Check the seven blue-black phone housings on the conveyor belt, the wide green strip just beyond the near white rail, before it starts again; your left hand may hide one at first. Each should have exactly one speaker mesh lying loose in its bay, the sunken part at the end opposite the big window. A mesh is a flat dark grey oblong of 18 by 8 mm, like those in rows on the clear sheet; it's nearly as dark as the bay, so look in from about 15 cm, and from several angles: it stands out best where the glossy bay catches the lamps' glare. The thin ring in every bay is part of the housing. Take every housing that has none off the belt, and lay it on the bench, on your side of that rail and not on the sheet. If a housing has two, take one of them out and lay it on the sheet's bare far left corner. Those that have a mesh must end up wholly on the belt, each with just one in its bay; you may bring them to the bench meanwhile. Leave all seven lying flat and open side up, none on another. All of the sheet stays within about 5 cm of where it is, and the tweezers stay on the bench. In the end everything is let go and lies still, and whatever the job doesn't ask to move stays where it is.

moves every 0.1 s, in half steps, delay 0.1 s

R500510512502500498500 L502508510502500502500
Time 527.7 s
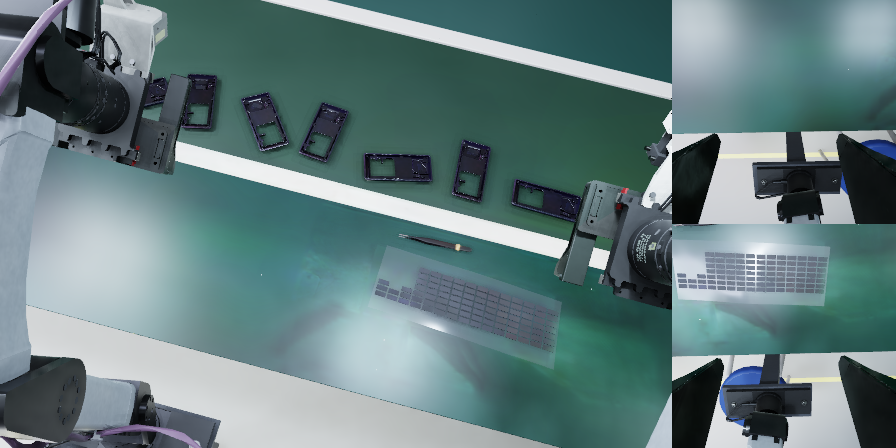C565 R582633298511588546597501476087 L450635331512589544597498476087

R502522522506500497500 L505518519507500503500
R505538538511502496500 L507532539512500500500
R498546547515500495500 L510538547514500499500
R495538540515500495500 L511532537514500498500
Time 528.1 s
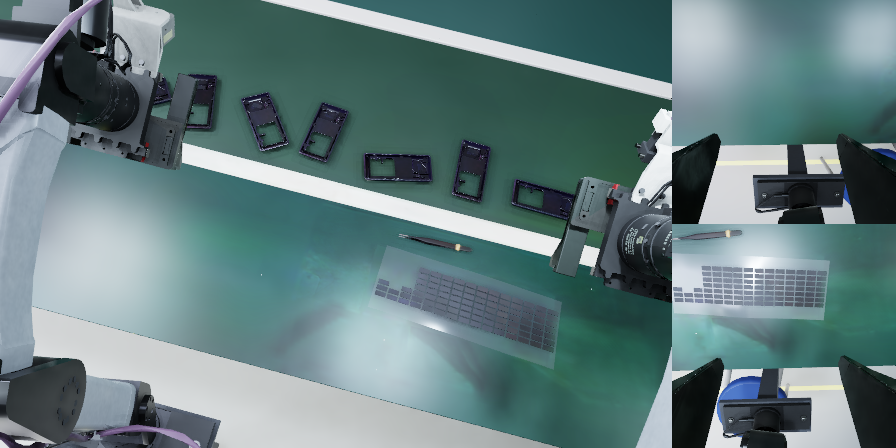C565 R583639304512586549597500476087 L451641337512588546597499476087

R495538540514502498500 L513530536516500497500
R496540545516502497500 L516530542518500497500
R496540545516502497500 L516530542518500497500
R494544544516502497500 L516534542516500497500
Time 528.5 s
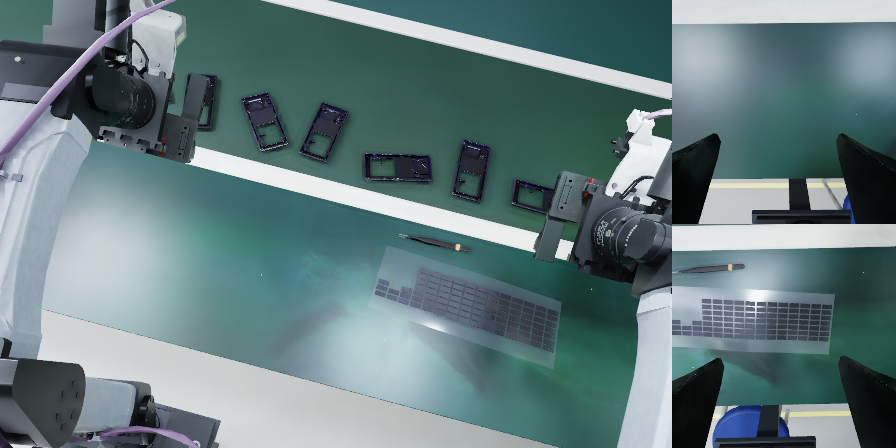C565 R584648313513582556597500477087 L453649345513584553597500476087

R496544547518504497500 L514536546515500495500
R496540543516502497500 L514534544515500495500
R496542545516502497500 L516540546513502496500
R497546551518502497500 L517548550513502496500
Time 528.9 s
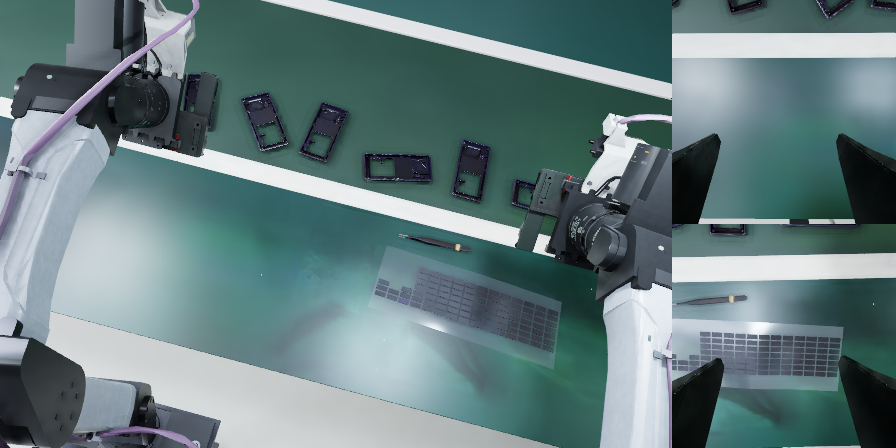C565 R584657322515576563597500477087 L454655354514578561597500477087

R496550547514502498500 L519550547511502496500
R496560547510502498500 L519554547509502496500
R497564553510502498500 L521552551511502496500
R497560551510502500500 L521550549509502496500
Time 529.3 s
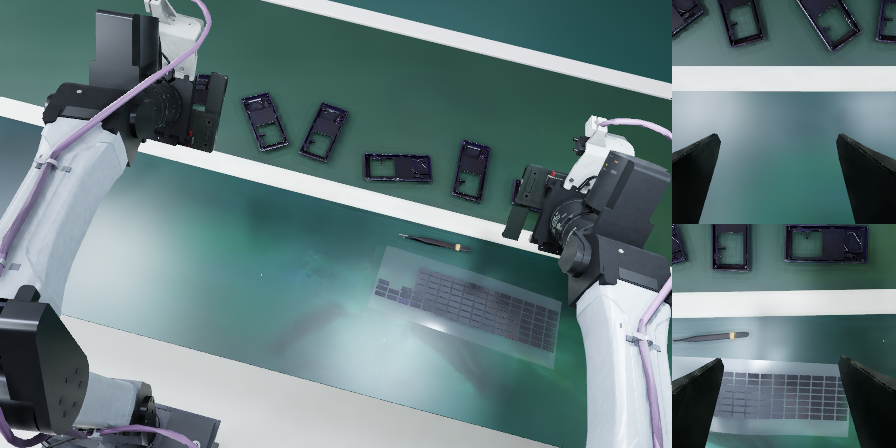C565 R585665331517568571597499477087 L456663363516572568597501477087

R497562549510504500500 L521554547509502496500
R499560553512504500500 L519554549511502496500
R497560549510502498500 L518552545509502496500
R497564549510502498500 L519556547509502496500
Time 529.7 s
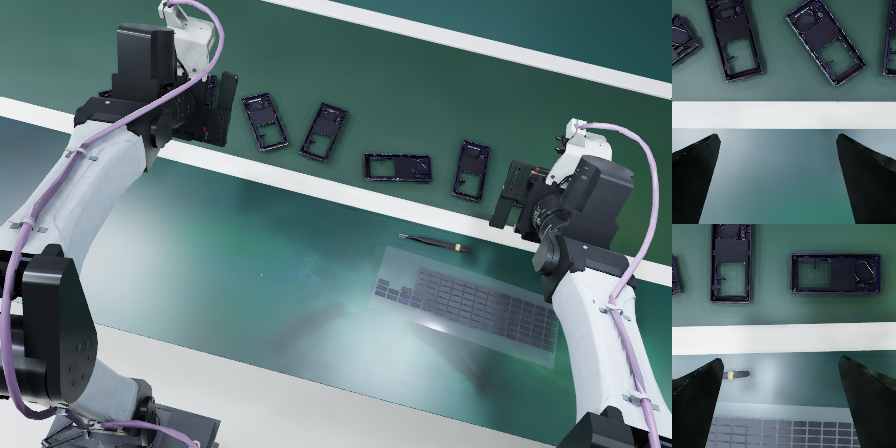C565 R586675341519561577597499476087 L458672373517565574597501477087

R497564551512502498500 L520556553511502496500
R496558547510502500500 L519554547509502496500
R497556539506502501500 L520556543507502495500
R496544535506502501500 L520550543509502496500
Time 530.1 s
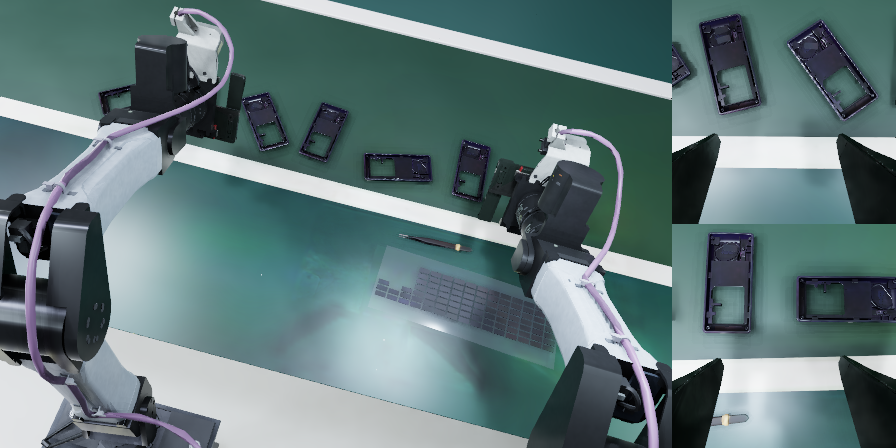C565 R586685350520555581597499476087 L460680382518559579597501477087

R495536531506502499500 L519546539509502496500
R494526521 L517538525504502497500
R494520513504502501500 L514530520504502497500
R496512513 L512522522506502497500
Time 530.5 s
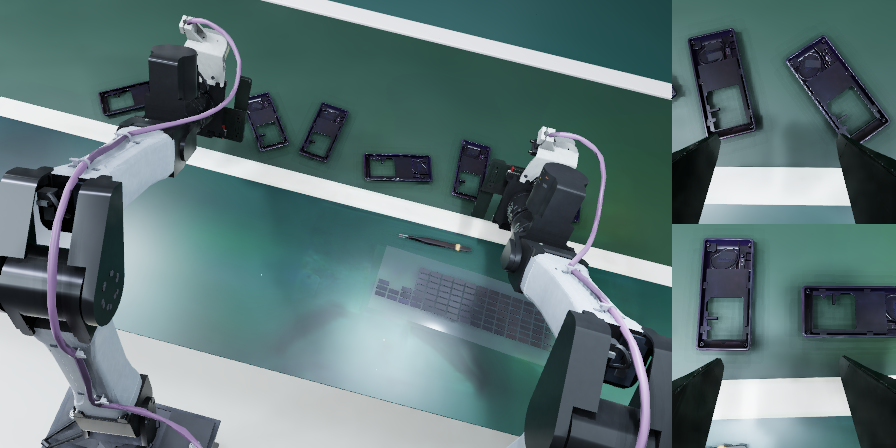C565 R586690354521552583597499476087 L462687388519555581597500477087

R496512511 L512520522506502497500
R496514509 L513522518
R496510511502500500500 L513516516504504499500
R494504511 L513506516506504499500
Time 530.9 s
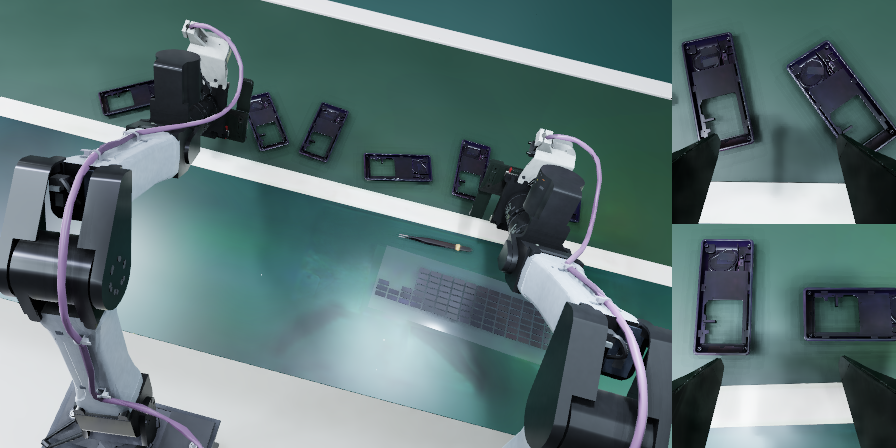C565 R587692355521551583597500476087 L462691391519553582597500478087

R493502507 L513502518506504499500
R495500507 L513506516506504499500
R495500507 L513508518506504499500
R495500507 L513504514
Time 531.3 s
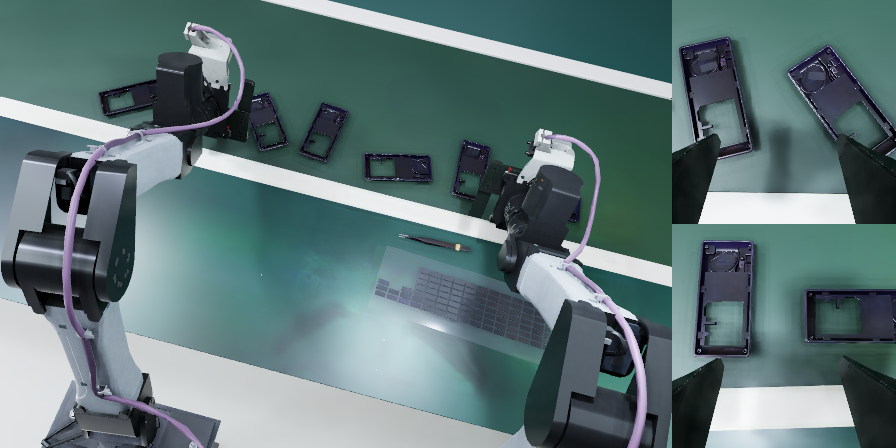C565 R586693355521551583597500476087 L462693393519552584597500478087

R495500507 L512500510
R495500505 L512496510
R499498504 L514494510
R501498504 L514494510
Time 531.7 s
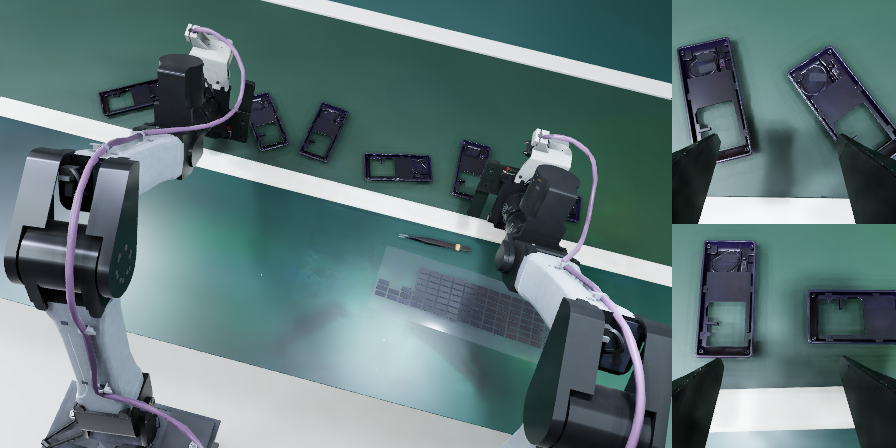C565 R586693356521551584597499476087 L462694393519551584597500478087

L512494510
L510492508
R500496502 L505490507
R500496502 L505488507
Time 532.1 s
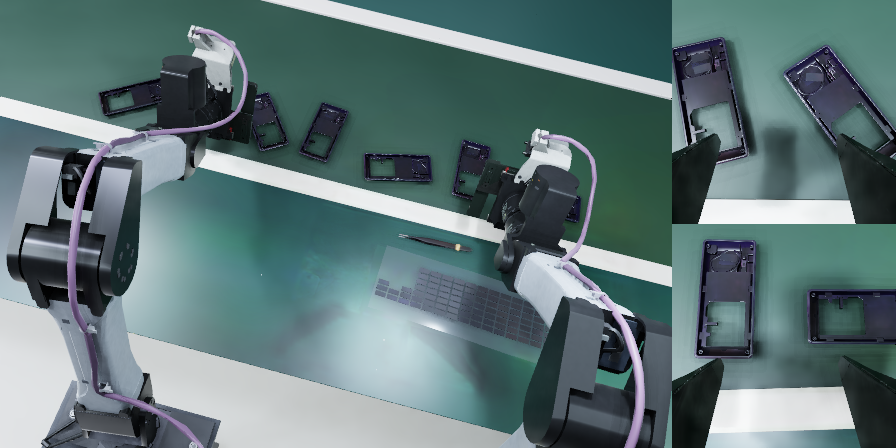C565 R586693356521551583597499476087 L463694393520551583597500477087

R500496502 L503488508
R500496502 L503490508
R500496502 L501492506
R500496502 L500496502
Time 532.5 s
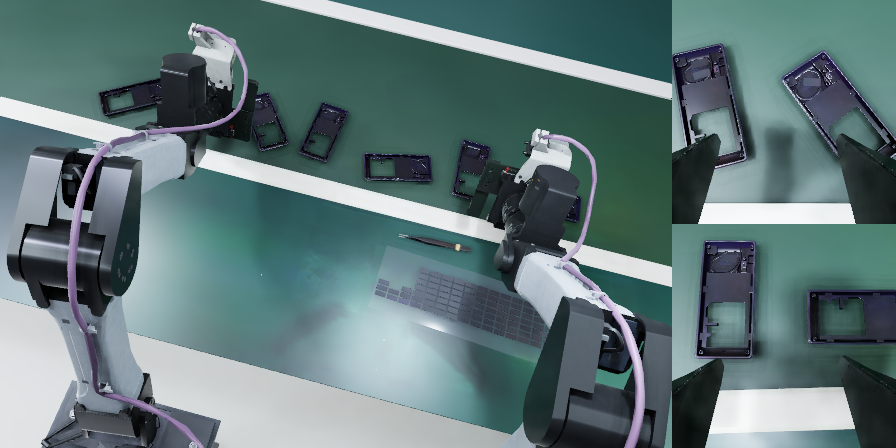C565 R586693356521551584597500476087 L464693394521550584597500476087

R500496502
R500496502
R500496502
R493484505504500499500 L492490503
R483472509 L485478507504500499500
R461458519 L466464514498492500500
R444444526504502501500 L448456517492486501500
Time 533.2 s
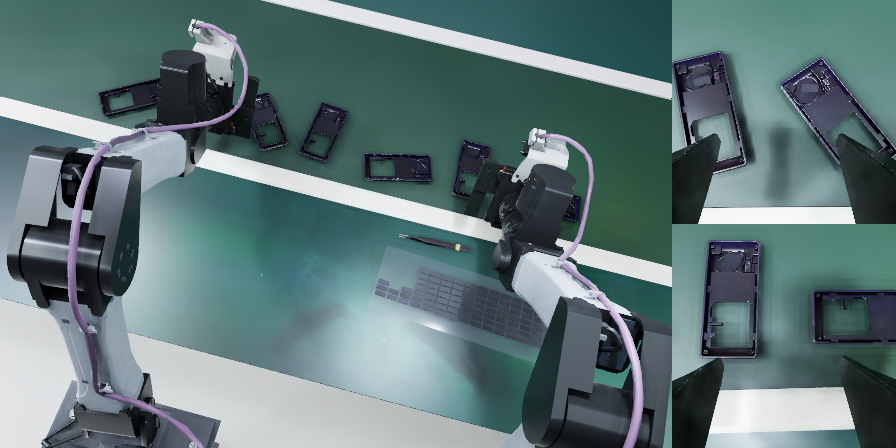C565 R584693356520551583597500476087 L464692395521550584597499476087

R450438529506504501500 L443452520494484503500
R448442530508506501500 L439456523494478503500
R445448532506508499500 L438472519489472504500
R443454531504508499500 L440478519488470502500
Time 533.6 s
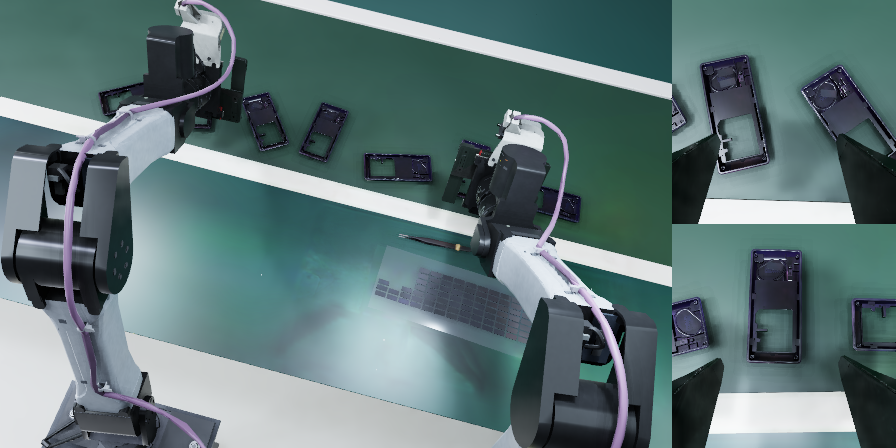C565 R573689361519552583597500477087 L459687397517556581598499480087

R437464534504508499500 L435490522486466502500
R439480531500510502500 L432502516482462501500
R444496528498510500500 L436506516482464501500
R442502529496510501500 L436504516484462501500
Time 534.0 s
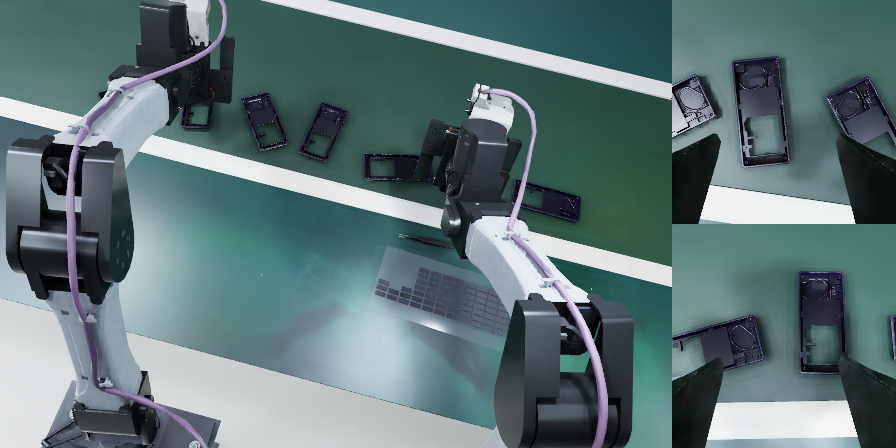C565 R561684367520551584597500477087 L453684401507563578600499492087

R441500531496512501500 L434502518484462501500
R443496531498510500500 L436502516484462501500
R439494531500510500500 L434504516484462499500
R439496531498510500500 L432506516484462499500
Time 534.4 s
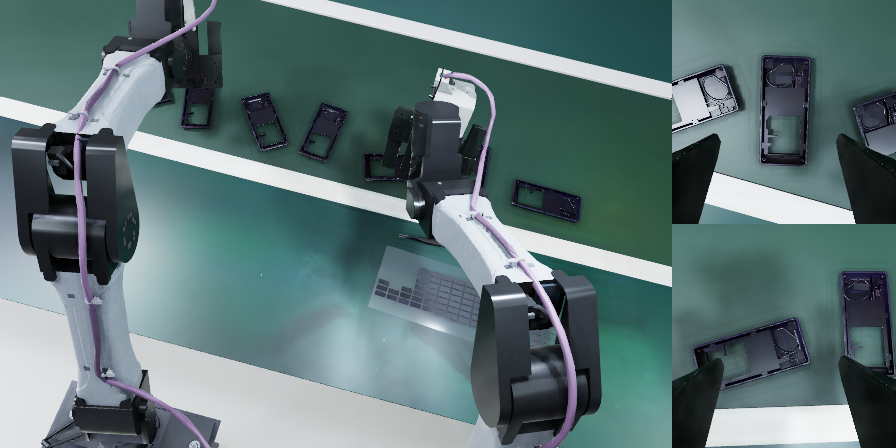C565 R549684371521553582597500475087 L446685403496571571600499506087

R443496531498510500500 L434506516487462498500
R441498531500510502500 L430514517487462498500
R439498531500510502500 L428520515486462499500
R443498531500510500500 L429522515486466499500
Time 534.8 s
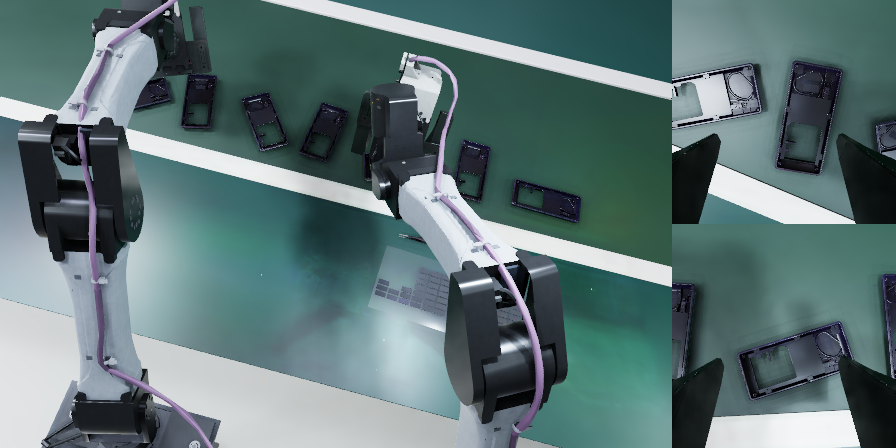C565 R537684377522555581596500473087 L439686407488577563598499521087

R437500532500510500500 L433530512490472500500
R435502532500510500500 L439532511494476499500
R441502531500508500500 L446532506494482501500
R443510531500508500500 L456528502496486501500
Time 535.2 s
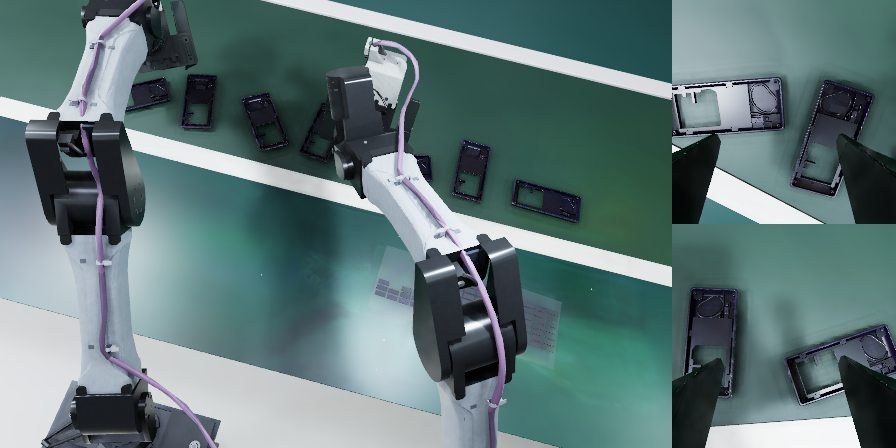C565 R524685382524556580596500472087 L432690410483580557595498531087

R448514530500508500500 L465524496496488503500
R454516527500508500500 L471518495496490503500
R466514516500508500500 L473516497498490502500
R478516512500506500500 L475516496496490503500
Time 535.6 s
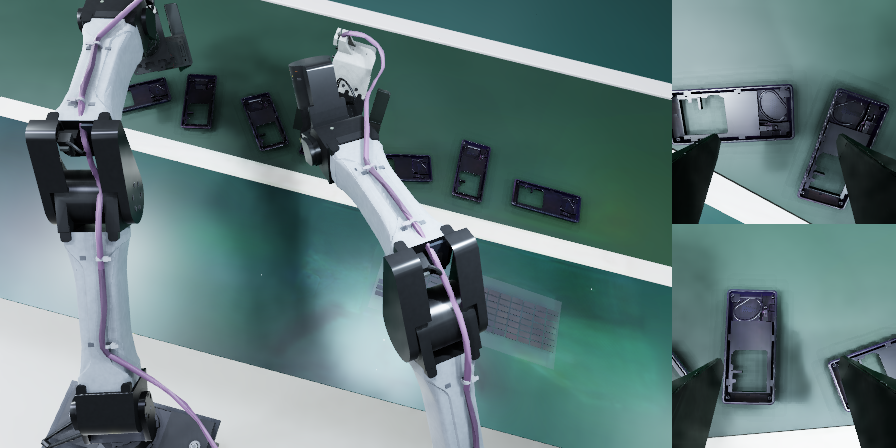C565 R514687387524556579595500470087 L430692411482581557595498532087

R484516511500506500500 L475514494496490503500
R488518510 L474512492496492503500
R489522508 L476510490496492503500
R489520506 L476508490496492503500
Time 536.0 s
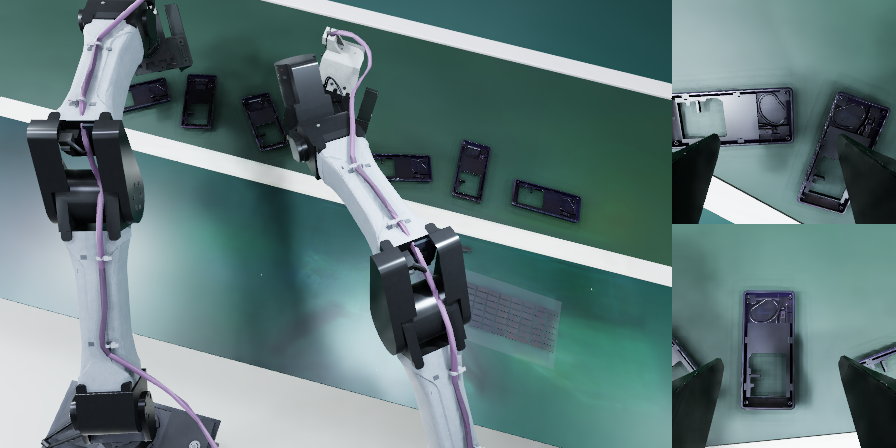C565 R510689389525556579595501469087 L429693411482580557595498533087

R492514503 L478508492496492503500
R496514503 L486508492496494503500
R496516503 L495508493
R496520503 L499508496
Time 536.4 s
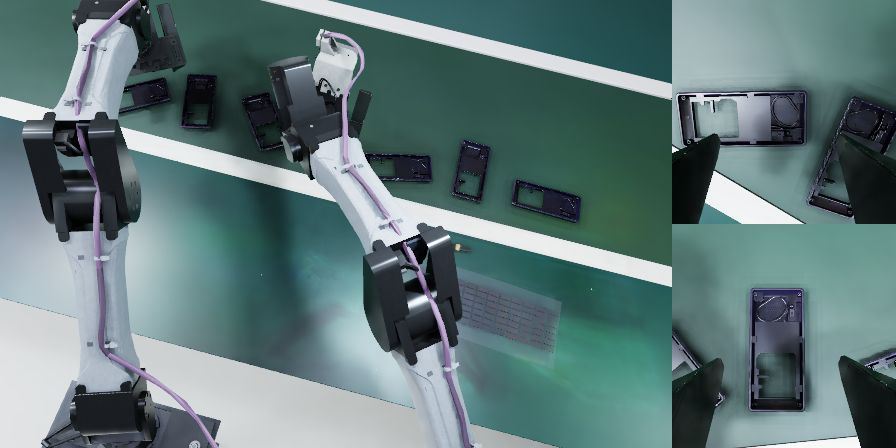C565 R508691390525556579595502469087 L426693411479580556593499536087

R498518502 L501508496
R500514500 L502508498
R502506500 L504506497
R504504499 L504506497
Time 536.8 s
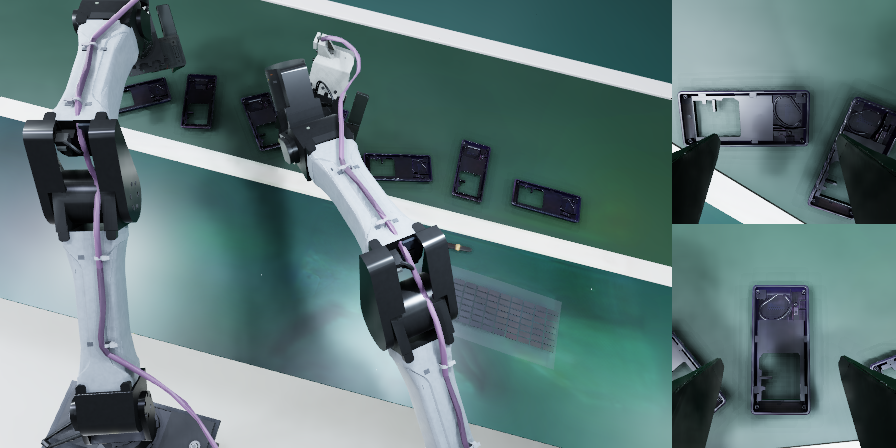C565 R507693390525556579595501469087 L426693410479581555593500536087

R504504499
R504506499
R502506500
R502504500
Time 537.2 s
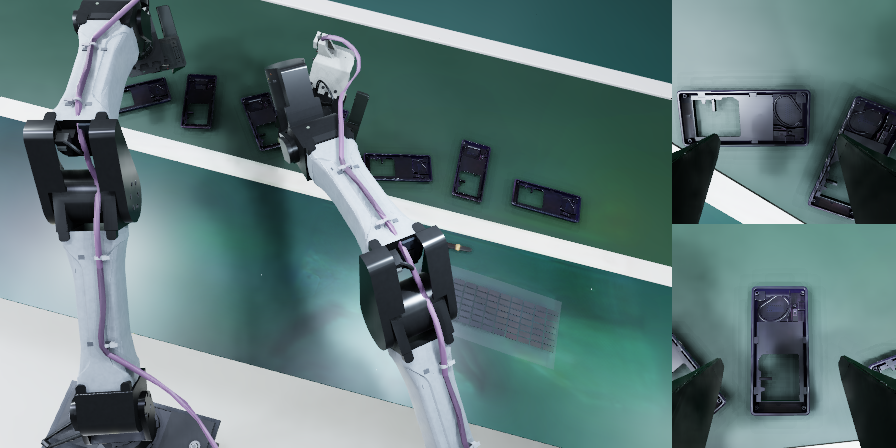C565 R508693390526556578595501468087 L426694410479581555593500536087

hold
hold
hold
hold
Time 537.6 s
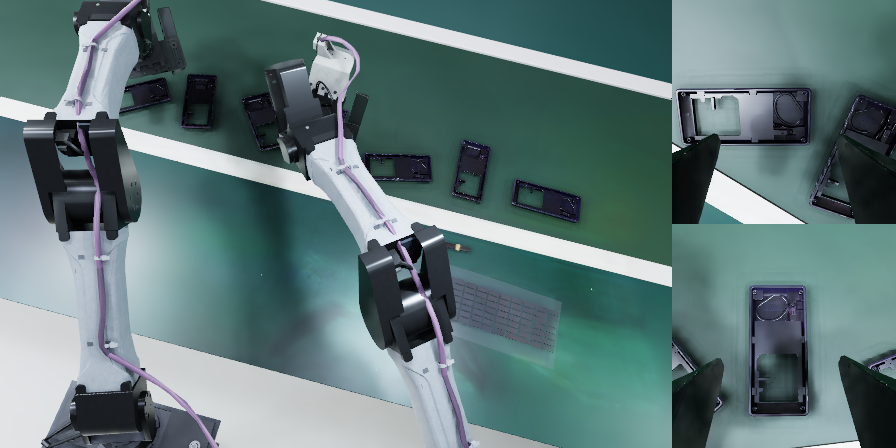C565 R508693390527556578595500468087 L426694410479581554593500536087

L500496502
L500496502
R498508500500500500493 L498504502
R498516500500500500493 L496512503
R496532501500500500495 L496528503
R496542501 L496536501
R497550496 L496536501500498500500
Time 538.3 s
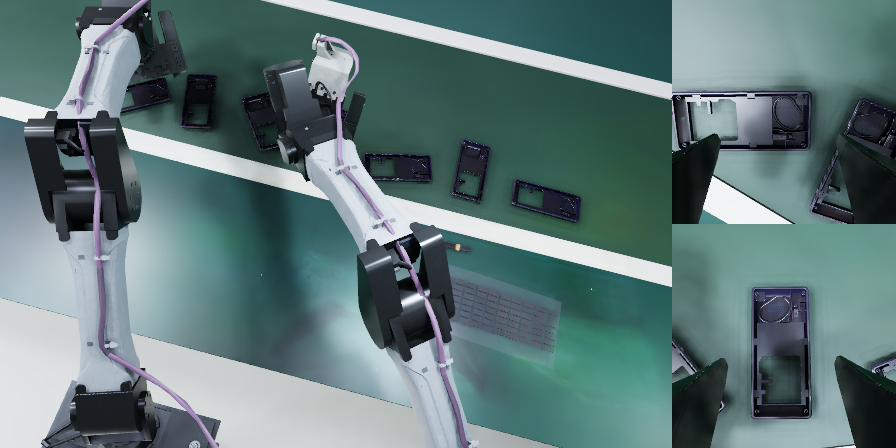C565 R507694391526555579595501468081 L426697410479581555593500536087

R500550490493502497500 L496526499
R502550489493502497500 L496522501
R503544491 L494522501
R503538491 L494522501
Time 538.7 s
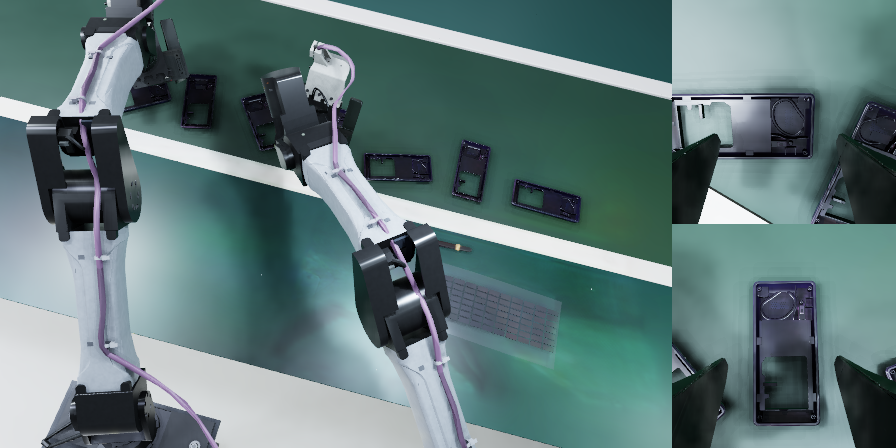C565 R506698391527555579594501467081 L426701410479581555593500537087

R503538491 L494526499
R504540489 L494526499
R502542489495500497500 L492526499
R502544489493500497500 L492526499
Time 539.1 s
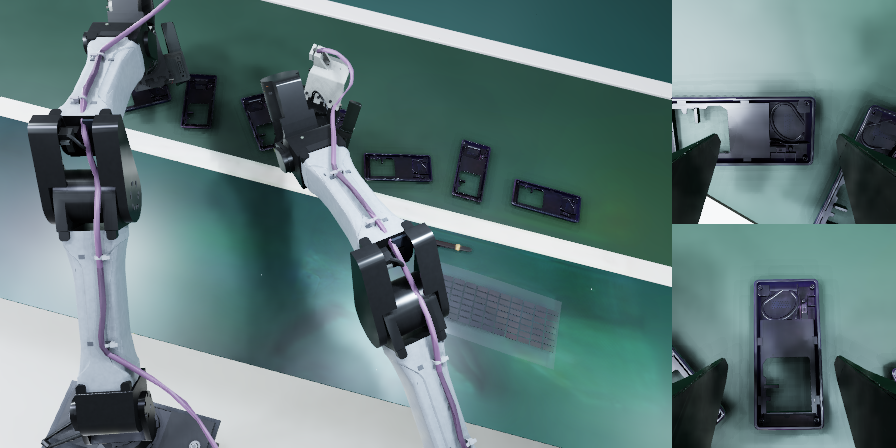C565 R506700391527555579594502467081 L426703411479580555593499537087

R504540489493500497500 L491522497
R504532491495500497500 L491516497
R504524491 L491512497
R504522491 L492510499
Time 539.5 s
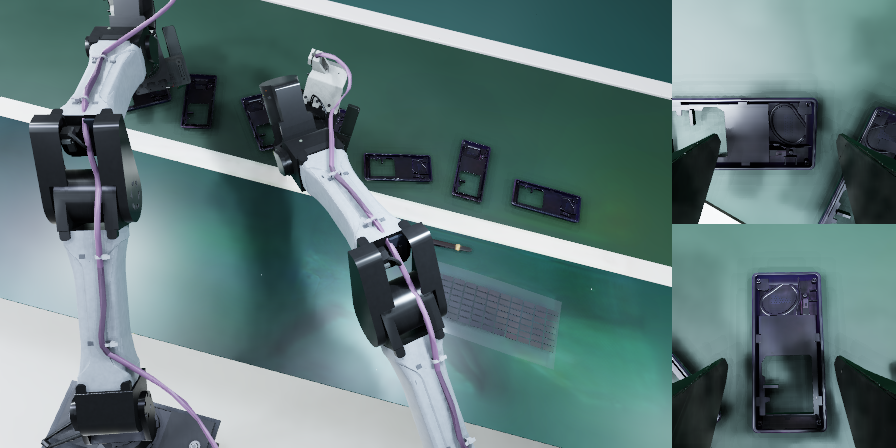C565 R506702391527555579594501467081 L426705410479581555593500537087

R504524491 L492510499
R504524491 L492508499
R503516491 L494508499
R503510495 L496506499
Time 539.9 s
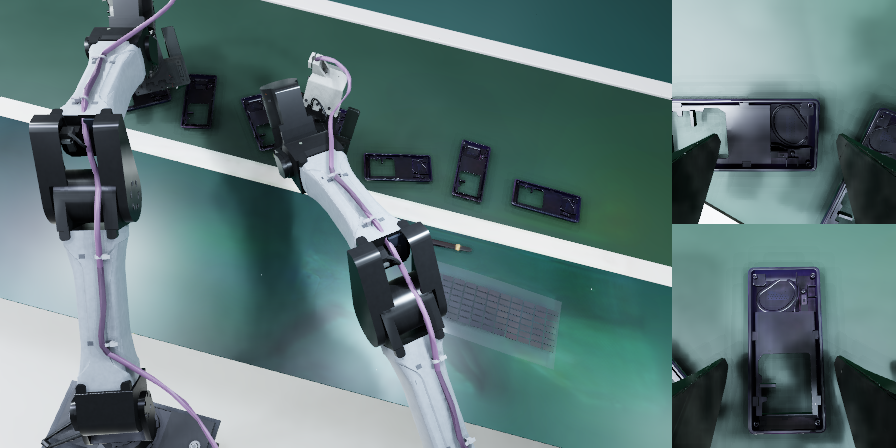C565 R506704390528556578594500467081 L426705410479581555593500537087

R502504498
hold
hold
R500500498498500500492 L500500500500500500492
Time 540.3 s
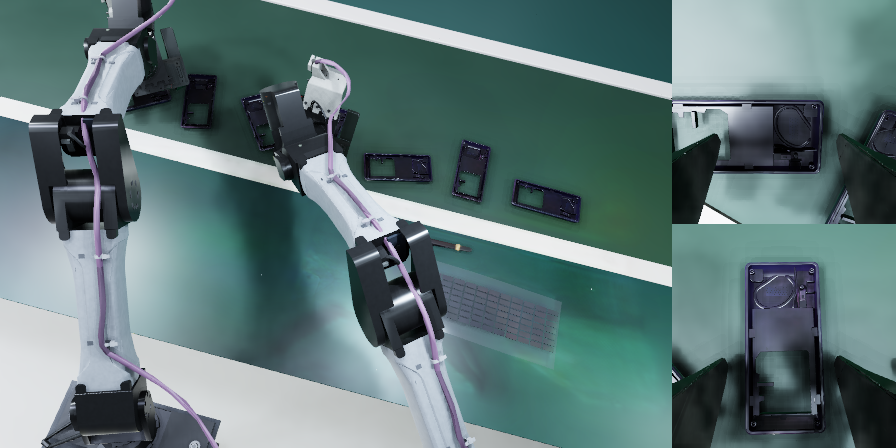C565 R507705390528556578594500466081 L425706410478581555593500537087

R500500498498500500492 L500500500500500500492
R500498500498498500484 L500500500500500500484
R500498500498498500484 L500500500500500500484
R500500500498498500484 L500500500500500500484
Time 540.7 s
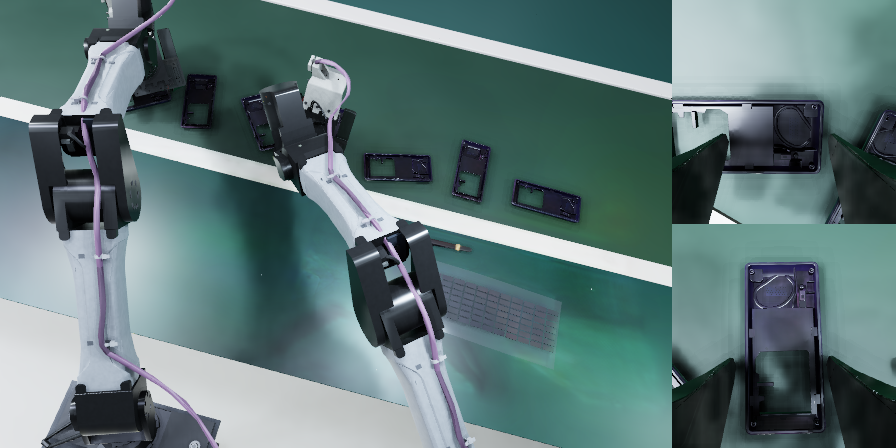C565 R507705390528556578594500466065 L425706410478581555593500537071

R500498500498500500484 L500500500500500500484
R500498500500498500484 L500500500500500500492
R498498502500498502484 L500500500500500500492
R500500500500500500492 L500500500500500500492
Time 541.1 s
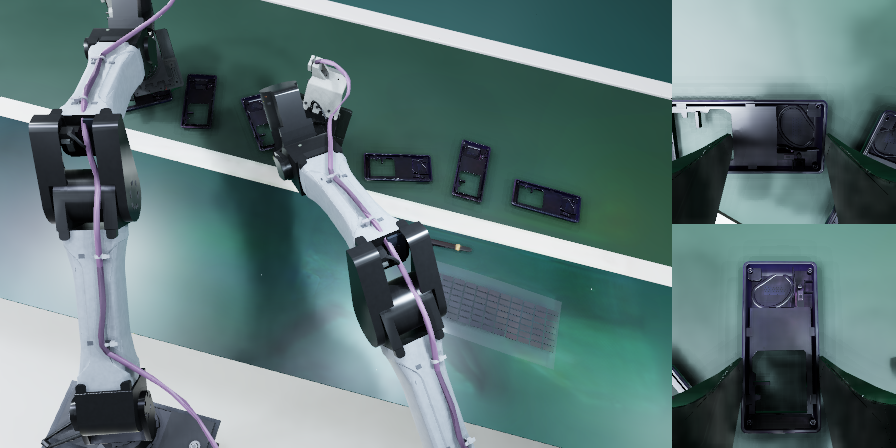C565 R507705390528556578594500466055 L425706410478581555593500537067

R500500500500500500492
R498498500500498500492
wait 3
R498490502500500502490 L500492502
R498482502502500502490 L500486502502500500490
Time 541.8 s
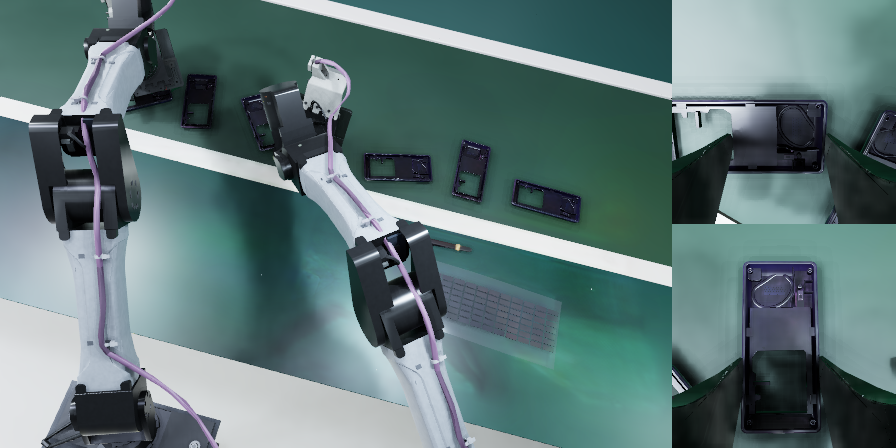C565 R507705390528556578594500466055 L425706410478581555593500537067

R497458505507500503490 L499466506506500501490
R497436507509500506490 L499446508510500500490
R497406494514500508490 L499418504514500501490
R497374482516500509490 L498388500518500501490
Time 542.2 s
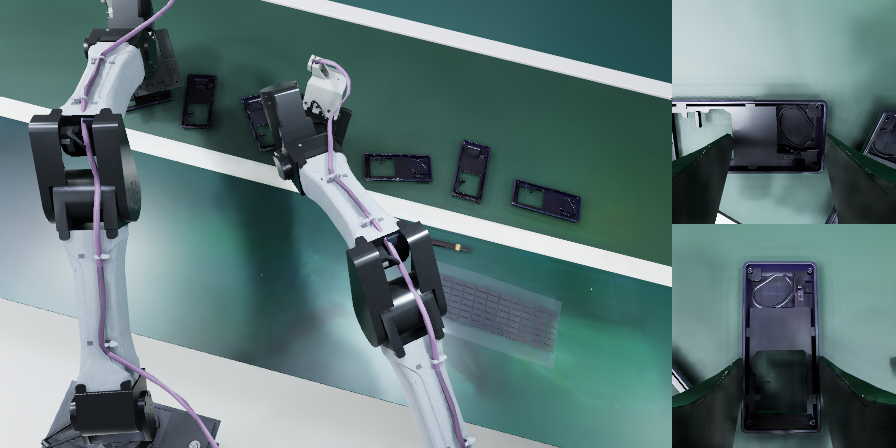C565 R506705389528557578594500467055 L425706410478581555593500537067

R499370460516502507490 L498376478516500501490
R496374444516502507490 L497368460516500501490
R494398432513502506490 L497374448514500501490
R493428426511504504490 L498396441510500500490
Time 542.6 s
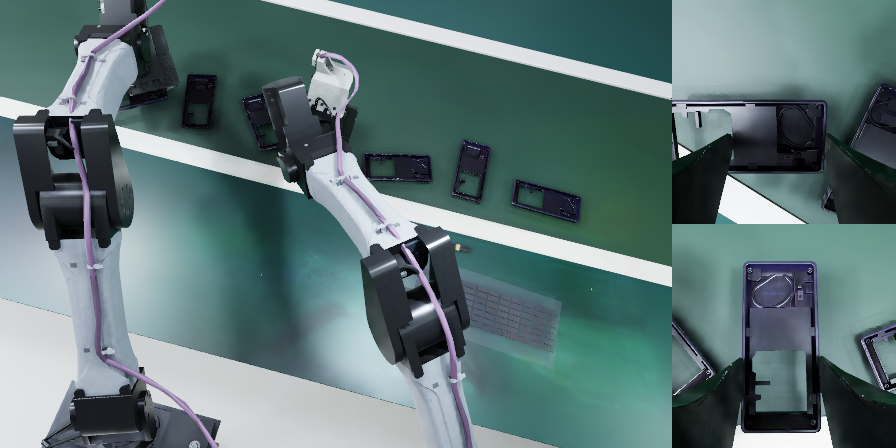C565 R507693381525557578595501469055 L425698404478580555593499538067

R498446423509506503490 L498418433508500501490
R503452424509508503490 L498434431506502501490
R503450424511510504490 L497442429506502501490
R503446426513510504490 L497442429508502501490
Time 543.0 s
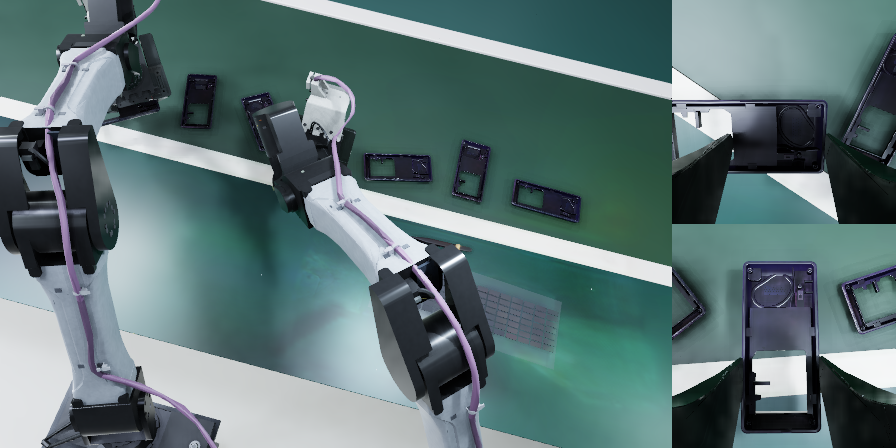C565 R506692367524560577596498471055 L424693392477581554592500539067

R503446428515512503490 L498444431508504501490
R503450428515512503490 L500448431506504501490
R505454426513512504490 L500454431506506501490
R508458430513512504490 L502458433506506499490
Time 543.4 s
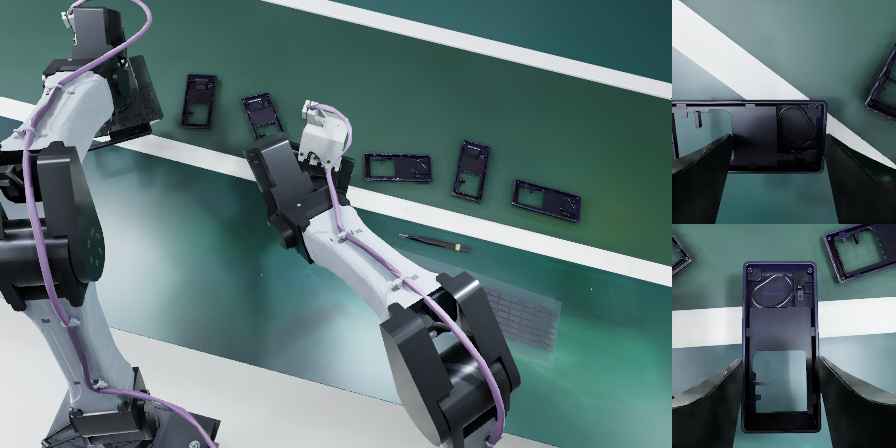C565 R506690353525560576596497472055 L423691379477583551592501540067

R507466428513512504490 L502468435508506499490
R509476425513512504490 L503478437510506500490
R509484427513510504490 L503484438510506500490
R507502440513510504490 L506504452508508499490
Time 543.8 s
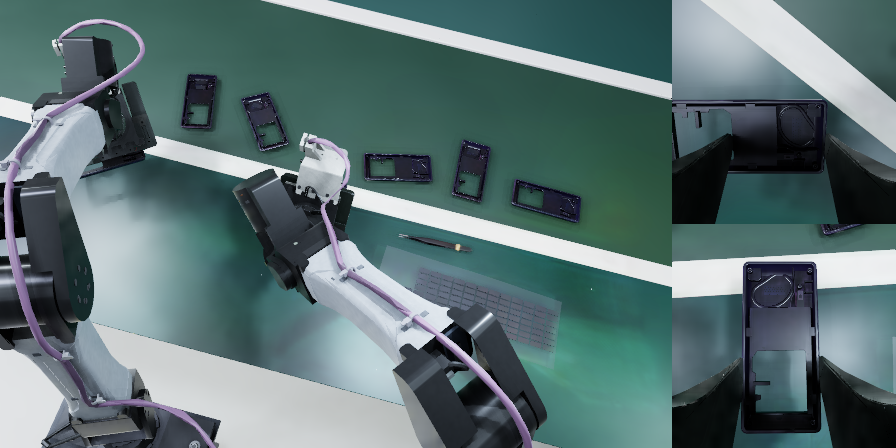C565 R506690339525561575596496472055 L423693367476583551591502541067

R506512454515512505490 L505514471508508499490
R506518466515512505490 L506522479508508499490
R507504481515512503490 L508506486506506499490
R506498497515510505490 L508498497506506499490
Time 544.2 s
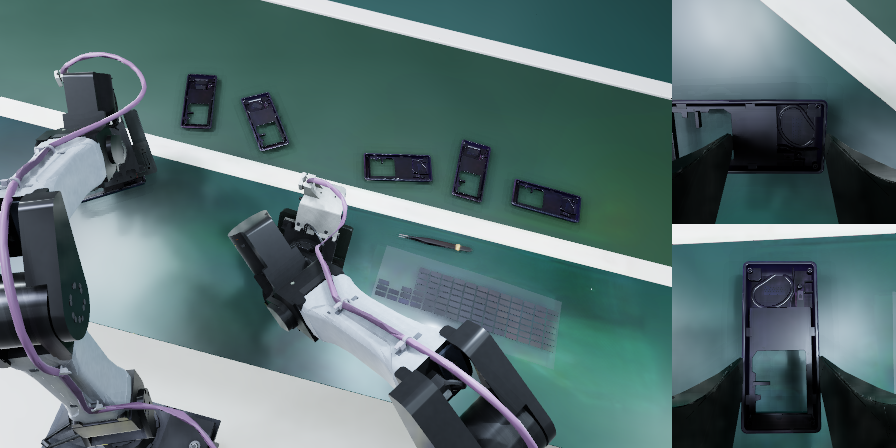C565 R506698329525561575596496471055 L422700360476583551592502540067

R503498508515510505490 L506492509510506500490
R505506505513510502490 L505498507508506501490
R505510505510510500490 L507504503504506499490
R507514505510508500490 L507504503504506499490
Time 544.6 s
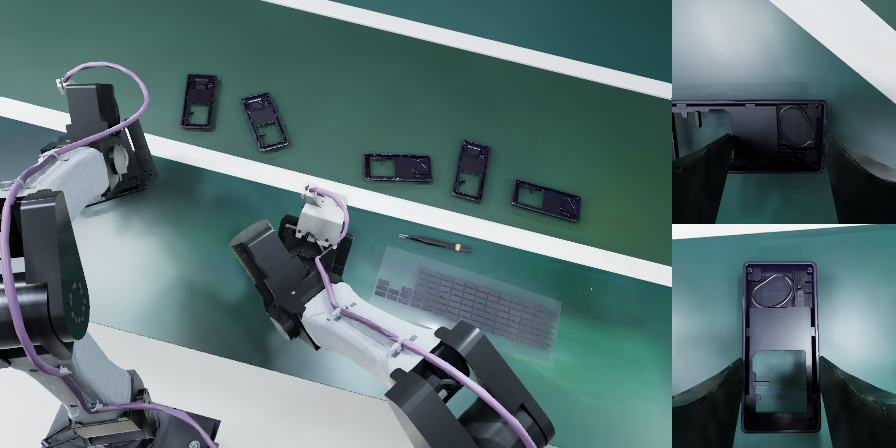C565 R506699329524560576595499470055 L422702360476581553592501540067

R507514503508508499490 L507504505504506497490
R509514503508508497490 L506508501502506498490
R507512505508508499490 L507508503500506498490
R507514505508508499490 L507508503500506498490
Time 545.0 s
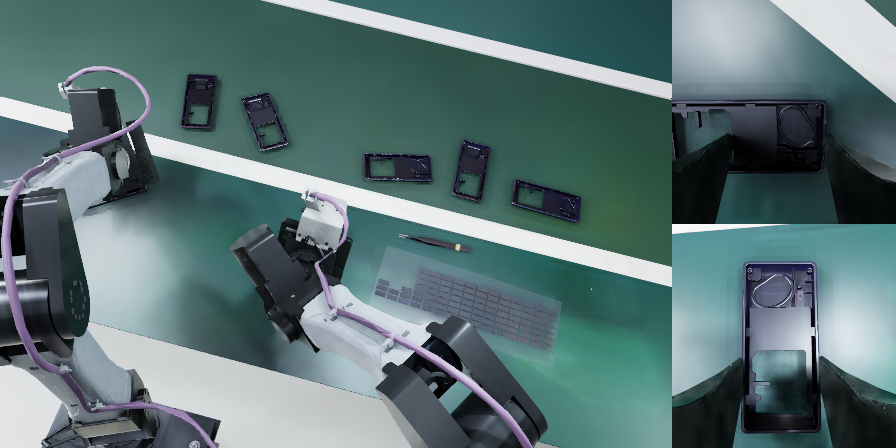C565 R506702329524559577595500470055 L422704360476581554592501540067

R507510503508508499490 L507504503502506498490
R507504503508508499490 L507500503502506500490
R507500503508508499490 L506500501502506498490
R507500503508506499490 L506498501500506498490
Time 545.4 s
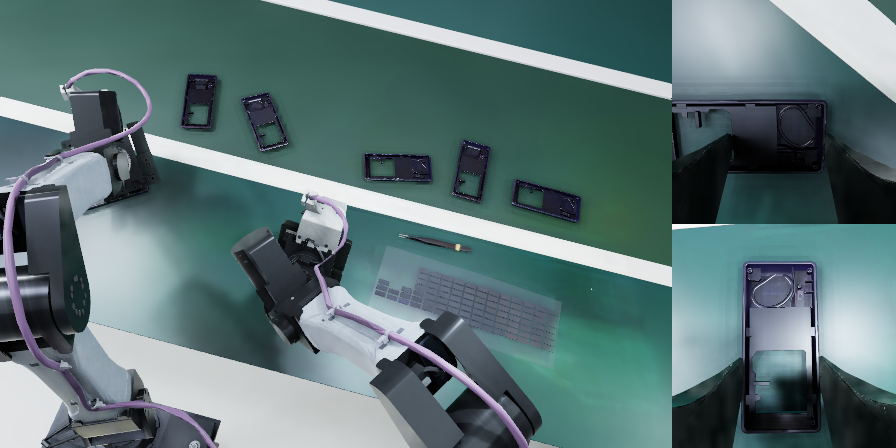C565 R506704329525559577595500470055 L422705360476581554592501540067

R507500503508506499490 L506498499500506498490
R506500501506506497490 L506498499500506498490
R506500501504506497490 L506498499500506498490
R504498501504506499490 L506498499
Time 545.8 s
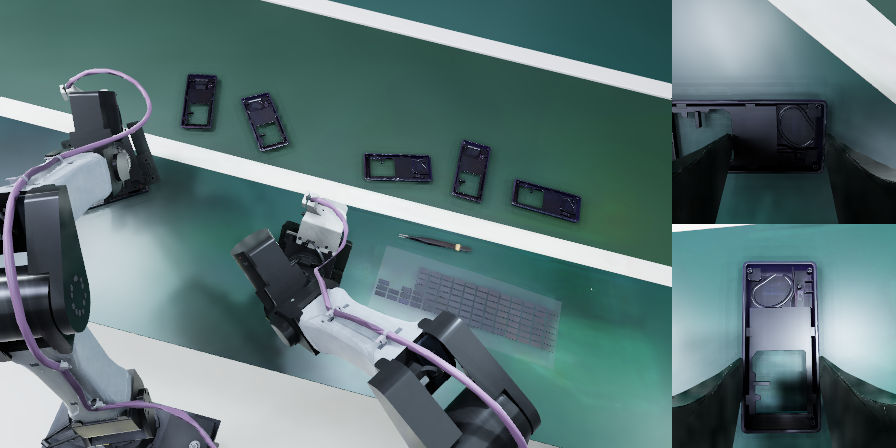C565 R506704329526558578595500469055 L422705360476581554592500540067

R502498502 L506498499
L506498499
L504498499
L504498499
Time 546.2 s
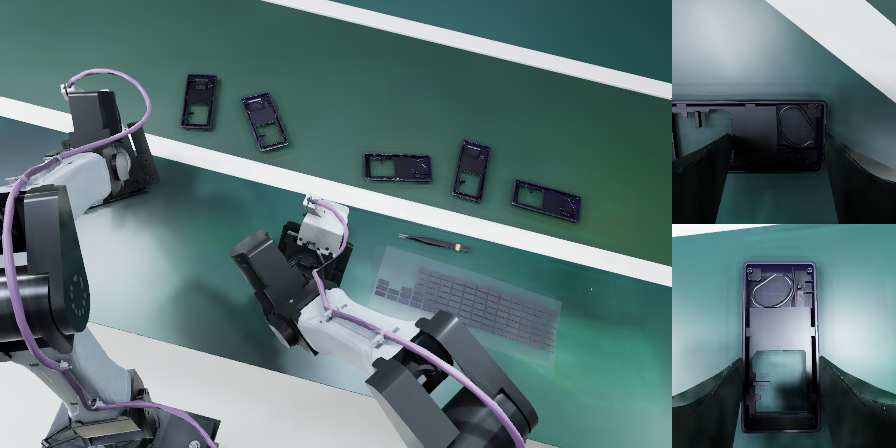C565 R507704329528556578594500466055 L422705360477581554592500539067

L504498499
L504498499
L504498499
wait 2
R498498502500498500534 L502498500500500500521
R498498502500498500534 L502498500500500500521
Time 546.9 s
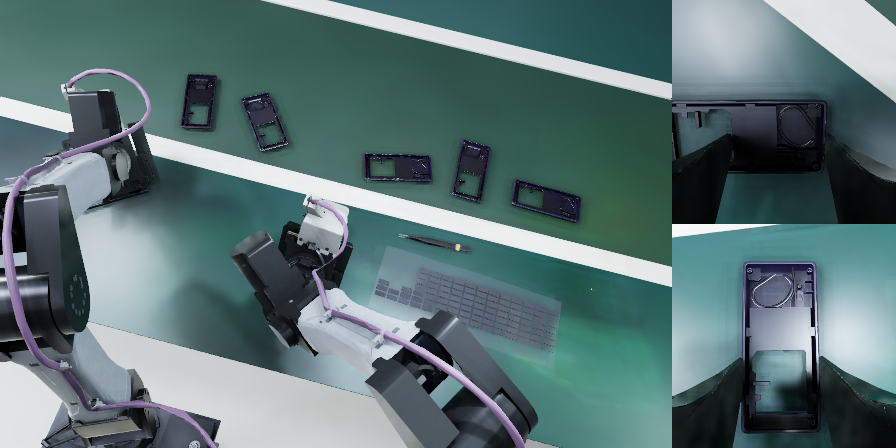C565 R507704329528556578594500466059 L423705360478581554593500538070

R498498502500498500523 L498496502502498500515
L495492507
L495492507
L495492507
L495492507
L495492507
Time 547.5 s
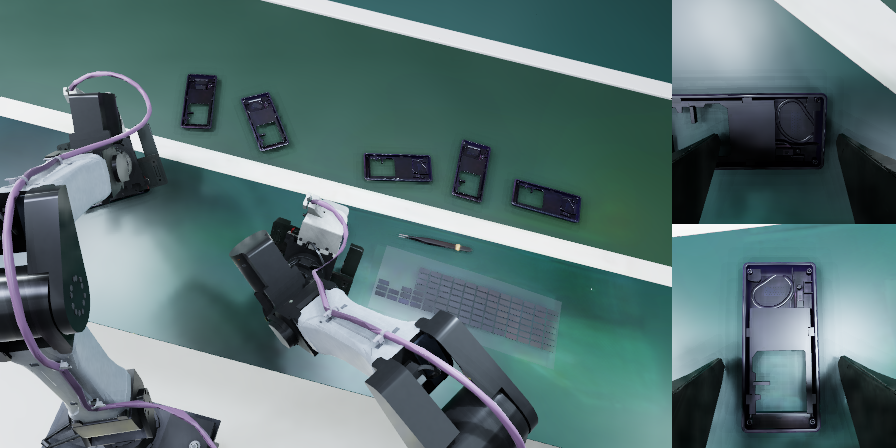C565 R507704329528556578594500466087 L423706359479582553593499537087

L497494507
R498492502 L497486507504498501500
R498486502503500504500 L497480507507498503500
R495466505507500507500 L496460509511498504500
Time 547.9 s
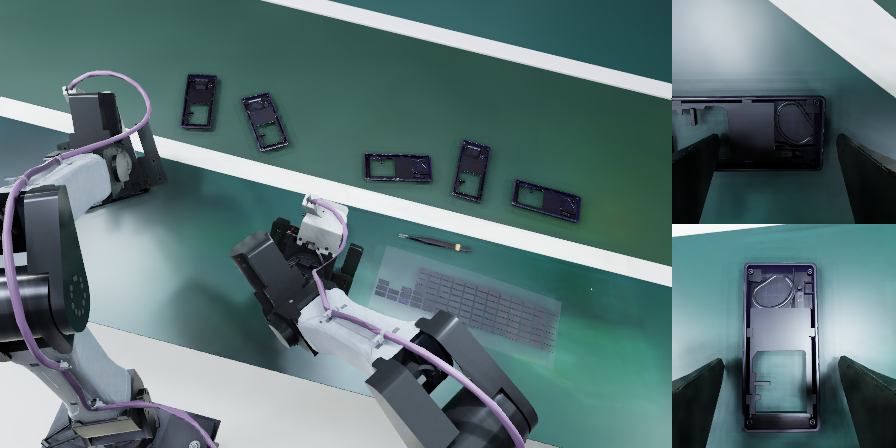C565 R507704329528556578594500467087 L423706360479581554593499537087

R493448507510500510500 L496444511515498503500
R497420515513500514500 L499424518519500505500
R502398520515498518500 L502414522519502505500
R522404533504494513500 L513424538511506504500
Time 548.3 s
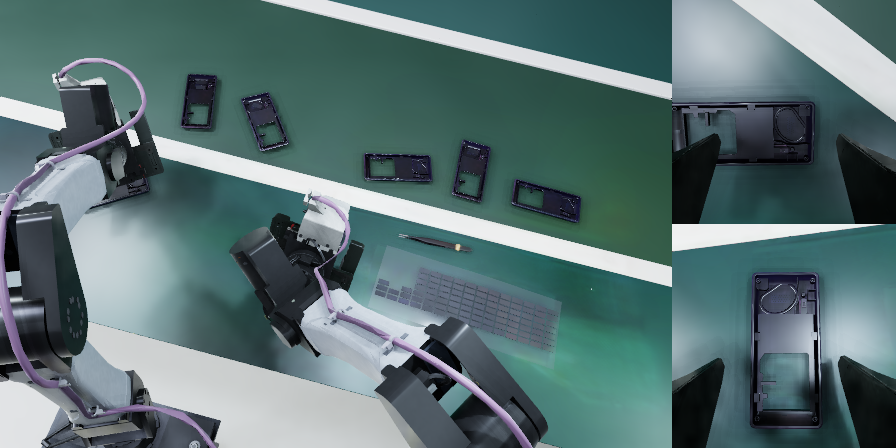C565 R506699330525554580595504468087 L423697362478576561593497537087

R543418545493490507500 L523432559505510503500
R548436550488488502500 L526442568505510503500
R543446557486482502500 L528468574501512504500
R539454560482478503500 L530494574494514503500
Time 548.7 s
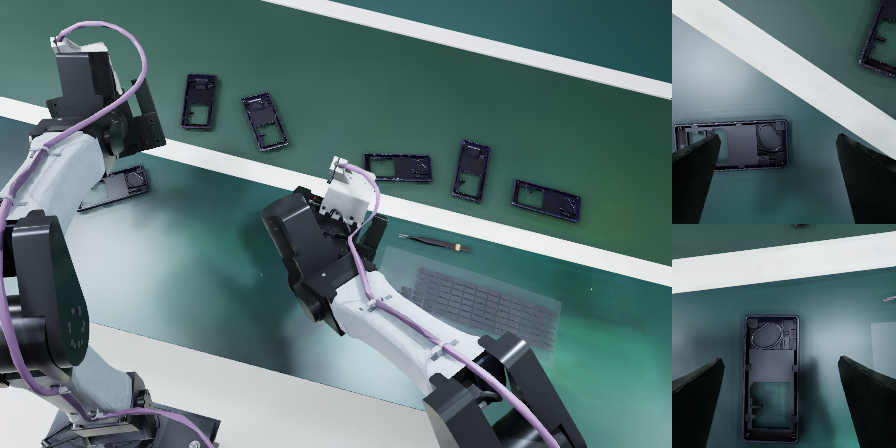C565 R513690336523558578595504469087 L426685370480572566594496533087

R537458558484478503500 L529504572492514503500
R538470562482476503500 L530502576495516505500
R539486560476474502500 L533500581497516505500
R539498558476476502500 L532502578499516504500
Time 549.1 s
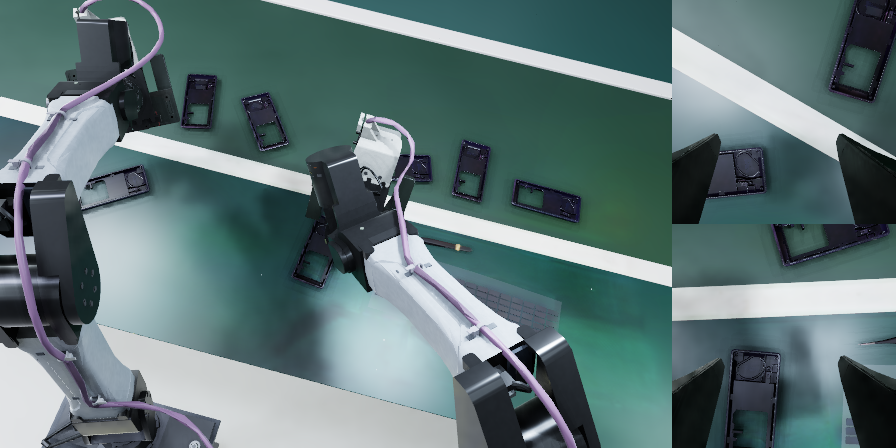C565 R521685346517566573597502476087 L431684381483574565596497528087

R539498560476476502500 L534508577497518505500
R538496562476476504500 L535512579497520505500
R533494561478478504500 L532510578497518505500
R538496564483478505500 L536514577499520504500
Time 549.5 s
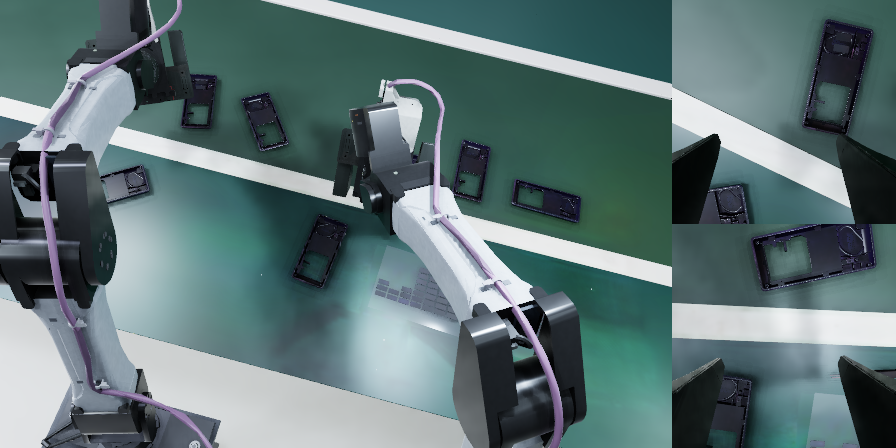C565 R530686355512576563599498484087 L435683393486573567598498522087

R540496566483478505500 L537518581501520504500
R540498562485480507500 L536520577503520504500
R542504562487480506500 L537532573500518502500
R537508556489482506500 L536538567498516502500
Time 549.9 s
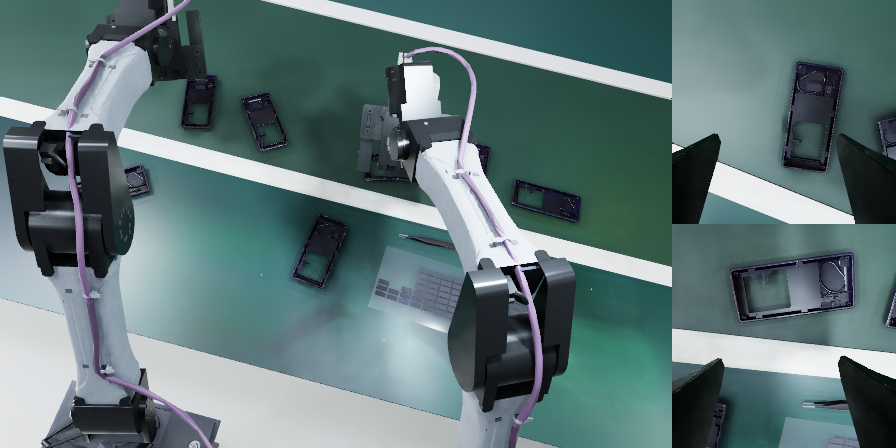C565 R538686365507583555600498491087 L440684406490571570599499515087

R532510551491484506500 L533538561498516502500
R521506537495488505500 L526536544498514502500
R517508527497490505500 L522536533498512502500
R514508522499492504500 L519536527498508502500
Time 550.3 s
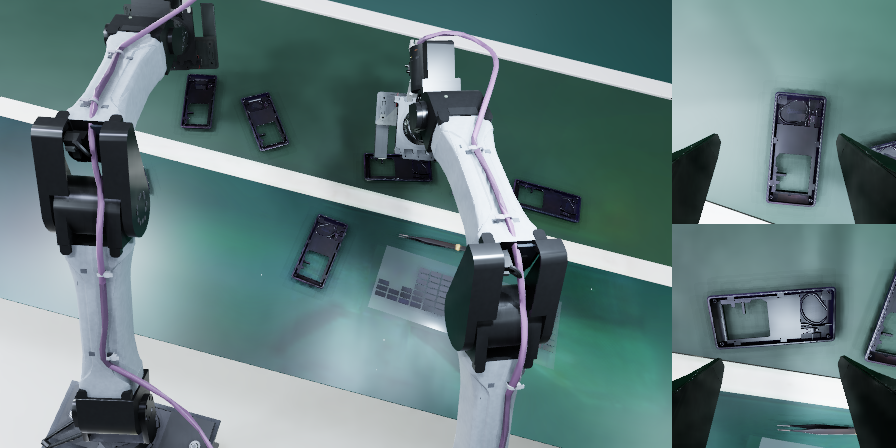C565 R544689372503586551600498498087 L443687414493570571599499511087

R514512520499494504500 L517538527498508500500
R515514516 L517540525498508500500
R515512514 L516536523498508500500
R512508510 L516530520498506502500
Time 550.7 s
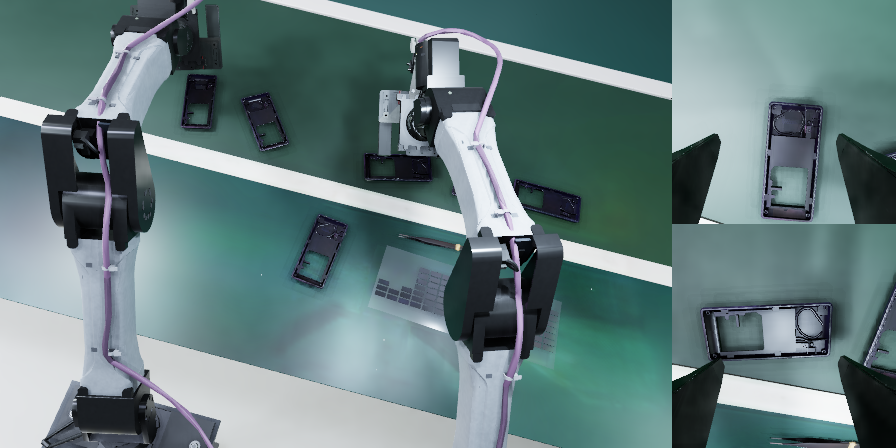C565 R545691375502586550600498500087 L444690416494570571600499510087

R512506510 L516528520498506502500
R512508510 L515530518498506502500
R512510512 L513534518498506502500
R510508510 L511532514498506502500
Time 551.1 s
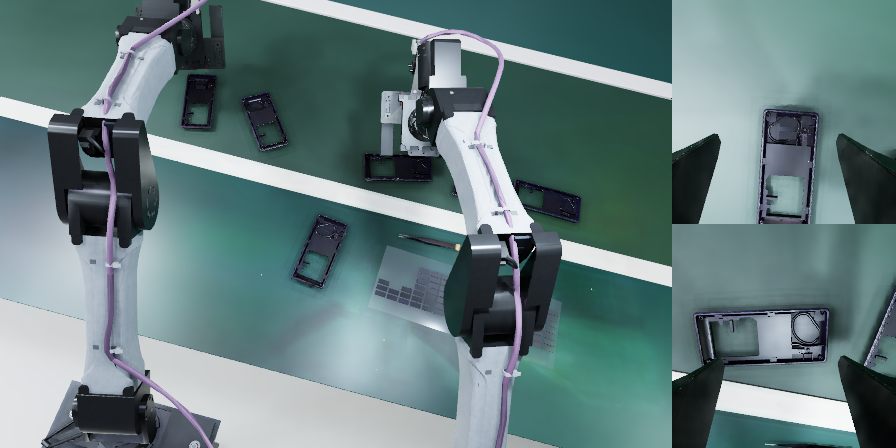C565 R546693376501587550600498501087 L445692418494570571600499509087

R508502509 L508528513
R505496507 L508522511
R504494509 L508520509
R504494509 L508522509496504503500
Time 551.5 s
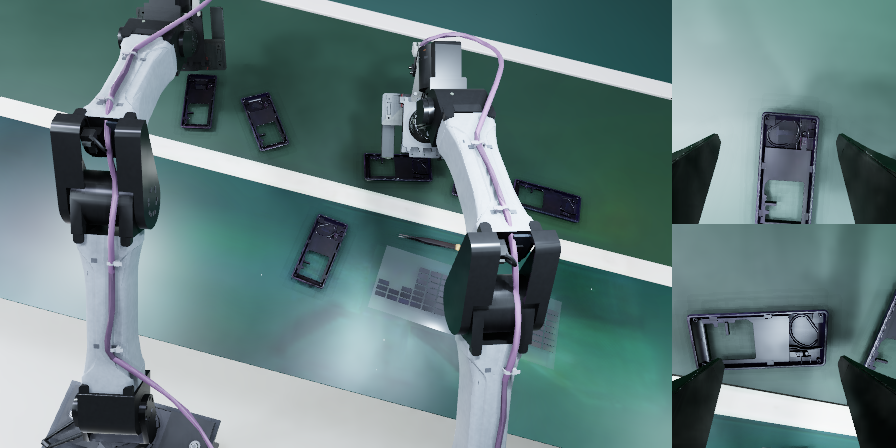C565 R547694376501587549600498501087 L445693419494570571600499509087

R503494508 L510522508496506503500
R505498503 L507520505
R504502501 L506516499
L504506499
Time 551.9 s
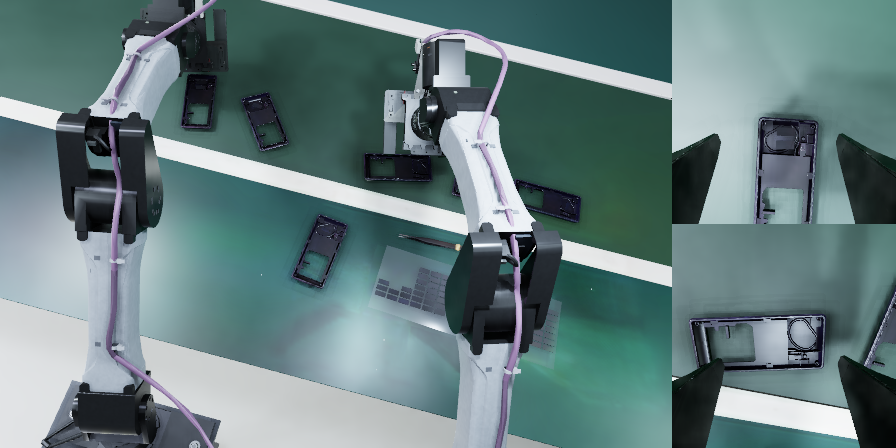C565 R547693377500586550600499501087 L446695420495571571600500507087

hold
L502496502
hold
hold
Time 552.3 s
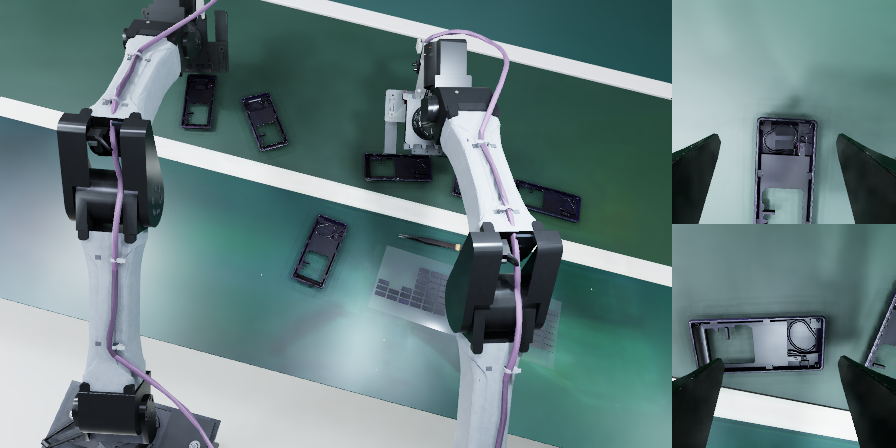C565 R547694377500586550600500501087 L446695420495571571600500506087

L500504498
L500504498
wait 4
R500508500 L502506498498502498492
R502516500 L504510497498506498492
R504532497 L506516499496510499484
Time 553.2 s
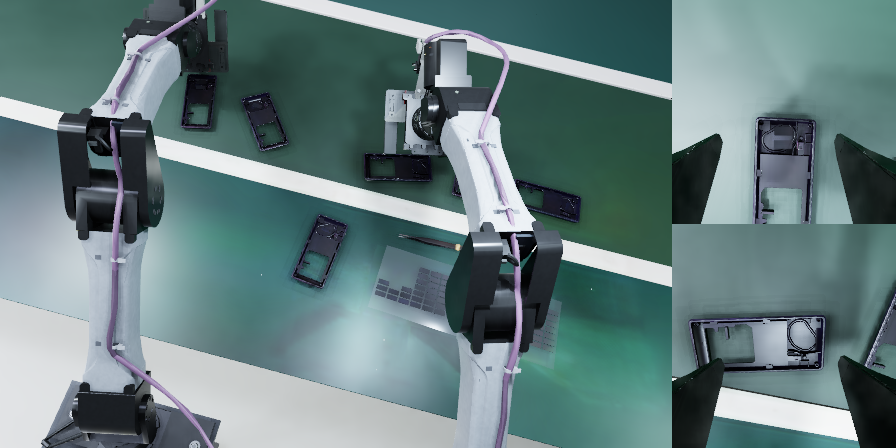C565 R547694377500586550600500501087 L447696420496571570600500505082

R505548495 L504520499496512501484
R507556484494498499500 L502520502496510501484
R507550484494498499500 L501514504498508500484
R508542486 L497510505500504500484
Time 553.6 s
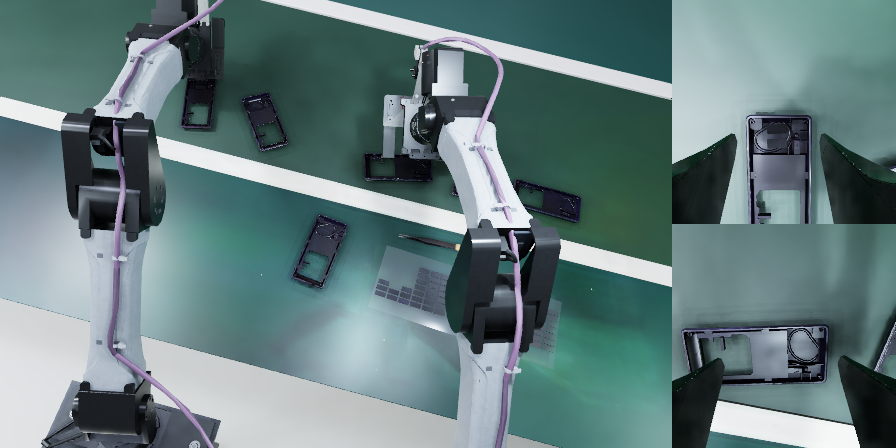C565 R548698378499586552600500501087 L448700419500573568600500500059

R508538486 L495504505502504500484
R505538485 L495504505502502502484
R506534487 L495508505502502502484
R506532487 L493516505502500502489
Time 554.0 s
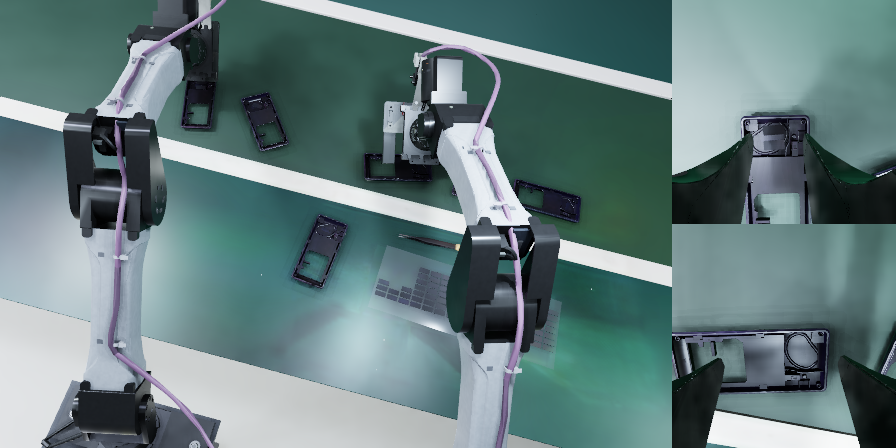C565 R548702378499586551600500501087 L449701419501574567600500498034

R504528487 L492516501500500500495
R504524487 L491518497
R504522489 L493518497
R504522489 L493518497
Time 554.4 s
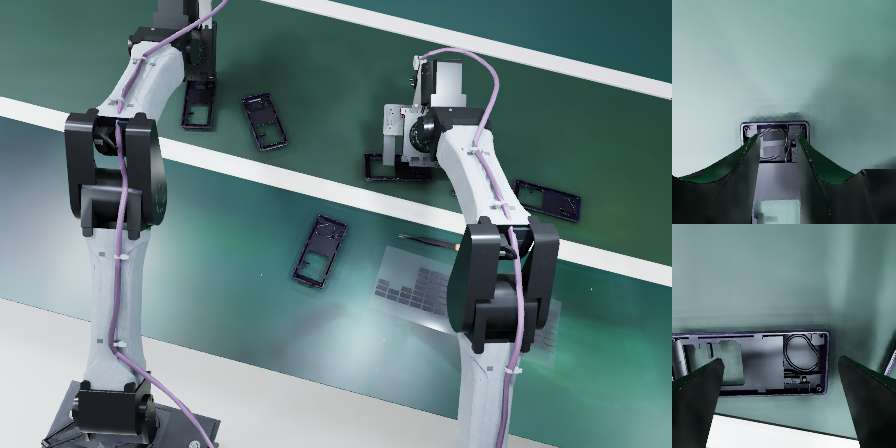C565 R548703378499586551600500501087 L449702420502573568600500498026

R504522489 L493516497
R504522489 L493512497
R502516489 L493510497
R501508494 L491510497
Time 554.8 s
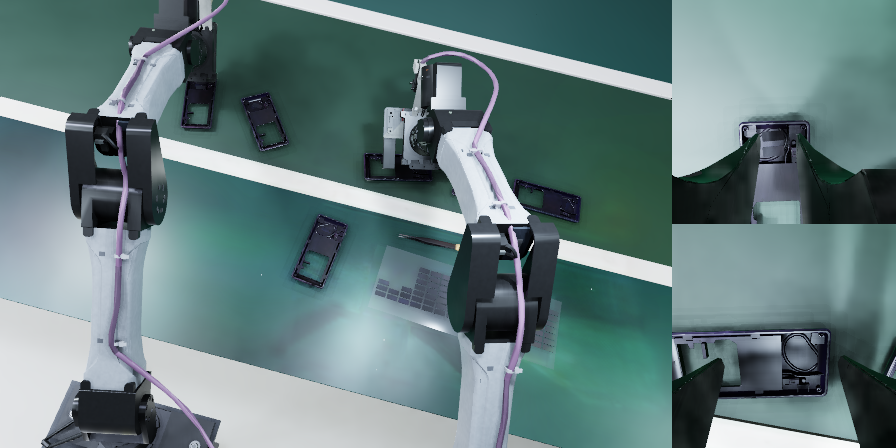C565 R549705377499586550600500501087 L449702420502573568600500498026

R500504498 L495512495
L497512494
L497508494
hold
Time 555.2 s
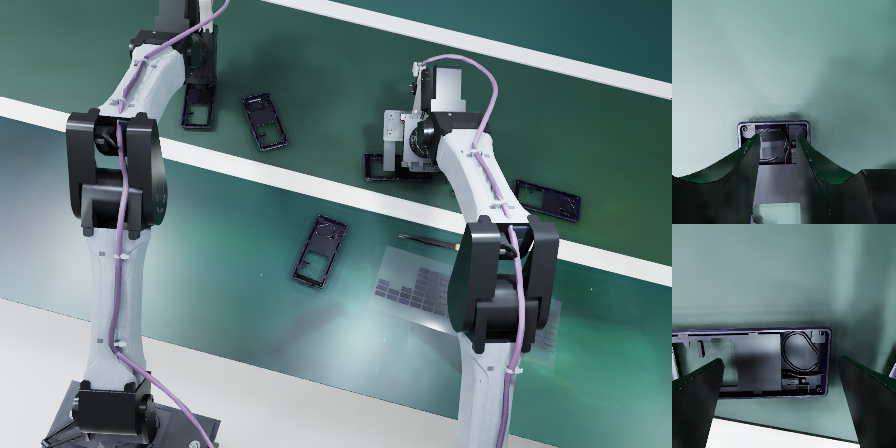C565 R549706376499587550600500502087 L449703420502574568600500498026

hold
L496498501
L496496503
L498496500
L498496500
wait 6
R500498500500500500492 L498498502
R500498500500500500492 L498498502
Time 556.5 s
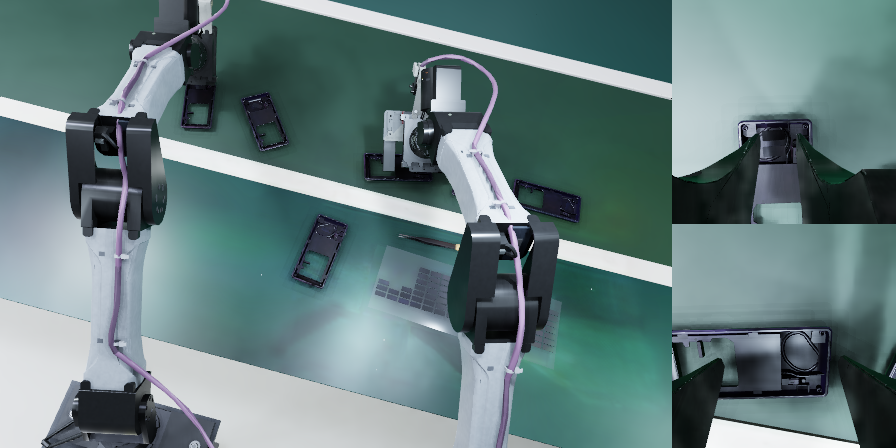C565 R549706376499587550600500502085 L449704419502574568600500498026

R500498500500500500484 L496498503
R500498500500500500484 L494498503
R500498500500500500484 L494498503
R500498500500500500484 L496498503
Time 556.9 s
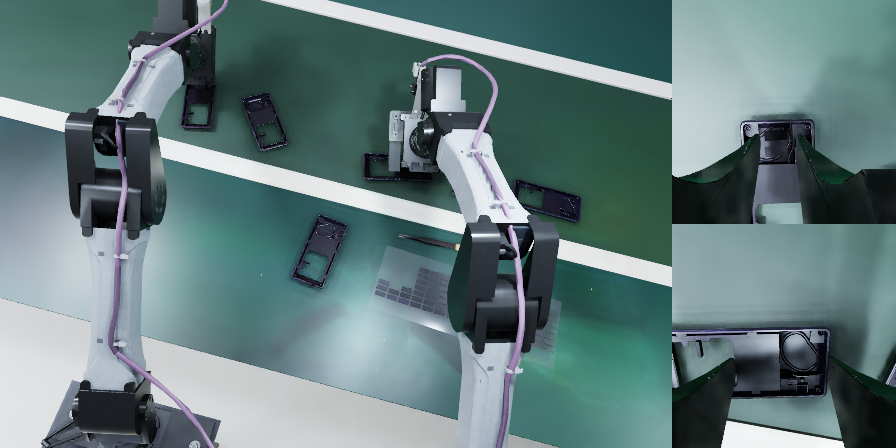C565 R549706376499587550600500502068 L448704419502574568600500498026

R500490502502500500492 L498496502
R500480502504500499492
R499458506508500501492
R499436508512500500490
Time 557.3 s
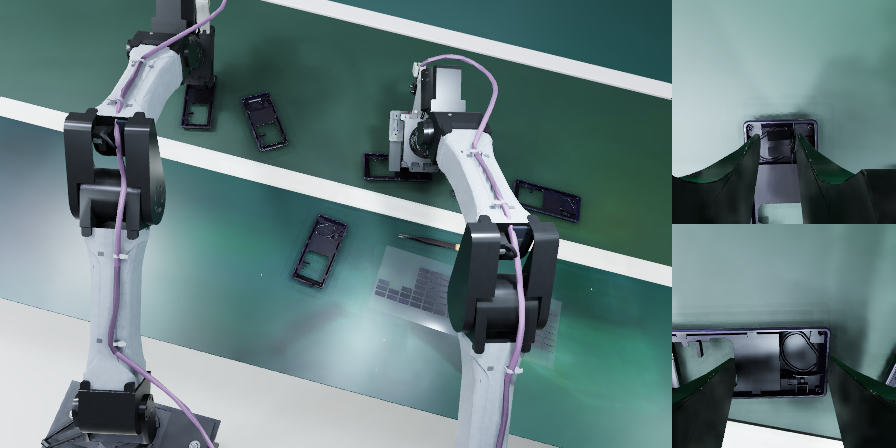C565 R549706376499587550600500502067 L448704420502574568600500498026

R509408503514500501490 L500498502
R518382497518500501490 L500498502
R519378495518500501490 L498498502
R535392480514500499490 L500498502
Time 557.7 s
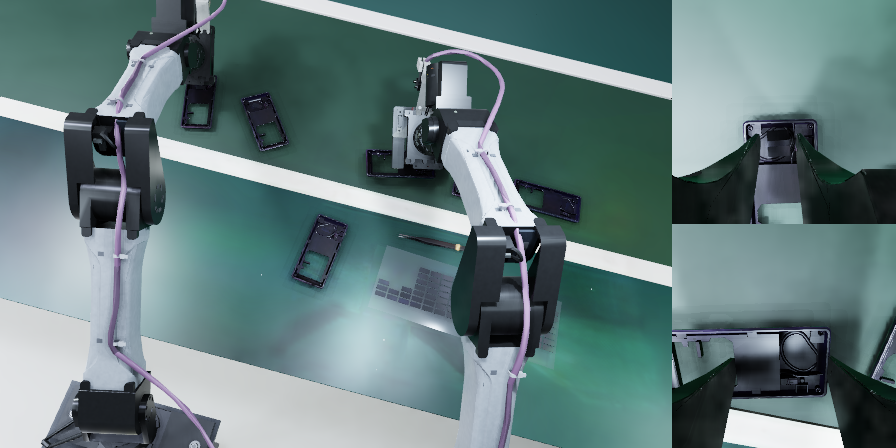C565 R550700376499585552600500501067 L448704420502574568600500498026

R548418461508498499490 L500498502
R558436449502498498490 L500498502
R566446448 L500498502
R566448450502498498490 L500496502
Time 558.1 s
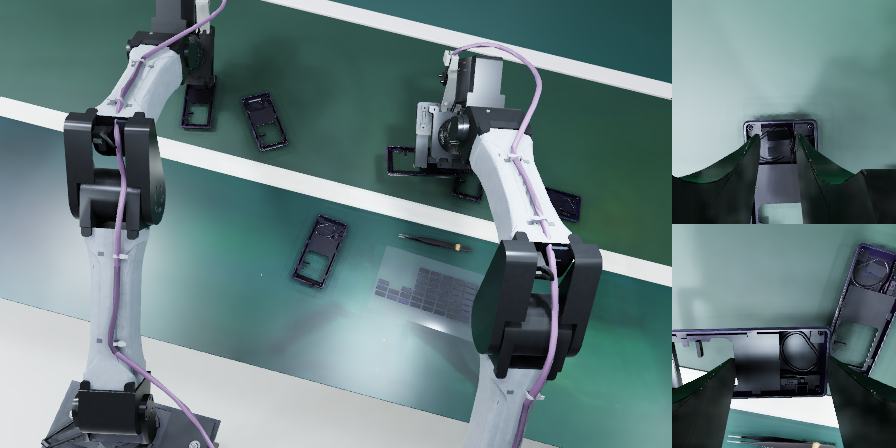C565 R559692370500585553600500500067 L448704419502574567600500498026

R560450451
R561454453504496499490 L500498502
R560458449502494500490
R559460453502494500490
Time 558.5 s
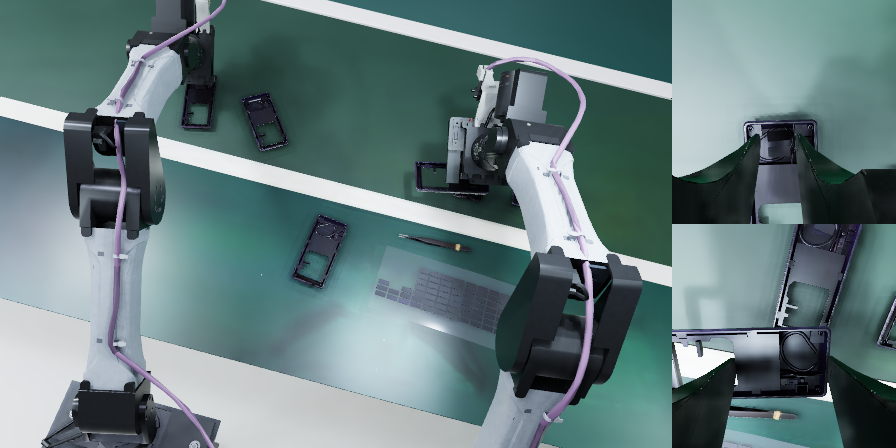C565 R570690362501586551600499499067 L448704420502574568600500498026

R560462451502494500490
R560464449502494500490
R556464449502494500490
R558464451504494499490
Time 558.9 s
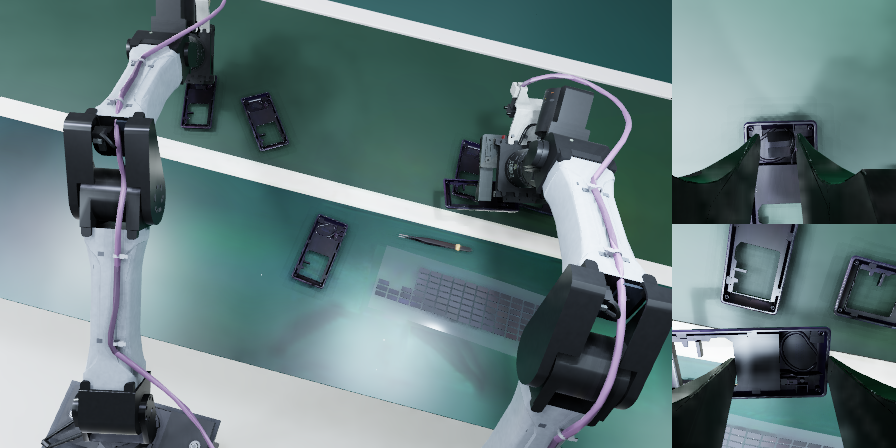C565 R582690353501588548600500499067 L448704420502573568600500498026

R558464451506494499490
R556466451506494499490
R558466451506492499490
R558466451508492499490
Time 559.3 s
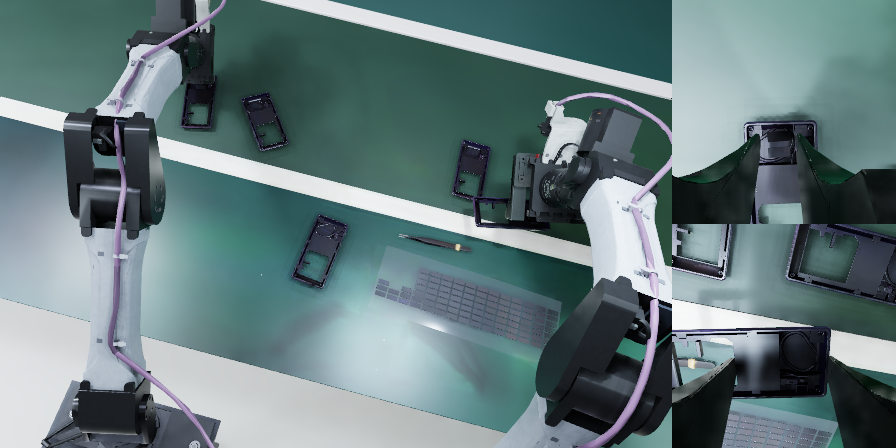C565 R593689345500588547600500498067 L448704420502573568600500498026

R554468452508492499490
R556466451508492497490
R557466453508492497490
R553468454508492497490
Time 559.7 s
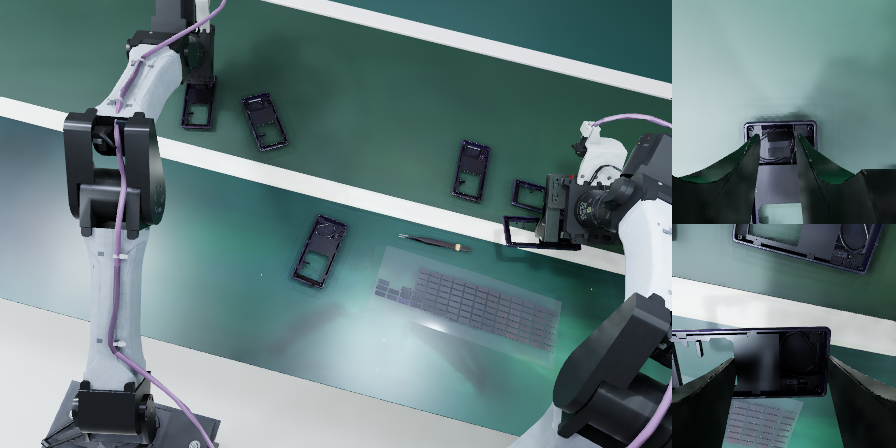C565 R605689337500588547600501498067 L448704420502573568600500498026

R555468454506492497490
R556470451506492499490
R555468458508492497490
R560466461509492496490
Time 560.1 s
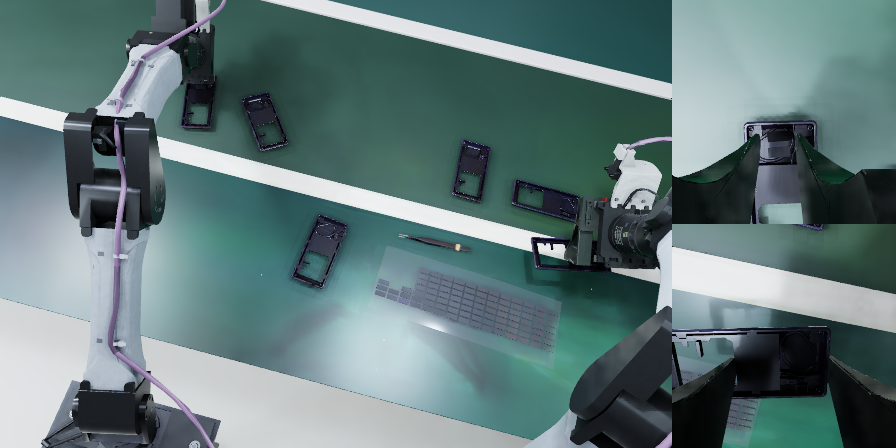C565 R616689328500589546600501498067 L448704420502573568600500498026

R560466463509492496490
R561466467509492494490
R568472472511492494490
R570484471509492494490
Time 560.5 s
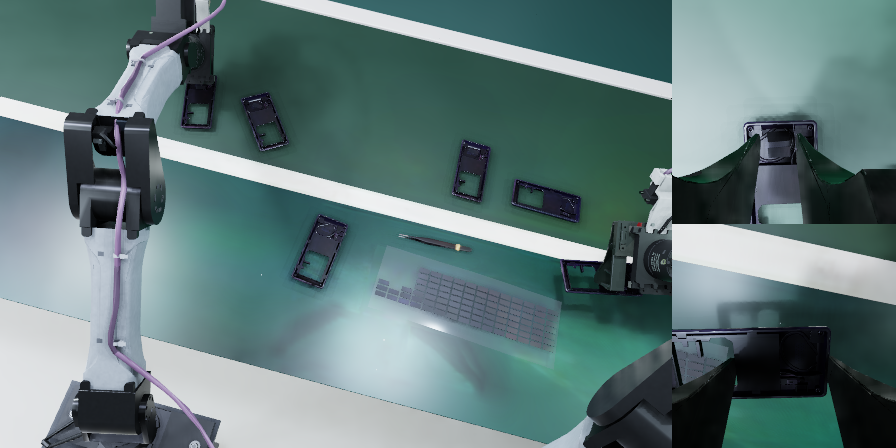C565 R626689319500588547600502498067 L448704420502574568600500498026

R566494472508492497490
R557520476506492497490
R546532486506492497490
R537536491506492497490
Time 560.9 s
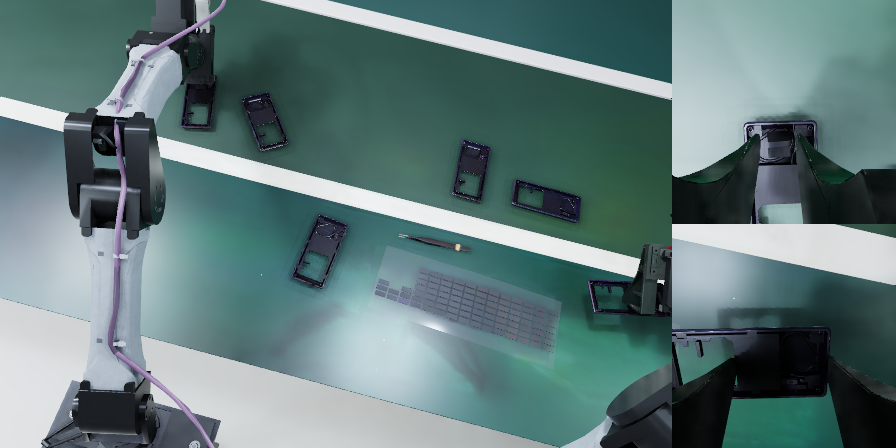C565 R636691312500588548600501499067 L448704420502574568600500498026

R522526496504494499490
R506526501504494501490
R499530504504496501490
R495536505
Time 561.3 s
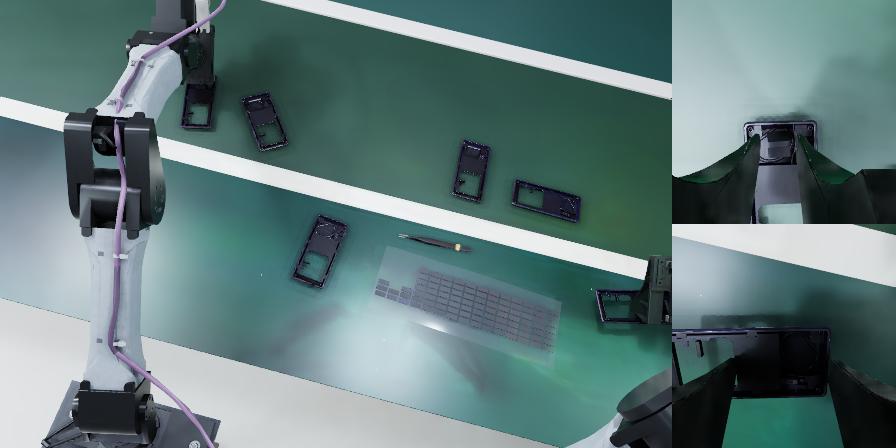C565 R641696310501587549600498500068 L448704420502574568600500498026

R492536501
R492528501
R492520501
R494518503
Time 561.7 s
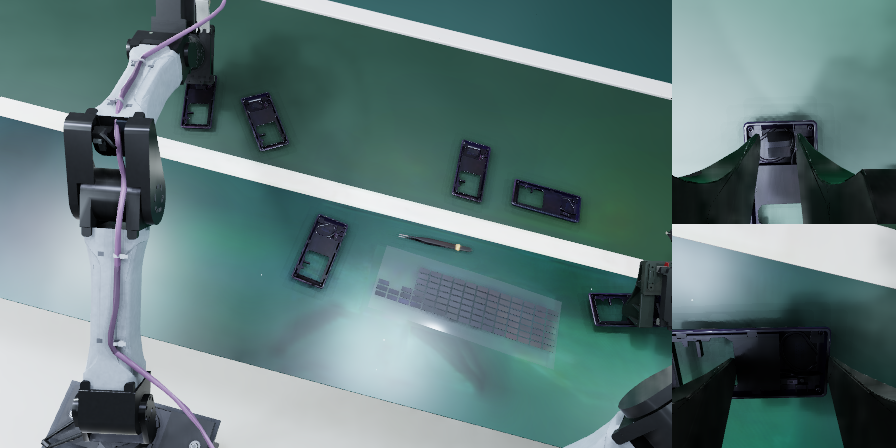C565 R641701310501587549600499501068 L448704420502574568600500498026

R494520503
R494522503
R494520501
R494514501
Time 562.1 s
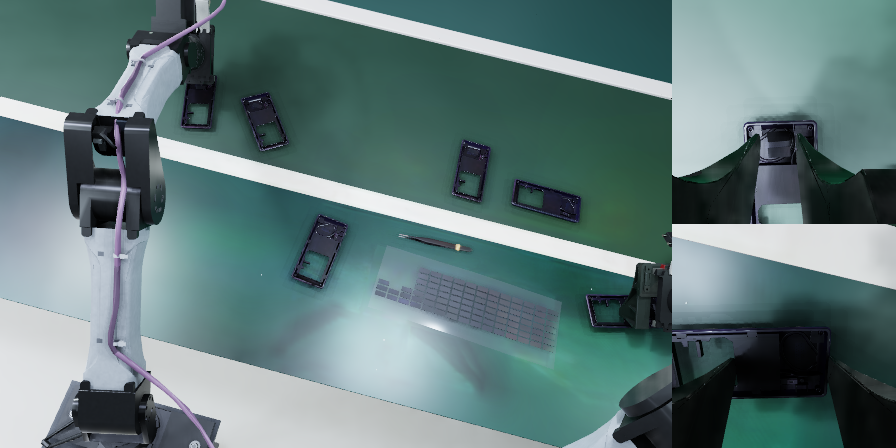C565 R641703310501587549600498501068 L448704420502574568600500498026

R494508503
R494504503
R494504503
R494504503
R494504503
R496504503
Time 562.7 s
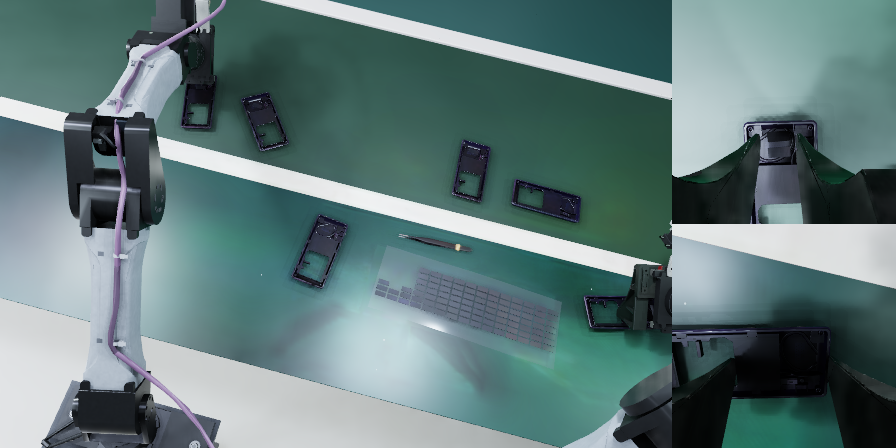C565 R641704310500587549600499501068 L448704420502574568600500498026

R498504502
R498502500
hold
hold
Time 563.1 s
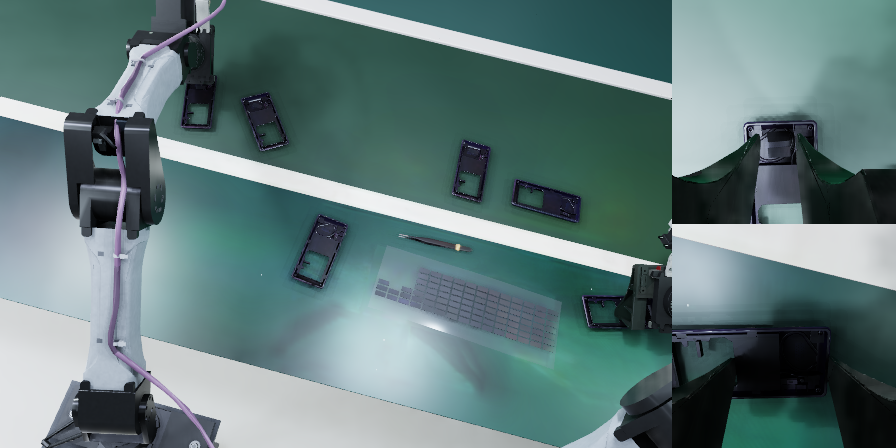C565 R640705311499587550600500501068 L448704420502574568600500498026

hold
hold
R502498500500500500521 L500502500
R502498500500500500521
R502498500500500500515 L500508500
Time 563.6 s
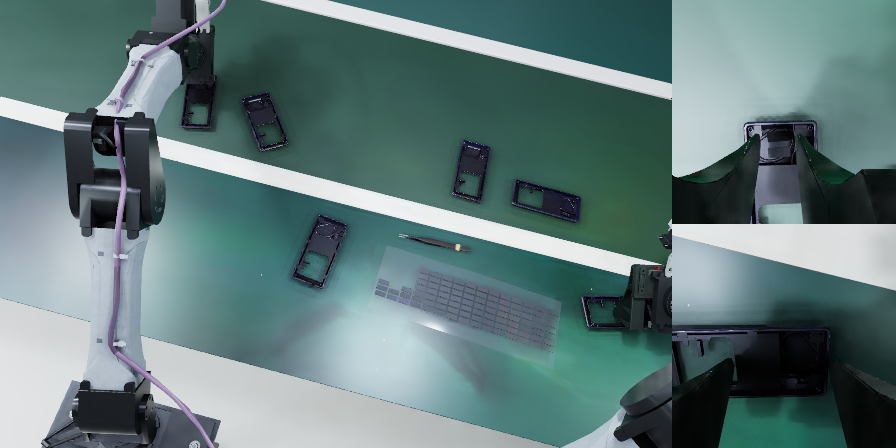C565 R640705311499587550600500501079 L448704420502574568600500498026

L500512500
R502490502500500498500 L498514500
R503482504501500496500 L500516500
R507462505504500491500 L500514500
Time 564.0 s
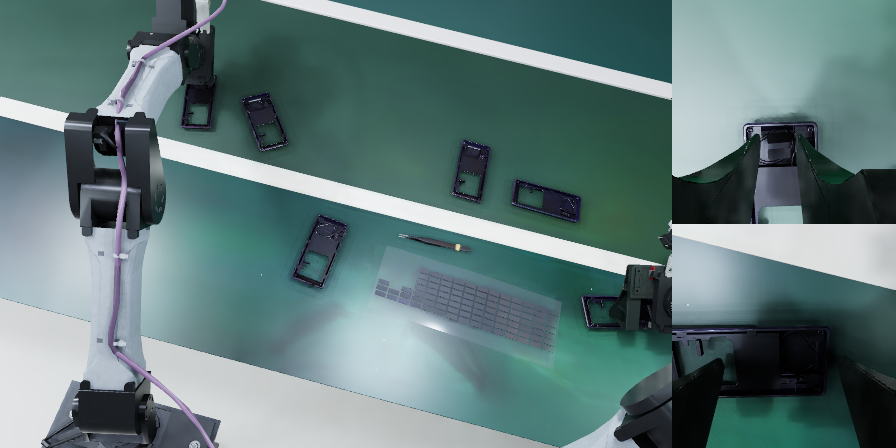C565 R640705311499587550600500501086 L448704420502573568600500498026

R509444506508500488500 L500514498
R505416515511500484500 L500512498
R502390522513502481500 L500510498
R500400522511502484500 L499510496
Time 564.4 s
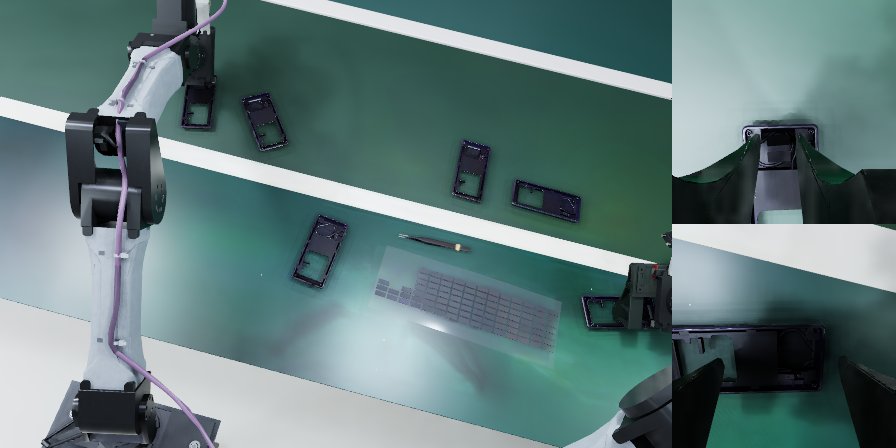C565 R641701311501586551600498501086 L448705420502573568600500498026

R486414537506508491500 L499510496
R472424560504512497500 L499510494
R468426569502514500500 L499512492
R469432577502518498500 L499510494
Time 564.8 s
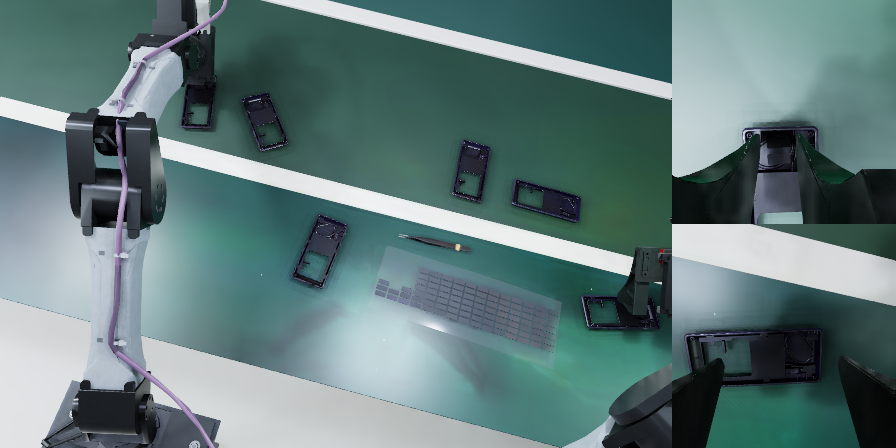C565 R638693316503585553600496500086 L448705420502573568600500498026

R471446576500522500500 L499506496
R472460570496522501500
R470476572494524503500
R469488575493526505500
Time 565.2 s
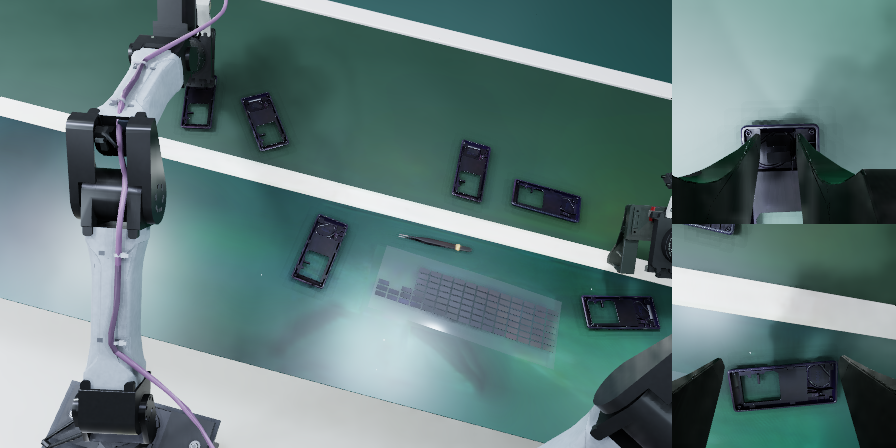C565 R632686328505585553600497495086 L448706420502573568600500498026

R472490570492524503500
R470490572492524503500
R469488577494524501500
R473490574494524499500
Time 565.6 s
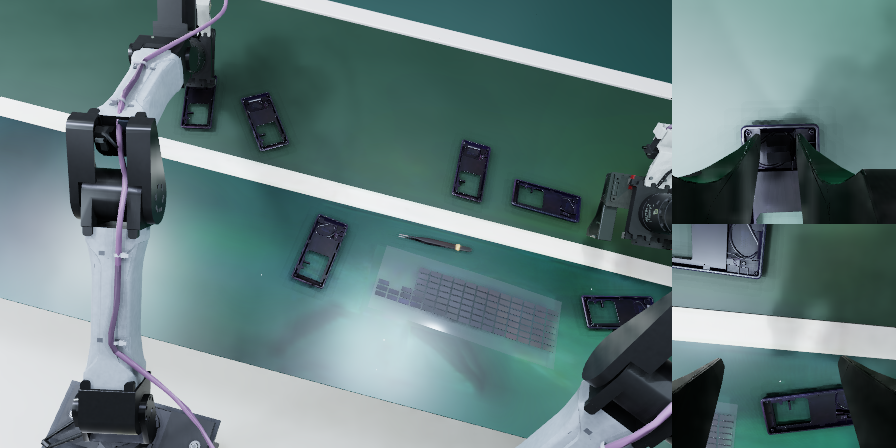C565 R626687339506587549599501487086 L448706420502573568600500498026

R470496572496522499500
R474500568497522496500
R478500561499520496500
R484498546499518496500
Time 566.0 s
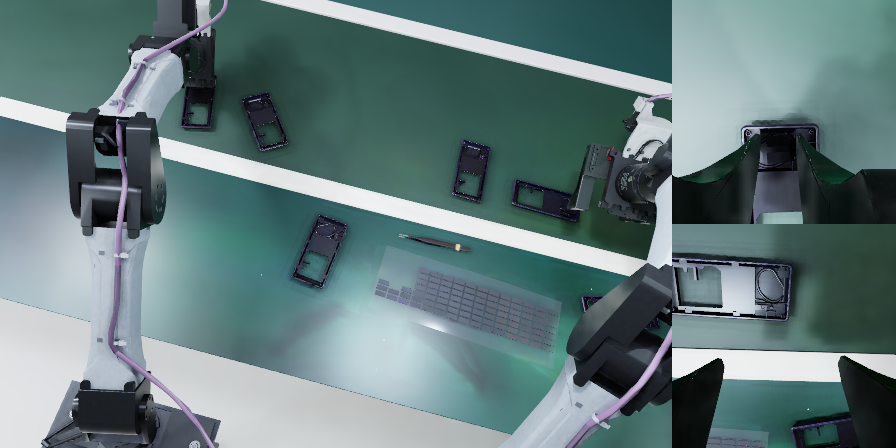C565 R621689350508588546598502481086 L448706420502573568600500498026

R488500537499514496500
R491502530499512496500
R493504528499510496500
R490504526499508496500
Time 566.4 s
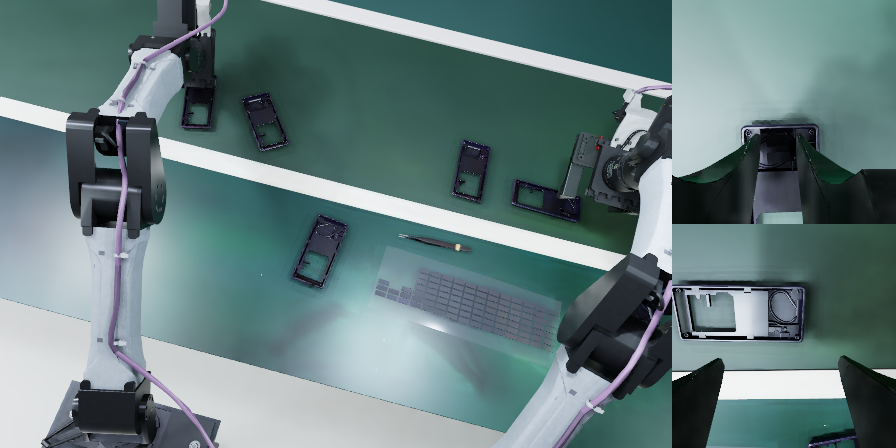C565 R619691355509589545597502476086 L448706420502573568600500498026

R490500524501508494500
R492494522501506494500
R494496521501506494500
R496500523503506493500
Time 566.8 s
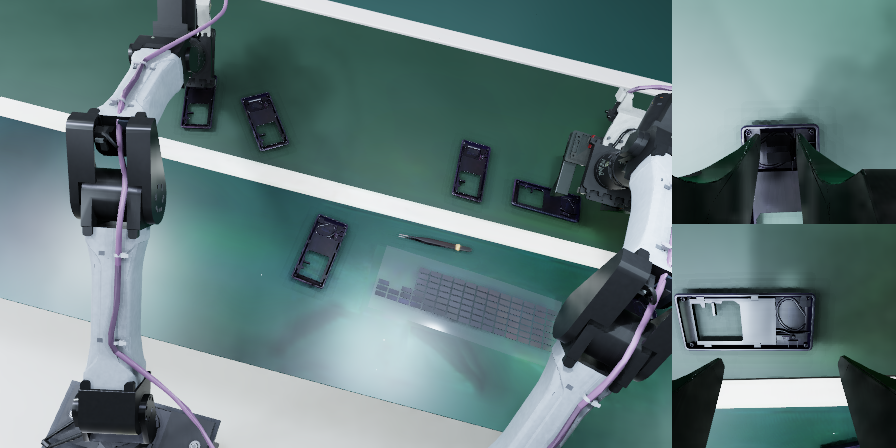C565 R617693357509589544597502475086 L448706420502573568600500498026

R496502523503506493500
R496498521501504494500
R494498513
R496496513501504496500
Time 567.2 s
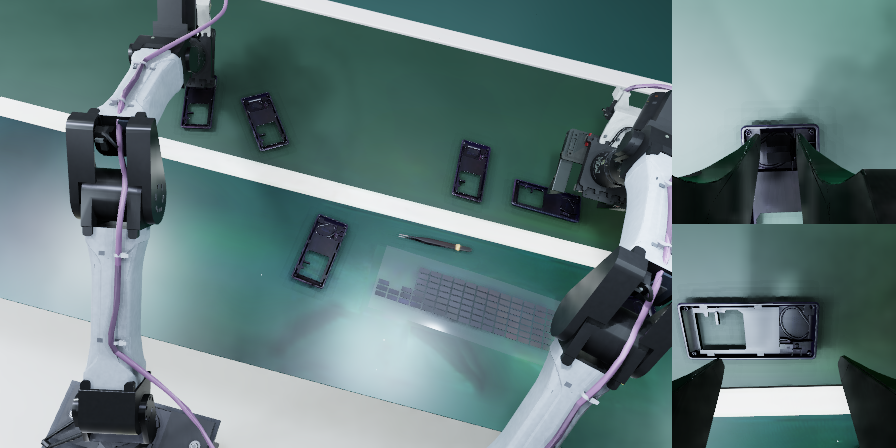C565 R617695359510589545597502475086 L448706420502573568600500498026

R498490511501504496500
R498488511501504496500
R498488511501504494500
R498488511501504496500
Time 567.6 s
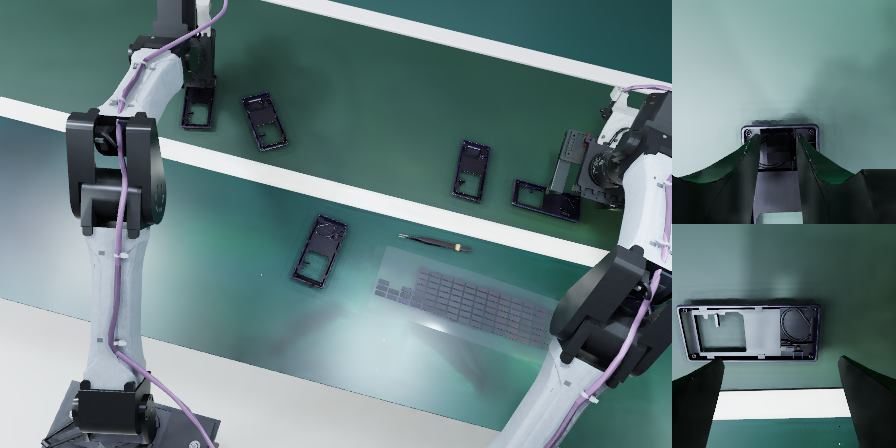C565 R617695359510589545597502474086 L448706420502573568600500498026

R499492506
R501496504
hold
hold
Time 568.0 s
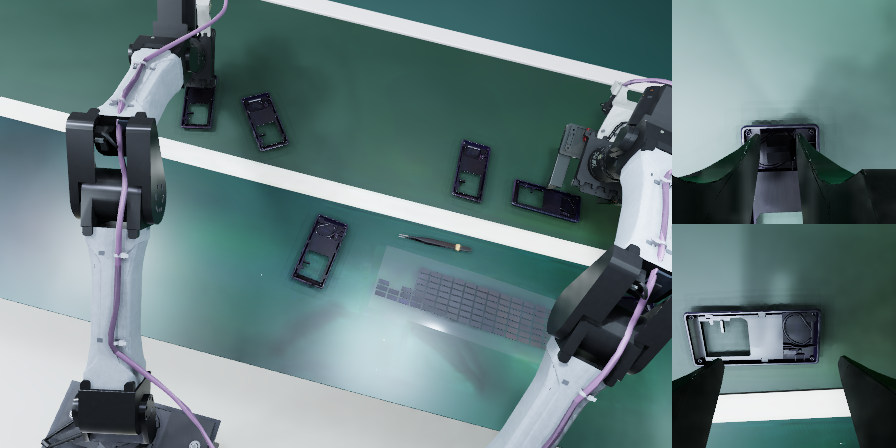C565 R617693361512588546596500473086 L448706420502573568600500498026

hold
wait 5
R500506500
R500516500 L500502500
R502532500
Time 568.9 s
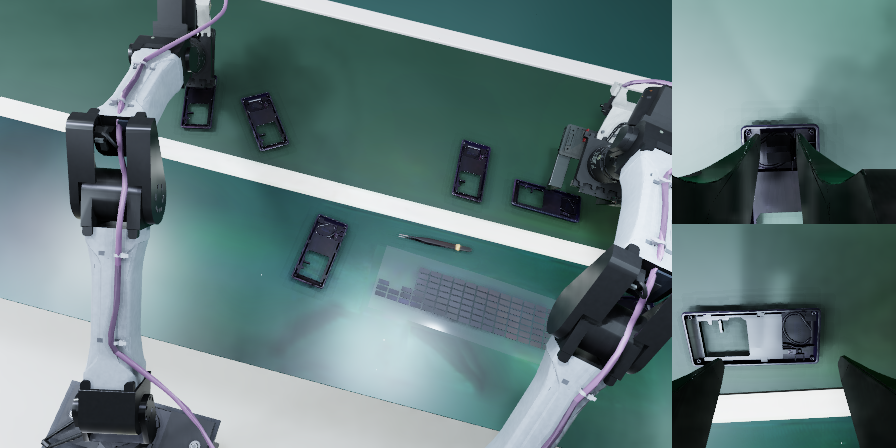C565 R617694360512588545596500473086 L448706420502573568600500498026

R502544498 L500504500
R496556491 L500504500
R496548489494498501500 L500504500
R496544489494498501500
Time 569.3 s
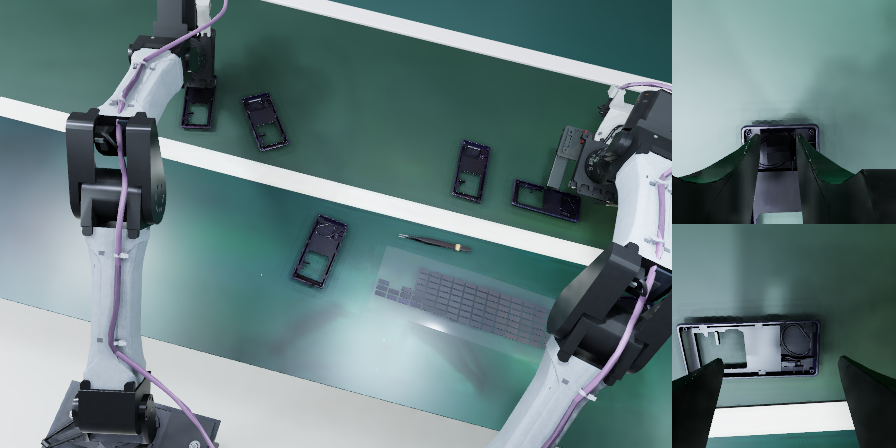C565 R618697362513587547596500473086 L448706420502573568600500498026

R496540489
R496542489
R496544489494498503500
R496540489494498503500
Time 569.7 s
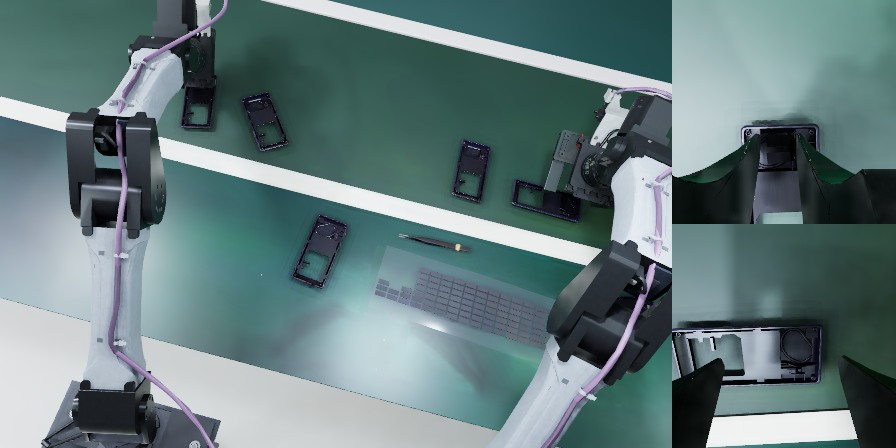C565 R618700362513587547596500473086 L448706420502573568600500498026

R496540489494498503500
R496538489
R496532489
R496530487
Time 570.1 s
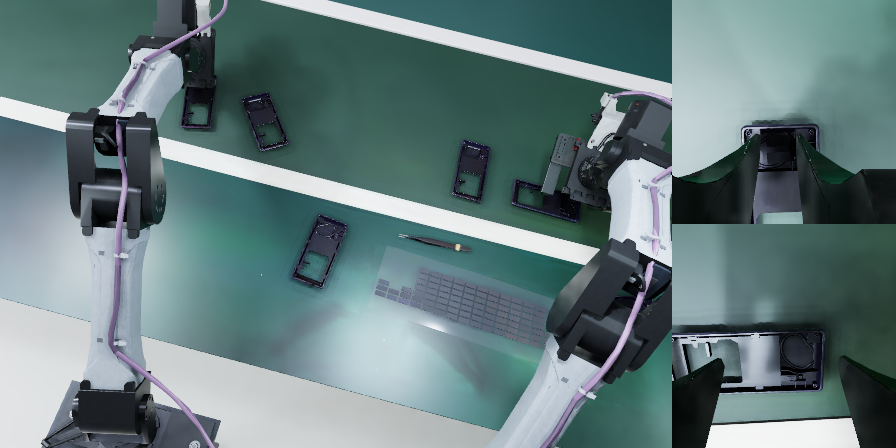C565 R618702362513587547596500473086 L448706420502573568600500498026

R496526489
R496524489
R498524488
R498524488
R496520491
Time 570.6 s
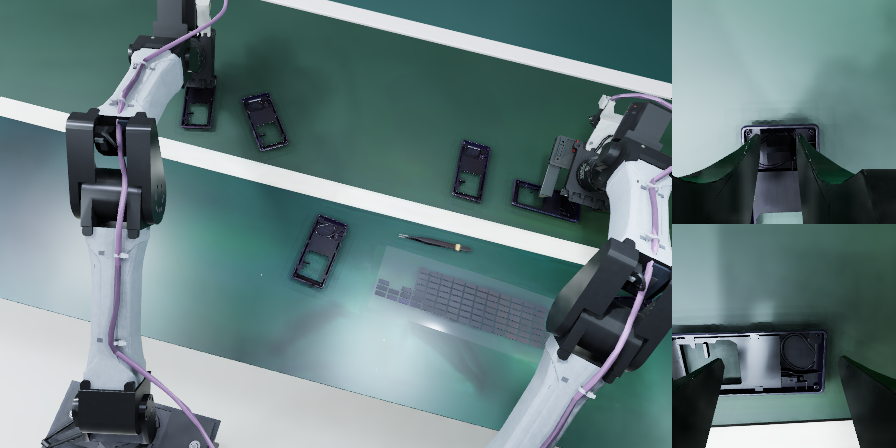C565 R617704362513588546596500473086 L448706420502573568600500498026

R499512492
R502504498
hold
hold
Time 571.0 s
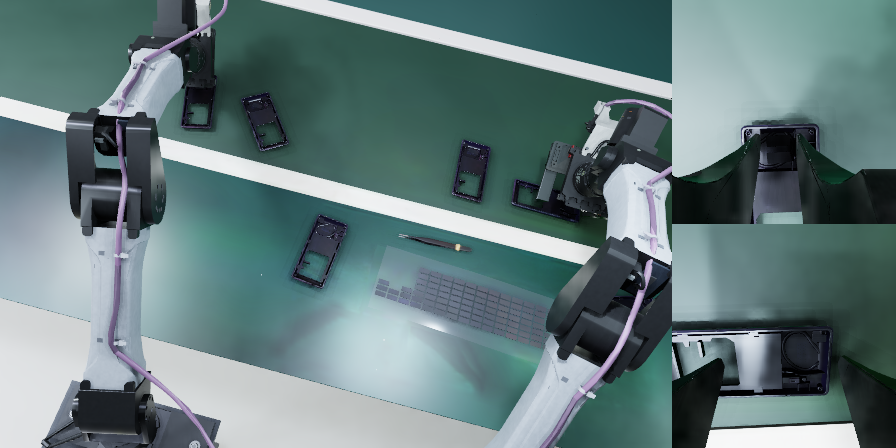C565 R617706361512589545596500473086 L448706420502573568600500498026

hold
hold
L500502498500500500495
L500502498500500500495
L500504498500500500495
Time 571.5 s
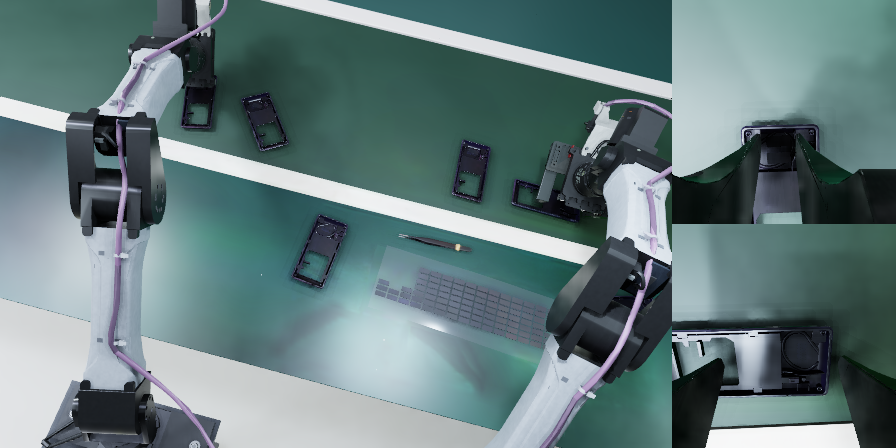C565 R617706361512589545596500474086 L448706420502573568600500498024

L500504498500500500495
L499504496498500500495
L499504496498500500495
L499502496498500500495
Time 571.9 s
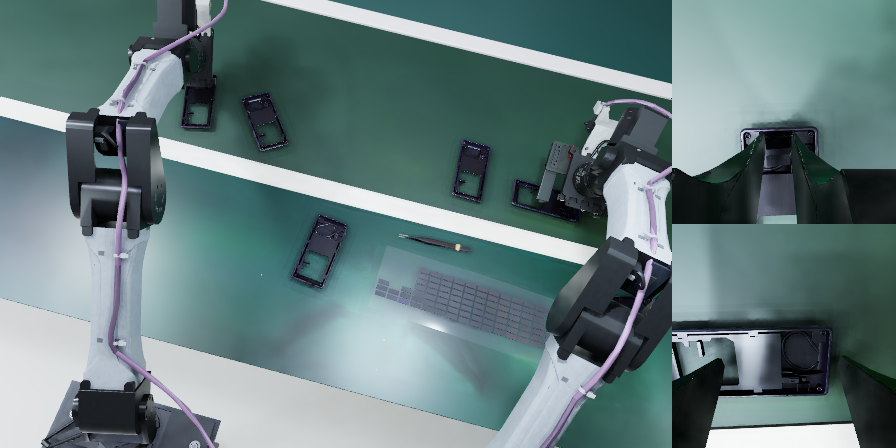C565 R617706361512589545596500474086 L448706421502572569600499497019

L499504496498500500495
L499502496498500500495
L499502496498500500495
L499502496498500500495
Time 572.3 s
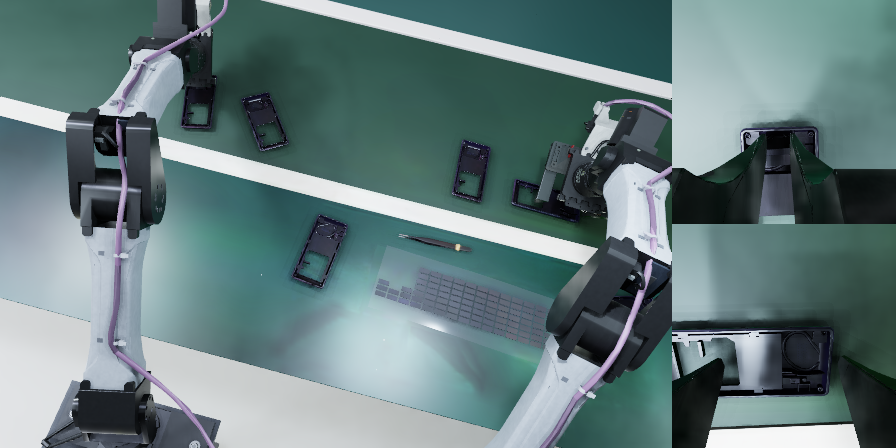C565 R617706361512589545596500474086 L448706421502572569600499497017

L499502496498498500508
L499502496
L499502496
hold
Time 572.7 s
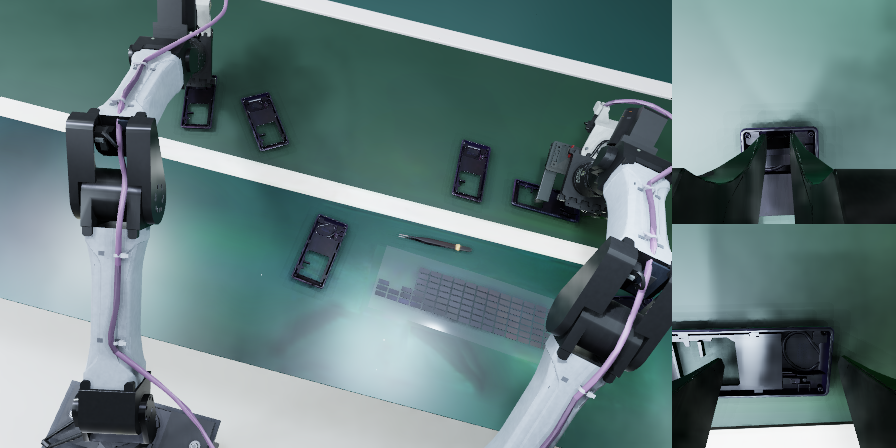C565 R617706361512589545596500474086 L448706421502572569600499497017

hold
R500498500500500498492 L500496498
R500498500500500498492 L500490500502500500500
R502498500500502498484 L501474504504500499500
R502498500500502498484 L501462504506500501500
R502498500500502498484 L501444506510500500500
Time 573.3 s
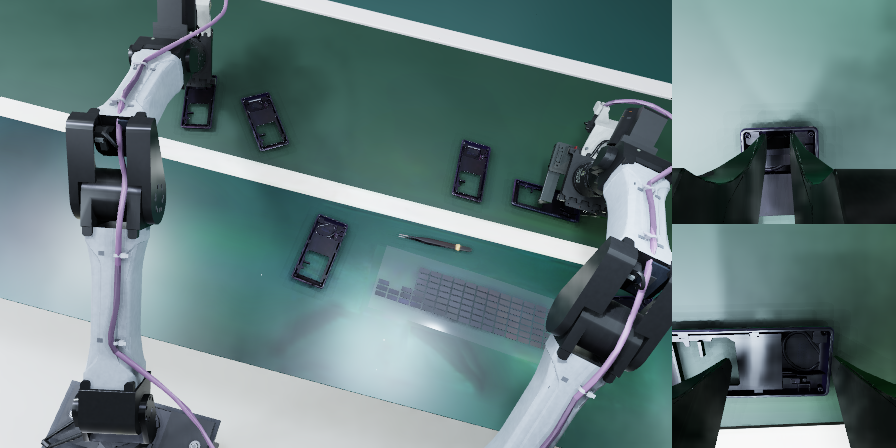C565 R617706361512589545596500474072 L448706421502572569600499497017

R502498500500502498484 L501430508512500500500
R502490500502502498492 L501432508512500500500
R502480502504500497492 L500432512512500500500
R503460504508500497492 L501432514514500499500
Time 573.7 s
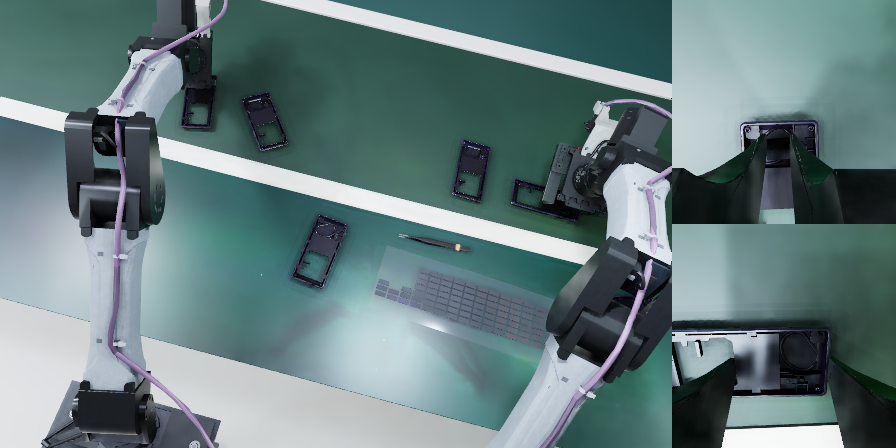C565 R617706361512589545596500474068 L448706419502573568600499497017

R505438505511500494490 L501432516514500499500
R508410497515500493490 L501432514514500499500
R508382486517500491490 L501432516514500499500
R505382485517500491490 L501434518516500499500
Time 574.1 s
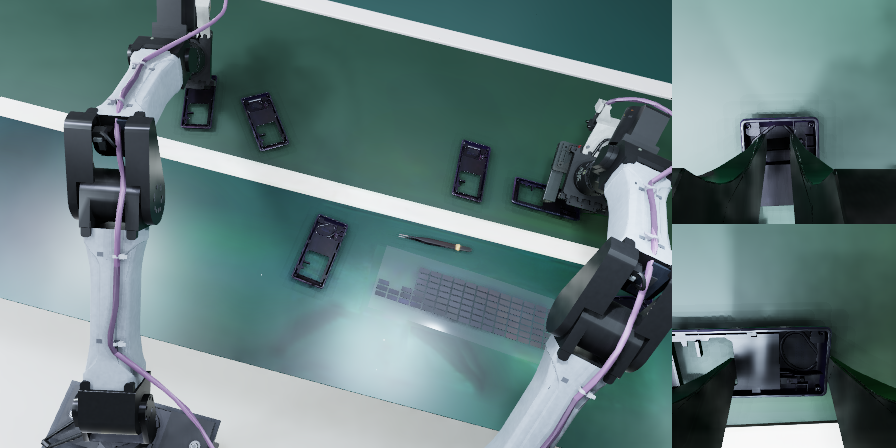C565 R617703361513588546596500474068 L448706419502574567600499498017

R509402458511500494490 L502436520516500499500
R514432428502500498490 L501442518514500499500
R517452412 L501458516512500500500
R518460407496500501490 L502478514508500501500
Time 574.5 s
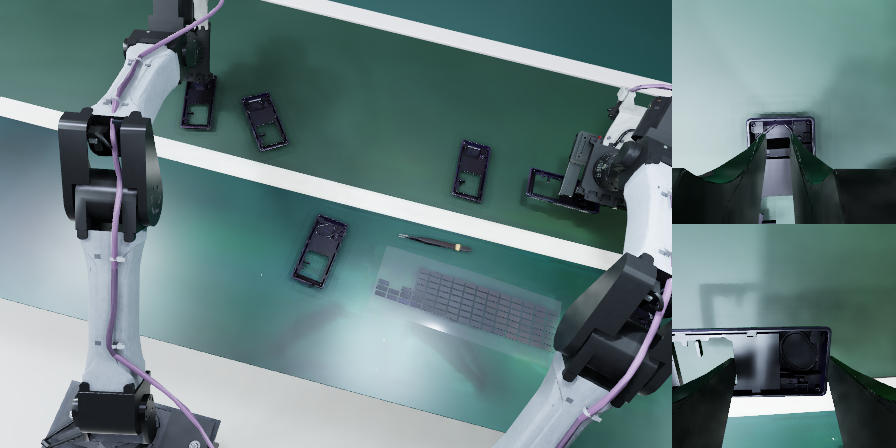C565 R619691356516585550596498473068 L448700420502571570600499498017

R514462406 L501492508
R508464411498496502490 L501498504
R510470409498494502490 L501498504
R510474409500494502490 L501498504
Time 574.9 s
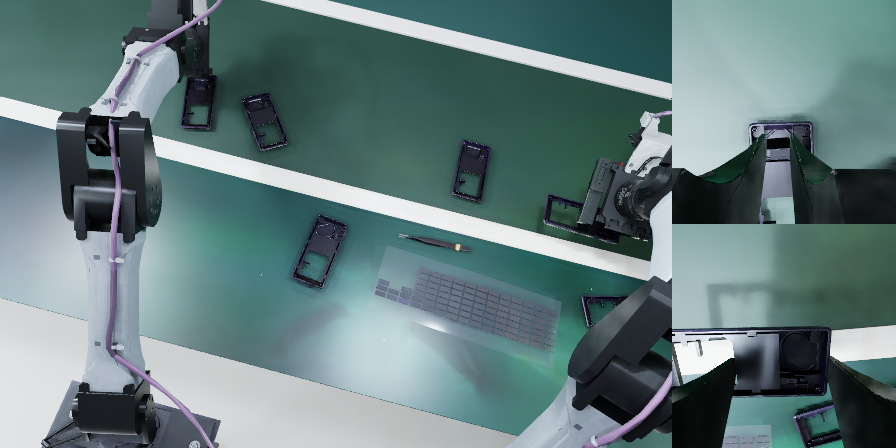C565 R623688342516587547596498471068 L448698420502570571600499498017

R506478409498494502490 L501498504
R506478409500494502490
R506478411501494504490 L501498504
R506480411499494504490
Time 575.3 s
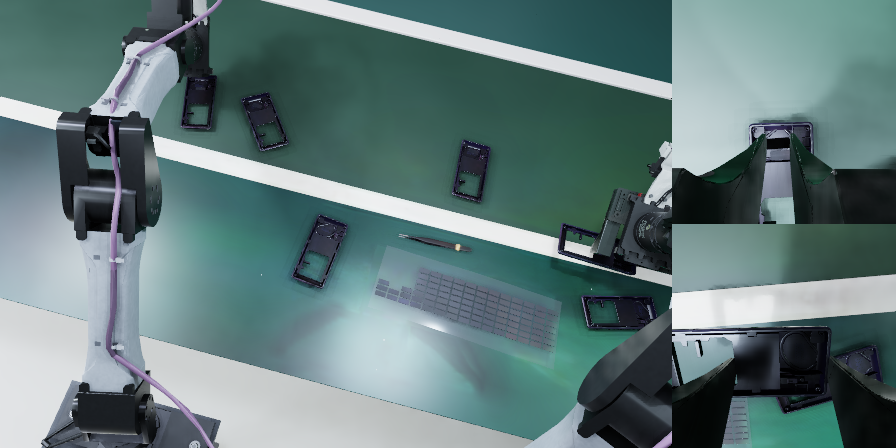C565 R626688328515588544596498471068 L448698421502570572600500498017

R506480411500494502490
R504482410502492502490
R501482414504492501490 L502504500
R503484414504492501490 L502506500
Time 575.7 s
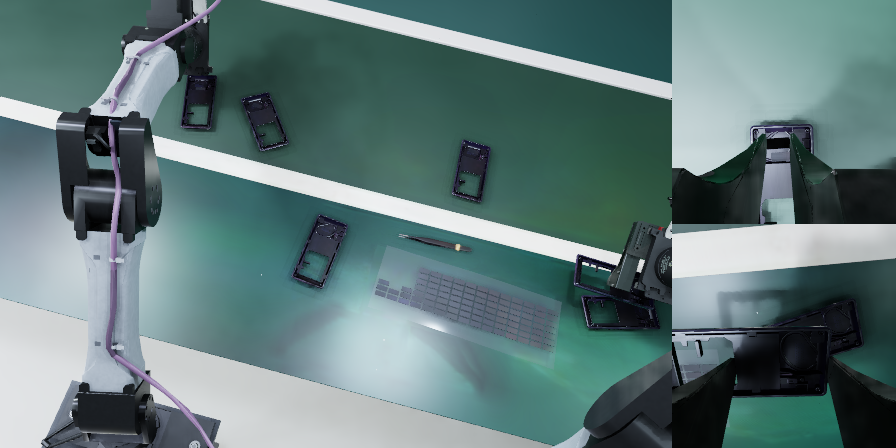C565 R629687314514589543596499471068 L448697421502569572600500498017

R501486413504492501490 L502506500
R499490417504492501490 L502506500
R499496417504492499490 L500506500
R499504417504492501490 L500506500
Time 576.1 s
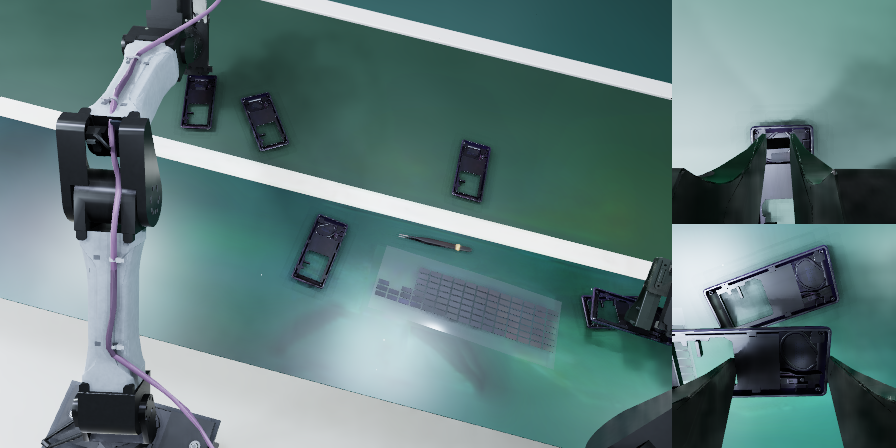C565 R633687300514589543595499470067 L447697421502569572600500498017

R498506421504492501490 L500506498
R498524433504492499490 L500508498
R495538448504490499490 L500508498
R491542459504490499490 L502508498
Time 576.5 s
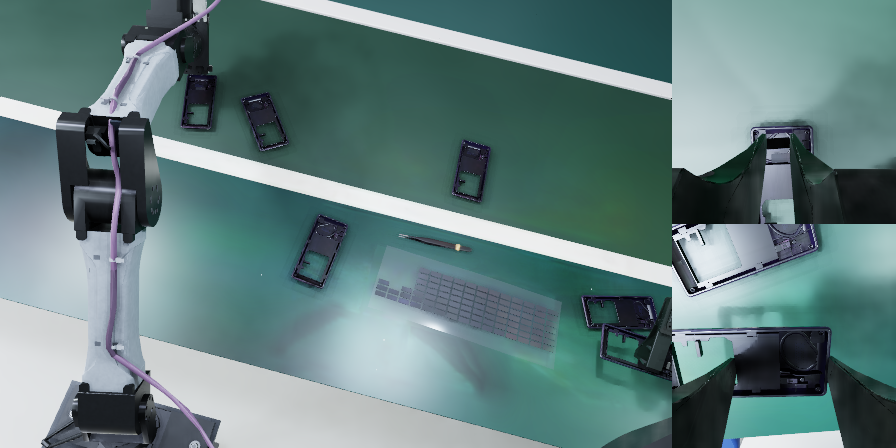C565 R635691287514589542595499470067 L447697421502569573600500498017

R489528473504492501490 L500508498
R485528486504494501490 L500508498
R487528496506494501490 L500508498
R481534495505496505490 L500506498
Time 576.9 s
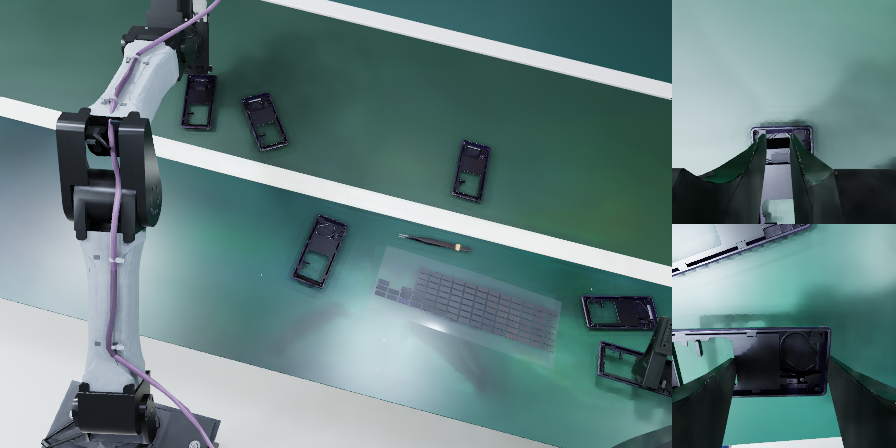C565 R637696284515589543596497472067 L447697421502569573600500498017

R481534495503498506490 L502506498
R481534495501498508490 L500506498
R481530493501498508490 L500506498
R481528493501498508490 L500506498
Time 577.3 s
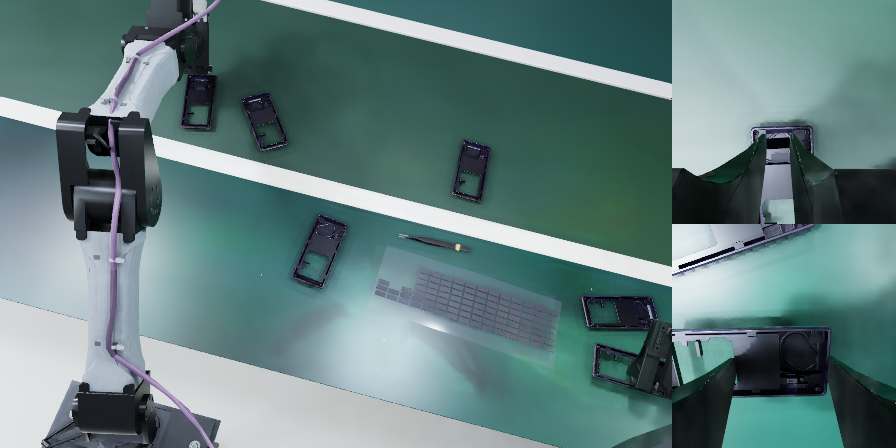C565 R637700284516588544596497473067 L447697421502569573600500498017

R481528495501498508490 L502506498
R481530495501498508490 L500506498
R481528493501498508490 L500506498
R481522493501498506490 L500506498
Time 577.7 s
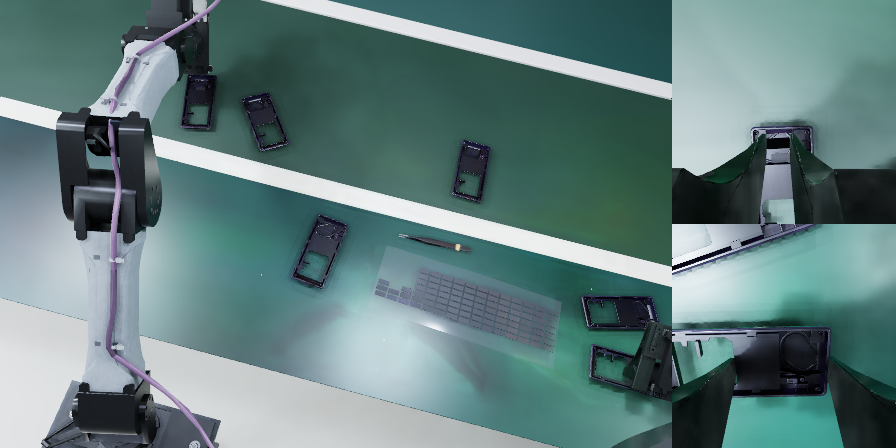C565 R637702284515588544596497473067 L447697421502569573600500498017

R481516495503498506490 L500506498
R481512495503498506490 L500506498
R481512495501498506490 L502506498
R483510495501498506490 L502506498
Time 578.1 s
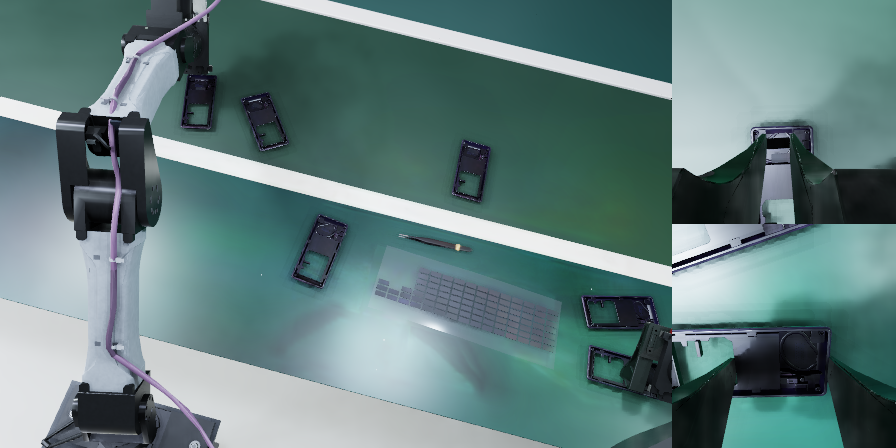C565 R636704283515589544596497473067 L447697421502569573600500498017

R487506496 L500506498
R491502497 L500506498
R494500499 L500506498
L500506498
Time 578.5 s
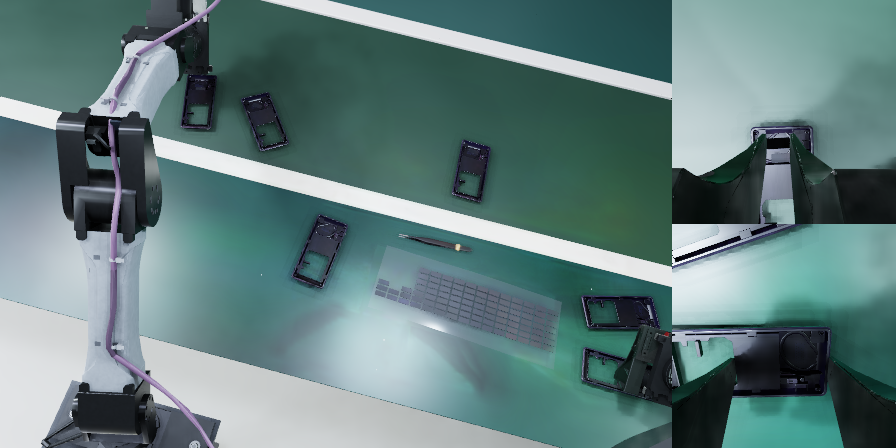C565 R635705283513589545597499474067 L447697421502569573600500498017

L500506498
L500506498
L502506498
L502506498
R500498498500500500521 L500498498
R500498498500500500521 L500490500502500500500
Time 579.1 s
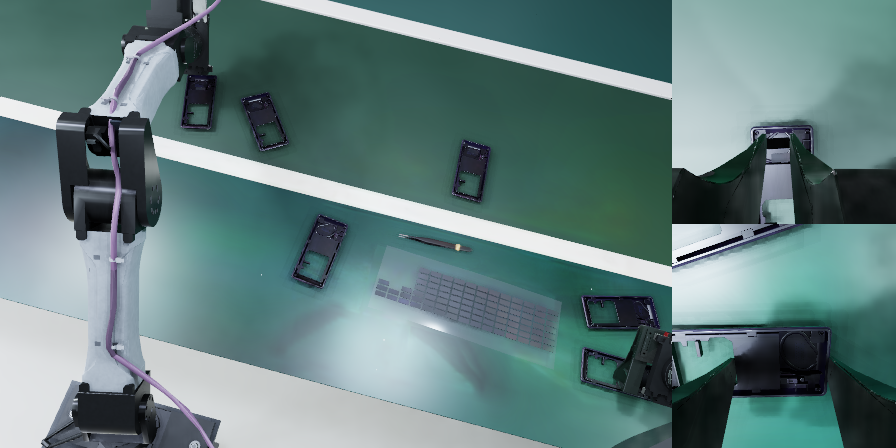C565 R634705283513589545597500474069 L447697421502569572600500498017

R500498498500500500515 L500472502504500499500
L500456502508500499500
R502492500502500498500 L512438490508500499500
R504486501 L526420477508500499500
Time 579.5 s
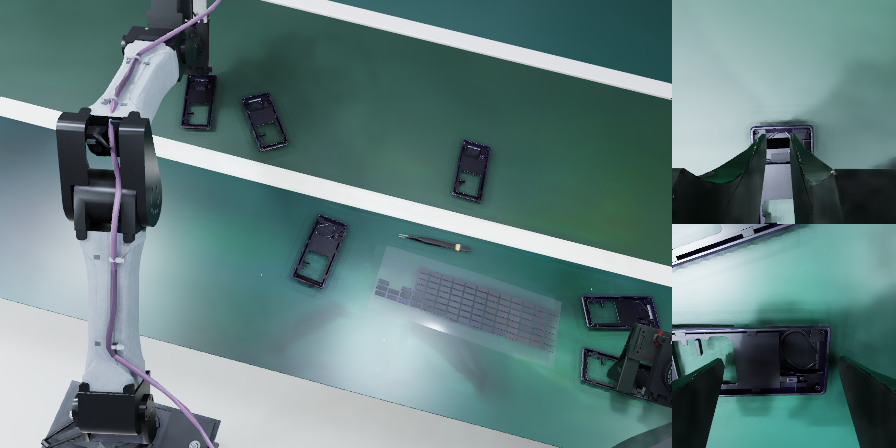C565 R634705283512589545597500474086 L447698421502569572600500498017

R507472503505500493500 L542408462510500498500
R511460506506500489500 L561390453514500498500
R511458506506500487500 L560394461516498497500
R511452506508500486500 L560410459513496496500
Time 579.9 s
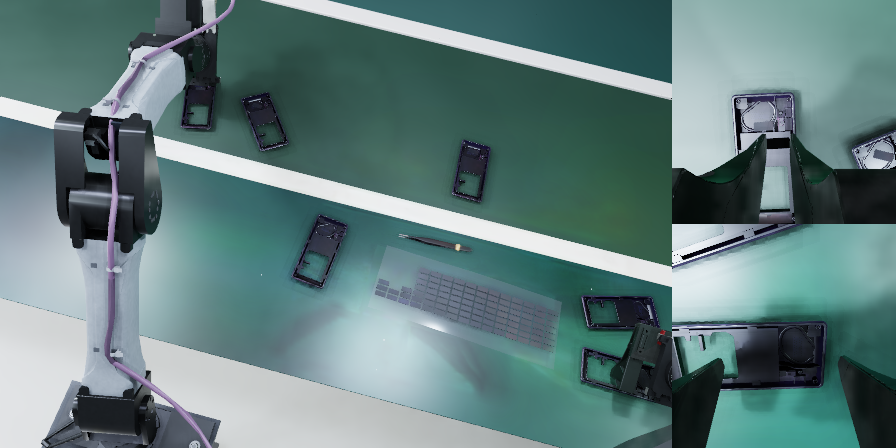C565 R635702283515588546596498474086 L453695413503571570600501496017

R511446506507500484500 L554428452511494496500
R511444506507500484500 L552442448508492497500
R505438503506500489500 L558440447509492496500
R500436500503500493500 L560436449511492494500
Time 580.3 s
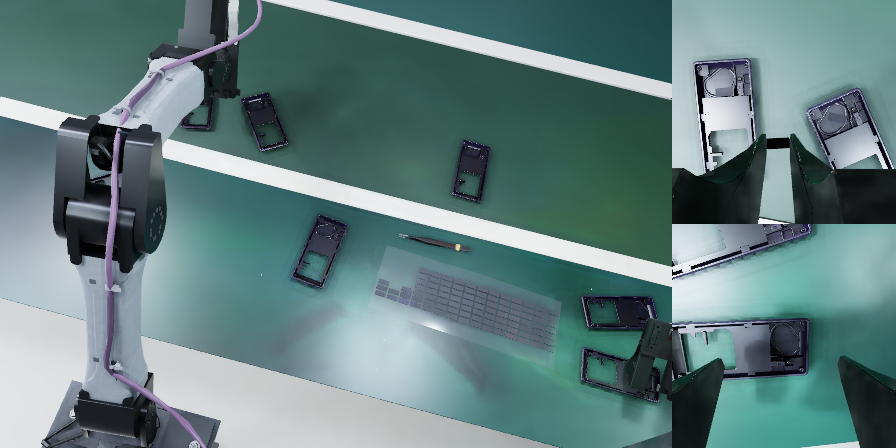C565 R636695283520585549596492474086 L463693405503572569600501495017

R505432503503500493500 L556434451511492494500
R516424507503500493500 L556436451511492494500
R518424509502500498500 L558438449511492494500
R516432509500500500500 L554442450509492494500
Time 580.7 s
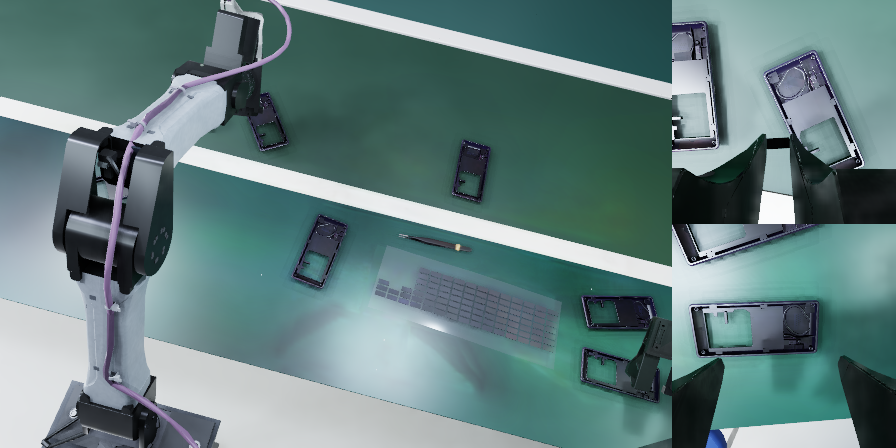C565 R632688282517587547596496474086 L473692395503573569600502495017

R520444511500500500500 L556442449511492494500
R520458511499500504500 L556444447511492494500
R520472511497500507500 L552446450513490494500
R520486511 L556446451513490494500
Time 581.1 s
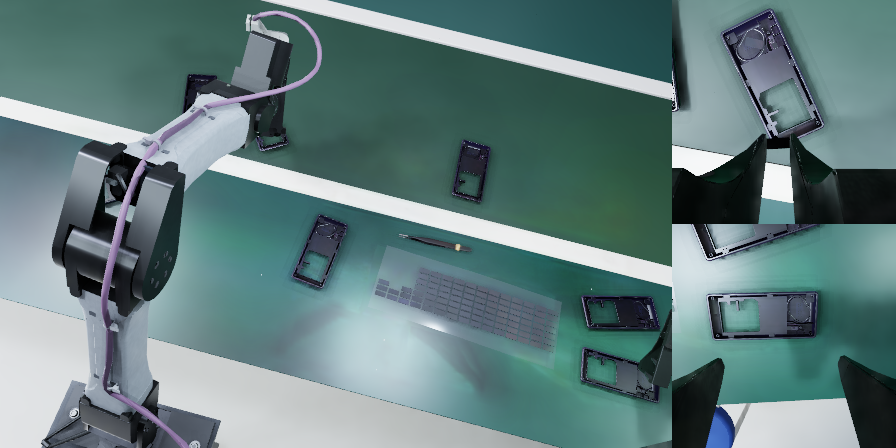C565 R632680282513588545597499474086 L482692385503573568600502494017

R520492509 L556448449513490494500
R520492509 L552448450513490492500
R520492509 L554448448511490492500
R518492509 L554448448511490492500
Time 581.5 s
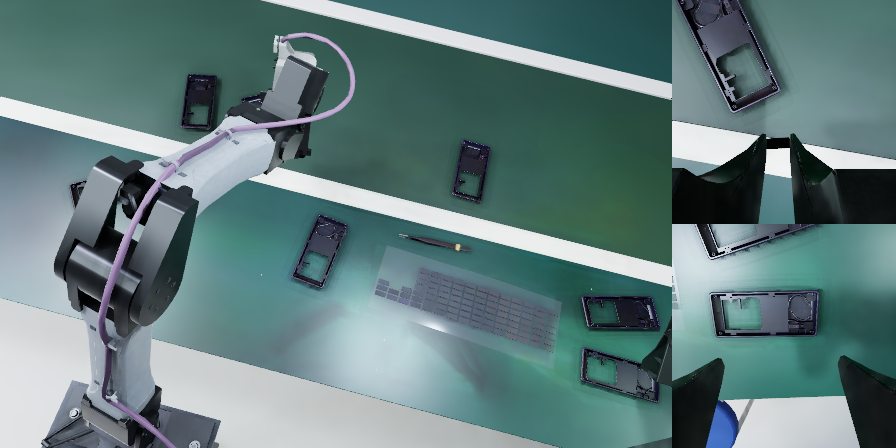C565 R632680282511589545597501474086 L493691376503573568600503494017

R518494509 L550452448511490492500
R514494508 L551454446511490492500
R509496504 L551456444509490492500
R504498501 L547456447509490492500
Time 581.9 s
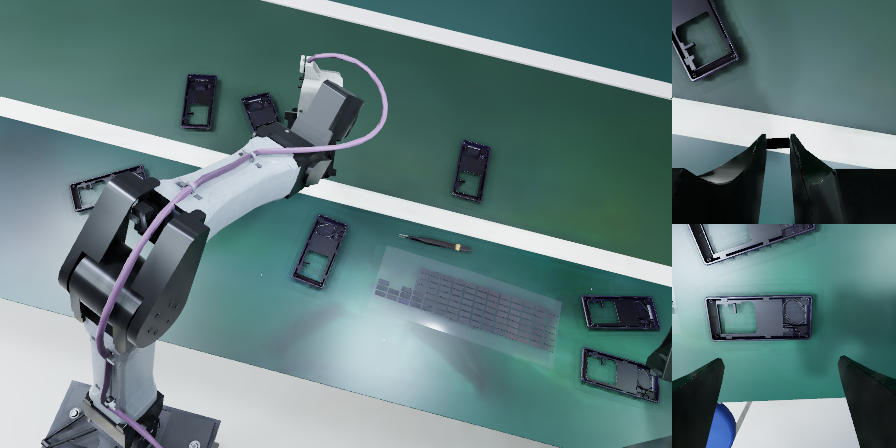C565 R634679283512589545597500474086 L502690367503572569600503493017

L549454446511490492500
L551454446511488492500
L548456449510488490500
L552454448510488490500
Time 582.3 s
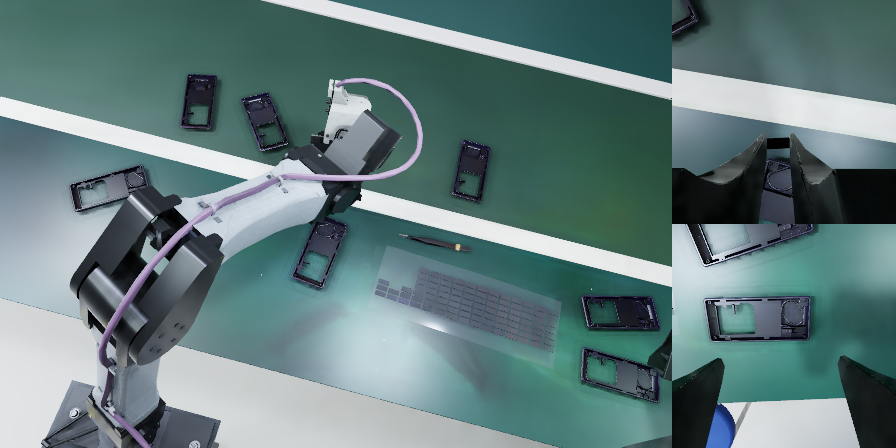C565 R634679283512588545597500474086 L512691357502573569600504493017

L552452450510488490500
L555450456512488488500
L564446460514488485500
L568446461514488485500
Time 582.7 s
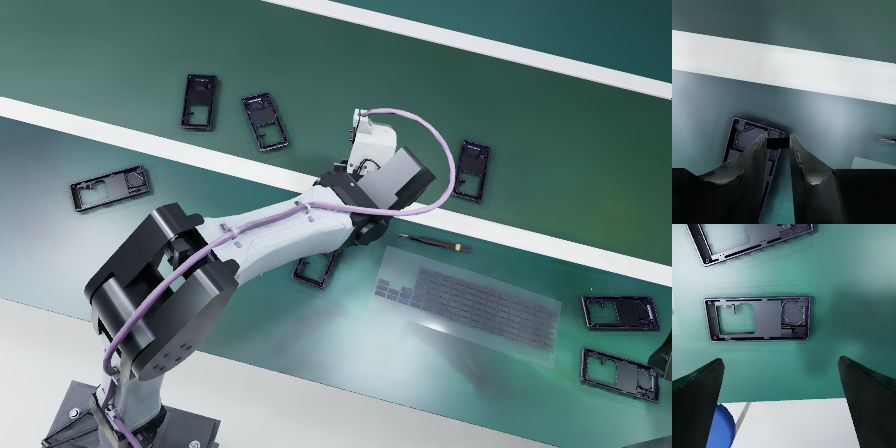C565 R634679283512588545597500474086 L520691346501573568600505493017

L565454464512488486500
L566470462510488488500
L566482460508488488500
L562484462510490488500
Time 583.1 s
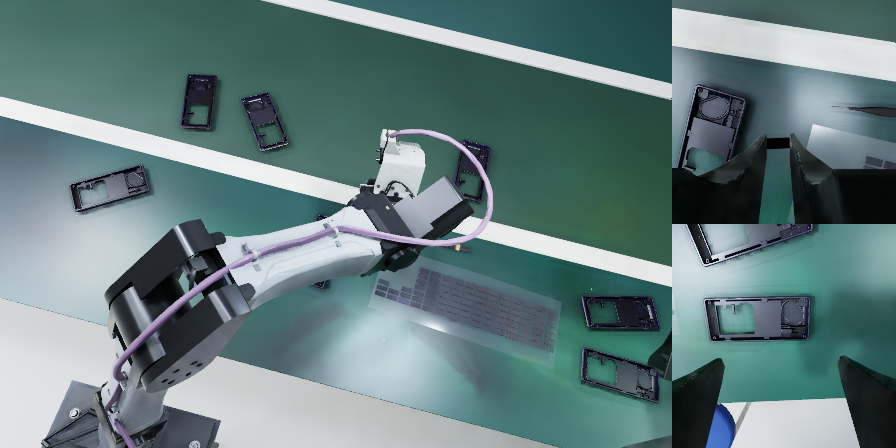C565 R634679283512588545597500474086 L529689337502572569600504493017

L559496465510490488500
L552504472510490488500
L542504482508490490500
L530508495508490490500
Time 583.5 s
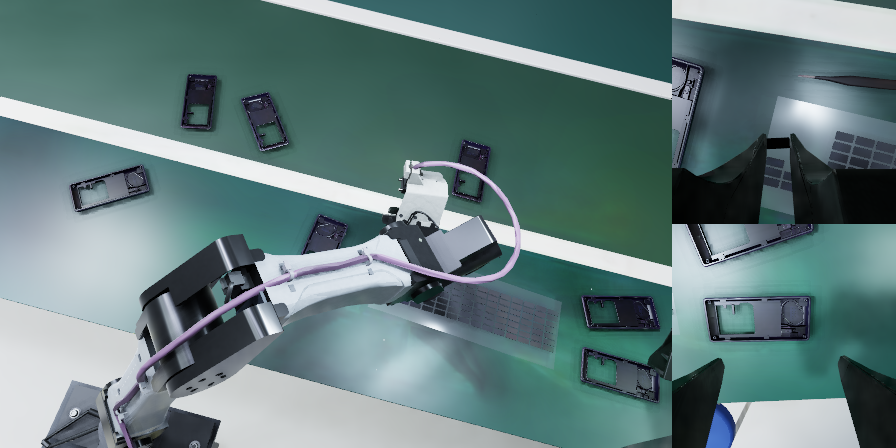C565 R634679283512588545597500474086 L537694329502572569600504494017

L525504506508490488500
L520504509508492488500
L515502505507494493500
L509504503507494495500
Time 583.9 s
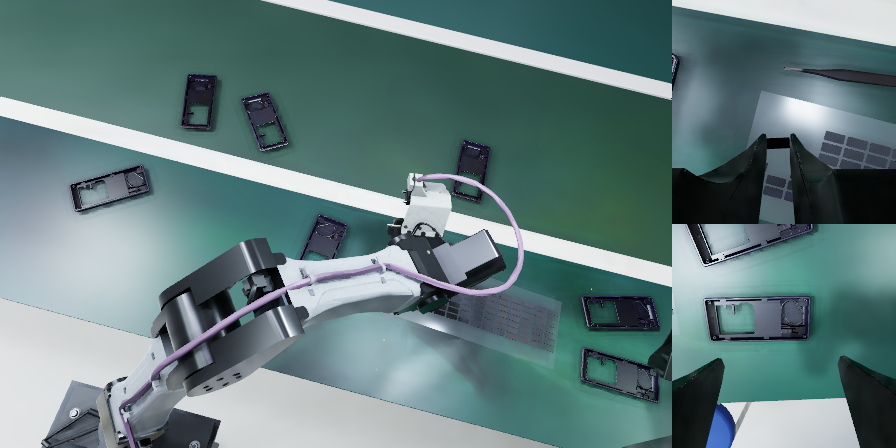C565 R634679283512588545597500474086 L540699328502571570600501496017

L504508501506494497500
L500510502506494497500
L498512500504494497500
L498508500504496497500
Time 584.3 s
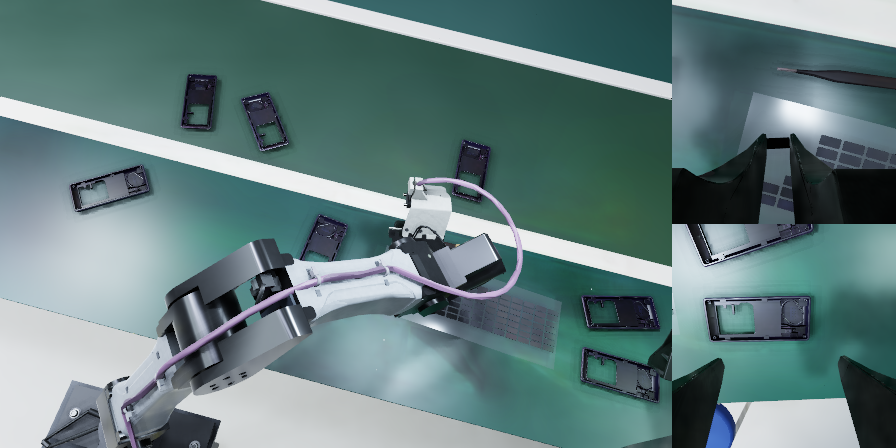C565 R634679283512588545597500474086 L541701329502571571600500496017

L500506500504496497500
L500508500504496497500
L500504500504496499500
L498502500
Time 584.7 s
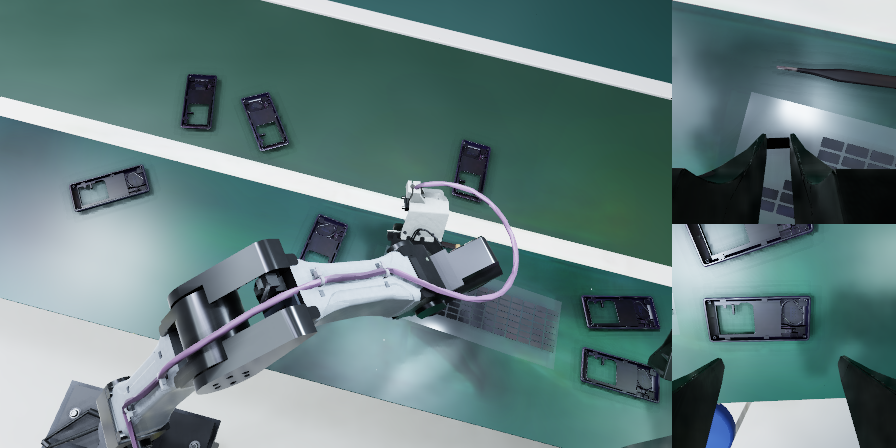C565 R634679283512588545597500474086 L541703329503571571600500496017

L500496500504496497500
L500492500506496497500
L500492500504496497500
L500490500504496497500
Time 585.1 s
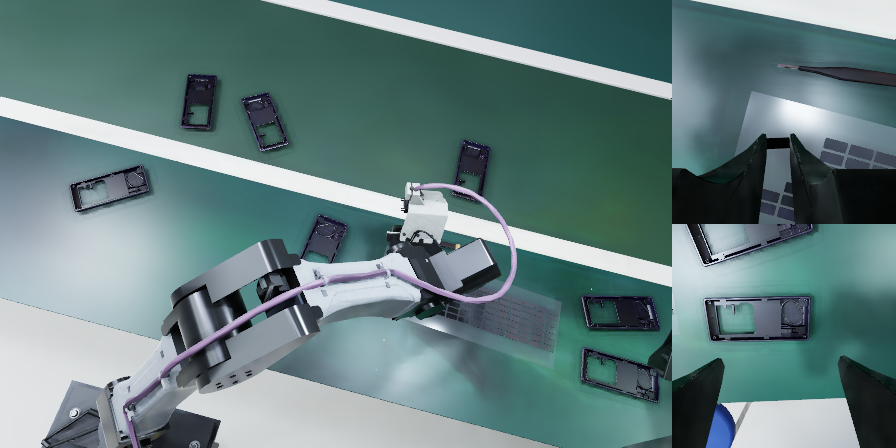C565 R634679283512588545597500474086 L541704328502571571600500496017

L500490502504496497500
L500490502
L500492502
L500492500
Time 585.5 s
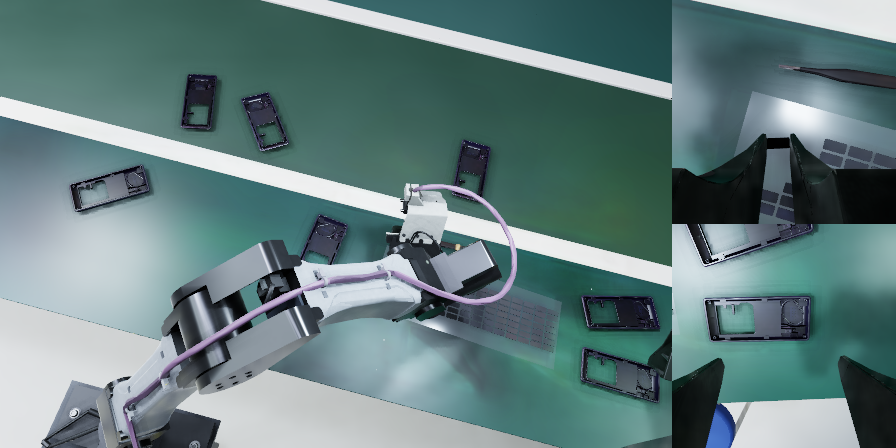C565 R634679283512588545597500474086 L541704329502570572600500498017

L500494500
L500494500
L500494500
L500494500
L502494500
L502494502
L502494502500500500514
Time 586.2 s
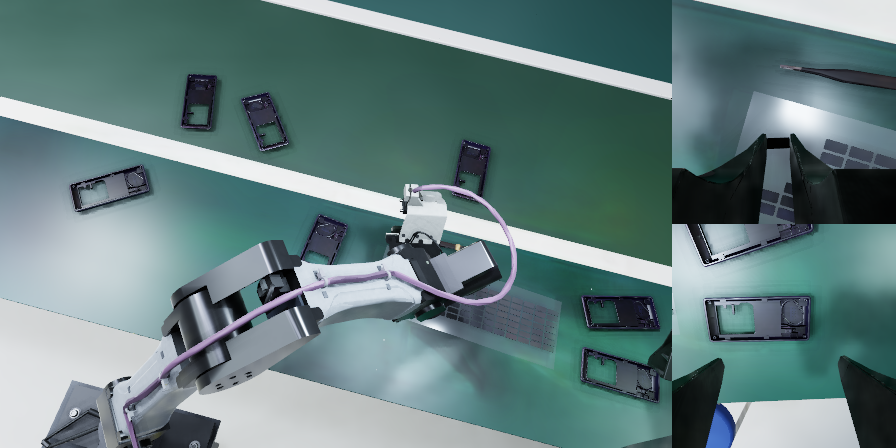C565 R634679283512588545597500474086 L541704329501570572600500498017

L502494502502500498509
L504494501
L504494501
L504494501
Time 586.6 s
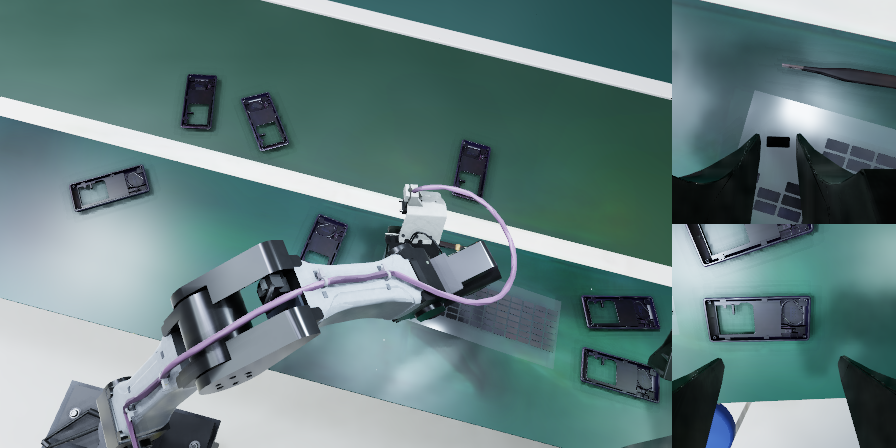C565 R634679283512588545597500474086 L540704328501570572600501498026

L502494502
L502494502
L502496500
L500496500
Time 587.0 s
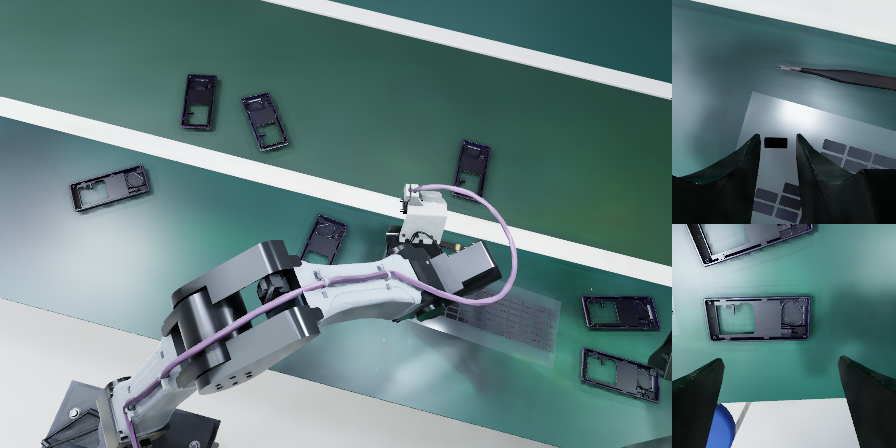C565 R634679283512588545597500474086 L541704329501569572600500498026

L500490500
L500484500502500498500
L502466502503500493500
L505450503504500489500
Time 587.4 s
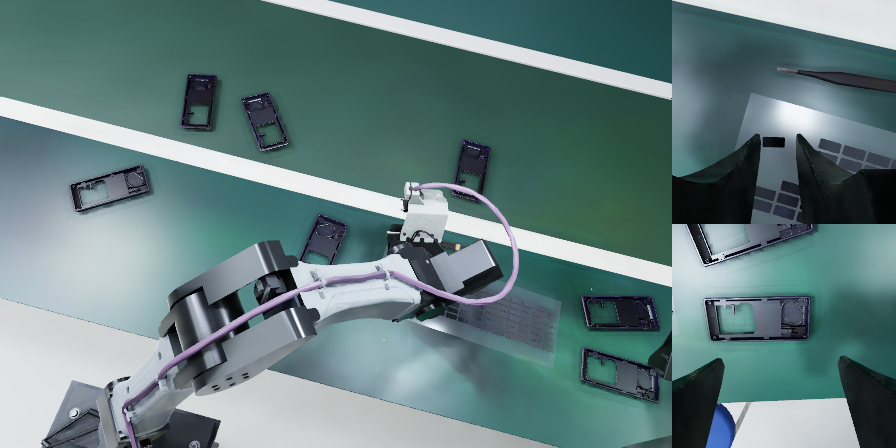C565 R634679283512588545597500474086 L541702329503569573600498498026

L502426502504500489500
L500412500504500489500
L496412499502500498500
L500410500499500504500
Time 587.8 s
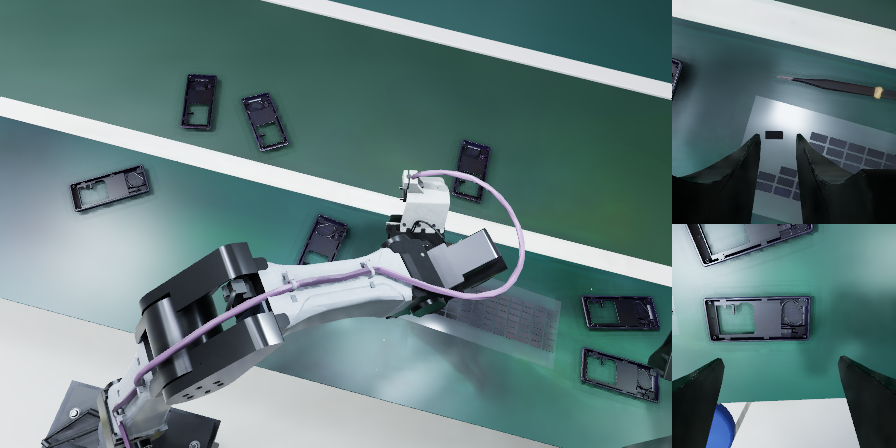C565 R634679283512588545597500474086 L540691328505567574600494498026

L507426503497500507500
L513442506495500507500
L513468506
L515492505
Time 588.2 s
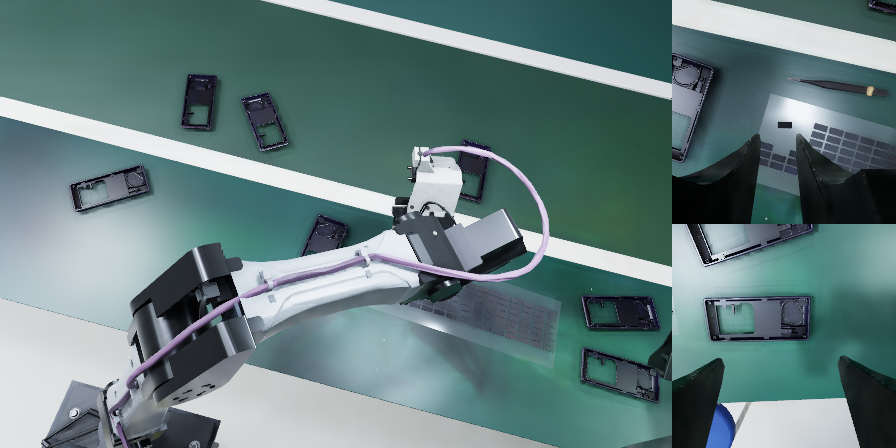C565 R634679283512588545597500474086 L539678328502569573600498498026

L509516504
L507520503
L509518503
L509520503
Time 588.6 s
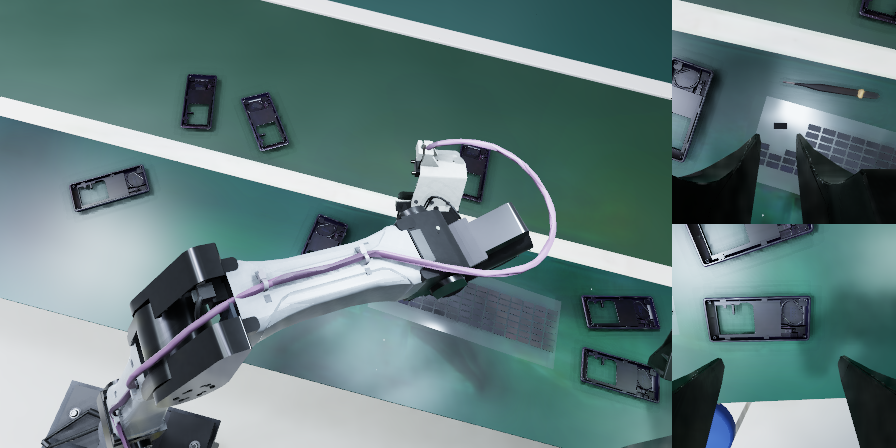C565 R634679283512588545597500474086 L540676328503568573600498498026

L507518503
L504514501
L502506502
hold
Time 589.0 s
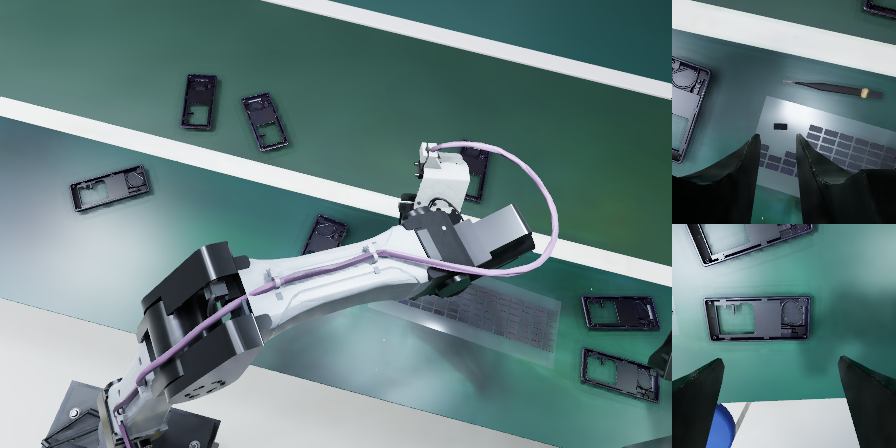C565 R634679283512588545597500474086 L541678329501569572600500498026

hold
hold
hold
hold
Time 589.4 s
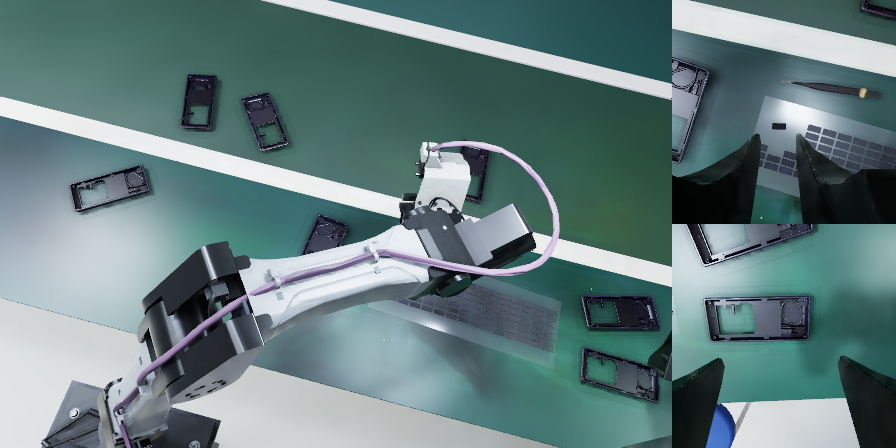C565 R634679283512588545597500474086 L541678329502569572600499498026

hold
hold
hold
hold
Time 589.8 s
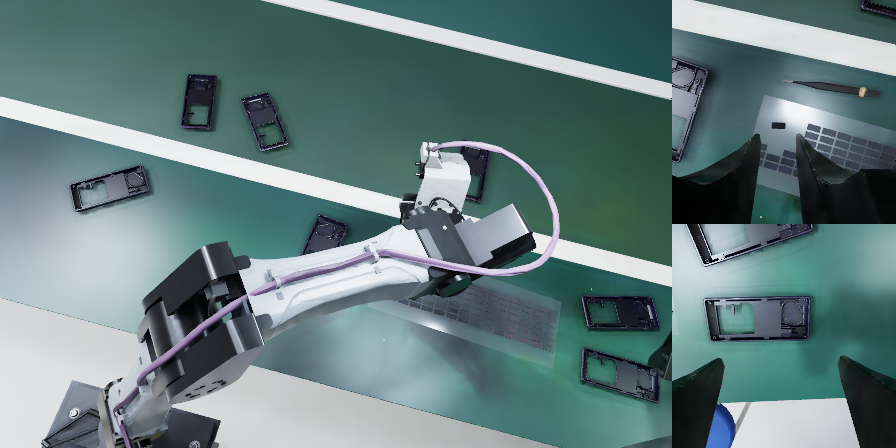C565 R634679283512588545597500474086 L541678328502570572600499498026

hold
hold
hold
hold
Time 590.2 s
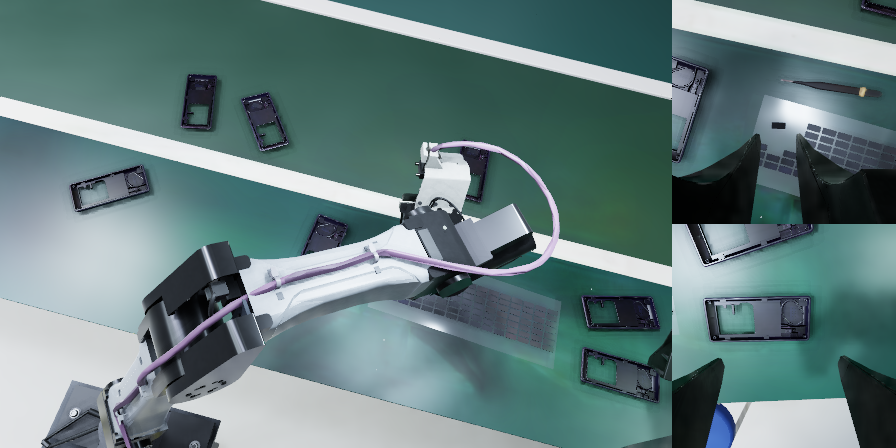C565 R634679283512588545597500474086 L541678328502570572600499498026

hold
hold
hold
hold
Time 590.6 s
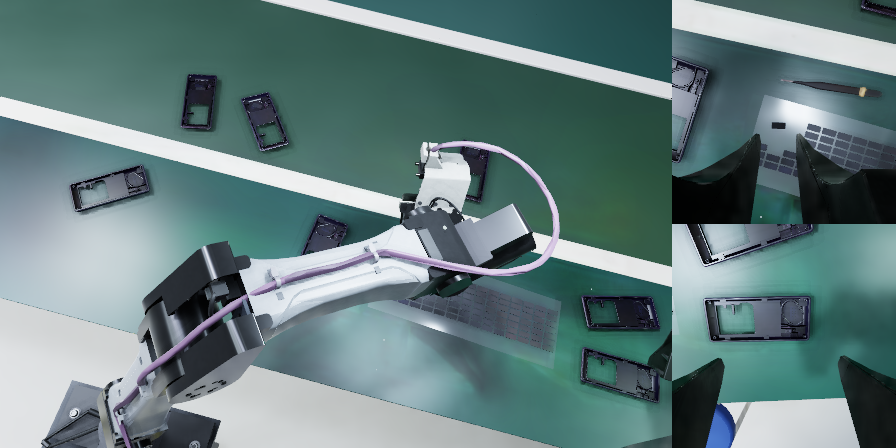C565 R634679283512588545597500474086 L541678328502570572600499498026

done
